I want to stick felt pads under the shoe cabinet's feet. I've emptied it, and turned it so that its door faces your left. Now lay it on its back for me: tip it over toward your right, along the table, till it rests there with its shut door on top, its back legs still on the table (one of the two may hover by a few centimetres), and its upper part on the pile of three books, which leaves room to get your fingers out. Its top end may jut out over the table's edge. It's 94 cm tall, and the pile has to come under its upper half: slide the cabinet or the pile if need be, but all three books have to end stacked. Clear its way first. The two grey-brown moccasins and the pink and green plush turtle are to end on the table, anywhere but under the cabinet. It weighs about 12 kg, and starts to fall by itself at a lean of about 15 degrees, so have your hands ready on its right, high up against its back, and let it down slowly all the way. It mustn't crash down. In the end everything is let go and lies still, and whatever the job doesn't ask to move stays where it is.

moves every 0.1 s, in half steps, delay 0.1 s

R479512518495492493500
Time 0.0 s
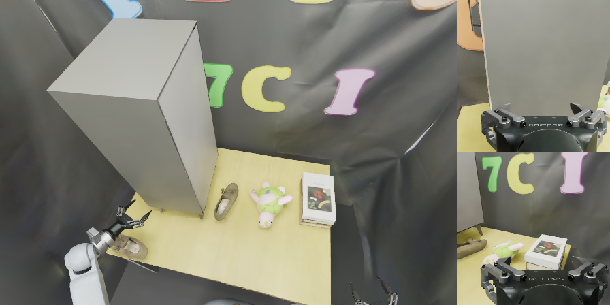C555 R608746279481529594598498521102e554762160 L389750357552528581584500446102e372765218

R461526538491486488500
R447530547490480484500e542466480
R464518530495488491500e533464475
R463522528493488492500
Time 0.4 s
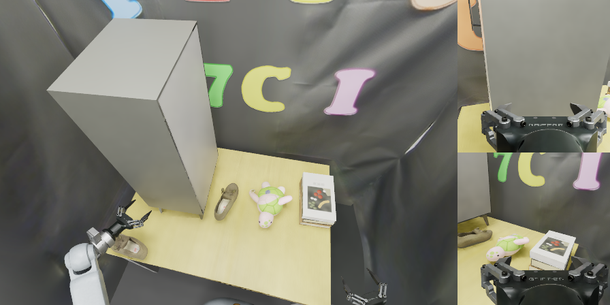C555 R601750286475535590595492529102e559759159 L389750357552528581584500446102e372765218

R456530537491484486500
R447530547490480484500
R464518530495486491500
R464518530495486491500e540480505
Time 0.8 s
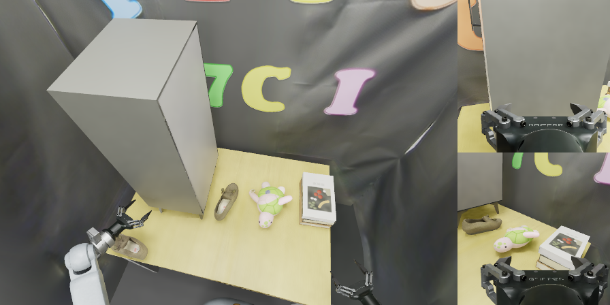C555 R592755293469543585590486540102e568754159 L389750357552528581584500446102e372765218

R459528539491484486500e553474510
R446534545489480483500
R463518528495488491500
R463518528495488491500
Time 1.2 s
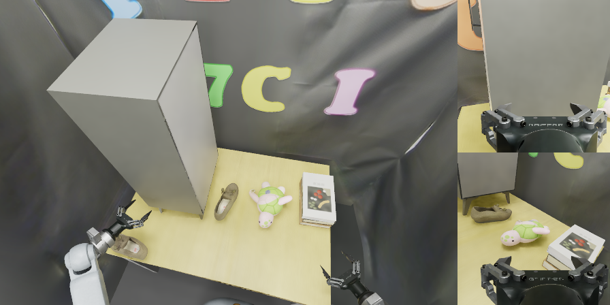C555 R586760300465550579585481549102e576751162 L389750357552528581584500446102e372765218

R459528539491486486500
R447530547490480484500e576462540
R464518530495486491500e554468525
R465520528493488492500
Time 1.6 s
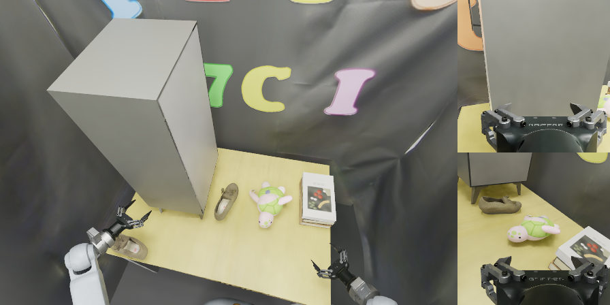C555 R578764308462557573578477558102e587746168 L389750357552528581584500446102e372765218

R461528538491486486500
R450530544489480483500
R467520527492486490500
R470520528494488489500
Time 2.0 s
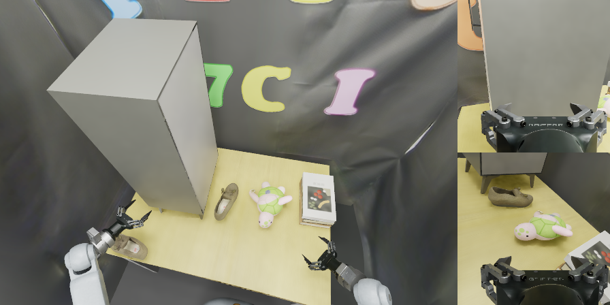C555 R569769315460564566569474567102e598739177 L389750357552528581584500446102e372765218

R461528540491486488500
R451532546490482484500e569434590
R472520529494488489500e545448560
R475522524493486488500
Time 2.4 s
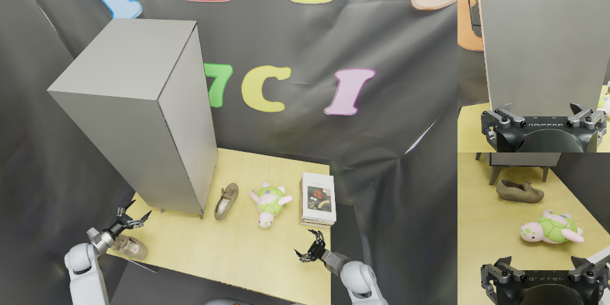C555 R561774323460571558560472575102e608732191 L389750357552528581584500446102e372765218

R462528535492482484500
R459522539493482486500
R454520542495480485500
R454526542496476478500
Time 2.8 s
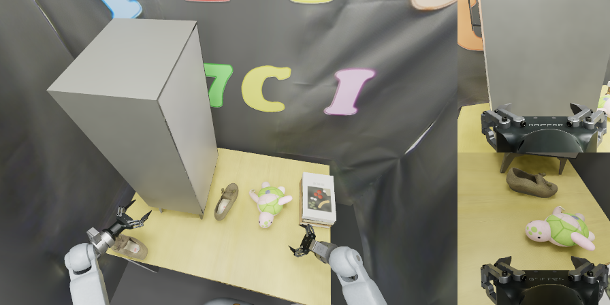C555 R554780330463579548545470584102e610735208 L389750357552528581584500446102e372765218

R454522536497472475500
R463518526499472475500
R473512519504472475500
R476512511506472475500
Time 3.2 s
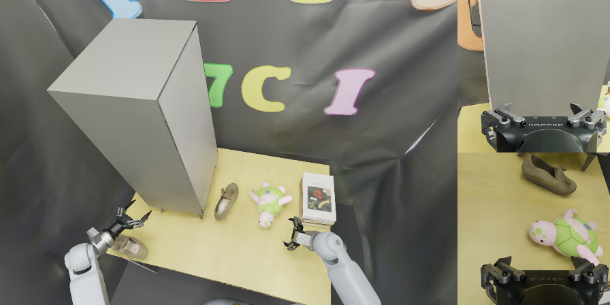C555 R547784336469585542525465590102e609738222 L389750357552528581584500446102e372765218

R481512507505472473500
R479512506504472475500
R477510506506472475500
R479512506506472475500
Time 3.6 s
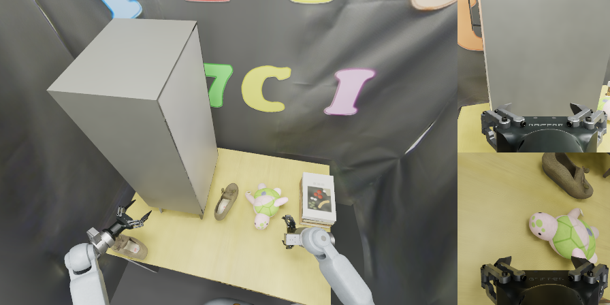C555 R543787337479589540496458591102e608738232 L389750357552528581584500446102e372765218

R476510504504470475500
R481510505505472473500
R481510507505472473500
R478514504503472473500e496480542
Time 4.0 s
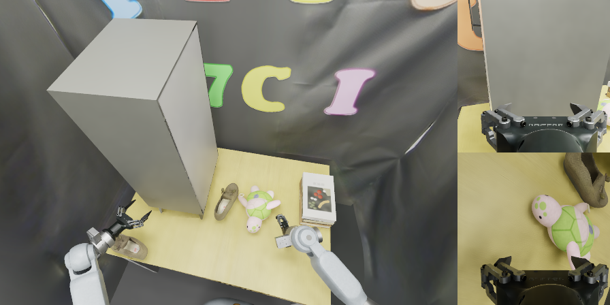C555 R540789338488591540473458587102e607737238 L389750357552528581584500446102e372765218

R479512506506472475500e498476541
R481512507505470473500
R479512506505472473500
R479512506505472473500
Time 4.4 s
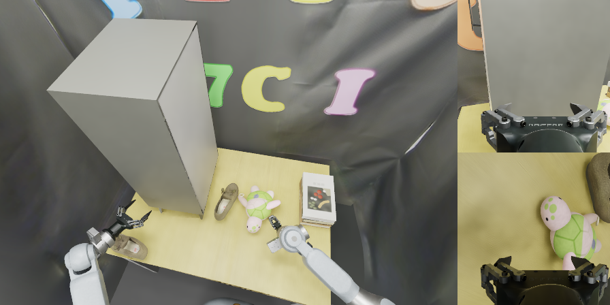C555 R536792339497591542449463577102e605734246 L389750357552528581584500446102e372765218

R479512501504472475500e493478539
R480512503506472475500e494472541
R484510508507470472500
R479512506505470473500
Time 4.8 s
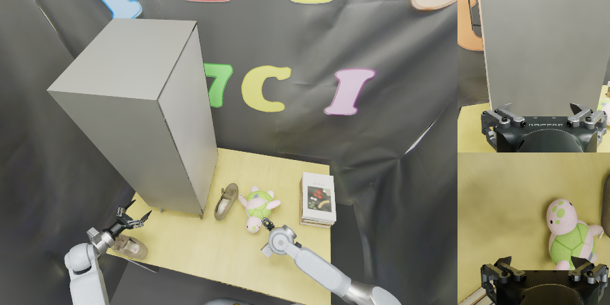C555 R533794340506588546428472564102e603731253 L389750357552528581584500446102e372765218

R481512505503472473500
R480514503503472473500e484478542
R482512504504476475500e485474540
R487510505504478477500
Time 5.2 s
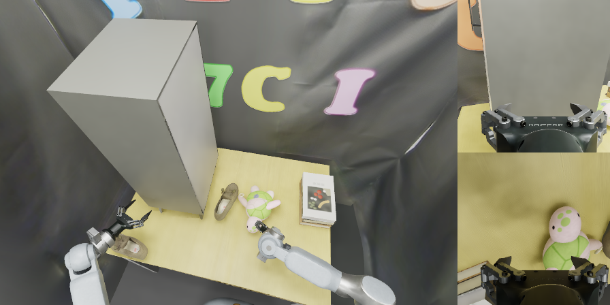C555 R529797341514584552412487545102e600728261 L389750357552528581584500446102e372765218

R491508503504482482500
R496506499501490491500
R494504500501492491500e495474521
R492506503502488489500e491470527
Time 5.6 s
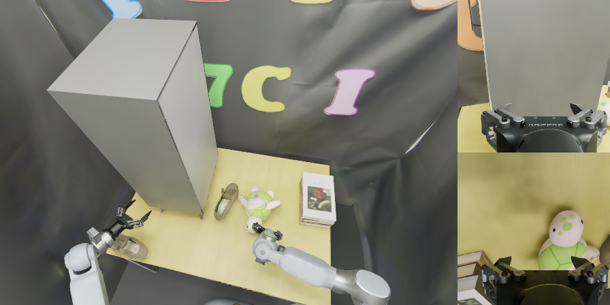C555 R528798342517582555407495537102e598726265 L389750357552528581584500446102e372765218

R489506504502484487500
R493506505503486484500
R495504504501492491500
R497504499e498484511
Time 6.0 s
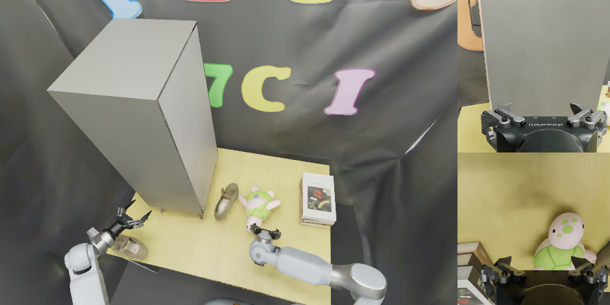C555 R526800342519580557404502528102e596722269 L389750357552528581584500446102e372765218

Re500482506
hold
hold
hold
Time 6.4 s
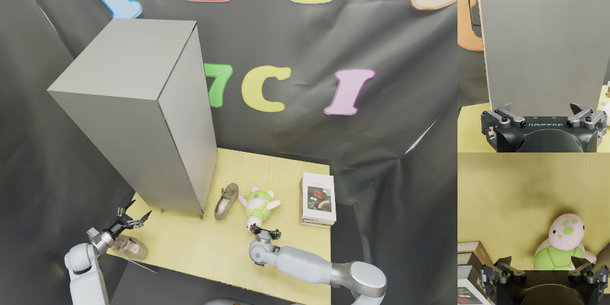C555 R526799342519580557404502528102e595721270 L389750357552528581584500446102e372765218

hold
R470504494
R442506487
R428508484500496500500
R435516490e453500545
R437526497e447498547
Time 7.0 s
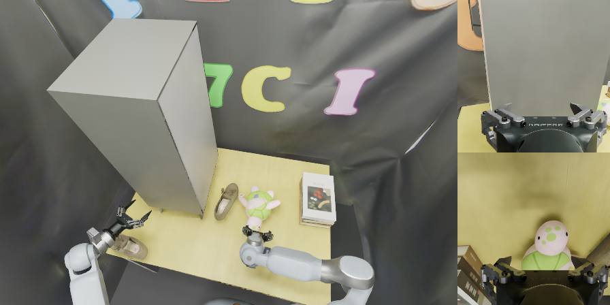C555 R515801340518580557404502528102e589724276 L389750357552528581584500446102e372765218

R467540521
R498554535
R517546530
R513540525e493494509
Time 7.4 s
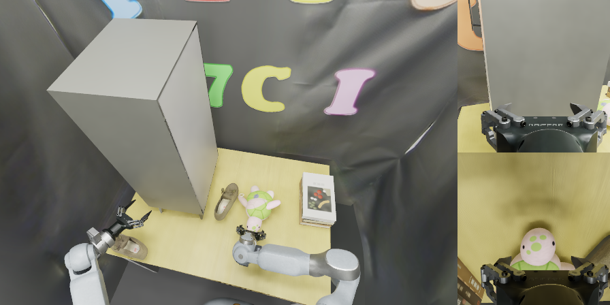C555 R509809344518580558404502527102e582725281 L389750357552528581584500446102e372765218

R509536524e490490512
R511532526
R508520516
R506516511
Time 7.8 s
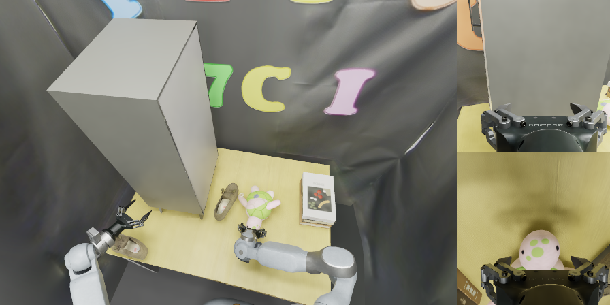C555 R511816349518580558404502528102e580725283 L389750357552528581584500446102e372765218

R504518511
R504518511
R505514509e496492506
R503510508e496488508
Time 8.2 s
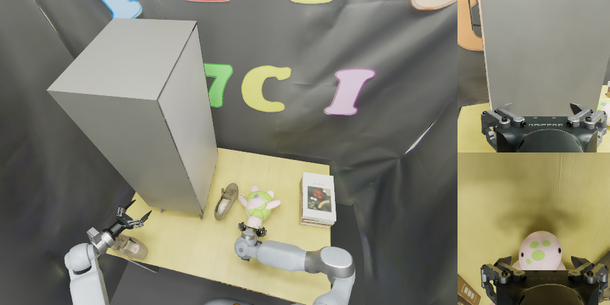C555 R511819351518580557404502527102e579726283 L389750357552528581584500446102e372765218

R505506509
R503508508
R504510505
R502510506
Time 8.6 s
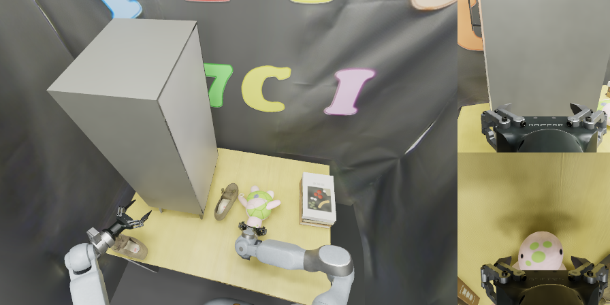C555 R512820352518580558404502527102e579725284 L389750357552528581584500446102e372765218

R503506503
R501502502500498500460
R500502500500498500460
R504500499500500500460
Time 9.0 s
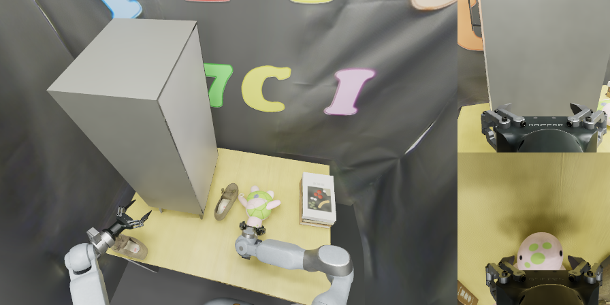C555 R512821353517580558404502527074e578725284 L389750357552528581584500446102e372765218

R504500499500500500460
R504502501499500498460
R504502501499500498460
R504500499500500500460
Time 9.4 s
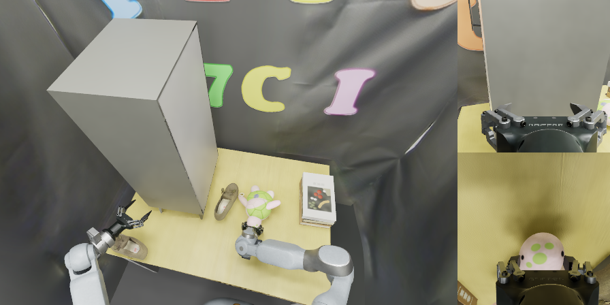C555 R512821353517580558404502526070e579725284 L389750357552528581584500446102e372765218

hold
hold
hold
hold
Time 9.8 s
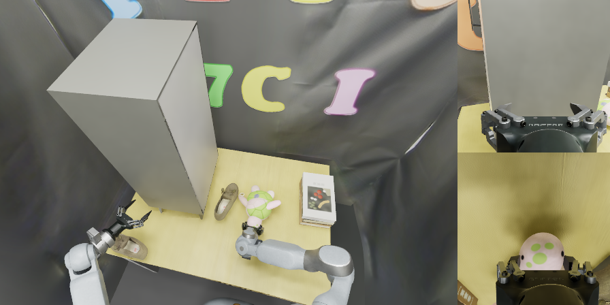C555 R512821353517580558404502526070e580725283 L389750357552528581584500446102e372765218

R511474490
R522446479
R527430475
R524430472
R513458483
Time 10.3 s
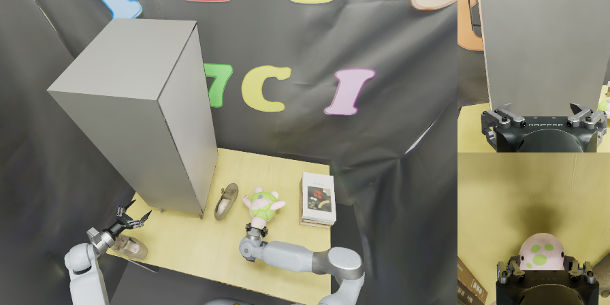C555 R518813347518580557404503527070e585720281 L389750357552528581584500446102e372765218

R499480496
R492492503
R495492504
R496492506
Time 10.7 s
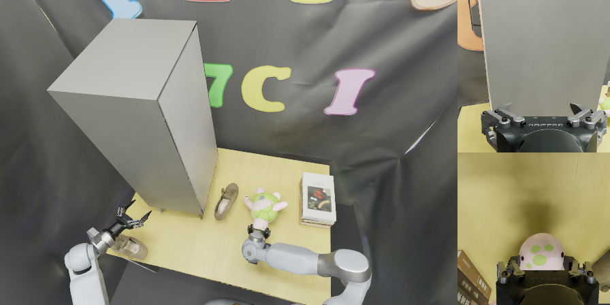C555 R519810345518580557404503527070e588718279 L389750357552528581584500446102e372765218

R496492506
R498494505
R499496503
hold
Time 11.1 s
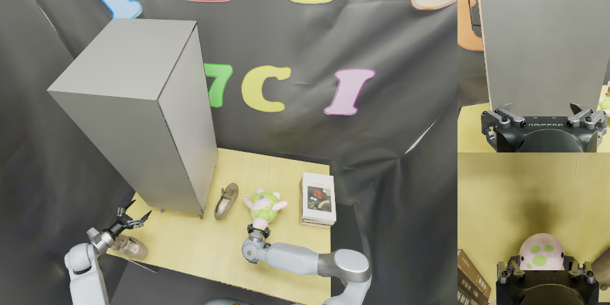C555 R519809346518580557404502527070e588718279 L389750357552528581584500446102e372765218

hold
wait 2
R496500472500484500490
R493500445500468500490
R495506423499462498490
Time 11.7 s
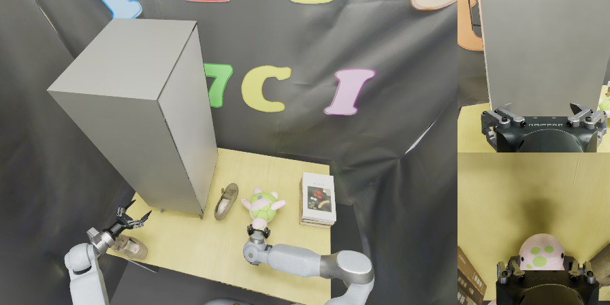C555 R518808343513579559402502519070e591717277 L389750357552528581584500446102e372765218

R495504421499462498490
R495504421497462499490
R495504423498464501490
R495504423498464501490e547486436
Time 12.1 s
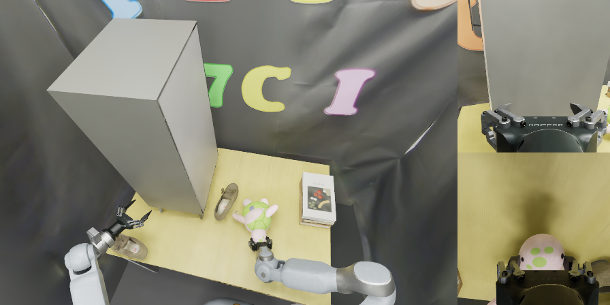C555 R517808327494579561401502488070e602711266 L389750357552528581584500446102e372765218

R496504420497464499490e545488432
R497504422497464499490
R495504421496464501490
R498502424498464501490
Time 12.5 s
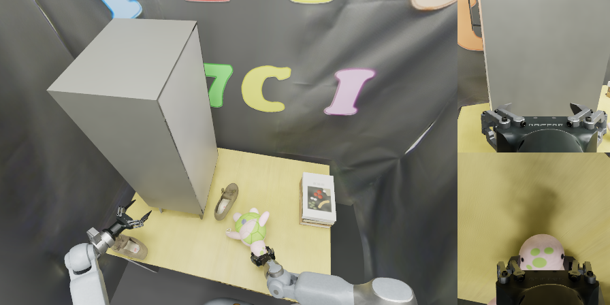C555 R516809314480579558407503464069e609708255 L389750357552528581584500446102e372765218

R498504426497464499490
R494504430497464499490
R490502438498464501490e519486448
R476504458498464501490e508494476
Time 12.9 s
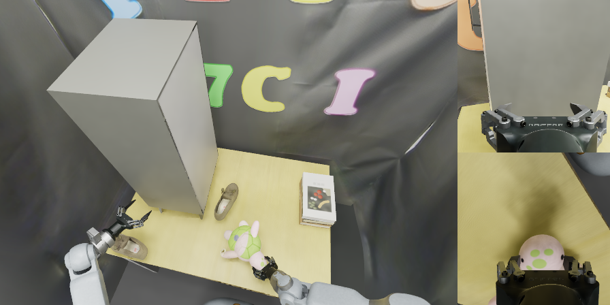C555 R514808299463579548423503436069e614703245 L389750357552528581584500446102e372765218

R464504477498466501490
R446502503500464500490
R436502517499462498490
R459500517502478499490
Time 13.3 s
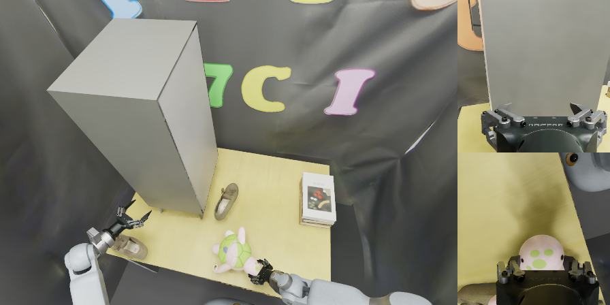C555 R506809296453580537439501420069e613702247 L389750357552528581584500446102e372765218

R459498521502478499490e480504544
R442502517500470500490
R454500519503478501490
R457502518500482500490
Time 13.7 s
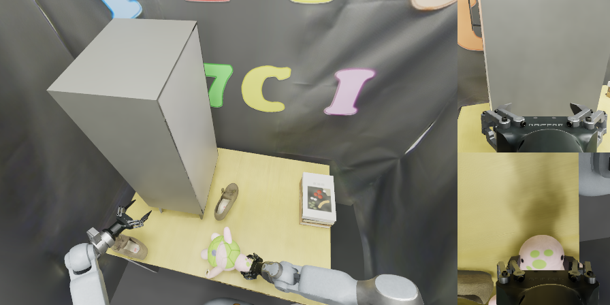C555 R496809301446580528457503410069e606701260 L389750357552528581584500446102e372765218

R441502519500478500490
R447498519500480500490
R449500517500488500490
R439500520500492500490
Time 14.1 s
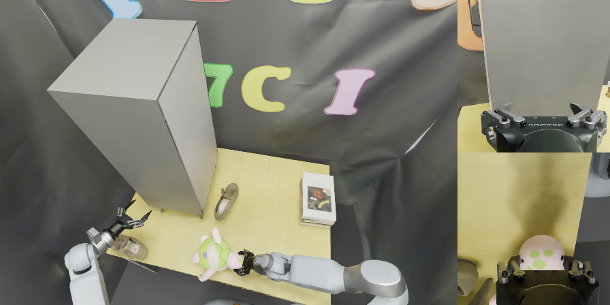C555 R488809304444580521467502406069e600701269 L389750357552528581584500446102e372765218

R431500515501492502490
R431500515
R429502515
R423500516
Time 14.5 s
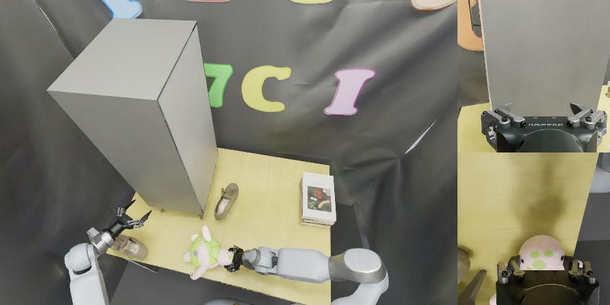C555 R475809307443580520471503404069e592704278 L389750357552528581584500446102e372765218

R450500508
R450500508
R438502512
R422500514
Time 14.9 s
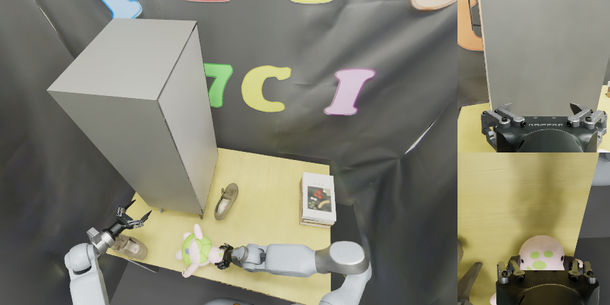C555 R464809310443580520471503404069e583708285 L389750357552528581584500446102e372765218

R450500508
R450508510
R439514514
R430514513
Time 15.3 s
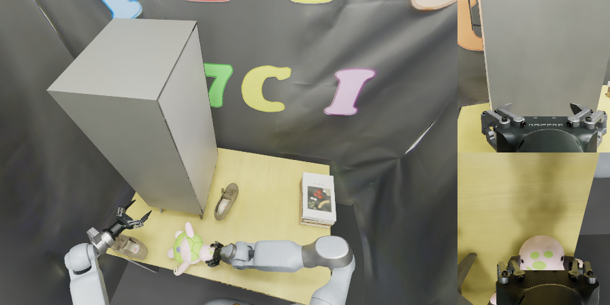C555 R450809313442579520471503404069e573712291 L389750357552528581584500446102e372765218

R446524509
R460532508
R470532505
R477526502
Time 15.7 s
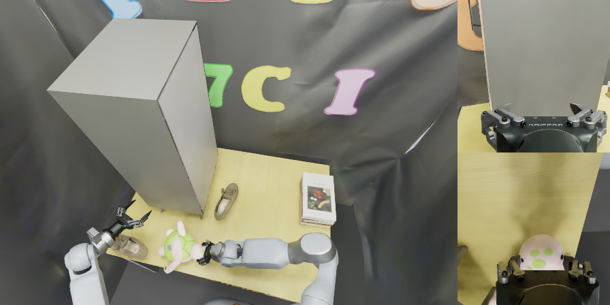C555 R442813315442579520471503404069e565716294 L389750357552528581584500446102e372765218

R487526498
R493524498
R497524497
R496520495e498524494
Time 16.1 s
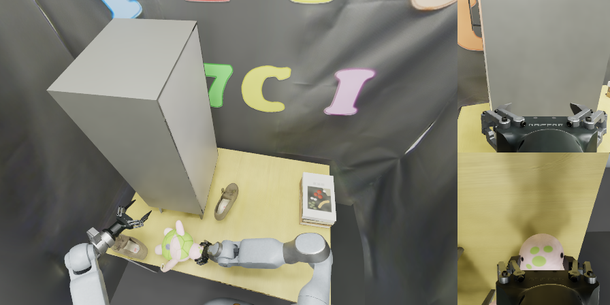C555 R439817316442579520471503404069e561720295 L389750357552528581584500446102e372765218

R496518495e499526492
R496516495
R499514496
R499514496
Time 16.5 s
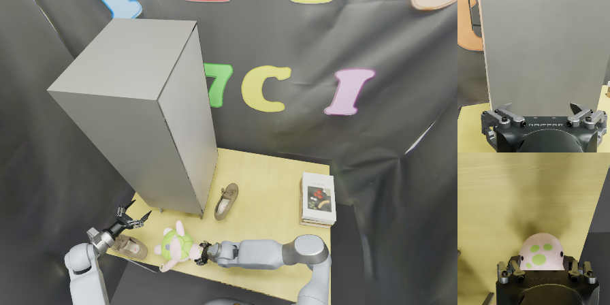C555 R439819316442579520471503404069e561722294 L389750357552528581584500446102e372765218

R497512497
R499510496497498499533
R499506496499498498533
R501504496500500500529e501510496
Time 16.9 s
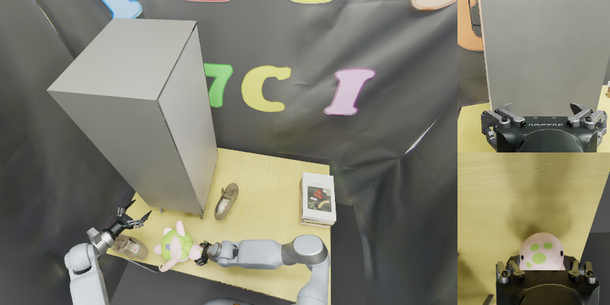C555 R439820316442580519472503404091e560723294 L389750357552528581584500446102e372765218

R501504496500500500511e502512495
R500504494
hold
hold
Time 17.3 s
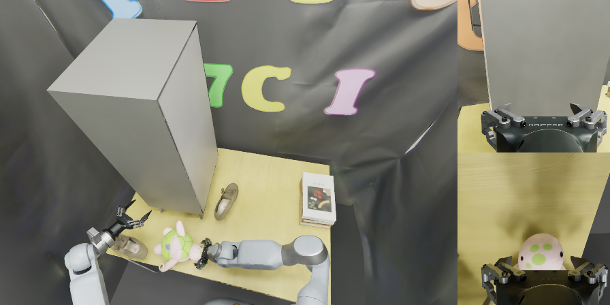C555 R439821315443580519472503404101e561723294 L389750357552528581584500446102e372765218

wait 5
R518476496
R535452491
R544438492
R528458494 Le479478484
R527458499501502502500 Le475472479
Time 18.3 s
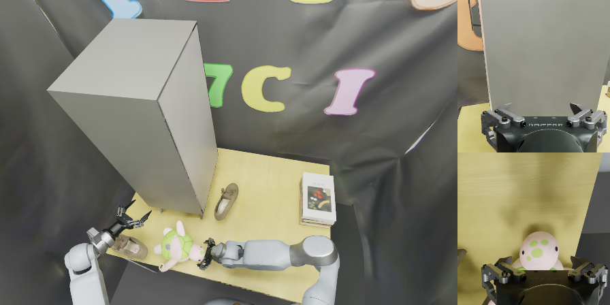C555 R445812313442580519472503404101e569718292 L389749357552527581584500446102e372764217

R535448502503504501500 L499506498
R543436508505504502500e546444487
R524458502e524452496
R527462509503504503500 Le473468480
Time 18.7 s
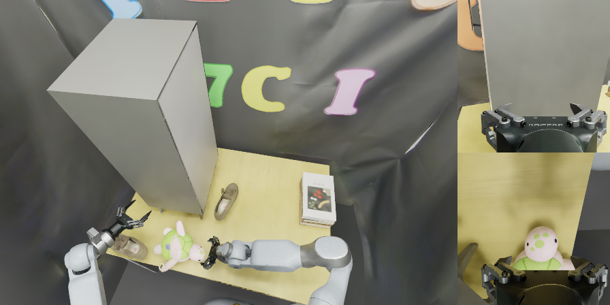C555 R450803313442578521470504405101e575712290 L389750357552528581584500446102e369762215

R535452513504508505500 Le468462478
R542438521509510507500 L500506500
R521460511506504504500e525462487
R521462516507506506460e523462487 L515500501501506508460
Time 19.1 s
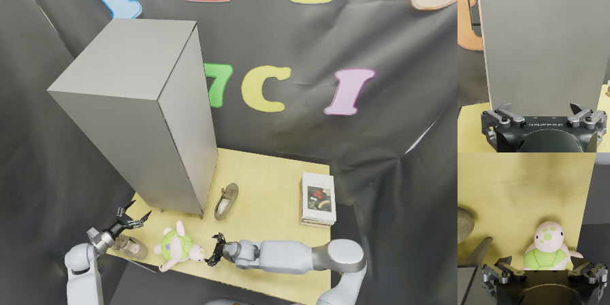C555 R457794316440575527465506406101e583706286 L389750357552528581584500446102e366758213

R529450526509510507460 L530502502500510517460e455450493
R539442531510512509460 L541502502501514521460e448442498
R522460520507508506460 L530502500500510513460
R523462523507508506460 L526504501500508513460
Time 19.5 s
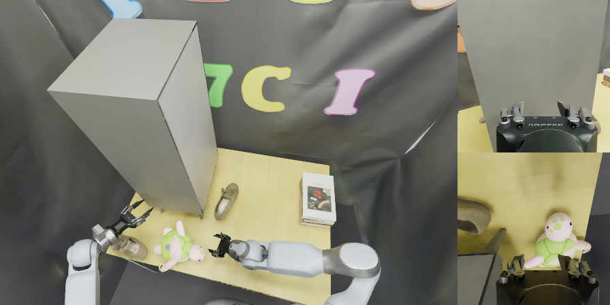C555 R462784321438570536459510409048e590700281 L395750357554533577580509440049e359751214

R527450528508510510460 L532506501500512517460
R537438538512514510468 L543502501501514519468e457448511
R523458523508510505481 L530502500500510513481e465454504
R520460520507508506500 L531504497498510513500
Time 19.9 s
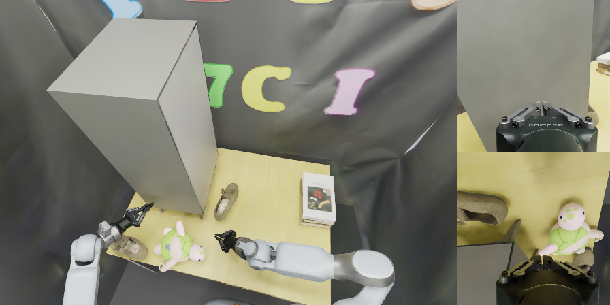C555 R467776325437565543452512413002e595698276 L399751358555539574574518436002e355746216

R527450528510510509500 L536506500500512517500
R537438538512514510500 L545504501501514519500
R523458523507510506500 L530504502500510511500
R523458523507508508500 L530502500500510513500e472456517
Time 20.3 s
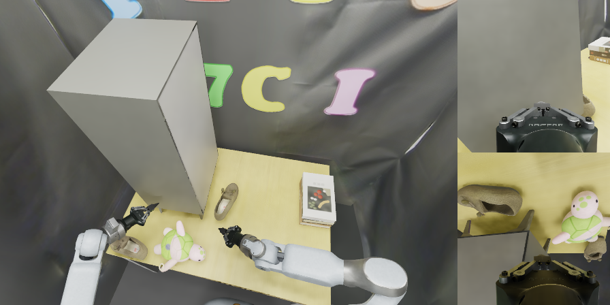C555 R472766331438558552445515418000e601697269 L406752358555546569566527430000e349739220

R530450530510510509500e526506465 L536506500500512517500e467448521
R536440536512514510500e528508460 L545504501501514519500
R523460521507508508500 L532504499500510513500
R522462520507508506500 L538506494500506506500
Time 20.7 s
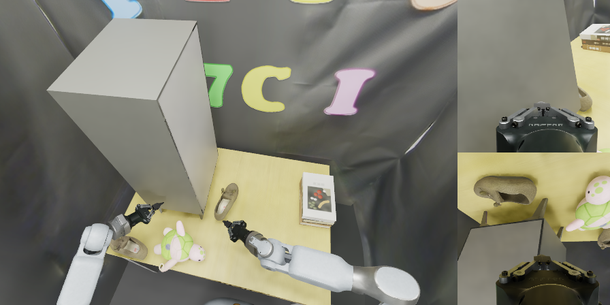C555 R478757336438550560439516423000e605697263 L411753358554552566557534426000e345733224

R530450530509512507500 L549508493502504506500
R535436536512514510500 L560506491503506508500e485470512
R523458523507508508500 L544502492502506506500e484468510
R523460521507508508500 L553506487504500499500
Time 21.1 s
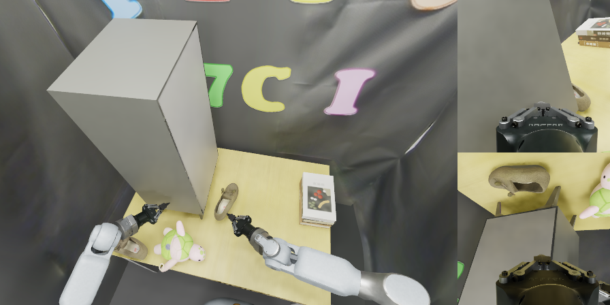C555 R483748342440543567432517429000e608697259 L419754357553554565554539425000e344731225

R529450528510510509500 L565506485510494492500
R536438536510514511500e514510474 L584510474509494488500
R523458523507510506500e509512484 L559504481505498492500
R523462521507508506500 L561504480505498492500e495486493
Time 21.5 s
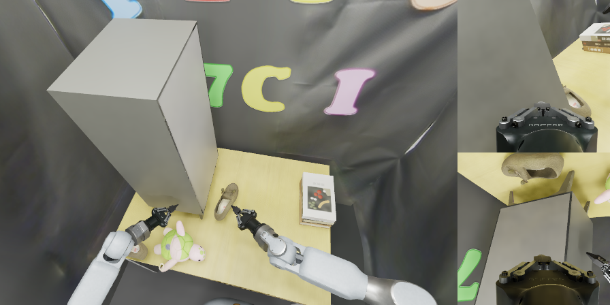C555 R487739346443536574427518434000e610697255 L428755356551548571559541430000e345732223

R529452526510510509500 L567504484509492490500e494486496
R538440535510514511500 L586512468507494489500
R526462525507510508500 L561508475503496490500
R524458525509510507500 L558506479505496490500
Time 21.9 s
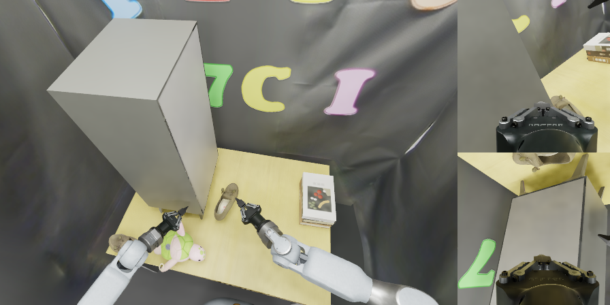C555 R492730351446528579421517440000e611698252 L440755354549541577565541436000e346733223

R530450530509512507500 L563506481509492488500e493494522
R536440536510512509500 L580510473509492488500e492494535
R526458525507508508500e505510490 L556510478504496492500
R529460526507510508500e504514492 L544506492504494492500
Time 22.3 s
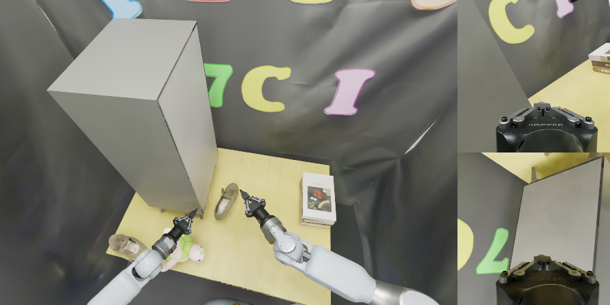C555 R497721357450520584417516447000e612698251 L451756351547532582571542443000e346735228

R532452529510512509500 L537502514508486493500
R538440535512514510500 L547508513508486493500e516538567
R526462525507510506500 L532510505502492495500e507518549
R526462525507508506500 L515512524504490499500
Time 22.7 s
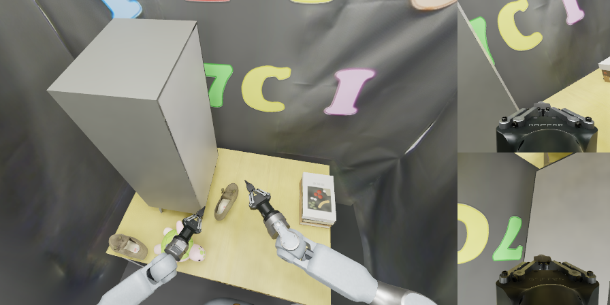C555 R502712362456512589412514455000e612699250 L459755354541524588577542452000e349742237

R530448530510510509500 L505506549508482499500
R538438535512514510500 L508508557508480497500
R523458523507510508500 L505510537503486497500
R519458523505508509500e496510508 L503510537504486499500e531530538
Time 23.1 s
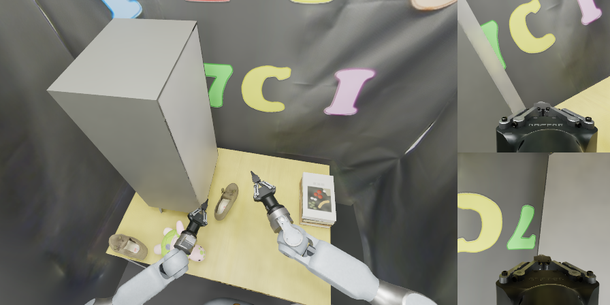C555 R508703367462504593408511462000e612699251 L461753364531518593582545464000e358754245

R524446530508510510500e494512513 L504508552508482499500e543538548
R530440536509512512500 L507508561510480498500
R519462523505508509500 L503518537504486499500
R515458522503508509500 L500518536502486499500
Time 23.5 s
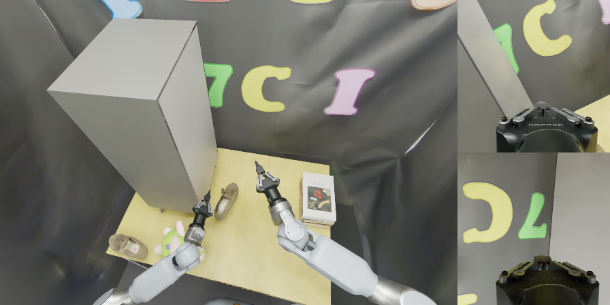C555 R513693373469497595405507469000e610700254 L463751375520510598586547478000e370764255

R515444529505508513500 L500512551506480500500e551528541
R518428536508510516500 L504510563510478498500e563530549
R513458525503508509500 L501518538504486501500
R506456523502506510500 L497522533502488499500
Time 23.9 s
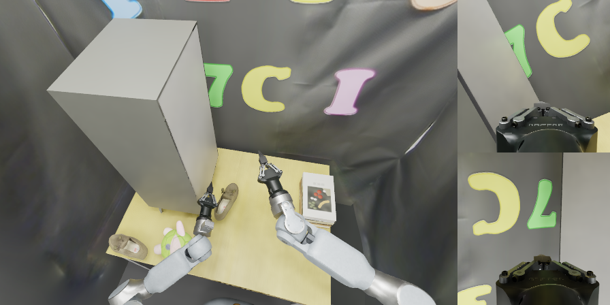C555 R515684378475492596403500475000e608699258 L464750385509503600588547491000e379769262

R507444530501508515500e480506533 L494514541504484499500
R509428535504508518500e475506541 L497514550506482498500
R504458524502504512500 L495520532502490499500e520500525
R506458523500506513500 L485524518498496501500e493490515
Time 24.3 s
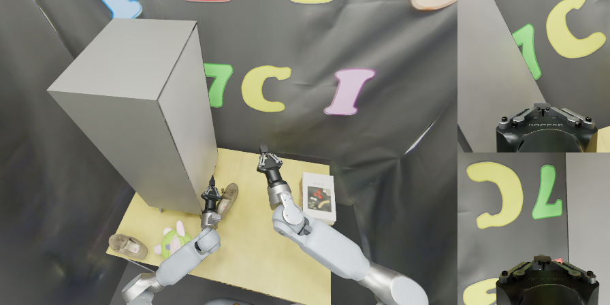C555 R516673384480489597403491479000e604699264 L465749394500498600588547501000e388772267

R505444530498508518500 L478518516498496501500
R500426534501508521500 L479516518
R502450523503506514500 L483518511
R503454525502504512500 L482518504
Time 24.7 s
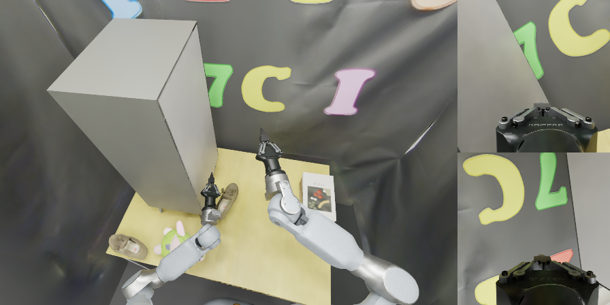C555 R516663389486487598403480484000e600697270 L463749397498497600588548503000e388771270

R505444532500506517500 L481518501e478488504
R506426534501508519500 L478518499e474484505
R504452522500506513500e470496530 L484516497
R504452524500506513500e469498531 L486516497499496498500
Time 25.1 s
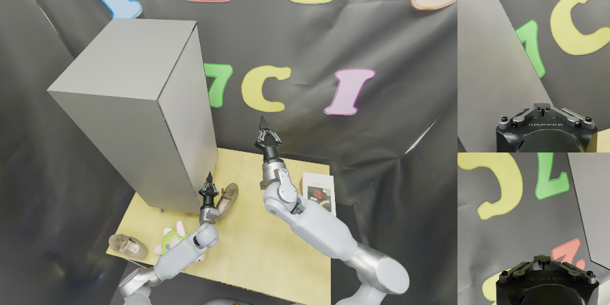C555 R517652394492486599405470488000e594694276 L461749398498497600588548503000e385769271

R503448533500508517500 L482514496
R502432535501508521500 L480518497498496501500e484490502
R502452523500504513500 L482518498e481486505
R506454523500506513500 L478516499
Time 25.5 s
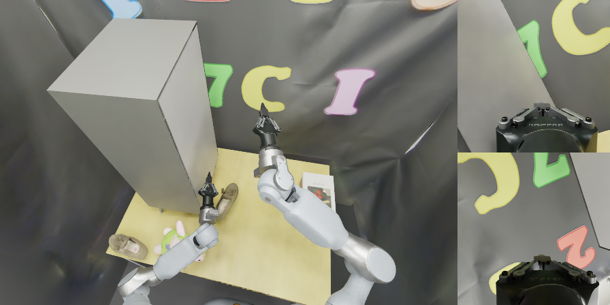C555 R517642400498485599409460492000e587692283 L461749398497497600588548504000e385768272

R507444530500508517500 L472514500498494501500
R500430534501508519500 L467514502498492501500
R504452522500506513500 L467514502498492501500
R506456523500506513500 L465514498498494501500e475484501
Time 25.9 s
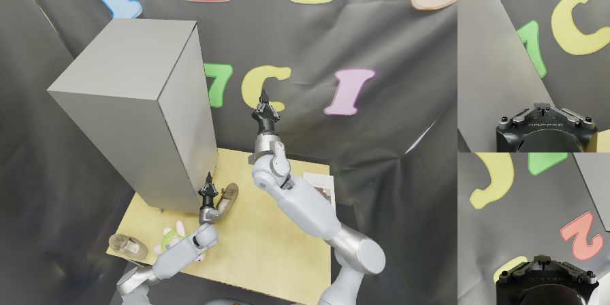C555 R517632406504485599413451496000e579687288 L461749398498497600588548504000e383767272

R507446531500508517500 L462514495e464478500
R502430533501508521500 L459512494498496501500
R504452522501504515500 L461512497
R505482509 L460512495498496501500
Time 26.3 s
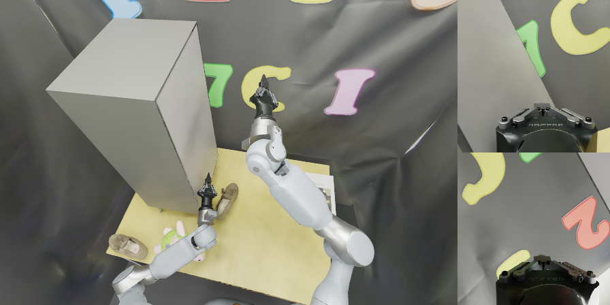C555 R517621411510486598419441500000e571681292 L460749397499497600588548502000e380764273

R505498502 L457512492498498501500
L452512492
Re506484493 L450512493499496503500e454470491
Re505482492 L454512491500498500500e452466492
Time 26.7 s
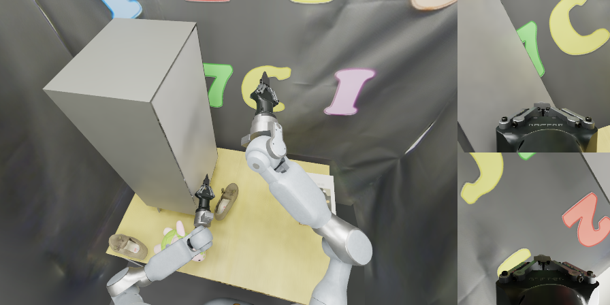C555 R517620412510486599420440500000e570680292 L458750395502498600588548499000e375762271

R504496501 L452510492501498502500
L452512492498498501500
L454514491498498501500
L453512494498498501500
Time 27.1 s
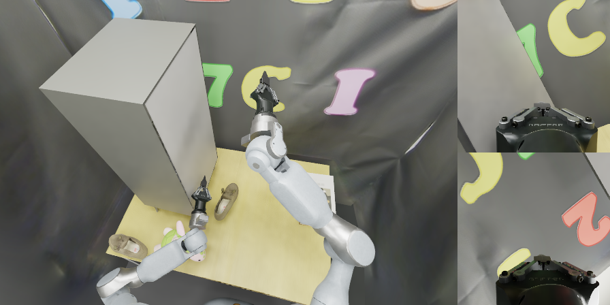C555 R518620412510486598420440500000e571678291 L455749392507497600588548496000e368756270

Re506484493 L455514493
Re505482492 L468512495498496501500
R504496499 L482512498497496499500e489488498
L489512498
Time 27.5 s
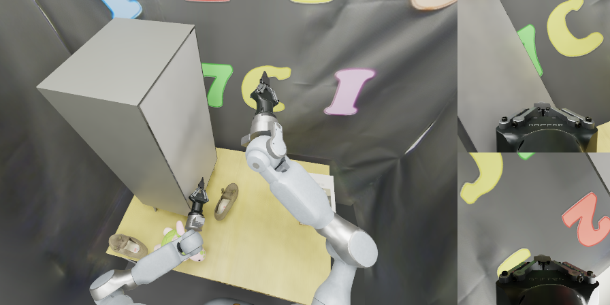C555 R518620412511486598420440500000e571677290 L453750391508497600587548494000e365754268

L492512496497498499500
L498516494
L500516494
Re504484494 L502518493497500497500
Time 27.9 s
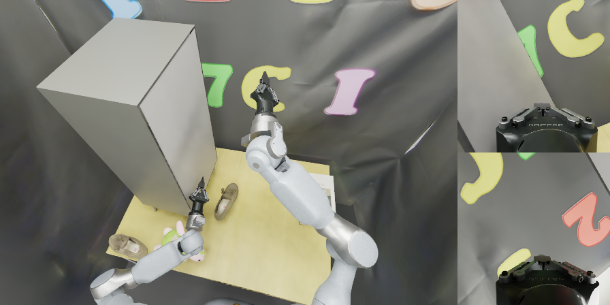C555 R518620412510486598420440500000e571676290 L454749391508497600588548495000e365754269

Re504484492 L500516494
L500518494
L494518496
L490518497e489490498
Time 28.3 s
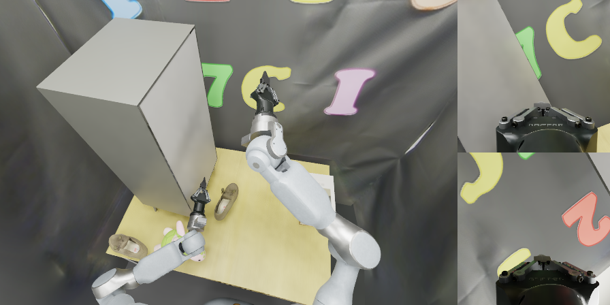C555 R518620412511486598420440500000e572675289 L456749391509496600588547494000e366754270

L488516496e489490498
L488516496
L490518495
L493512498
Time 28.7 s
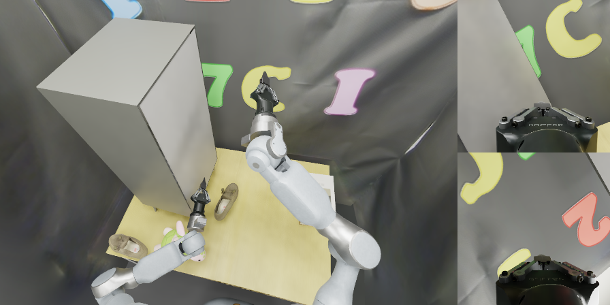C555 R518620412510486598420440500000e572675289 L455750390508497600588547494000e365754270

L496506499
L497506499
L497504499
hold
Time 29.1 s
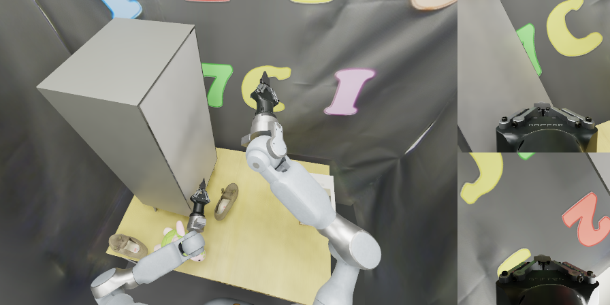C555 R518620412511486598420440500000e572675289 L454751390508498600588547494000e365754270

hold
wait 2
L527510488496502499500
L552518474494502500500
L554514474493502498500
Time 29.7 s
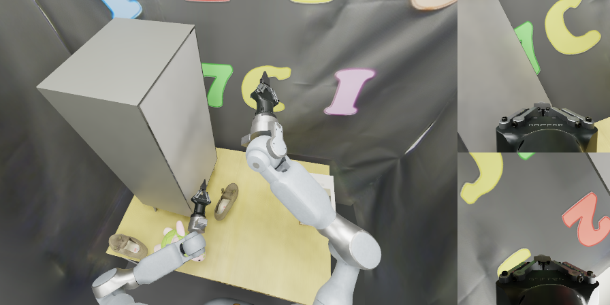C555 R518620412511486598420440500000e572675289 L457753389508500600588547493000e366755270

L539526479484502497540
L533542479475502494540
L528550479468502495540
L520554480466500493540
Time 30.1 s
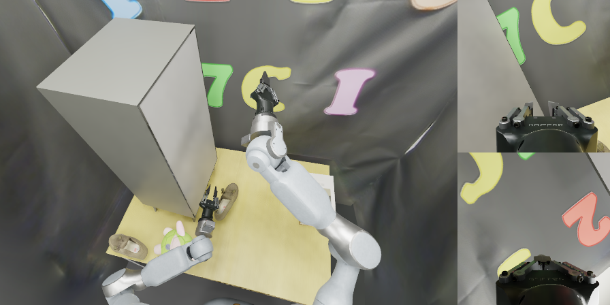C555 R518620412511486598420440500000e572675289 L466762384509515598589544485034e372760271

L517554481464500494540e513500519
L518556479464502494540e505488530
L513550483466502495535
L512556481466502493521
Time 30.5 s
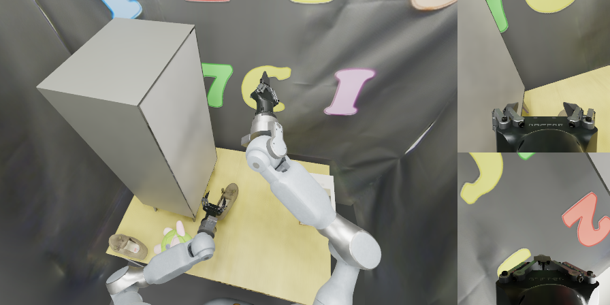C555 R518620412510486598420440500000e572675289 L469775378511541590590533473086e375760274

L505556483466500495510
L500560483464500496500e487456545
L499556485467502497500e487458539
L497544492474500499500
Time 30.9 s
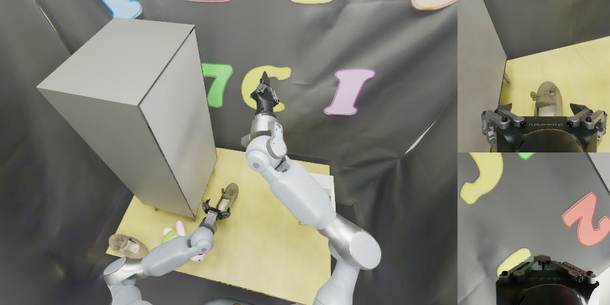C555 R518620412510486598420440500000e572675289 L471789372515563576591521465101e373754281

L499538492478500497500
L499520498489500498500e490474521
L497516499491500499500e489468521
L501518496489500500500
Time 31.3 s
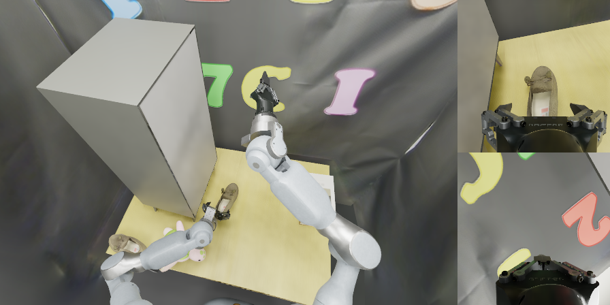C555 R518620412510486598420440500000e572675289 L471796370516574566592514462101e372749286

L501518496491500499500
L501514497493500498500e492472518
L501514497491502499500e490462525
L497510503494502500500
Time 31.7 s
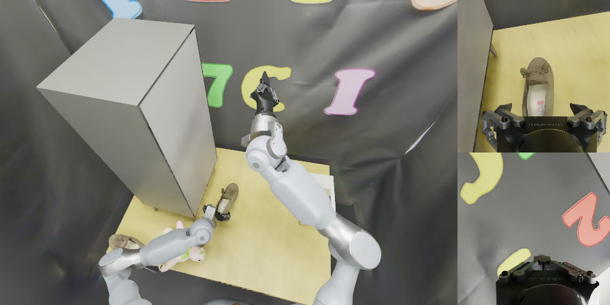C555 R518620412510486598420440500000e572675289 L472800368517577561592510461101e371745289

L500512500493500498500
L501514496491500499500e496472518
L502506499e496472518
L498496507
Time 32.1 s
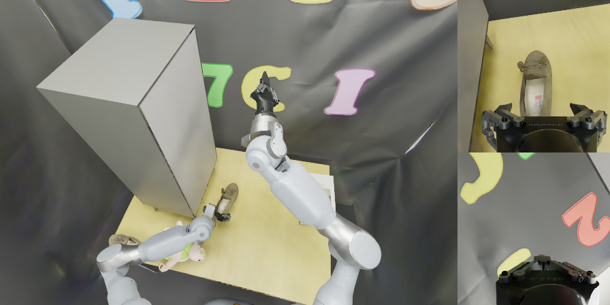C555 R518620412510486598420440500000e572675289 L472802368518581557592508461101e370741291

hold
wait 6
L504524518
L510548534
L505554537
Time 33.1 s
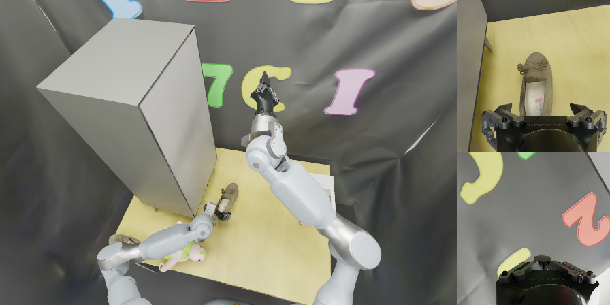C555 R518620412510486598420440500000e572675289 L473804370518580557591507460101e371740293

L503554537e519488527
L504556541e522482530
L499538532
L501534527
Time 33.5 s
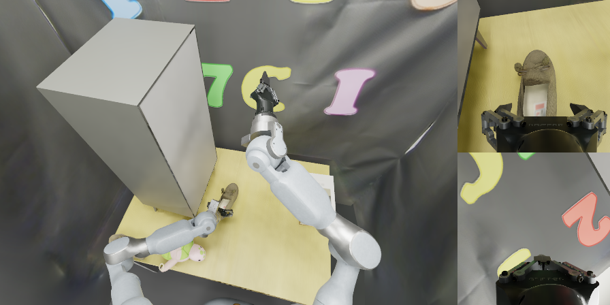C555 R518620412510486598420440500000e572675289 L475815377518581556591507460101e375739297

L506532528
L505534526e519488523
L499520515e510478522
L499514515
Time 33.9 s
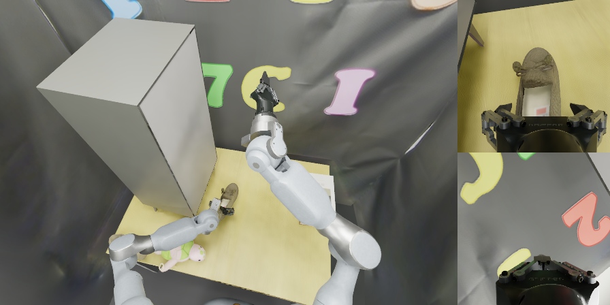C555 R518620412510486598420440500000e572675289 L476821382518581556592507460101e379739300

L503516514
L500518513
L500514513
L502514510e508484516
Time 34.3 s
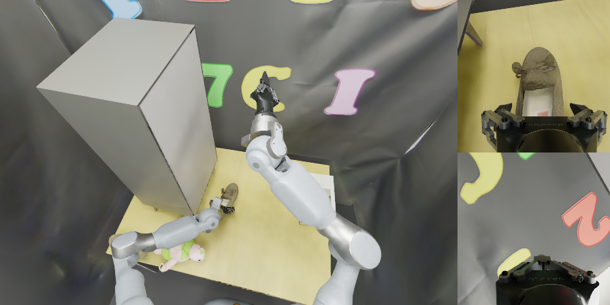C555 R518620412510486598420440500000e572675289 L477824385518581556592508460101e381738302

L502512510e509482518
L500510511
L501510508
L501506504502498499460
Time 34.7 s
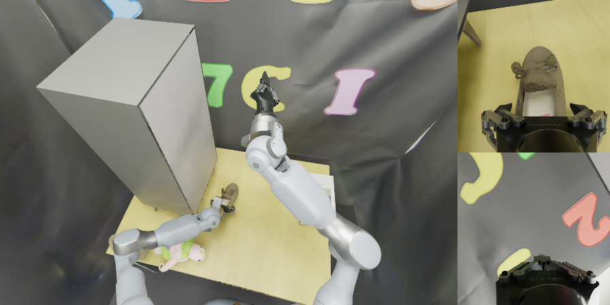C555 R518620412510486598420440500000e572675289 L477826386518581556592508460101e382737304

L499502503502498499460
L497502499501500502460e501494504
L497504499501500502460e501492504
L497504499500500500460
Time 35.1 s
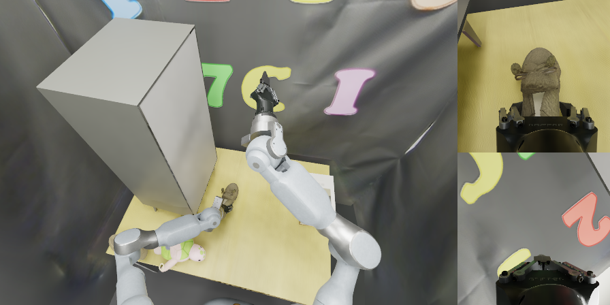C555 R518620412510486598420440500000e572675289 L477826387518580557592508461064e382736305

L497504499498500501460
L497504499498500501460
L497504499500500500460
L497504499
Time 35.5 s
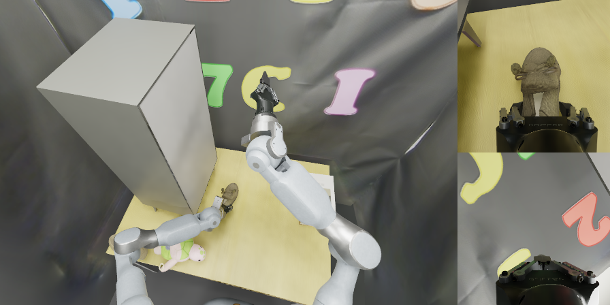C555 R518620412510486598420440500000e572675289 L477826387518580557592508461064e382736305

L497504499
L499504498
L499504498
L497504499
L497504499
L497504499
L497504499
L501478491
L505454485
L514432486
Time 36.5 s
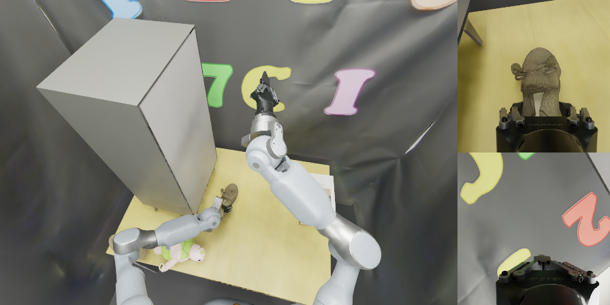C555 R518620412510486598420440500000e572675289 L477824385516581556592508461064e382735305

L520424491
L513452495
L508480499e500488506
L501494502
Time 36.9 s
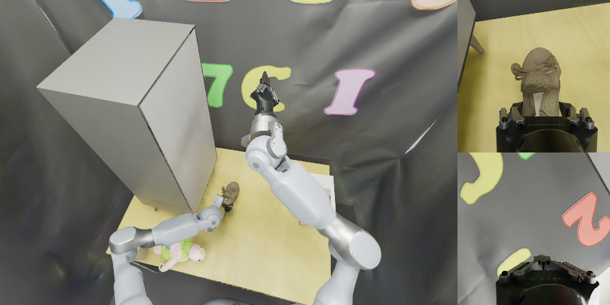C555 R518620412510486598420440500000e572675289 L479815383518580557592508461064e380732305

L501494502
L501492502
L503494501
L501494504
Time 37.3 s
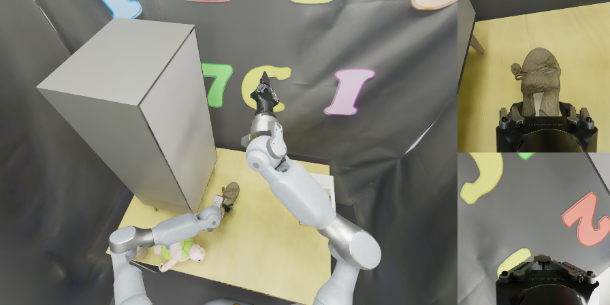C555 R518620412510486598420440500000e572675289 L479815383517580557592508461064e380732306

L501496504
hold
hold
hold
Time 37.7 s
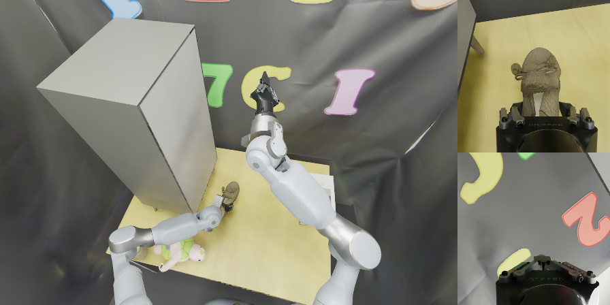C555 R518620412510486598420440500000e572675289 L479814384518580557592508461064e379731305

L509500478500516500490
L517500453500532500490
L516502439499538503490
L520502437498538501490
L520500439500538500490e473458497
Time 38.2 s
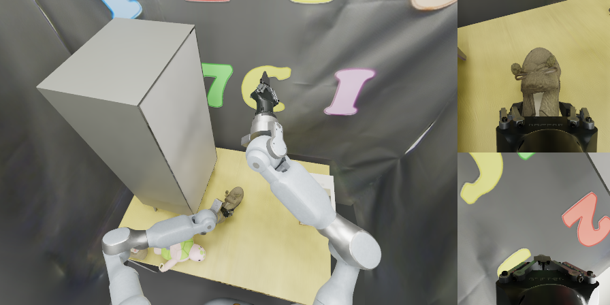C555 R518620412510486598420440500000e572675289 L482814375529580552581508442064e375728304

L516502439501538502490e477454500
L517502441501540502490
L516504439498540501490
L514504439498538501490
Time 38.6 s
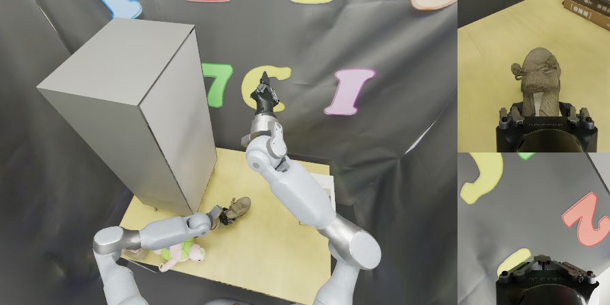C555 R518620412510486598420440500000e572675289 L487814361544580540559508419064e370720303

L515502441500536500490
L514502439500536500490e496466506
L511502438498538501490e499464509
L506502440499538503490
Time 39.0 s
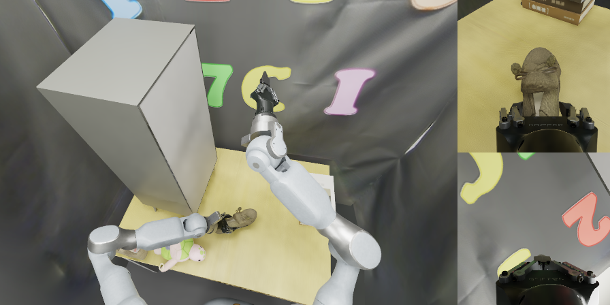C555 R518620412510486598420440500000e572675289 L490814350553580528538508408064e368715303

L501502440501538502490
L496502436500538500490
L493502434498536501490
L491502435498536501490
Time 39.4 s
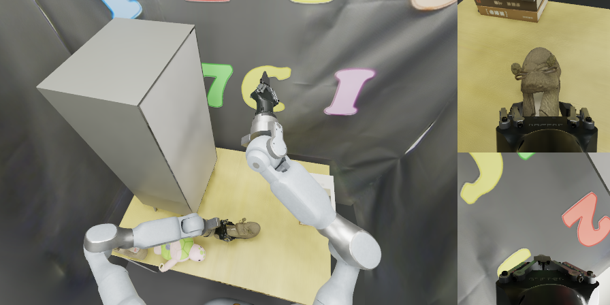C555 R518620412510486598420440500000e572675289 L490814337558580513511508401064e367711303

L493498434500538500490
L490506438500534500490
L492512437498532501490
L491528446499524503490
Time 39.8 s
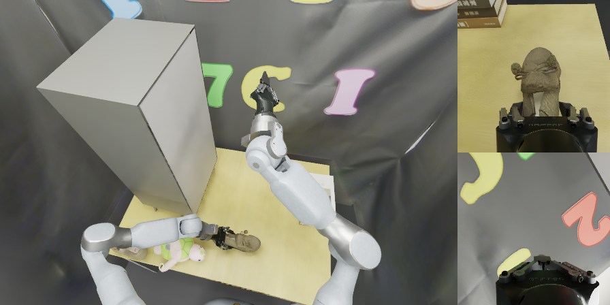C555 R518620412510486598420440500000e572675289 L488814324560580497484508402064e367708303

L495532463500514500490
L493532470498508501490
L491522482
L497520491e499516496
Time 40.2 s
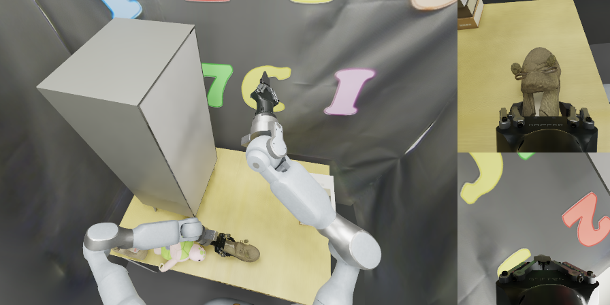C555 R518620412510486598420440500000e572675289 L487819318559580491475508404064e368709304

L495524493e501520496
L495524491
L499518496
L499516496
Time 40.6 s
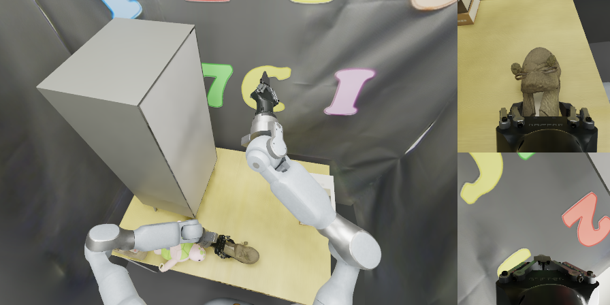C555 R518620412510486598420440500000e572675289 L487822316559580491474508404064e368712304

L496518495
L496520495
L498516494
L497510497500502500539
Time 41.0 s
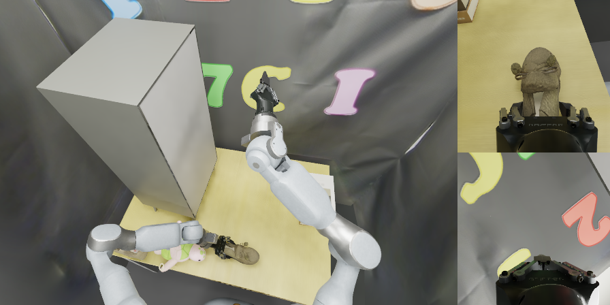C555 R518620412510486598420440500000e572675289 L487825316559580491474508404064e369713304

L497506497500502500539
L497506497499500503534
L497506497499500503515
L497504497
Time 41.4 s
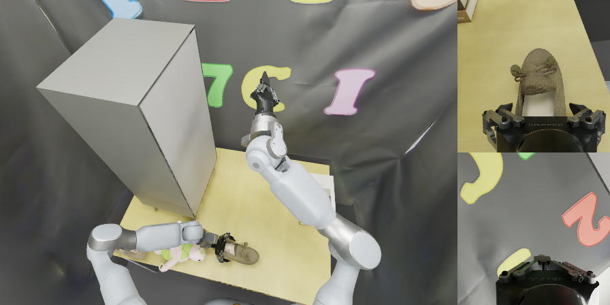C555 R518620412510486598420440500000e572675289 L487825316559580491474508404100e369713304

L497504497
L497502499
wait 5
R500498500 L482478502
R500496500502500499500 L464454507
R500496500504500499500 L457440511
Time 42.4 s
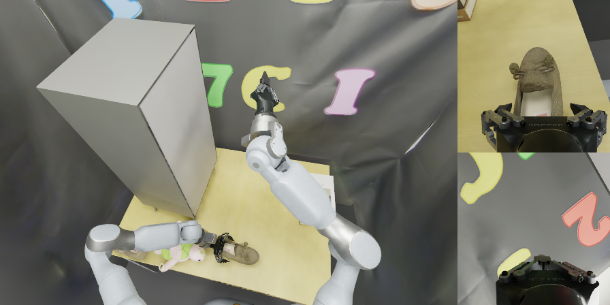C555 R518620412510486598420440500000e572675289 L482822317558581490474507404101e366711302

L477460502
R501502502502502499500 L478460504501500497500
R499500503504502501500 L467448502
R497500503 L457438511502498495500e453484447
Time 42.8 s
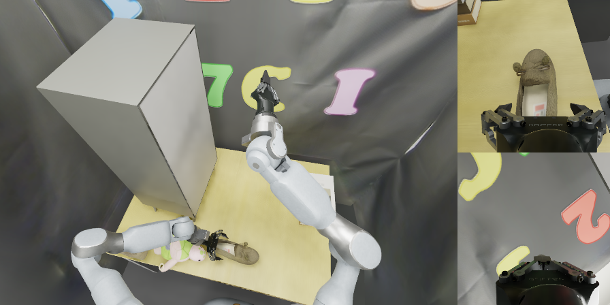C555 R519619412512483598420440499000e572675289 L475813318558581490474507404101e359706296

R496502501e504490494 L479460506e470496464
Re504488494 L475464503502496493500
R504494499 L465452502500494489500
R502494499 L453442511502492489500
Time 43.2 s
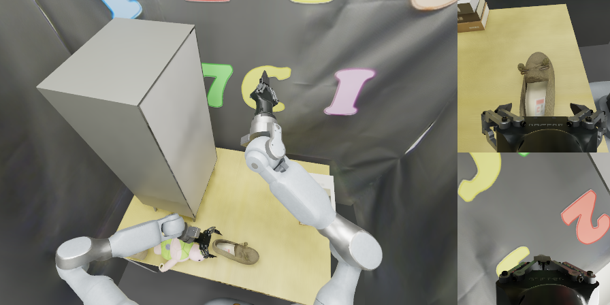C555 R518619412511483598420440499000e572674289 L469805319562578492477509403101e352704288

L476462504502496493500
L476464504502494489460
L463452505502490482460
L448448510504486482460
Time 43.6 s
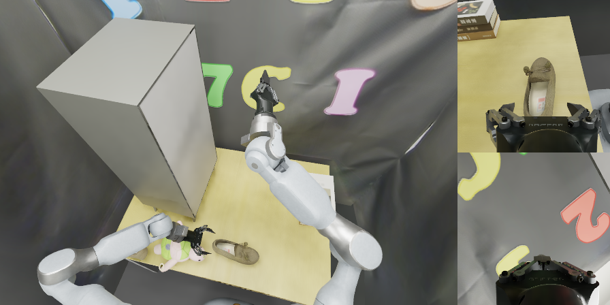C555 R518619412511483598420440499000e572674289 L462797320568573497483512402083e346701276

L474466505504492488460
Re506488493 L474466503502492487460
Re505486492 L463452505504490482460
R504498499 L447450513504484482468
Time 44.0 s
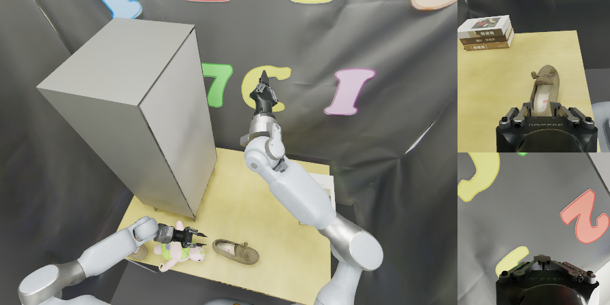C555 R517619412511483598420440498000e572673288 L455788322576565503492515401026e341699263

L471468508502490489481
L469466507502492487500
L458452509504490482500
L442452517504484482500
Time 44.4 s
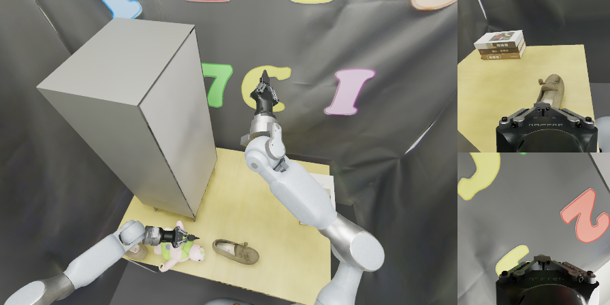C555 R518619412511482598420440499000e573672288 L447780323582556510501517401000e338697252

L469470509502490489500e497482469
L469470507502490489500e499478473
L458456509504488482500
L442452511504486482500
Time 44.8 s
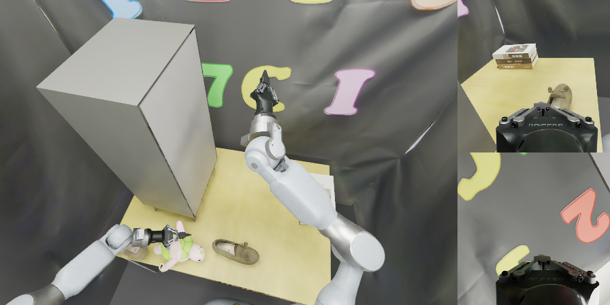C555 R518619412511483598420440499000e573672288 L438770326588544520513518403000e337693242

Re504490494 L464474507502492489500
Re504488494 L467472508502490489500
L458456509502488482500
L445452512504484482500
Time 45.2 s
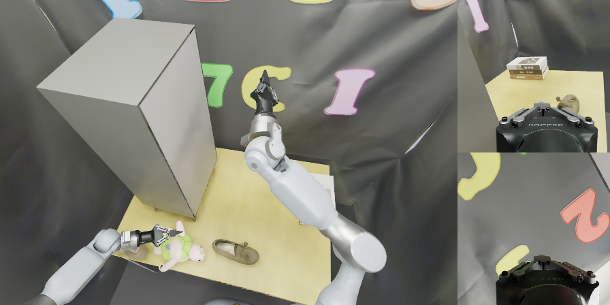C555 R518619412511482598420440499000e573671287 L430762327590534527522517404000e337691234

L467472508502490489500
L468470505501492491500
L462450507503492486500
L450444510505488485500
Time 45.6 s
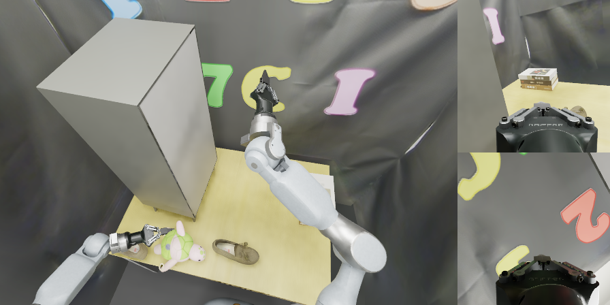C555 R518619412511483598420440499000e573671287 L424755328591526533530516406000e338690229

L456440508504490488500
L462436506504492492500
L466432506504492494500
L480460503503496497500
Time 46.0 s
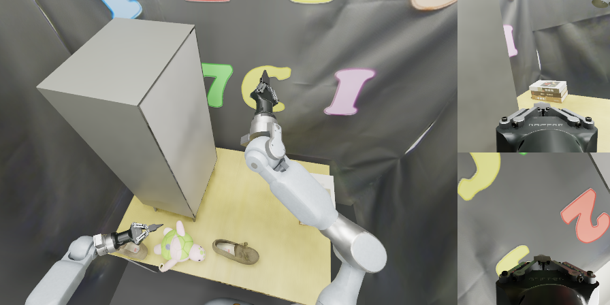C555 R518619412511483598420440499000e573670287 L415743330590518540537516409000e339690221

Re504490494 L485458501503498497500
Re504488492 L481442501503498497500
L474428503506496498500
L484454502
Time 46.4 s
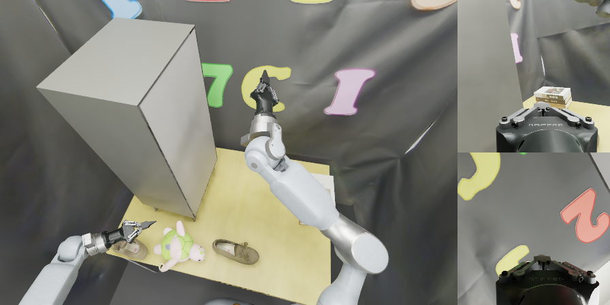C555 R518619412511482598420440499000e573669287 L411732330589515542540516410000e340689216

L484454502502496499500
L479440501502496499500
L475426501506496498500
L485454501
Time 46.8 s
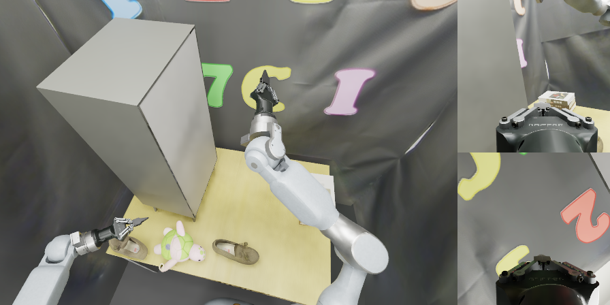C555 R518619412511483598420440499000e573669286 L407721330589514544542517411000e341689212

L484456502e505486490
L478442499502498499500e507484489
L471430502504494501500
L481458501
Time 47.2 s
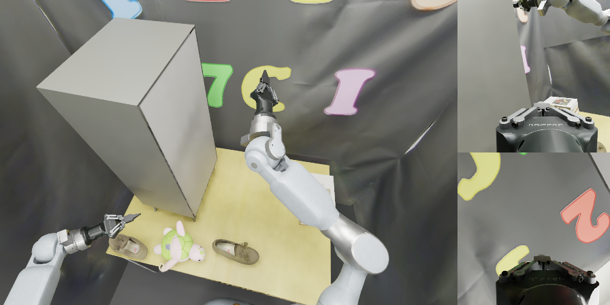C555 R518619412511483598420440499000e573669286 L403710330588512546544518412000e342687209

L485456499504498499500
L479442501
L471426502504496499500
Re504490494 L482454502
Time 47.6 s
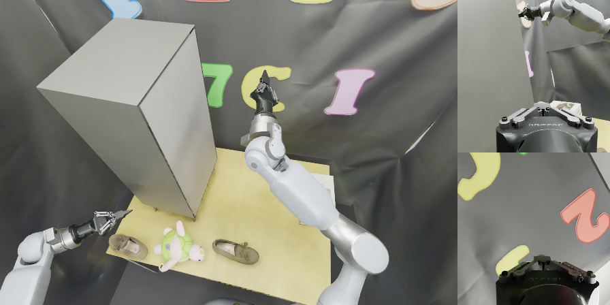C555 R518619412511483598420440499000e573669286 L399700330587511548545519413000e343687207

Re504490492 L483456500504496499500
L479442501
L473426501506496498500e503486497
L482454502e502488499
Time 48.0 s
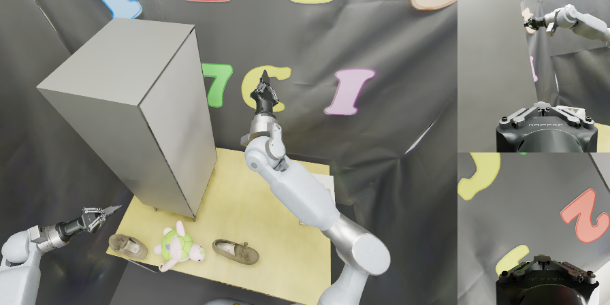C555 R518619412511482598420440499000e574668286 L395687330586508550548520415000e343687206

L481458501
L478442499502496499500
L473428501504494499500
L481458501
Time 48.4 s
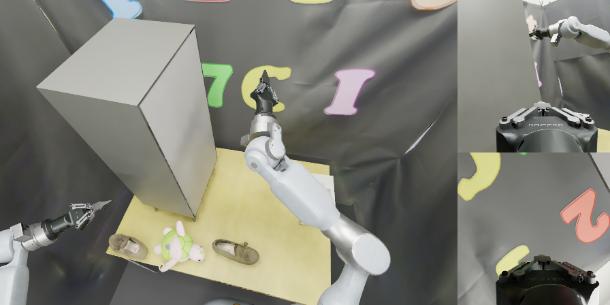C555 R518619412511483598420440499000e574668286 L391678330585507552550520416000e344685207

L482456502504498499500
L478442504503498497500
L472428506503496497500
L482456504
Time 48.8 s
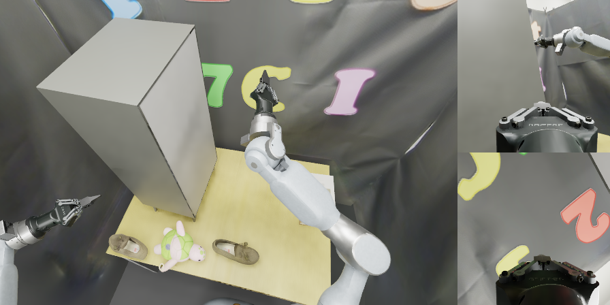C555 R518619412511483598420440499000e574667286 L387667331584505554552521417000e343685208

L479460512503496497500
L472450523504496494500
Re504490494 L467442527505496492500
Re504490494 L466450534505496490500
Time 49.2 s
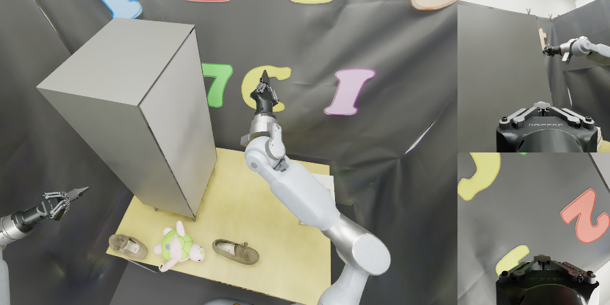C555 R518619412511483598420440499000e574667285 L381656335583500556555521419000e342684213

L463454543504496488500
L460456549503494486500
L473472531501496491500
L475474530501496491500
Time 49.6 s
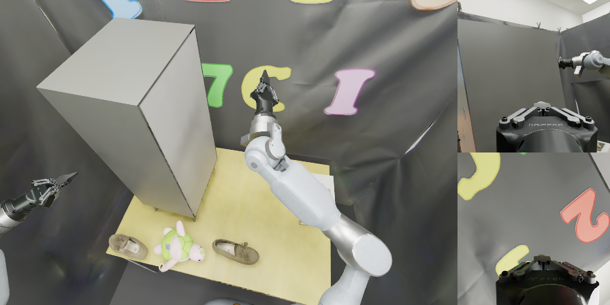C555 R518619412511482598420440499000e574666285 L376649342581493558558518421000e339685221

L468464541504496488500
L462460552505494485500
L472474534503496490500
L474472533503496490500
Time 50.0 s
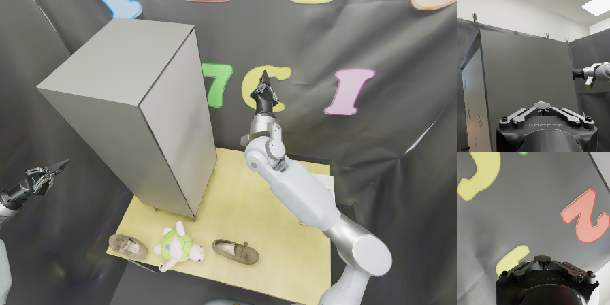C555 R518619412511483598420440499000e574666285 L370642350579485560561515422000e338687229

L467464544503496486500
L462462552503494484500
L472474534503496490500
L471472532503496490500e499520545
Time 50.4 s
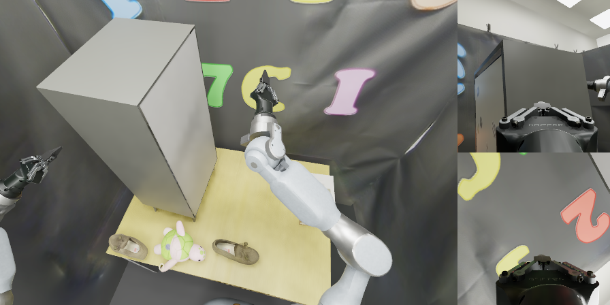C555 R518619412511483598420440499000e574666285 L364635358576477561565511424000e337690240

L465464545502496489500
L459456551505494485500
L469468531504494488500
L471474532502496489500
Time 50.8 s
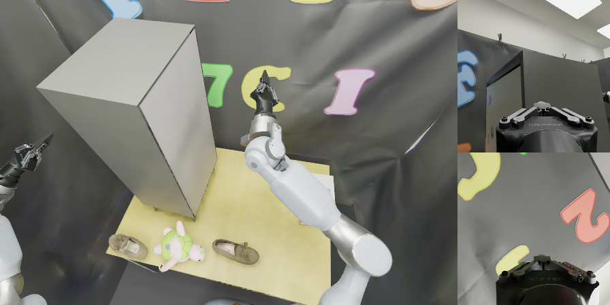C555 R518619412511483598420440499000e574666285 L358629367572470563567506426000e338695253

Re502490495 L470466545504496488500
Re502490495 L466460553505496485500
L472458553505496485500
L483460557505496485500
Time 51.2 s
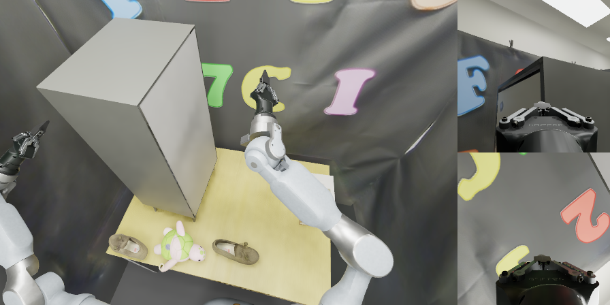C555 R518619412511483598420440499000e574665284 L354624376568465564570503428000e342700266

L491472552505498490500
L503482554502498495500
L515490558
L526494565
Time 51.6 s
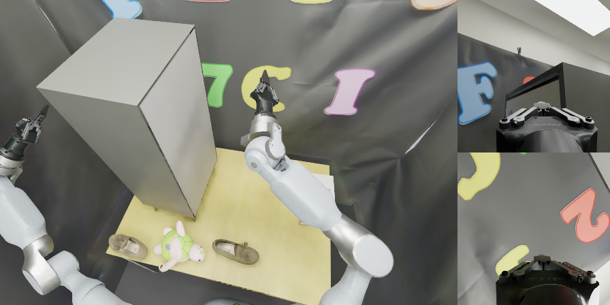C555 R518619412511483598420440499000e574665284 L354619388565460565571501429000e348699281

L528498564
L529498562
L530500557
L518500538
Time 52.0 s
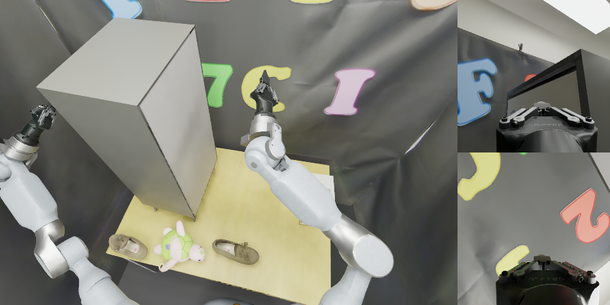C555 R518619412511483598420440499000e574665284 L361619401565460564570501429000e355695291

L515500529
L516500526
L522500526
L516500522
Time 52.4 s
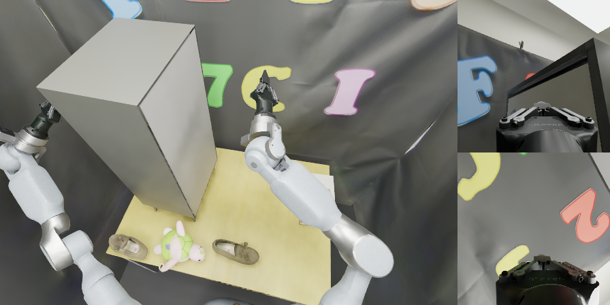C555 R518619412511483598420440499000e574665284 L365619407565460564570500429000e358693295

L511500517
L510500516
L507500512
L506500511
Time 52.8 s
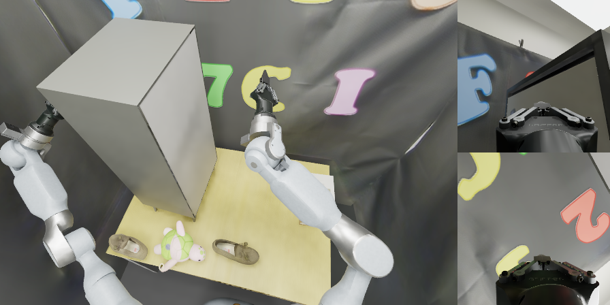C555 R518619412511483598420440499000e574665284 L368619410565460564570500429000e360692297

L506500511
Re502490495 L506500511
Re502490493 L505500509
L505500507
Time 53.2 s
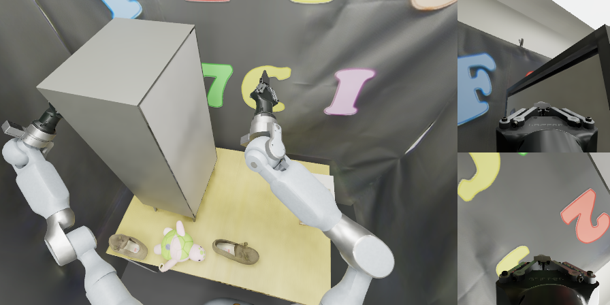C555 R518619412511483598420440499000e574664284 L369619412565460564570500429000e361692298

L501500504
hold
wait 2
L508500499
L516500498
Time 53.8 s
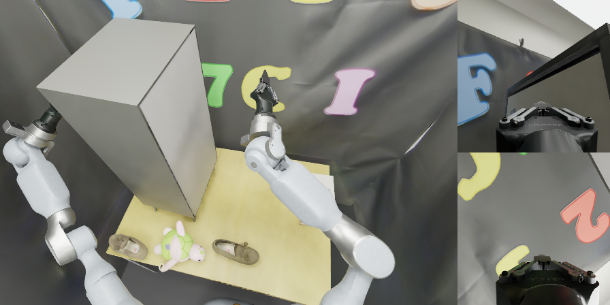C555 R518619412511483598420440499000e574664284 L369619412565459565571500429000e361693298

L521498492
L522498490
L521496492502502499500
L521496494
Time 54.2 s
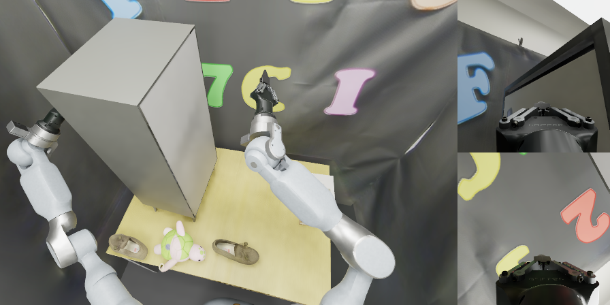C555 R518619412511483598420440499000e574664284 L373619412565459565571500429000e359696297

L519496495503504501500
L525494493501506504500
L531494491501508504500
L537492491503510503500
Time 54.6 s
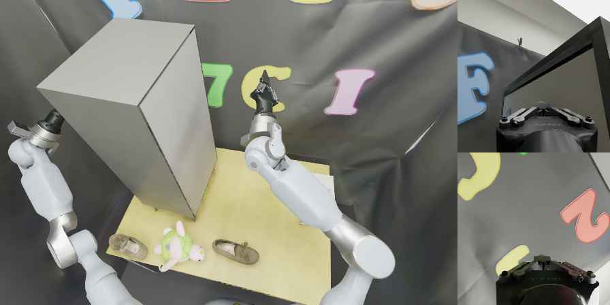C555 R518619412511483598420440499000e574663284 L373619412564459565571500430000e359697297

L541490489503508503500
L546490487505508502500
L553488483506508504500
L559486481506510504500
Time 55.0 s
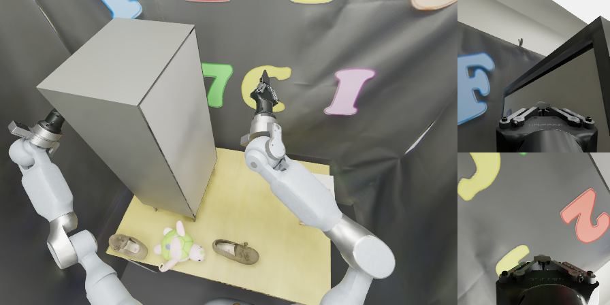C555 R518619412511483598420440499000e574663284 L373618412564459565572500430000e359698297

L566484478507510506500
L568484477507510506500
L568486477507510506500
L568486477507510506500
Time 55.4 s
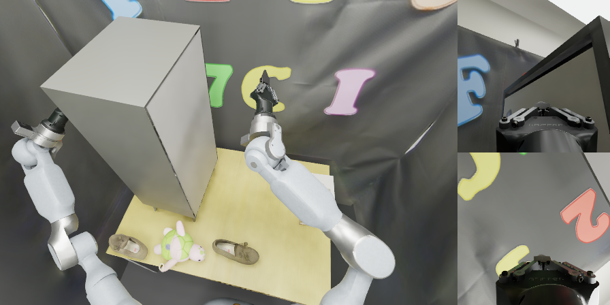C555 R518619412511483598420440499000e574663284 L379617410564458564571503430000e358700296

L572486476507510508500
L575486473509510507500
L577486472508510505500
L575486473507508506500
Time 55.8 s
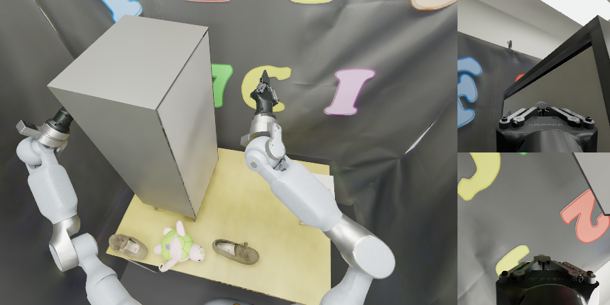C555 R518619412511483598420440499000e574663284 L385615408566457562571506429000e358702295

L573488473507508508500
L571488474509508507500
L569490475508508505500
L569490475507508506500
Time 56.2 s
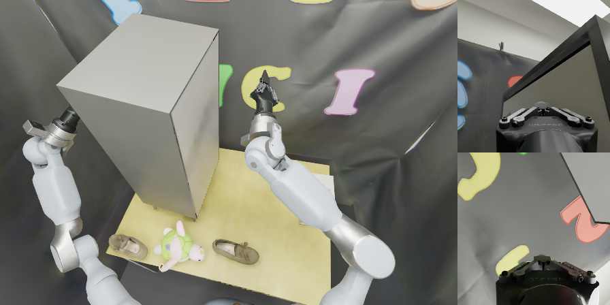C555 R518619412511483598420440499000e574663284 L393613406567457560570510430000e358704294

Re502492495 L569490473507508506500
Re502490495 L567492473507508506500
L565492474507508506500
L565492474507508506500
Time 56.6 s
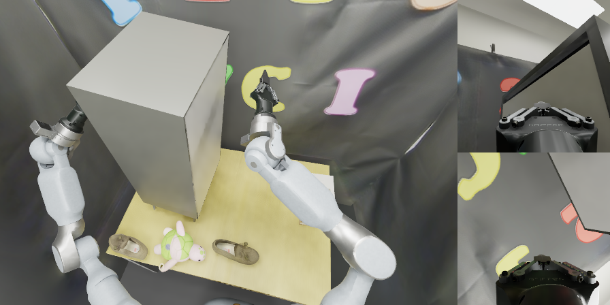C555 R518619412511483598420440499000e574662283 L401611403568456558569514429000e358705294

L565492474507508506500
L563494475508506505500
L561494475508506504500
L559494476506506504500
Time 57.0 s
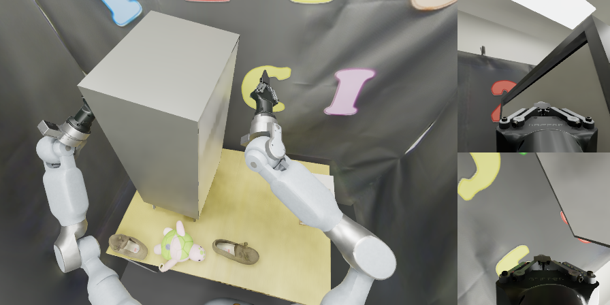C555 R518619412511483598420440499000e574662283 L409610401570456556568519429000e358706295

L558494477507506506500
L556494478507506506500
L554496480506504504500
L553496481506504504500
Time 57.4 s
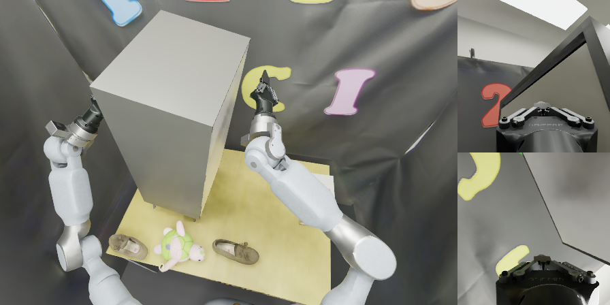C555 R518619412511483598420440499000e574662283 L418608398572455553567523429000e359707296

R506502498 L553498481506504504500e514512514
R514504497501500502500 L551498481506504504500e516512515
R519506495 L546498481506504504500
R521512494501498504500 L543498484504502505500
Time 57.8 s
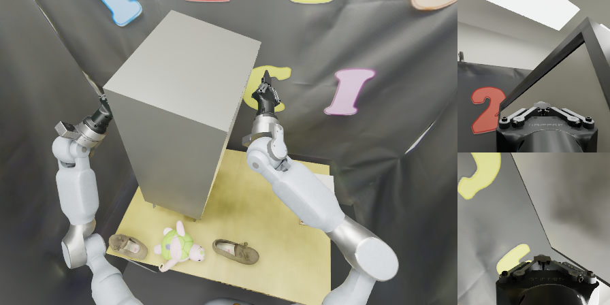C555 R520619412512482598420440498000e576663282 L427607395574455550565527429000e361709297

R521510492 L538496486503502503500
R521512494 L536498487503502503500
R516508492501500502500 L534498488505502502500
R517508494501500504500 L532498488505502502500
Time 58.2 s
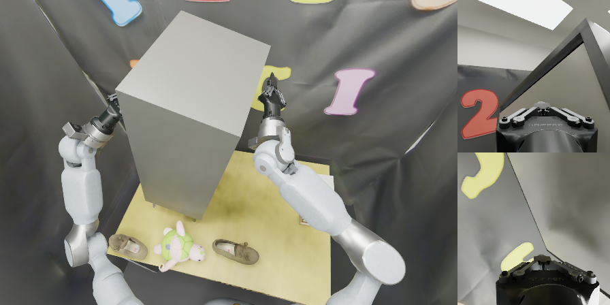C555 R524621410511481598421438497000e580665280 L434607392575455548563530429000e362709299

R515508495 L531502493
R517508494 L529500492503500503500
R514506493501498504500 L508498486
R507506491 L488496485
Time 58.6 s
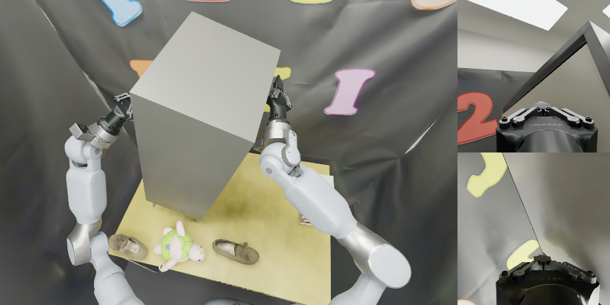C555 R529622409513481597423437498000e583667279 L439607390577456546562533429000e363709299

R505506492 L479492484
R499502496 L490498491
R496500495503498501500 L493498492
R496500495 L492498490
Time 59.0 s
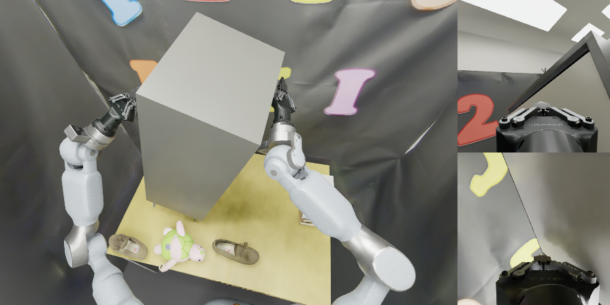C555 R532623408513481597424436497000e586668277 L436606388577456547562533429000e361709298

R499502496 L490496489
R499502496 L490498491e502506499
R497502497 L493500492e503506501
R497502497 L493498492
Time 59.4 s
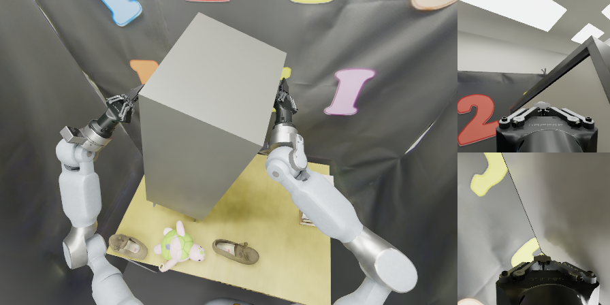C555 R534624408513481597424435497000e587669277 L434606387576455547563533429000e361710297

R494500496503498501500 L493498494
R492500496 L494498496
R489498498 L497498497
R487498498
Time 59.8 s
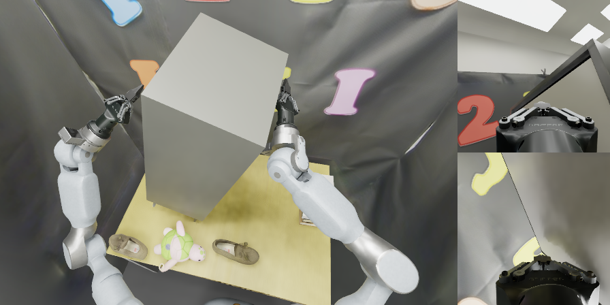C555 R535624407513480597424435497000e587669276 L434606386577456546562534429000e361710297

R487498498
R487498498
R489498498
R489498498
R489498498
R491498499
R494500500
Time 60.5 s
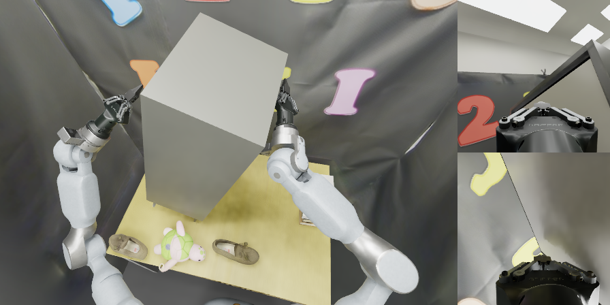C555 R534624407513480597424435496000e587670276 L433605386577456546562534429000e361710297

R494500500
R494500500
hold
hold
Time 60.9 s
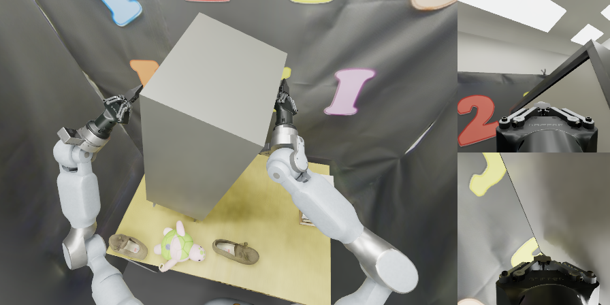C555 R533624407512480597424435496000e587670276 L433605386577456546562534429000e360710297

hold
hold
R509504497 L492506479505492513500
R517506494501500502500 L485512459510484526500
R527508492 L483510447514480531500
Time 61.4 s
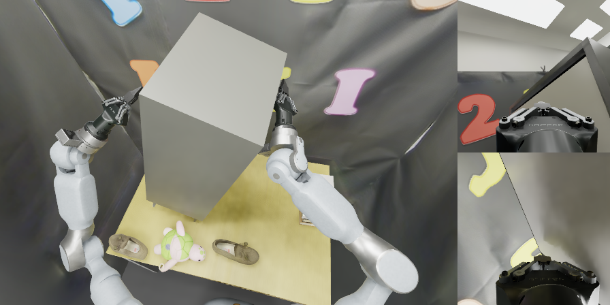C555 R533625407512479597424435495000e588670276 L432607384577459549563539433000e358709294

R532510495499502504500 L489514447514480531500
R530508493 L490516448512480532500
R525508493501500504500 L489514447512480532500
R525506493 L487514447512480532500
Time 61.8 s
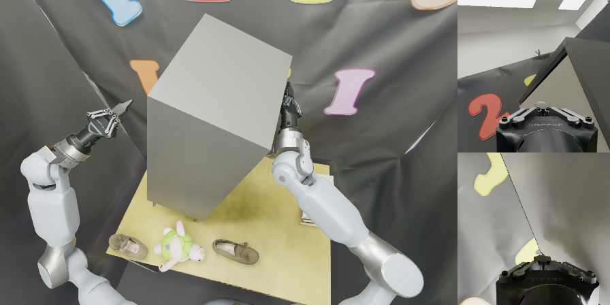C555 R538627405512480597425434495000e591672274 L426610373576473559561560448000e349704281

R524506491501500504500 L487516447512480532500
R523506492502500506500 L487516447512482532500
R523504492e514522493 L488516449512482532500
R521504492 L486514450512480532500
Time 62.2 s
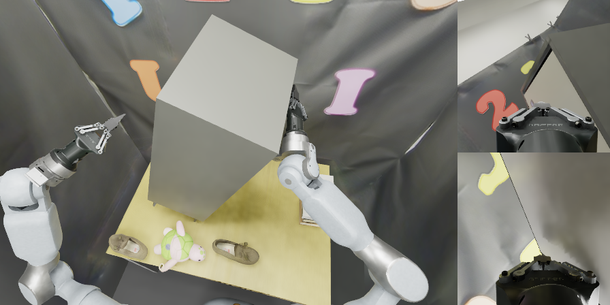C555 R542629404513479597427432495000e594675272 L422614363572485568552577462000e343701271

R520504491503500503500 L488516449514480531500
R520504491 L503514450508494521500
R518504491503500503500 L518516451500506511500
R518502491 L534516458493518498500
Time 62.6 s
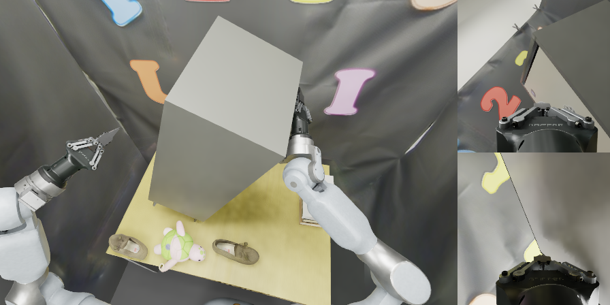C555 R546631403514479597428431495000e597678270 L421616354569492572542585469000e341699264

R516502492503498503500 L541516461488528490500
R516502490 L544520469484532487500
R517502489 L541520472484530487500
R516502490503500503500e511522494 L542518470484530487500
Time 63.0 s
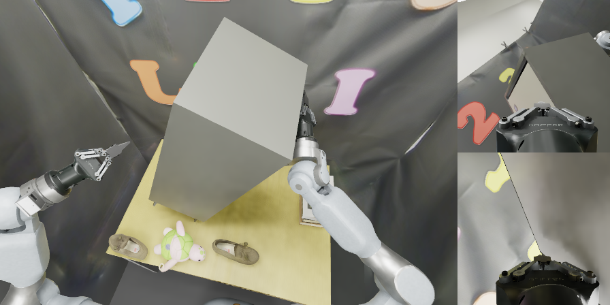C555 R551633402514478597429430494000e599681268 L431620343584492554539578451000e339698260

R514500491e509524497 L542520470484530487500
R512500491503498503500 L542520470484530485500e496492484
R514500491 L544522469484530487500
R513500489503498503500 L548524469484530487500
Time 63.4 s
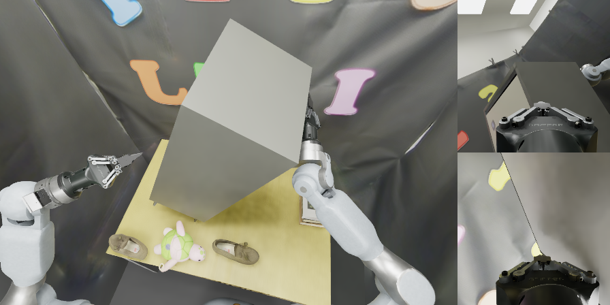C555 R554635401514477596430429494000e601684266 L440622335593487535534567434000e339697257

R511500490 L548522468484532487500
R509498490503498503500 L548524468483532487500
R507496491 L549522465483532487500
R509496490505498502500 L549524465485532488500
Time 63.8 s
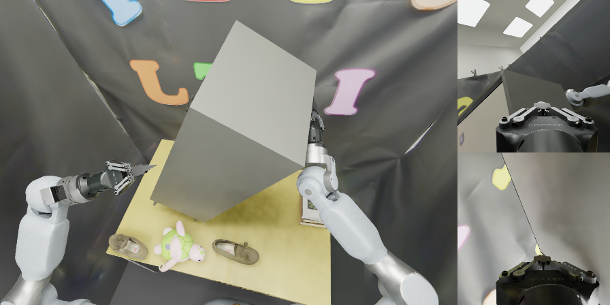C555 R558637399515478596432427494000e603687264 L449625327597480515524555420000e339698259

R509496490e507522495 L548524463485534488500
R509496488e505522496 L548522463484534487500
R507496489503498503500 L548522463484532487500
R507496489 L550528467483530487540
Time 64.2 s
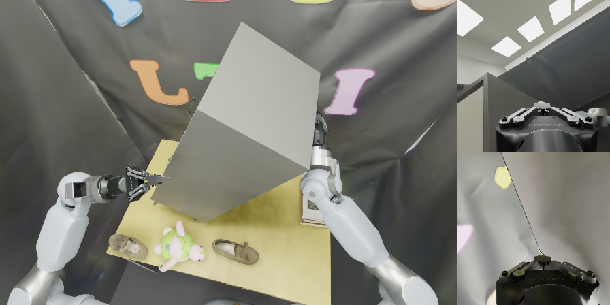C555 R562639398516477596433426493000e605690263 L458628318595470494509545411000e341700264

R505494490 L548532469480528486540
R505492490505498502500 L551546481472522487540
R503492490505498502500 L552558492467518491540e505520507
R497488492 L533542497480510497540e505518507
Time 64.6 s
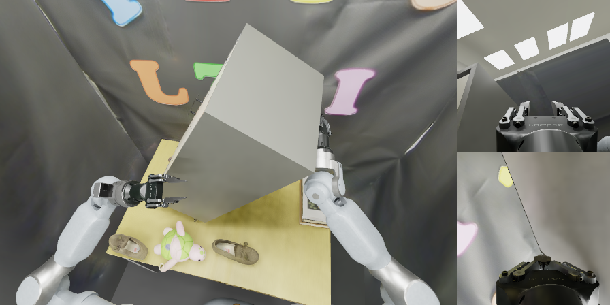C555 R564641398516477596434425493000e606692261 L466634314591461486498530405046e342702268

R497488491 L530536493481510494540
R498490490505496502500e503518497 L537542497473510491535
R497488491505496502500e502518499 L533544497477510496521
R495486491504496501500 L532542495479510495510
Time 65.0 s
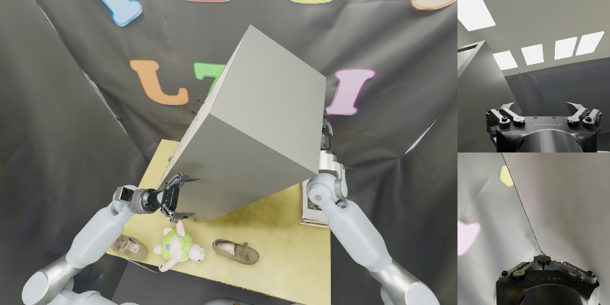C555 R567642397517477596435424493000e607694260 L473643314588454486491513401100e343706269

R495486491504496501500 L538546499471510491500
R495486491 L533542497476508494500
R497486491506498500500 L530540493478510493500
R497486491506498500500 L538548499471512491500
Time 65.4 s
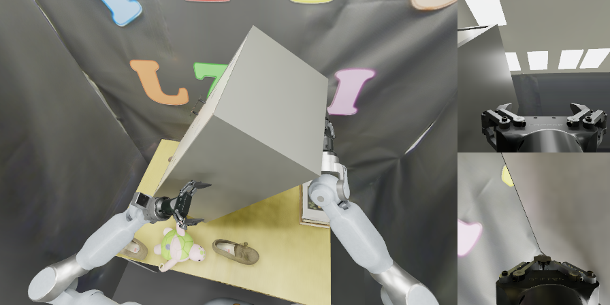C555 R568643397516477596436424492000e607695259 L478649313585448489486499401101e344709271

R495486491 L532542499477508496500
R492486490 L530538495478508493500
R494486489504496501500 L538548499471512491500
R492484490504496501500e500514500 L531542497476510494500
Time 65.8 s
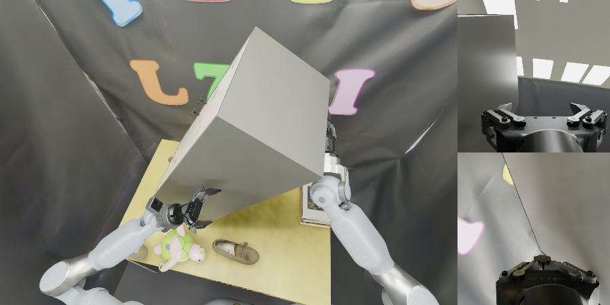C555 R570645396517476596436423492000e608697258 L486659313580441494478480405101e347716275

R490482491506496500500e499516503 L529536498476508494500
R492484490507496502500 L538548499469510492500
R488482491506496500500 L531540497477510496500e523552511
R490484491 L529536498478508493500e526556507
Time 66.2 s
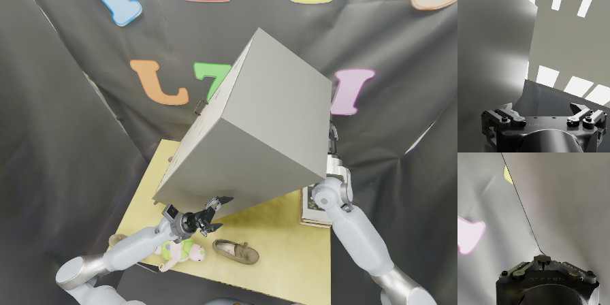C555 R572645395517476595437423492000e609699257 L491665313578437499472467410101e351724278

R490482491504496501500 L536546500473510491500
R490482491 L530542495479510495500
R490482491506496500500 L528538500478508493500
R492482490506496500500 L537548503469510492500
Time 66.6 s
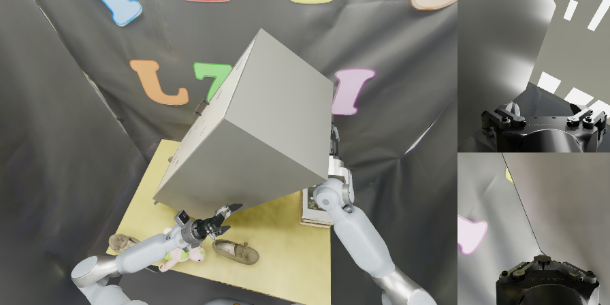C555 R573646395517476596437423492000e609699256 L497672313574433503464455418101e357735279

R490482491 L530544502477508496500
R488480491504496501500 L528540500479506495500e531550493
R490482491506496500500e499514503 L537550503471510491500
R490480491506498500500e499514503 L530540500476508494500
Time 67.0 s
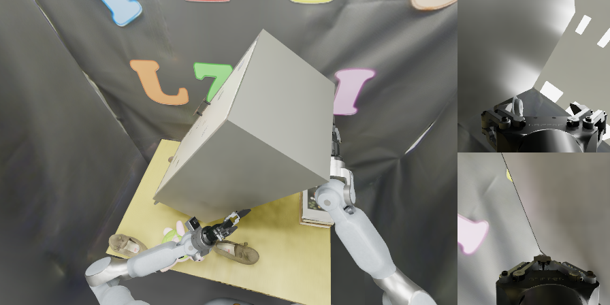C555 R574647395517476595438422491000e609700255 L503680313571431511456444430101e363744279

R490480491506496500500 L529540502477508496500
R488480490506496500500 L537550503469510492500
R486480490506496500500 L532544499477508496500
R486480490504496501500 L530540506479506495500
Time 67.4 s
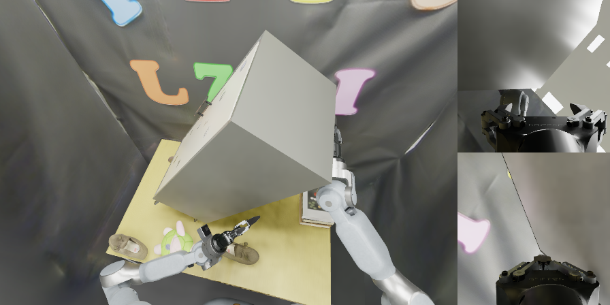C555 R576648394518475595438422491000e610703254 L510689313569430519448434445101e372756277

R486480490504496501500 L535544513471506491500
R490480489506496498500 L536538529466496489500e557562470
R490480489506496498500 L525520544469488492500e555556471
R486478490506496500500 L512506532481490494500
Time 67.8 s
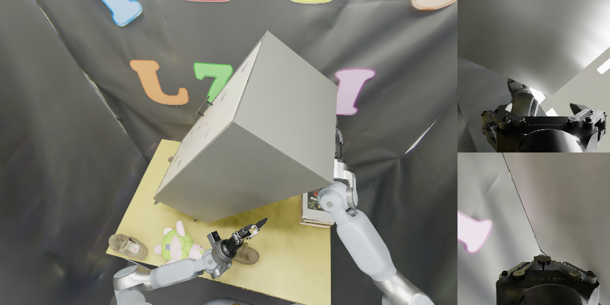C555 R577649394518476595439421492000e610703254 L515694318564431533445428458101e379763274

R482476492506496500500e498510505 L506502528485492495500
R482474492506496500500 L508500529486490497500
R480474492506494500500 L508500527488490496500
R480474492506494500500 L506500521490492497500
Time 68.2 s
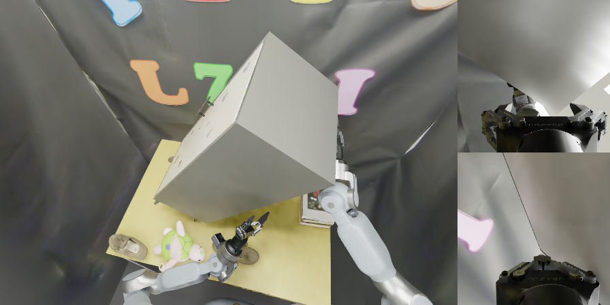C555 R578650394519476595439421492000e610705253 L517694325559433545445426462101e386769272

R480474492506496498500 L504502518491494499500
R482474492506496498500 L502502512495498498500
R482474492506496498500 L500498506497498497500
R482474492506496498500 L497498510e509512484
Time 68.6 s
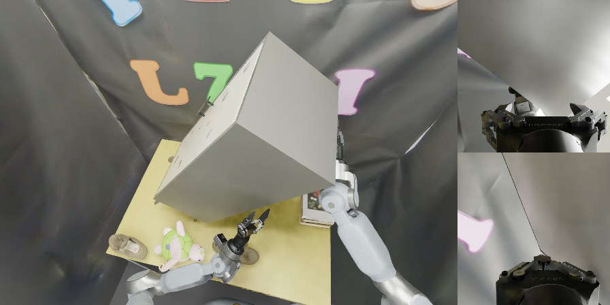C555 R578650394518476595439421491000e610705253 L517694328556434550444425464101e390771271

R484476491506496498500 L497498510496498499500e508512482
R484476491506496500500 L495498510
R484476491506496500500 L496494506496498499500
R482474492506496498500 L498496505
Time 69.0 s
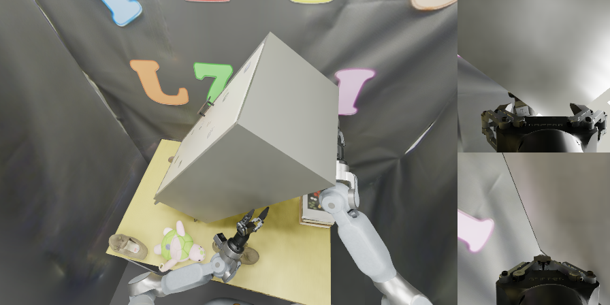C555 R579650394519476595440421491000e610705253 L517694330555435552445424465101e391772270

R482474492506496498500
R482474492506496498500e498506505 Le505506492
R480474492506496498500e498506505 Le505506492
R480472492506496500500
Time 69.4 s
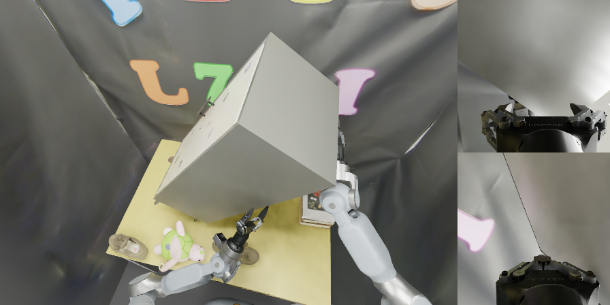C555 R579651393518476595439421492000e610706253 L517693330555435553445424465101e391773269

R478472493506496500500
R478472493506496500500
R478472493506494498500
R478472493506494498500
R478472493506496500500
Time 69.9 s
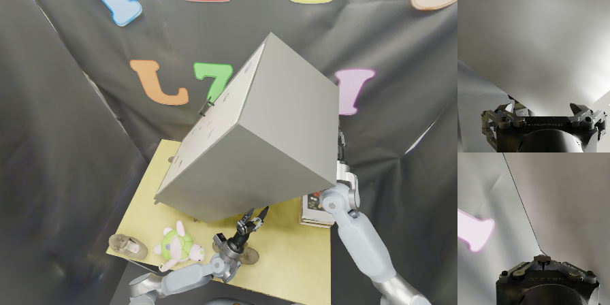C555 R579651393518476595439421491000e610706253 L517693330555435553445424465101e392773269

R480472492506496500500
R480472492506496498500
R478472493506496498500
R478472493506496498500
R485480493506496500500 L505504502
R490486491504496501500 L509506507
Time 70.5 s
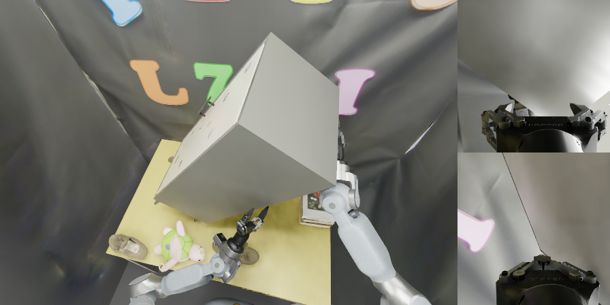C555 R579651393518476595440421491000e610706253 L517693330555435553445424465101e392773269

R500492489504496501500 L511510507501500504500
R506494487507496502500 L513510500
R511498483507498502500 L516512496505502507500
R515502482508498504500 L520516497505502507500
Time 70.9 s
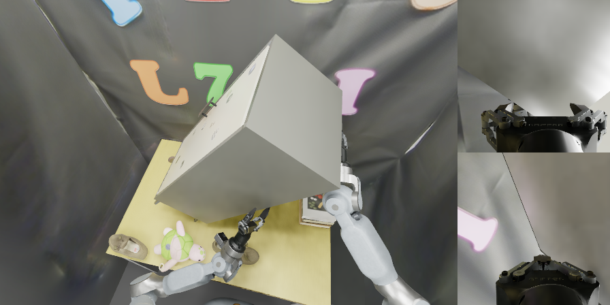C555 R584654392520475595441419491000e612708249 L519695330557436551446424464101e393773269

R518506480508496504500 L524518496505502509500e503502501
R524508478508496504500 L531522491503504509500
R526512478508496505500e506530470 L531524491503502508500
R526510478508496505500e504532471 L529522492505498507500
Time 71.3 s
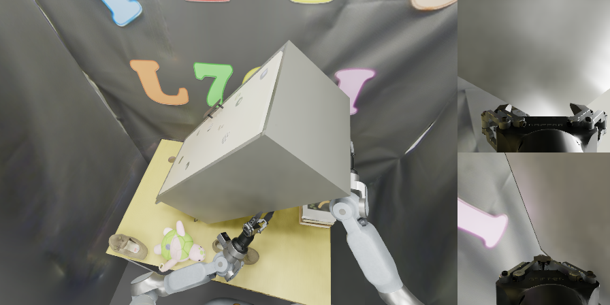C555 R591661390521475595444417491000e613711244 L524698329562438548450422463101e394773270

R526510478508498504500 L529518492505498507500
R528510477508498504500 L527514492504498505500
R526510478508498504500 L525510493504498505500
R526508478508498504500 L523506492506498504500
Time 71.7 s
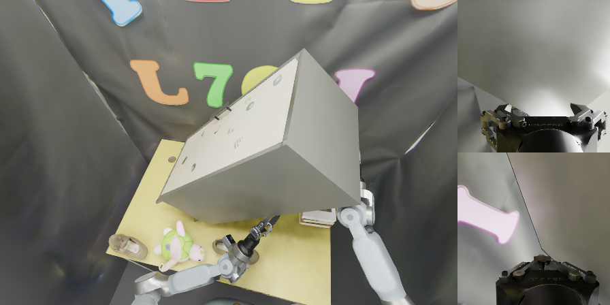C555 R601670387523476594448415491000e614716237 L531704326565441548455419462102e396774270

R527506480508498504500 L519500493507498502500e518506498
R527506480510498503500e499522475 L519498493507498502500e520508497
R530506478510498503500e499524475 L516496492507498502500
R531506480508498504500 L514492493509498501500
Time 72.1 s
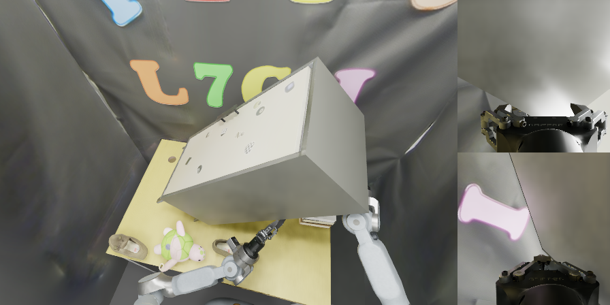C555 R609679384525476594452413491000e615719231 L538710324569444547459417461102e399775270

R531506480508500504500 L514488493508498499500
R533504479510500503500 L514486493510498498500
R533502479510500505500 L514482491510498498500
R534502481510500503500 L514480491510496498500e522506501
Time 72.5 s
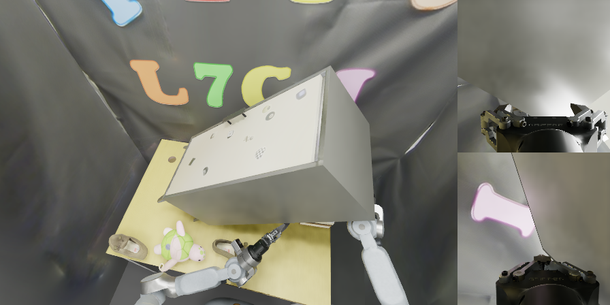C555 R617690382527478594456410491000e615722225 L545718322572448546464415461102e402776270

R534498481510502503500 L512474491511496496500e523506500
R534498481510502503500e496518484 L509472490511498494500
R534496481510500503500e496520484 L509470490513498495500
R534496481511500502500 L510468488513498495500
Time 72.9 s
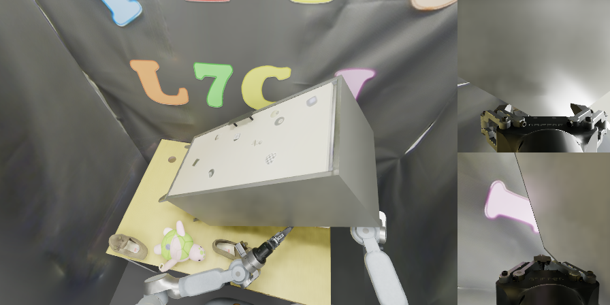C555 R624698380529479593459409492000e615724222 L549723321574451546468414460102e405777269

R536496482511502502500 L511466490512498493500
R536496482510502503500 L510462488512498493500
R534494483510500503500 L509460488514498493500
R532490484511500502500 L508456486514498493500
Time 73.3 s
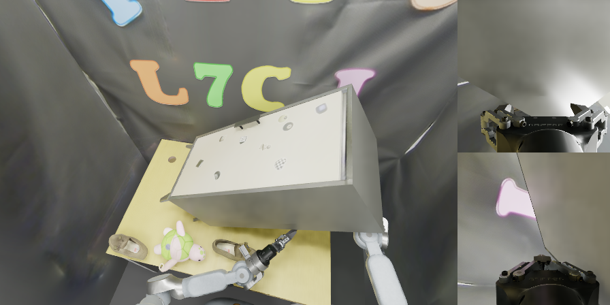C555 R631710378530480593464407492000e614727219 L555731319577455545473413459102e407778269

R534490483511502500500 L508454486516498492500
R534490483511502500500 L508452486516498490500
R533488486511502502500e493516494 L509450488516500490500
R533484486513502502500e492520496 L509448488516500490500
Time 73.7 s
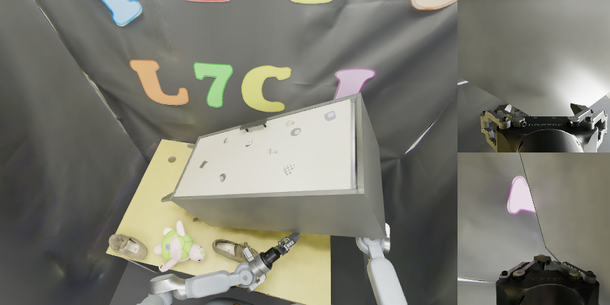C555 R637719376532481593467406493000e614728217 L559737318579458545477412458102e409778269

R531480486514500503500 L509448488516500490500
R532480488514500503500 L510450488516498490500
R532478488515500501500 L510448488516498490500
R530474489515500501500 L510448488515500488500
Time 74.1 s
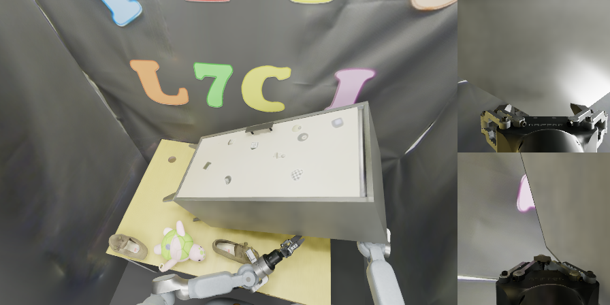C555 R642729374533482593472404491000e612733216 L564745317581461544482412456102e412778269

R530476489513502502500 L512448487515500488500
R530474489515502501500 L512448487516500490500
R529468492517500500500 L512444487516500490500
R527442492526496501500e489522510 L513438484517500487500
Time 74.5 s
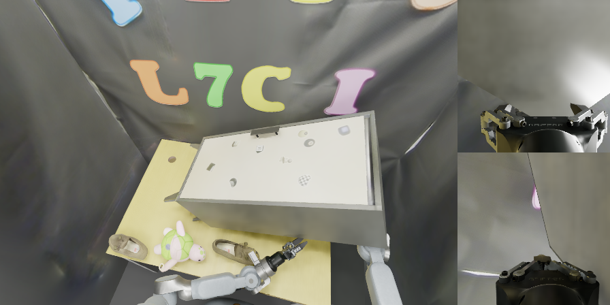C555 R647742372534486593476403494000e610736216 L567753316583465544486411456102e414779269

R531446493524500502500 L516436486515502488500e529502504
R537450491522502501500 L518434485515502488500
R532422495532498499500e490520512 L516428486516502486500
R536428493527500499500 L516426486515500484500
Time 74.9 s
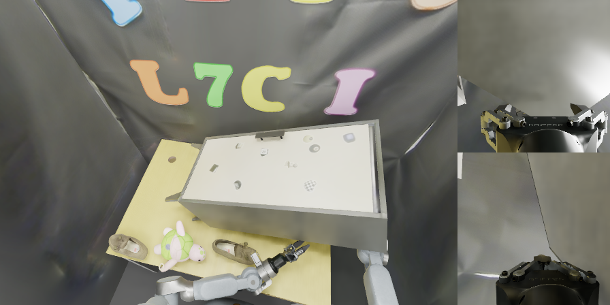C555 R649751371534486593480402493000e609740217 L570759315585469543490411455102e416779268

R540446492519504499500 L520422484520500484500e533498514
R540440492522504501500 L517426487518502485500
R538410499532500499500 L517420487518502485500
R540416500527502499500 L519418489518502485500
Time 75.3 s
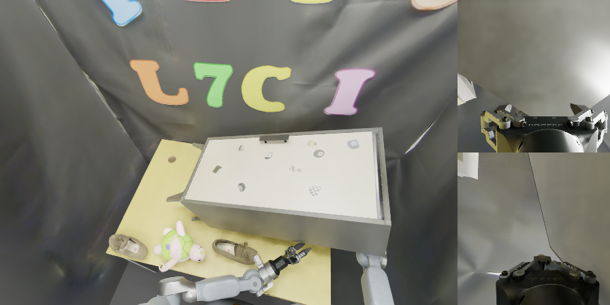C555 R652763370535489593485401494000e606744218 L573767314586472543494411455102e417780267

R547410500529502498500e491512522 L523408487520502484500e533498514
R547332513545500494500e497504527 L519380489520502478500
R558242536561502493500e500496536 L524330489526504471500e536494523
R581144564576504491500e509484543 L524288491531504463500e536492529
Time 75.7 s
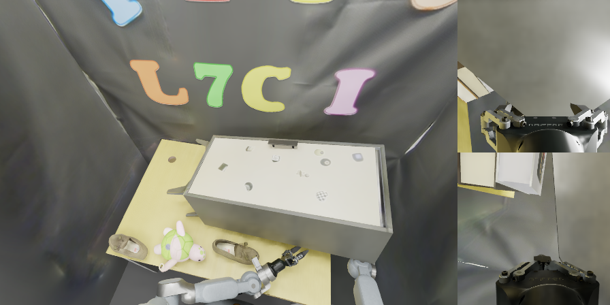C555 R646796362533508594488401512000e603748216 L572784314588484545504408461102e416780266

R500500500500500500500 L500500500500500500500
R500500500500500500500 L500500500500500500500
R502506493 L501464504505500496500
R501492496 L492502501
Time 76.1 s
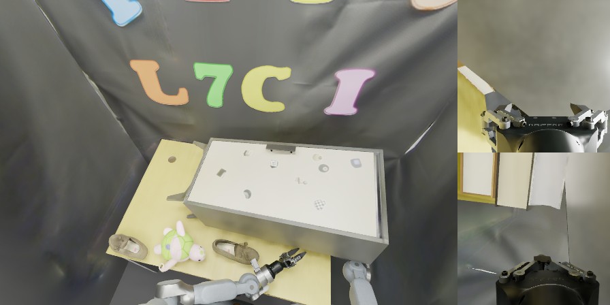C555 R641805360531512594489402516000e602750216 L571790313588490546508407463102e415780265

R503486497 L497498499
R505480502
R510476503e506492498
R515478501
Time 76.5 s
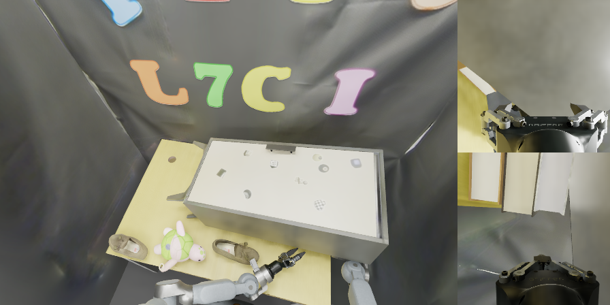C555 R639807359531514594490402518000e602750215 L570790313588490546509407463102e413780265

R514476503
R514476503
R516484490 L493504481
R515492477 L486508461
R514496452 L477484460
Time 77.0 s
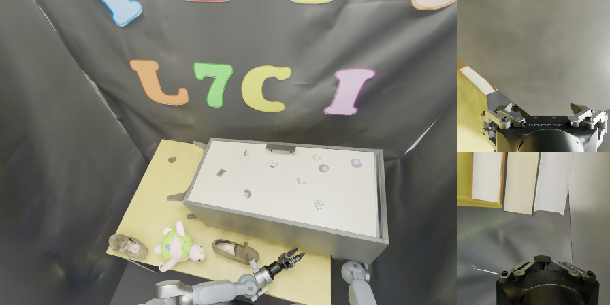C555 R639805358531512594489402516000e602749213 L569791310588490546509408463102e412780264

R511506430 L469452473
R500500500500500500500 L500500500500500500500
R500500500500500500500 L500500500
R492480514508500504500 L493506505
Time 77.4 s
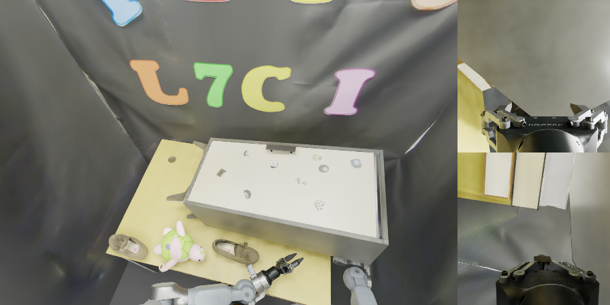C555 R638806354530512595489402516000e603749210 L566788307588490546509407463102e409780263

R508500486 L491488503
R514502493 L501494502
R514502493
R514502493
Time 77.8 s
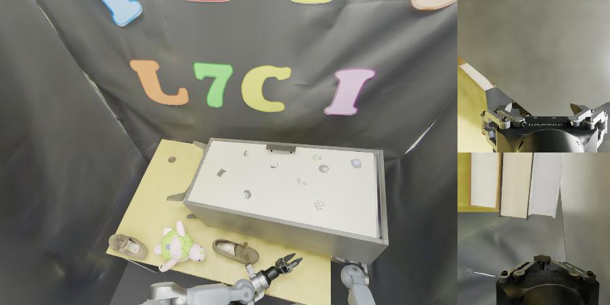C555 R637804355529510595491401513000e602750211 L565788307588491546509407464102e408780263

R514504493
R509504497
R506502498
hold
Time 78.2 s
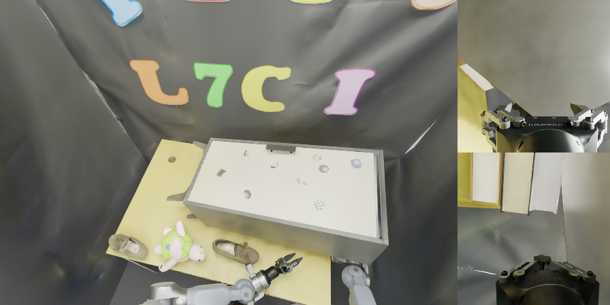C555 R638805355530510595490401514000e602749211 L565788307588491546509407463102e408780263

hold
hold
hold
R500510500 L487474494
R500518500 L476446487
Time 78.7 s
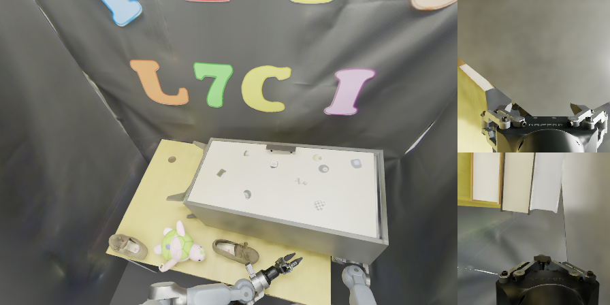C555 R639805354530510595490401514000e602749211 L564788307588492546511407464102e406779263

R496516501 L482442485
R494516502 L483442483e477500483
R496514501 L479448484e475500477
R496516501 L478448487
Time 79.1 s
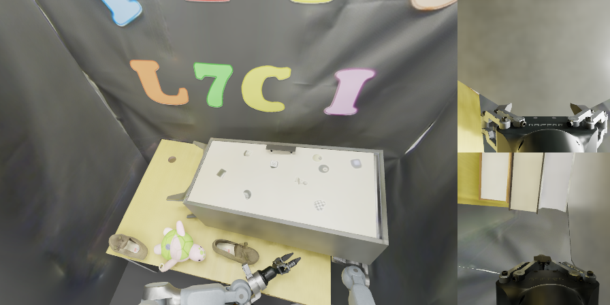C555 R639808354530510595490401514000e601751212 L560777305588492546510408463102e401778263

R496510501 L488464491
R496508501 L490472491
R494508502 L490474491
R494508502 L490472491
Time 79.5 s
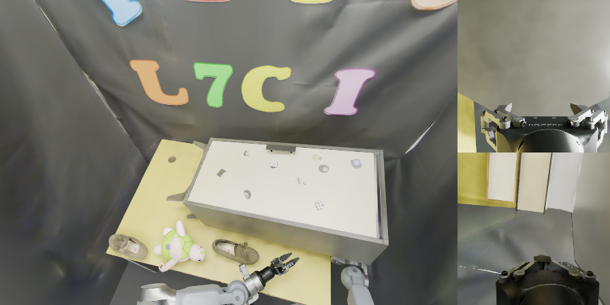C555 R639810354531511595490401514000e601752213 L558772304588491546510407463102e398778262

R495506504 L493476492e492502484
R495504504 L493482494e493504481
R494504502 L493486494
R494502502 L494486496
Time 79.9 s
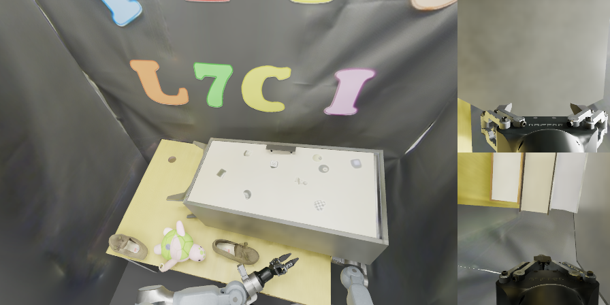C555 R639811354531511595490401514000e600753214 L556768303588491546510407463102e397778260

R494504502 L494488496
R494504502 L496488495
R494504502 L496488495
R495502504 L496492495
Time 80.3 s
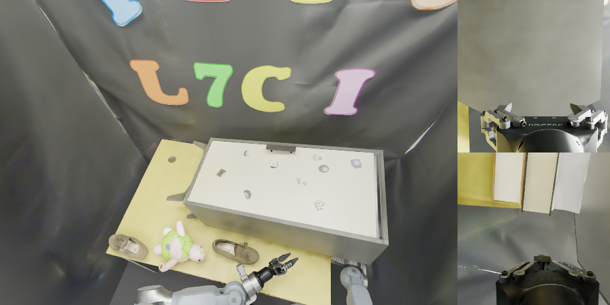C555 R639812354531511595490401514000e600753214 L556766303588491546510407463102e396777260

R495500504 L497496497
R494498502
R494500502
hold
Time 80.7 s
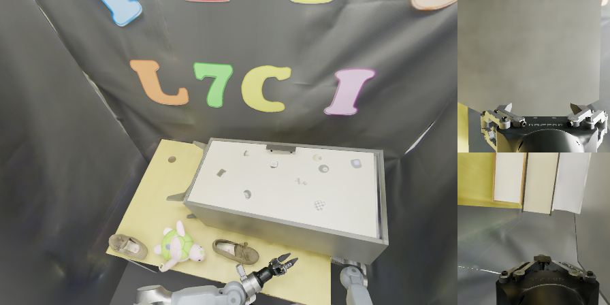C555 R639812354530510595490401514000e600753214 L555765303588491546510407463102e395777260

hold
hold
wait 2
R495500470
R491500441
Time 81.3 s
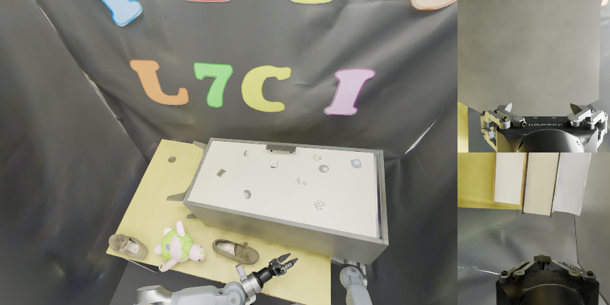C555 R637812353530510595490401513000e600752212 L555765302588491546510407464102e395777260

R491504422
R494500453
R492500454
R493496441
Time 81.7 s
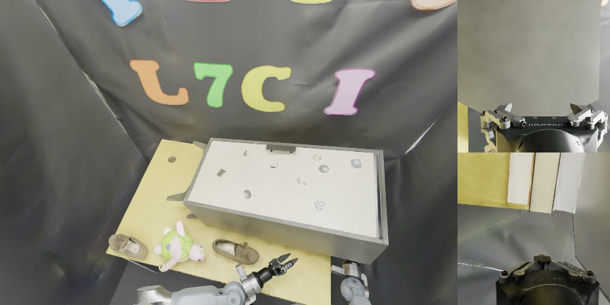C555 R636812343530510595490401514000e602749204 L555765302588491546510407464102e395777260

R493502424
R494502453
R492500454
R493496441
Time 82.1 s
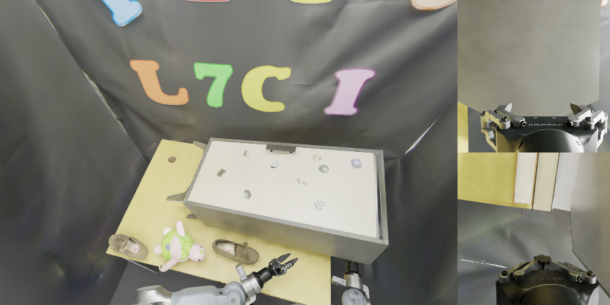C555 R634813331530510595490401514000e604744197 L555765302588491546510407464102e395777260

R491504424e503470450
R494502453e498484467
R494500453
R493494441
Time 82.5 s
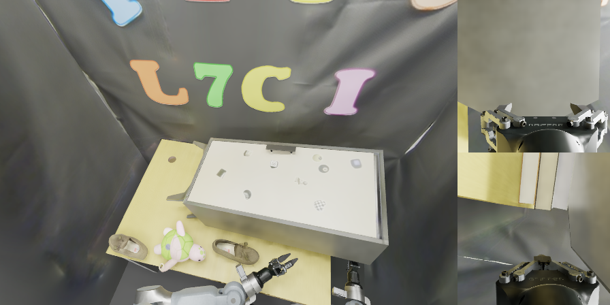C555 R632812319530510595490401513000e604739189 L555765302588491546510407464102e395777260

R491504424
R494504455
R494502455
R493494441
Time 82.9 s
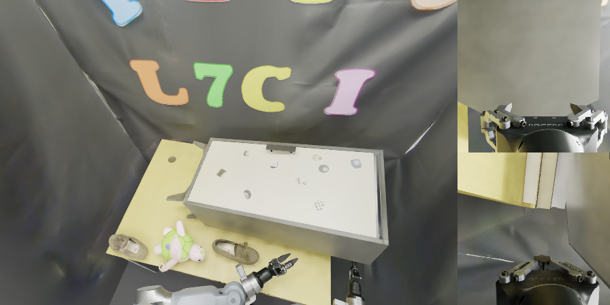C555 R631812308530509595490401513000e605734185 L555765302588491546510407464102e395777260

R490504425
R492504456
R494502455e499482479
R493496441
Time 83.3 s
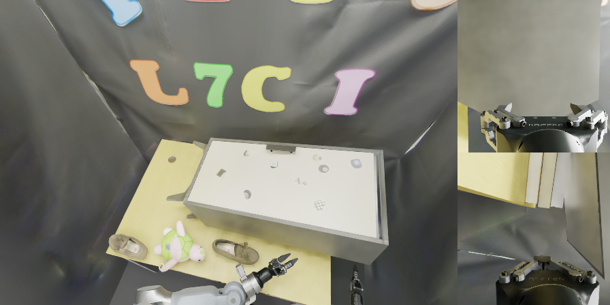C555 R629813298530510595490401514000e606729182 L555765302588491546510407464102e395777260

R489504423
R494502453
R500486460497502499540
R504468452499502498540
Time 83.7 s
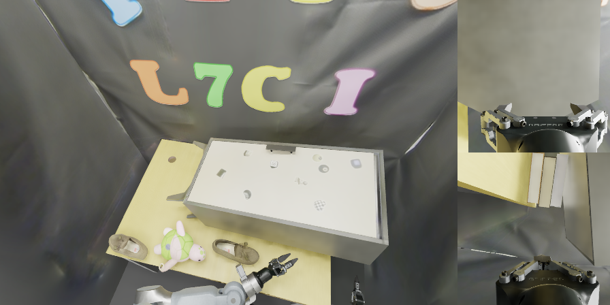C555 R628812286531510595490401513007e607722179 L555765302588491546510407464102e395777260

R500470447497498499540
R507452442498498501540
R513428438498500501540e539392554
R504454464497498499540e526430542
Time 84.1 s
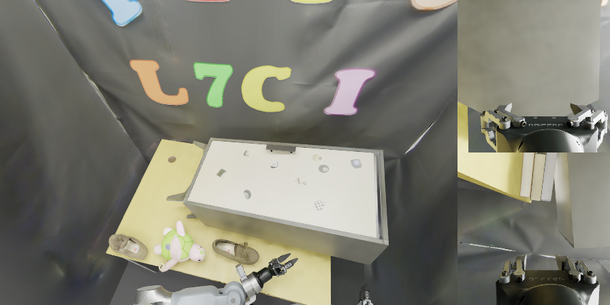C555 R630803275532509594490401513059e611712181 L555765302588491546510407464102e395777260

R490492491496496501534
R497502499498500501521
R498500501500500500509
hold
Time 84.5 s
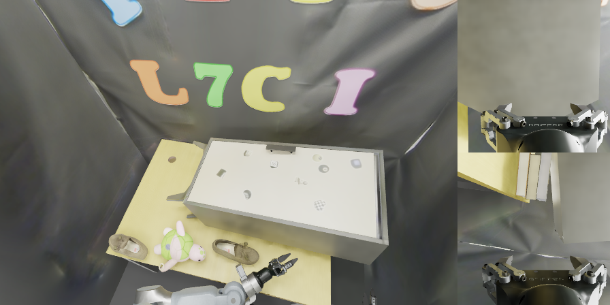C555 R629799272531511595490402514100e614704186 L555765302588491546510407464102e395777260

hold
hold
hold
hold
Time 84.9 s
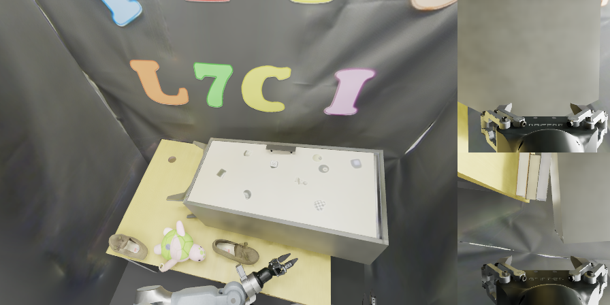C555 R629799272531511595490402514101e614704186 L555765302588491546510407464102e395777260

hold
hold
hold
hold
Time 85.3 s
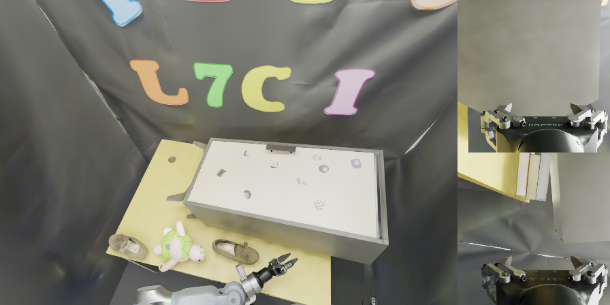C555 R629799272531510595490402514101e614704186 L555765302588491546510407464102e395777260

hold
hold
hold
hold
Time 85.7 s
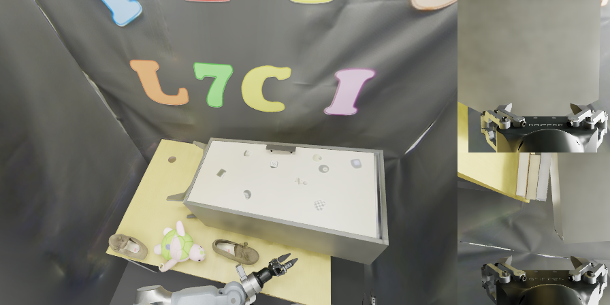C555 R629799272531511595490402514101e614704186 L555765302588491546510407464102e395777260

done
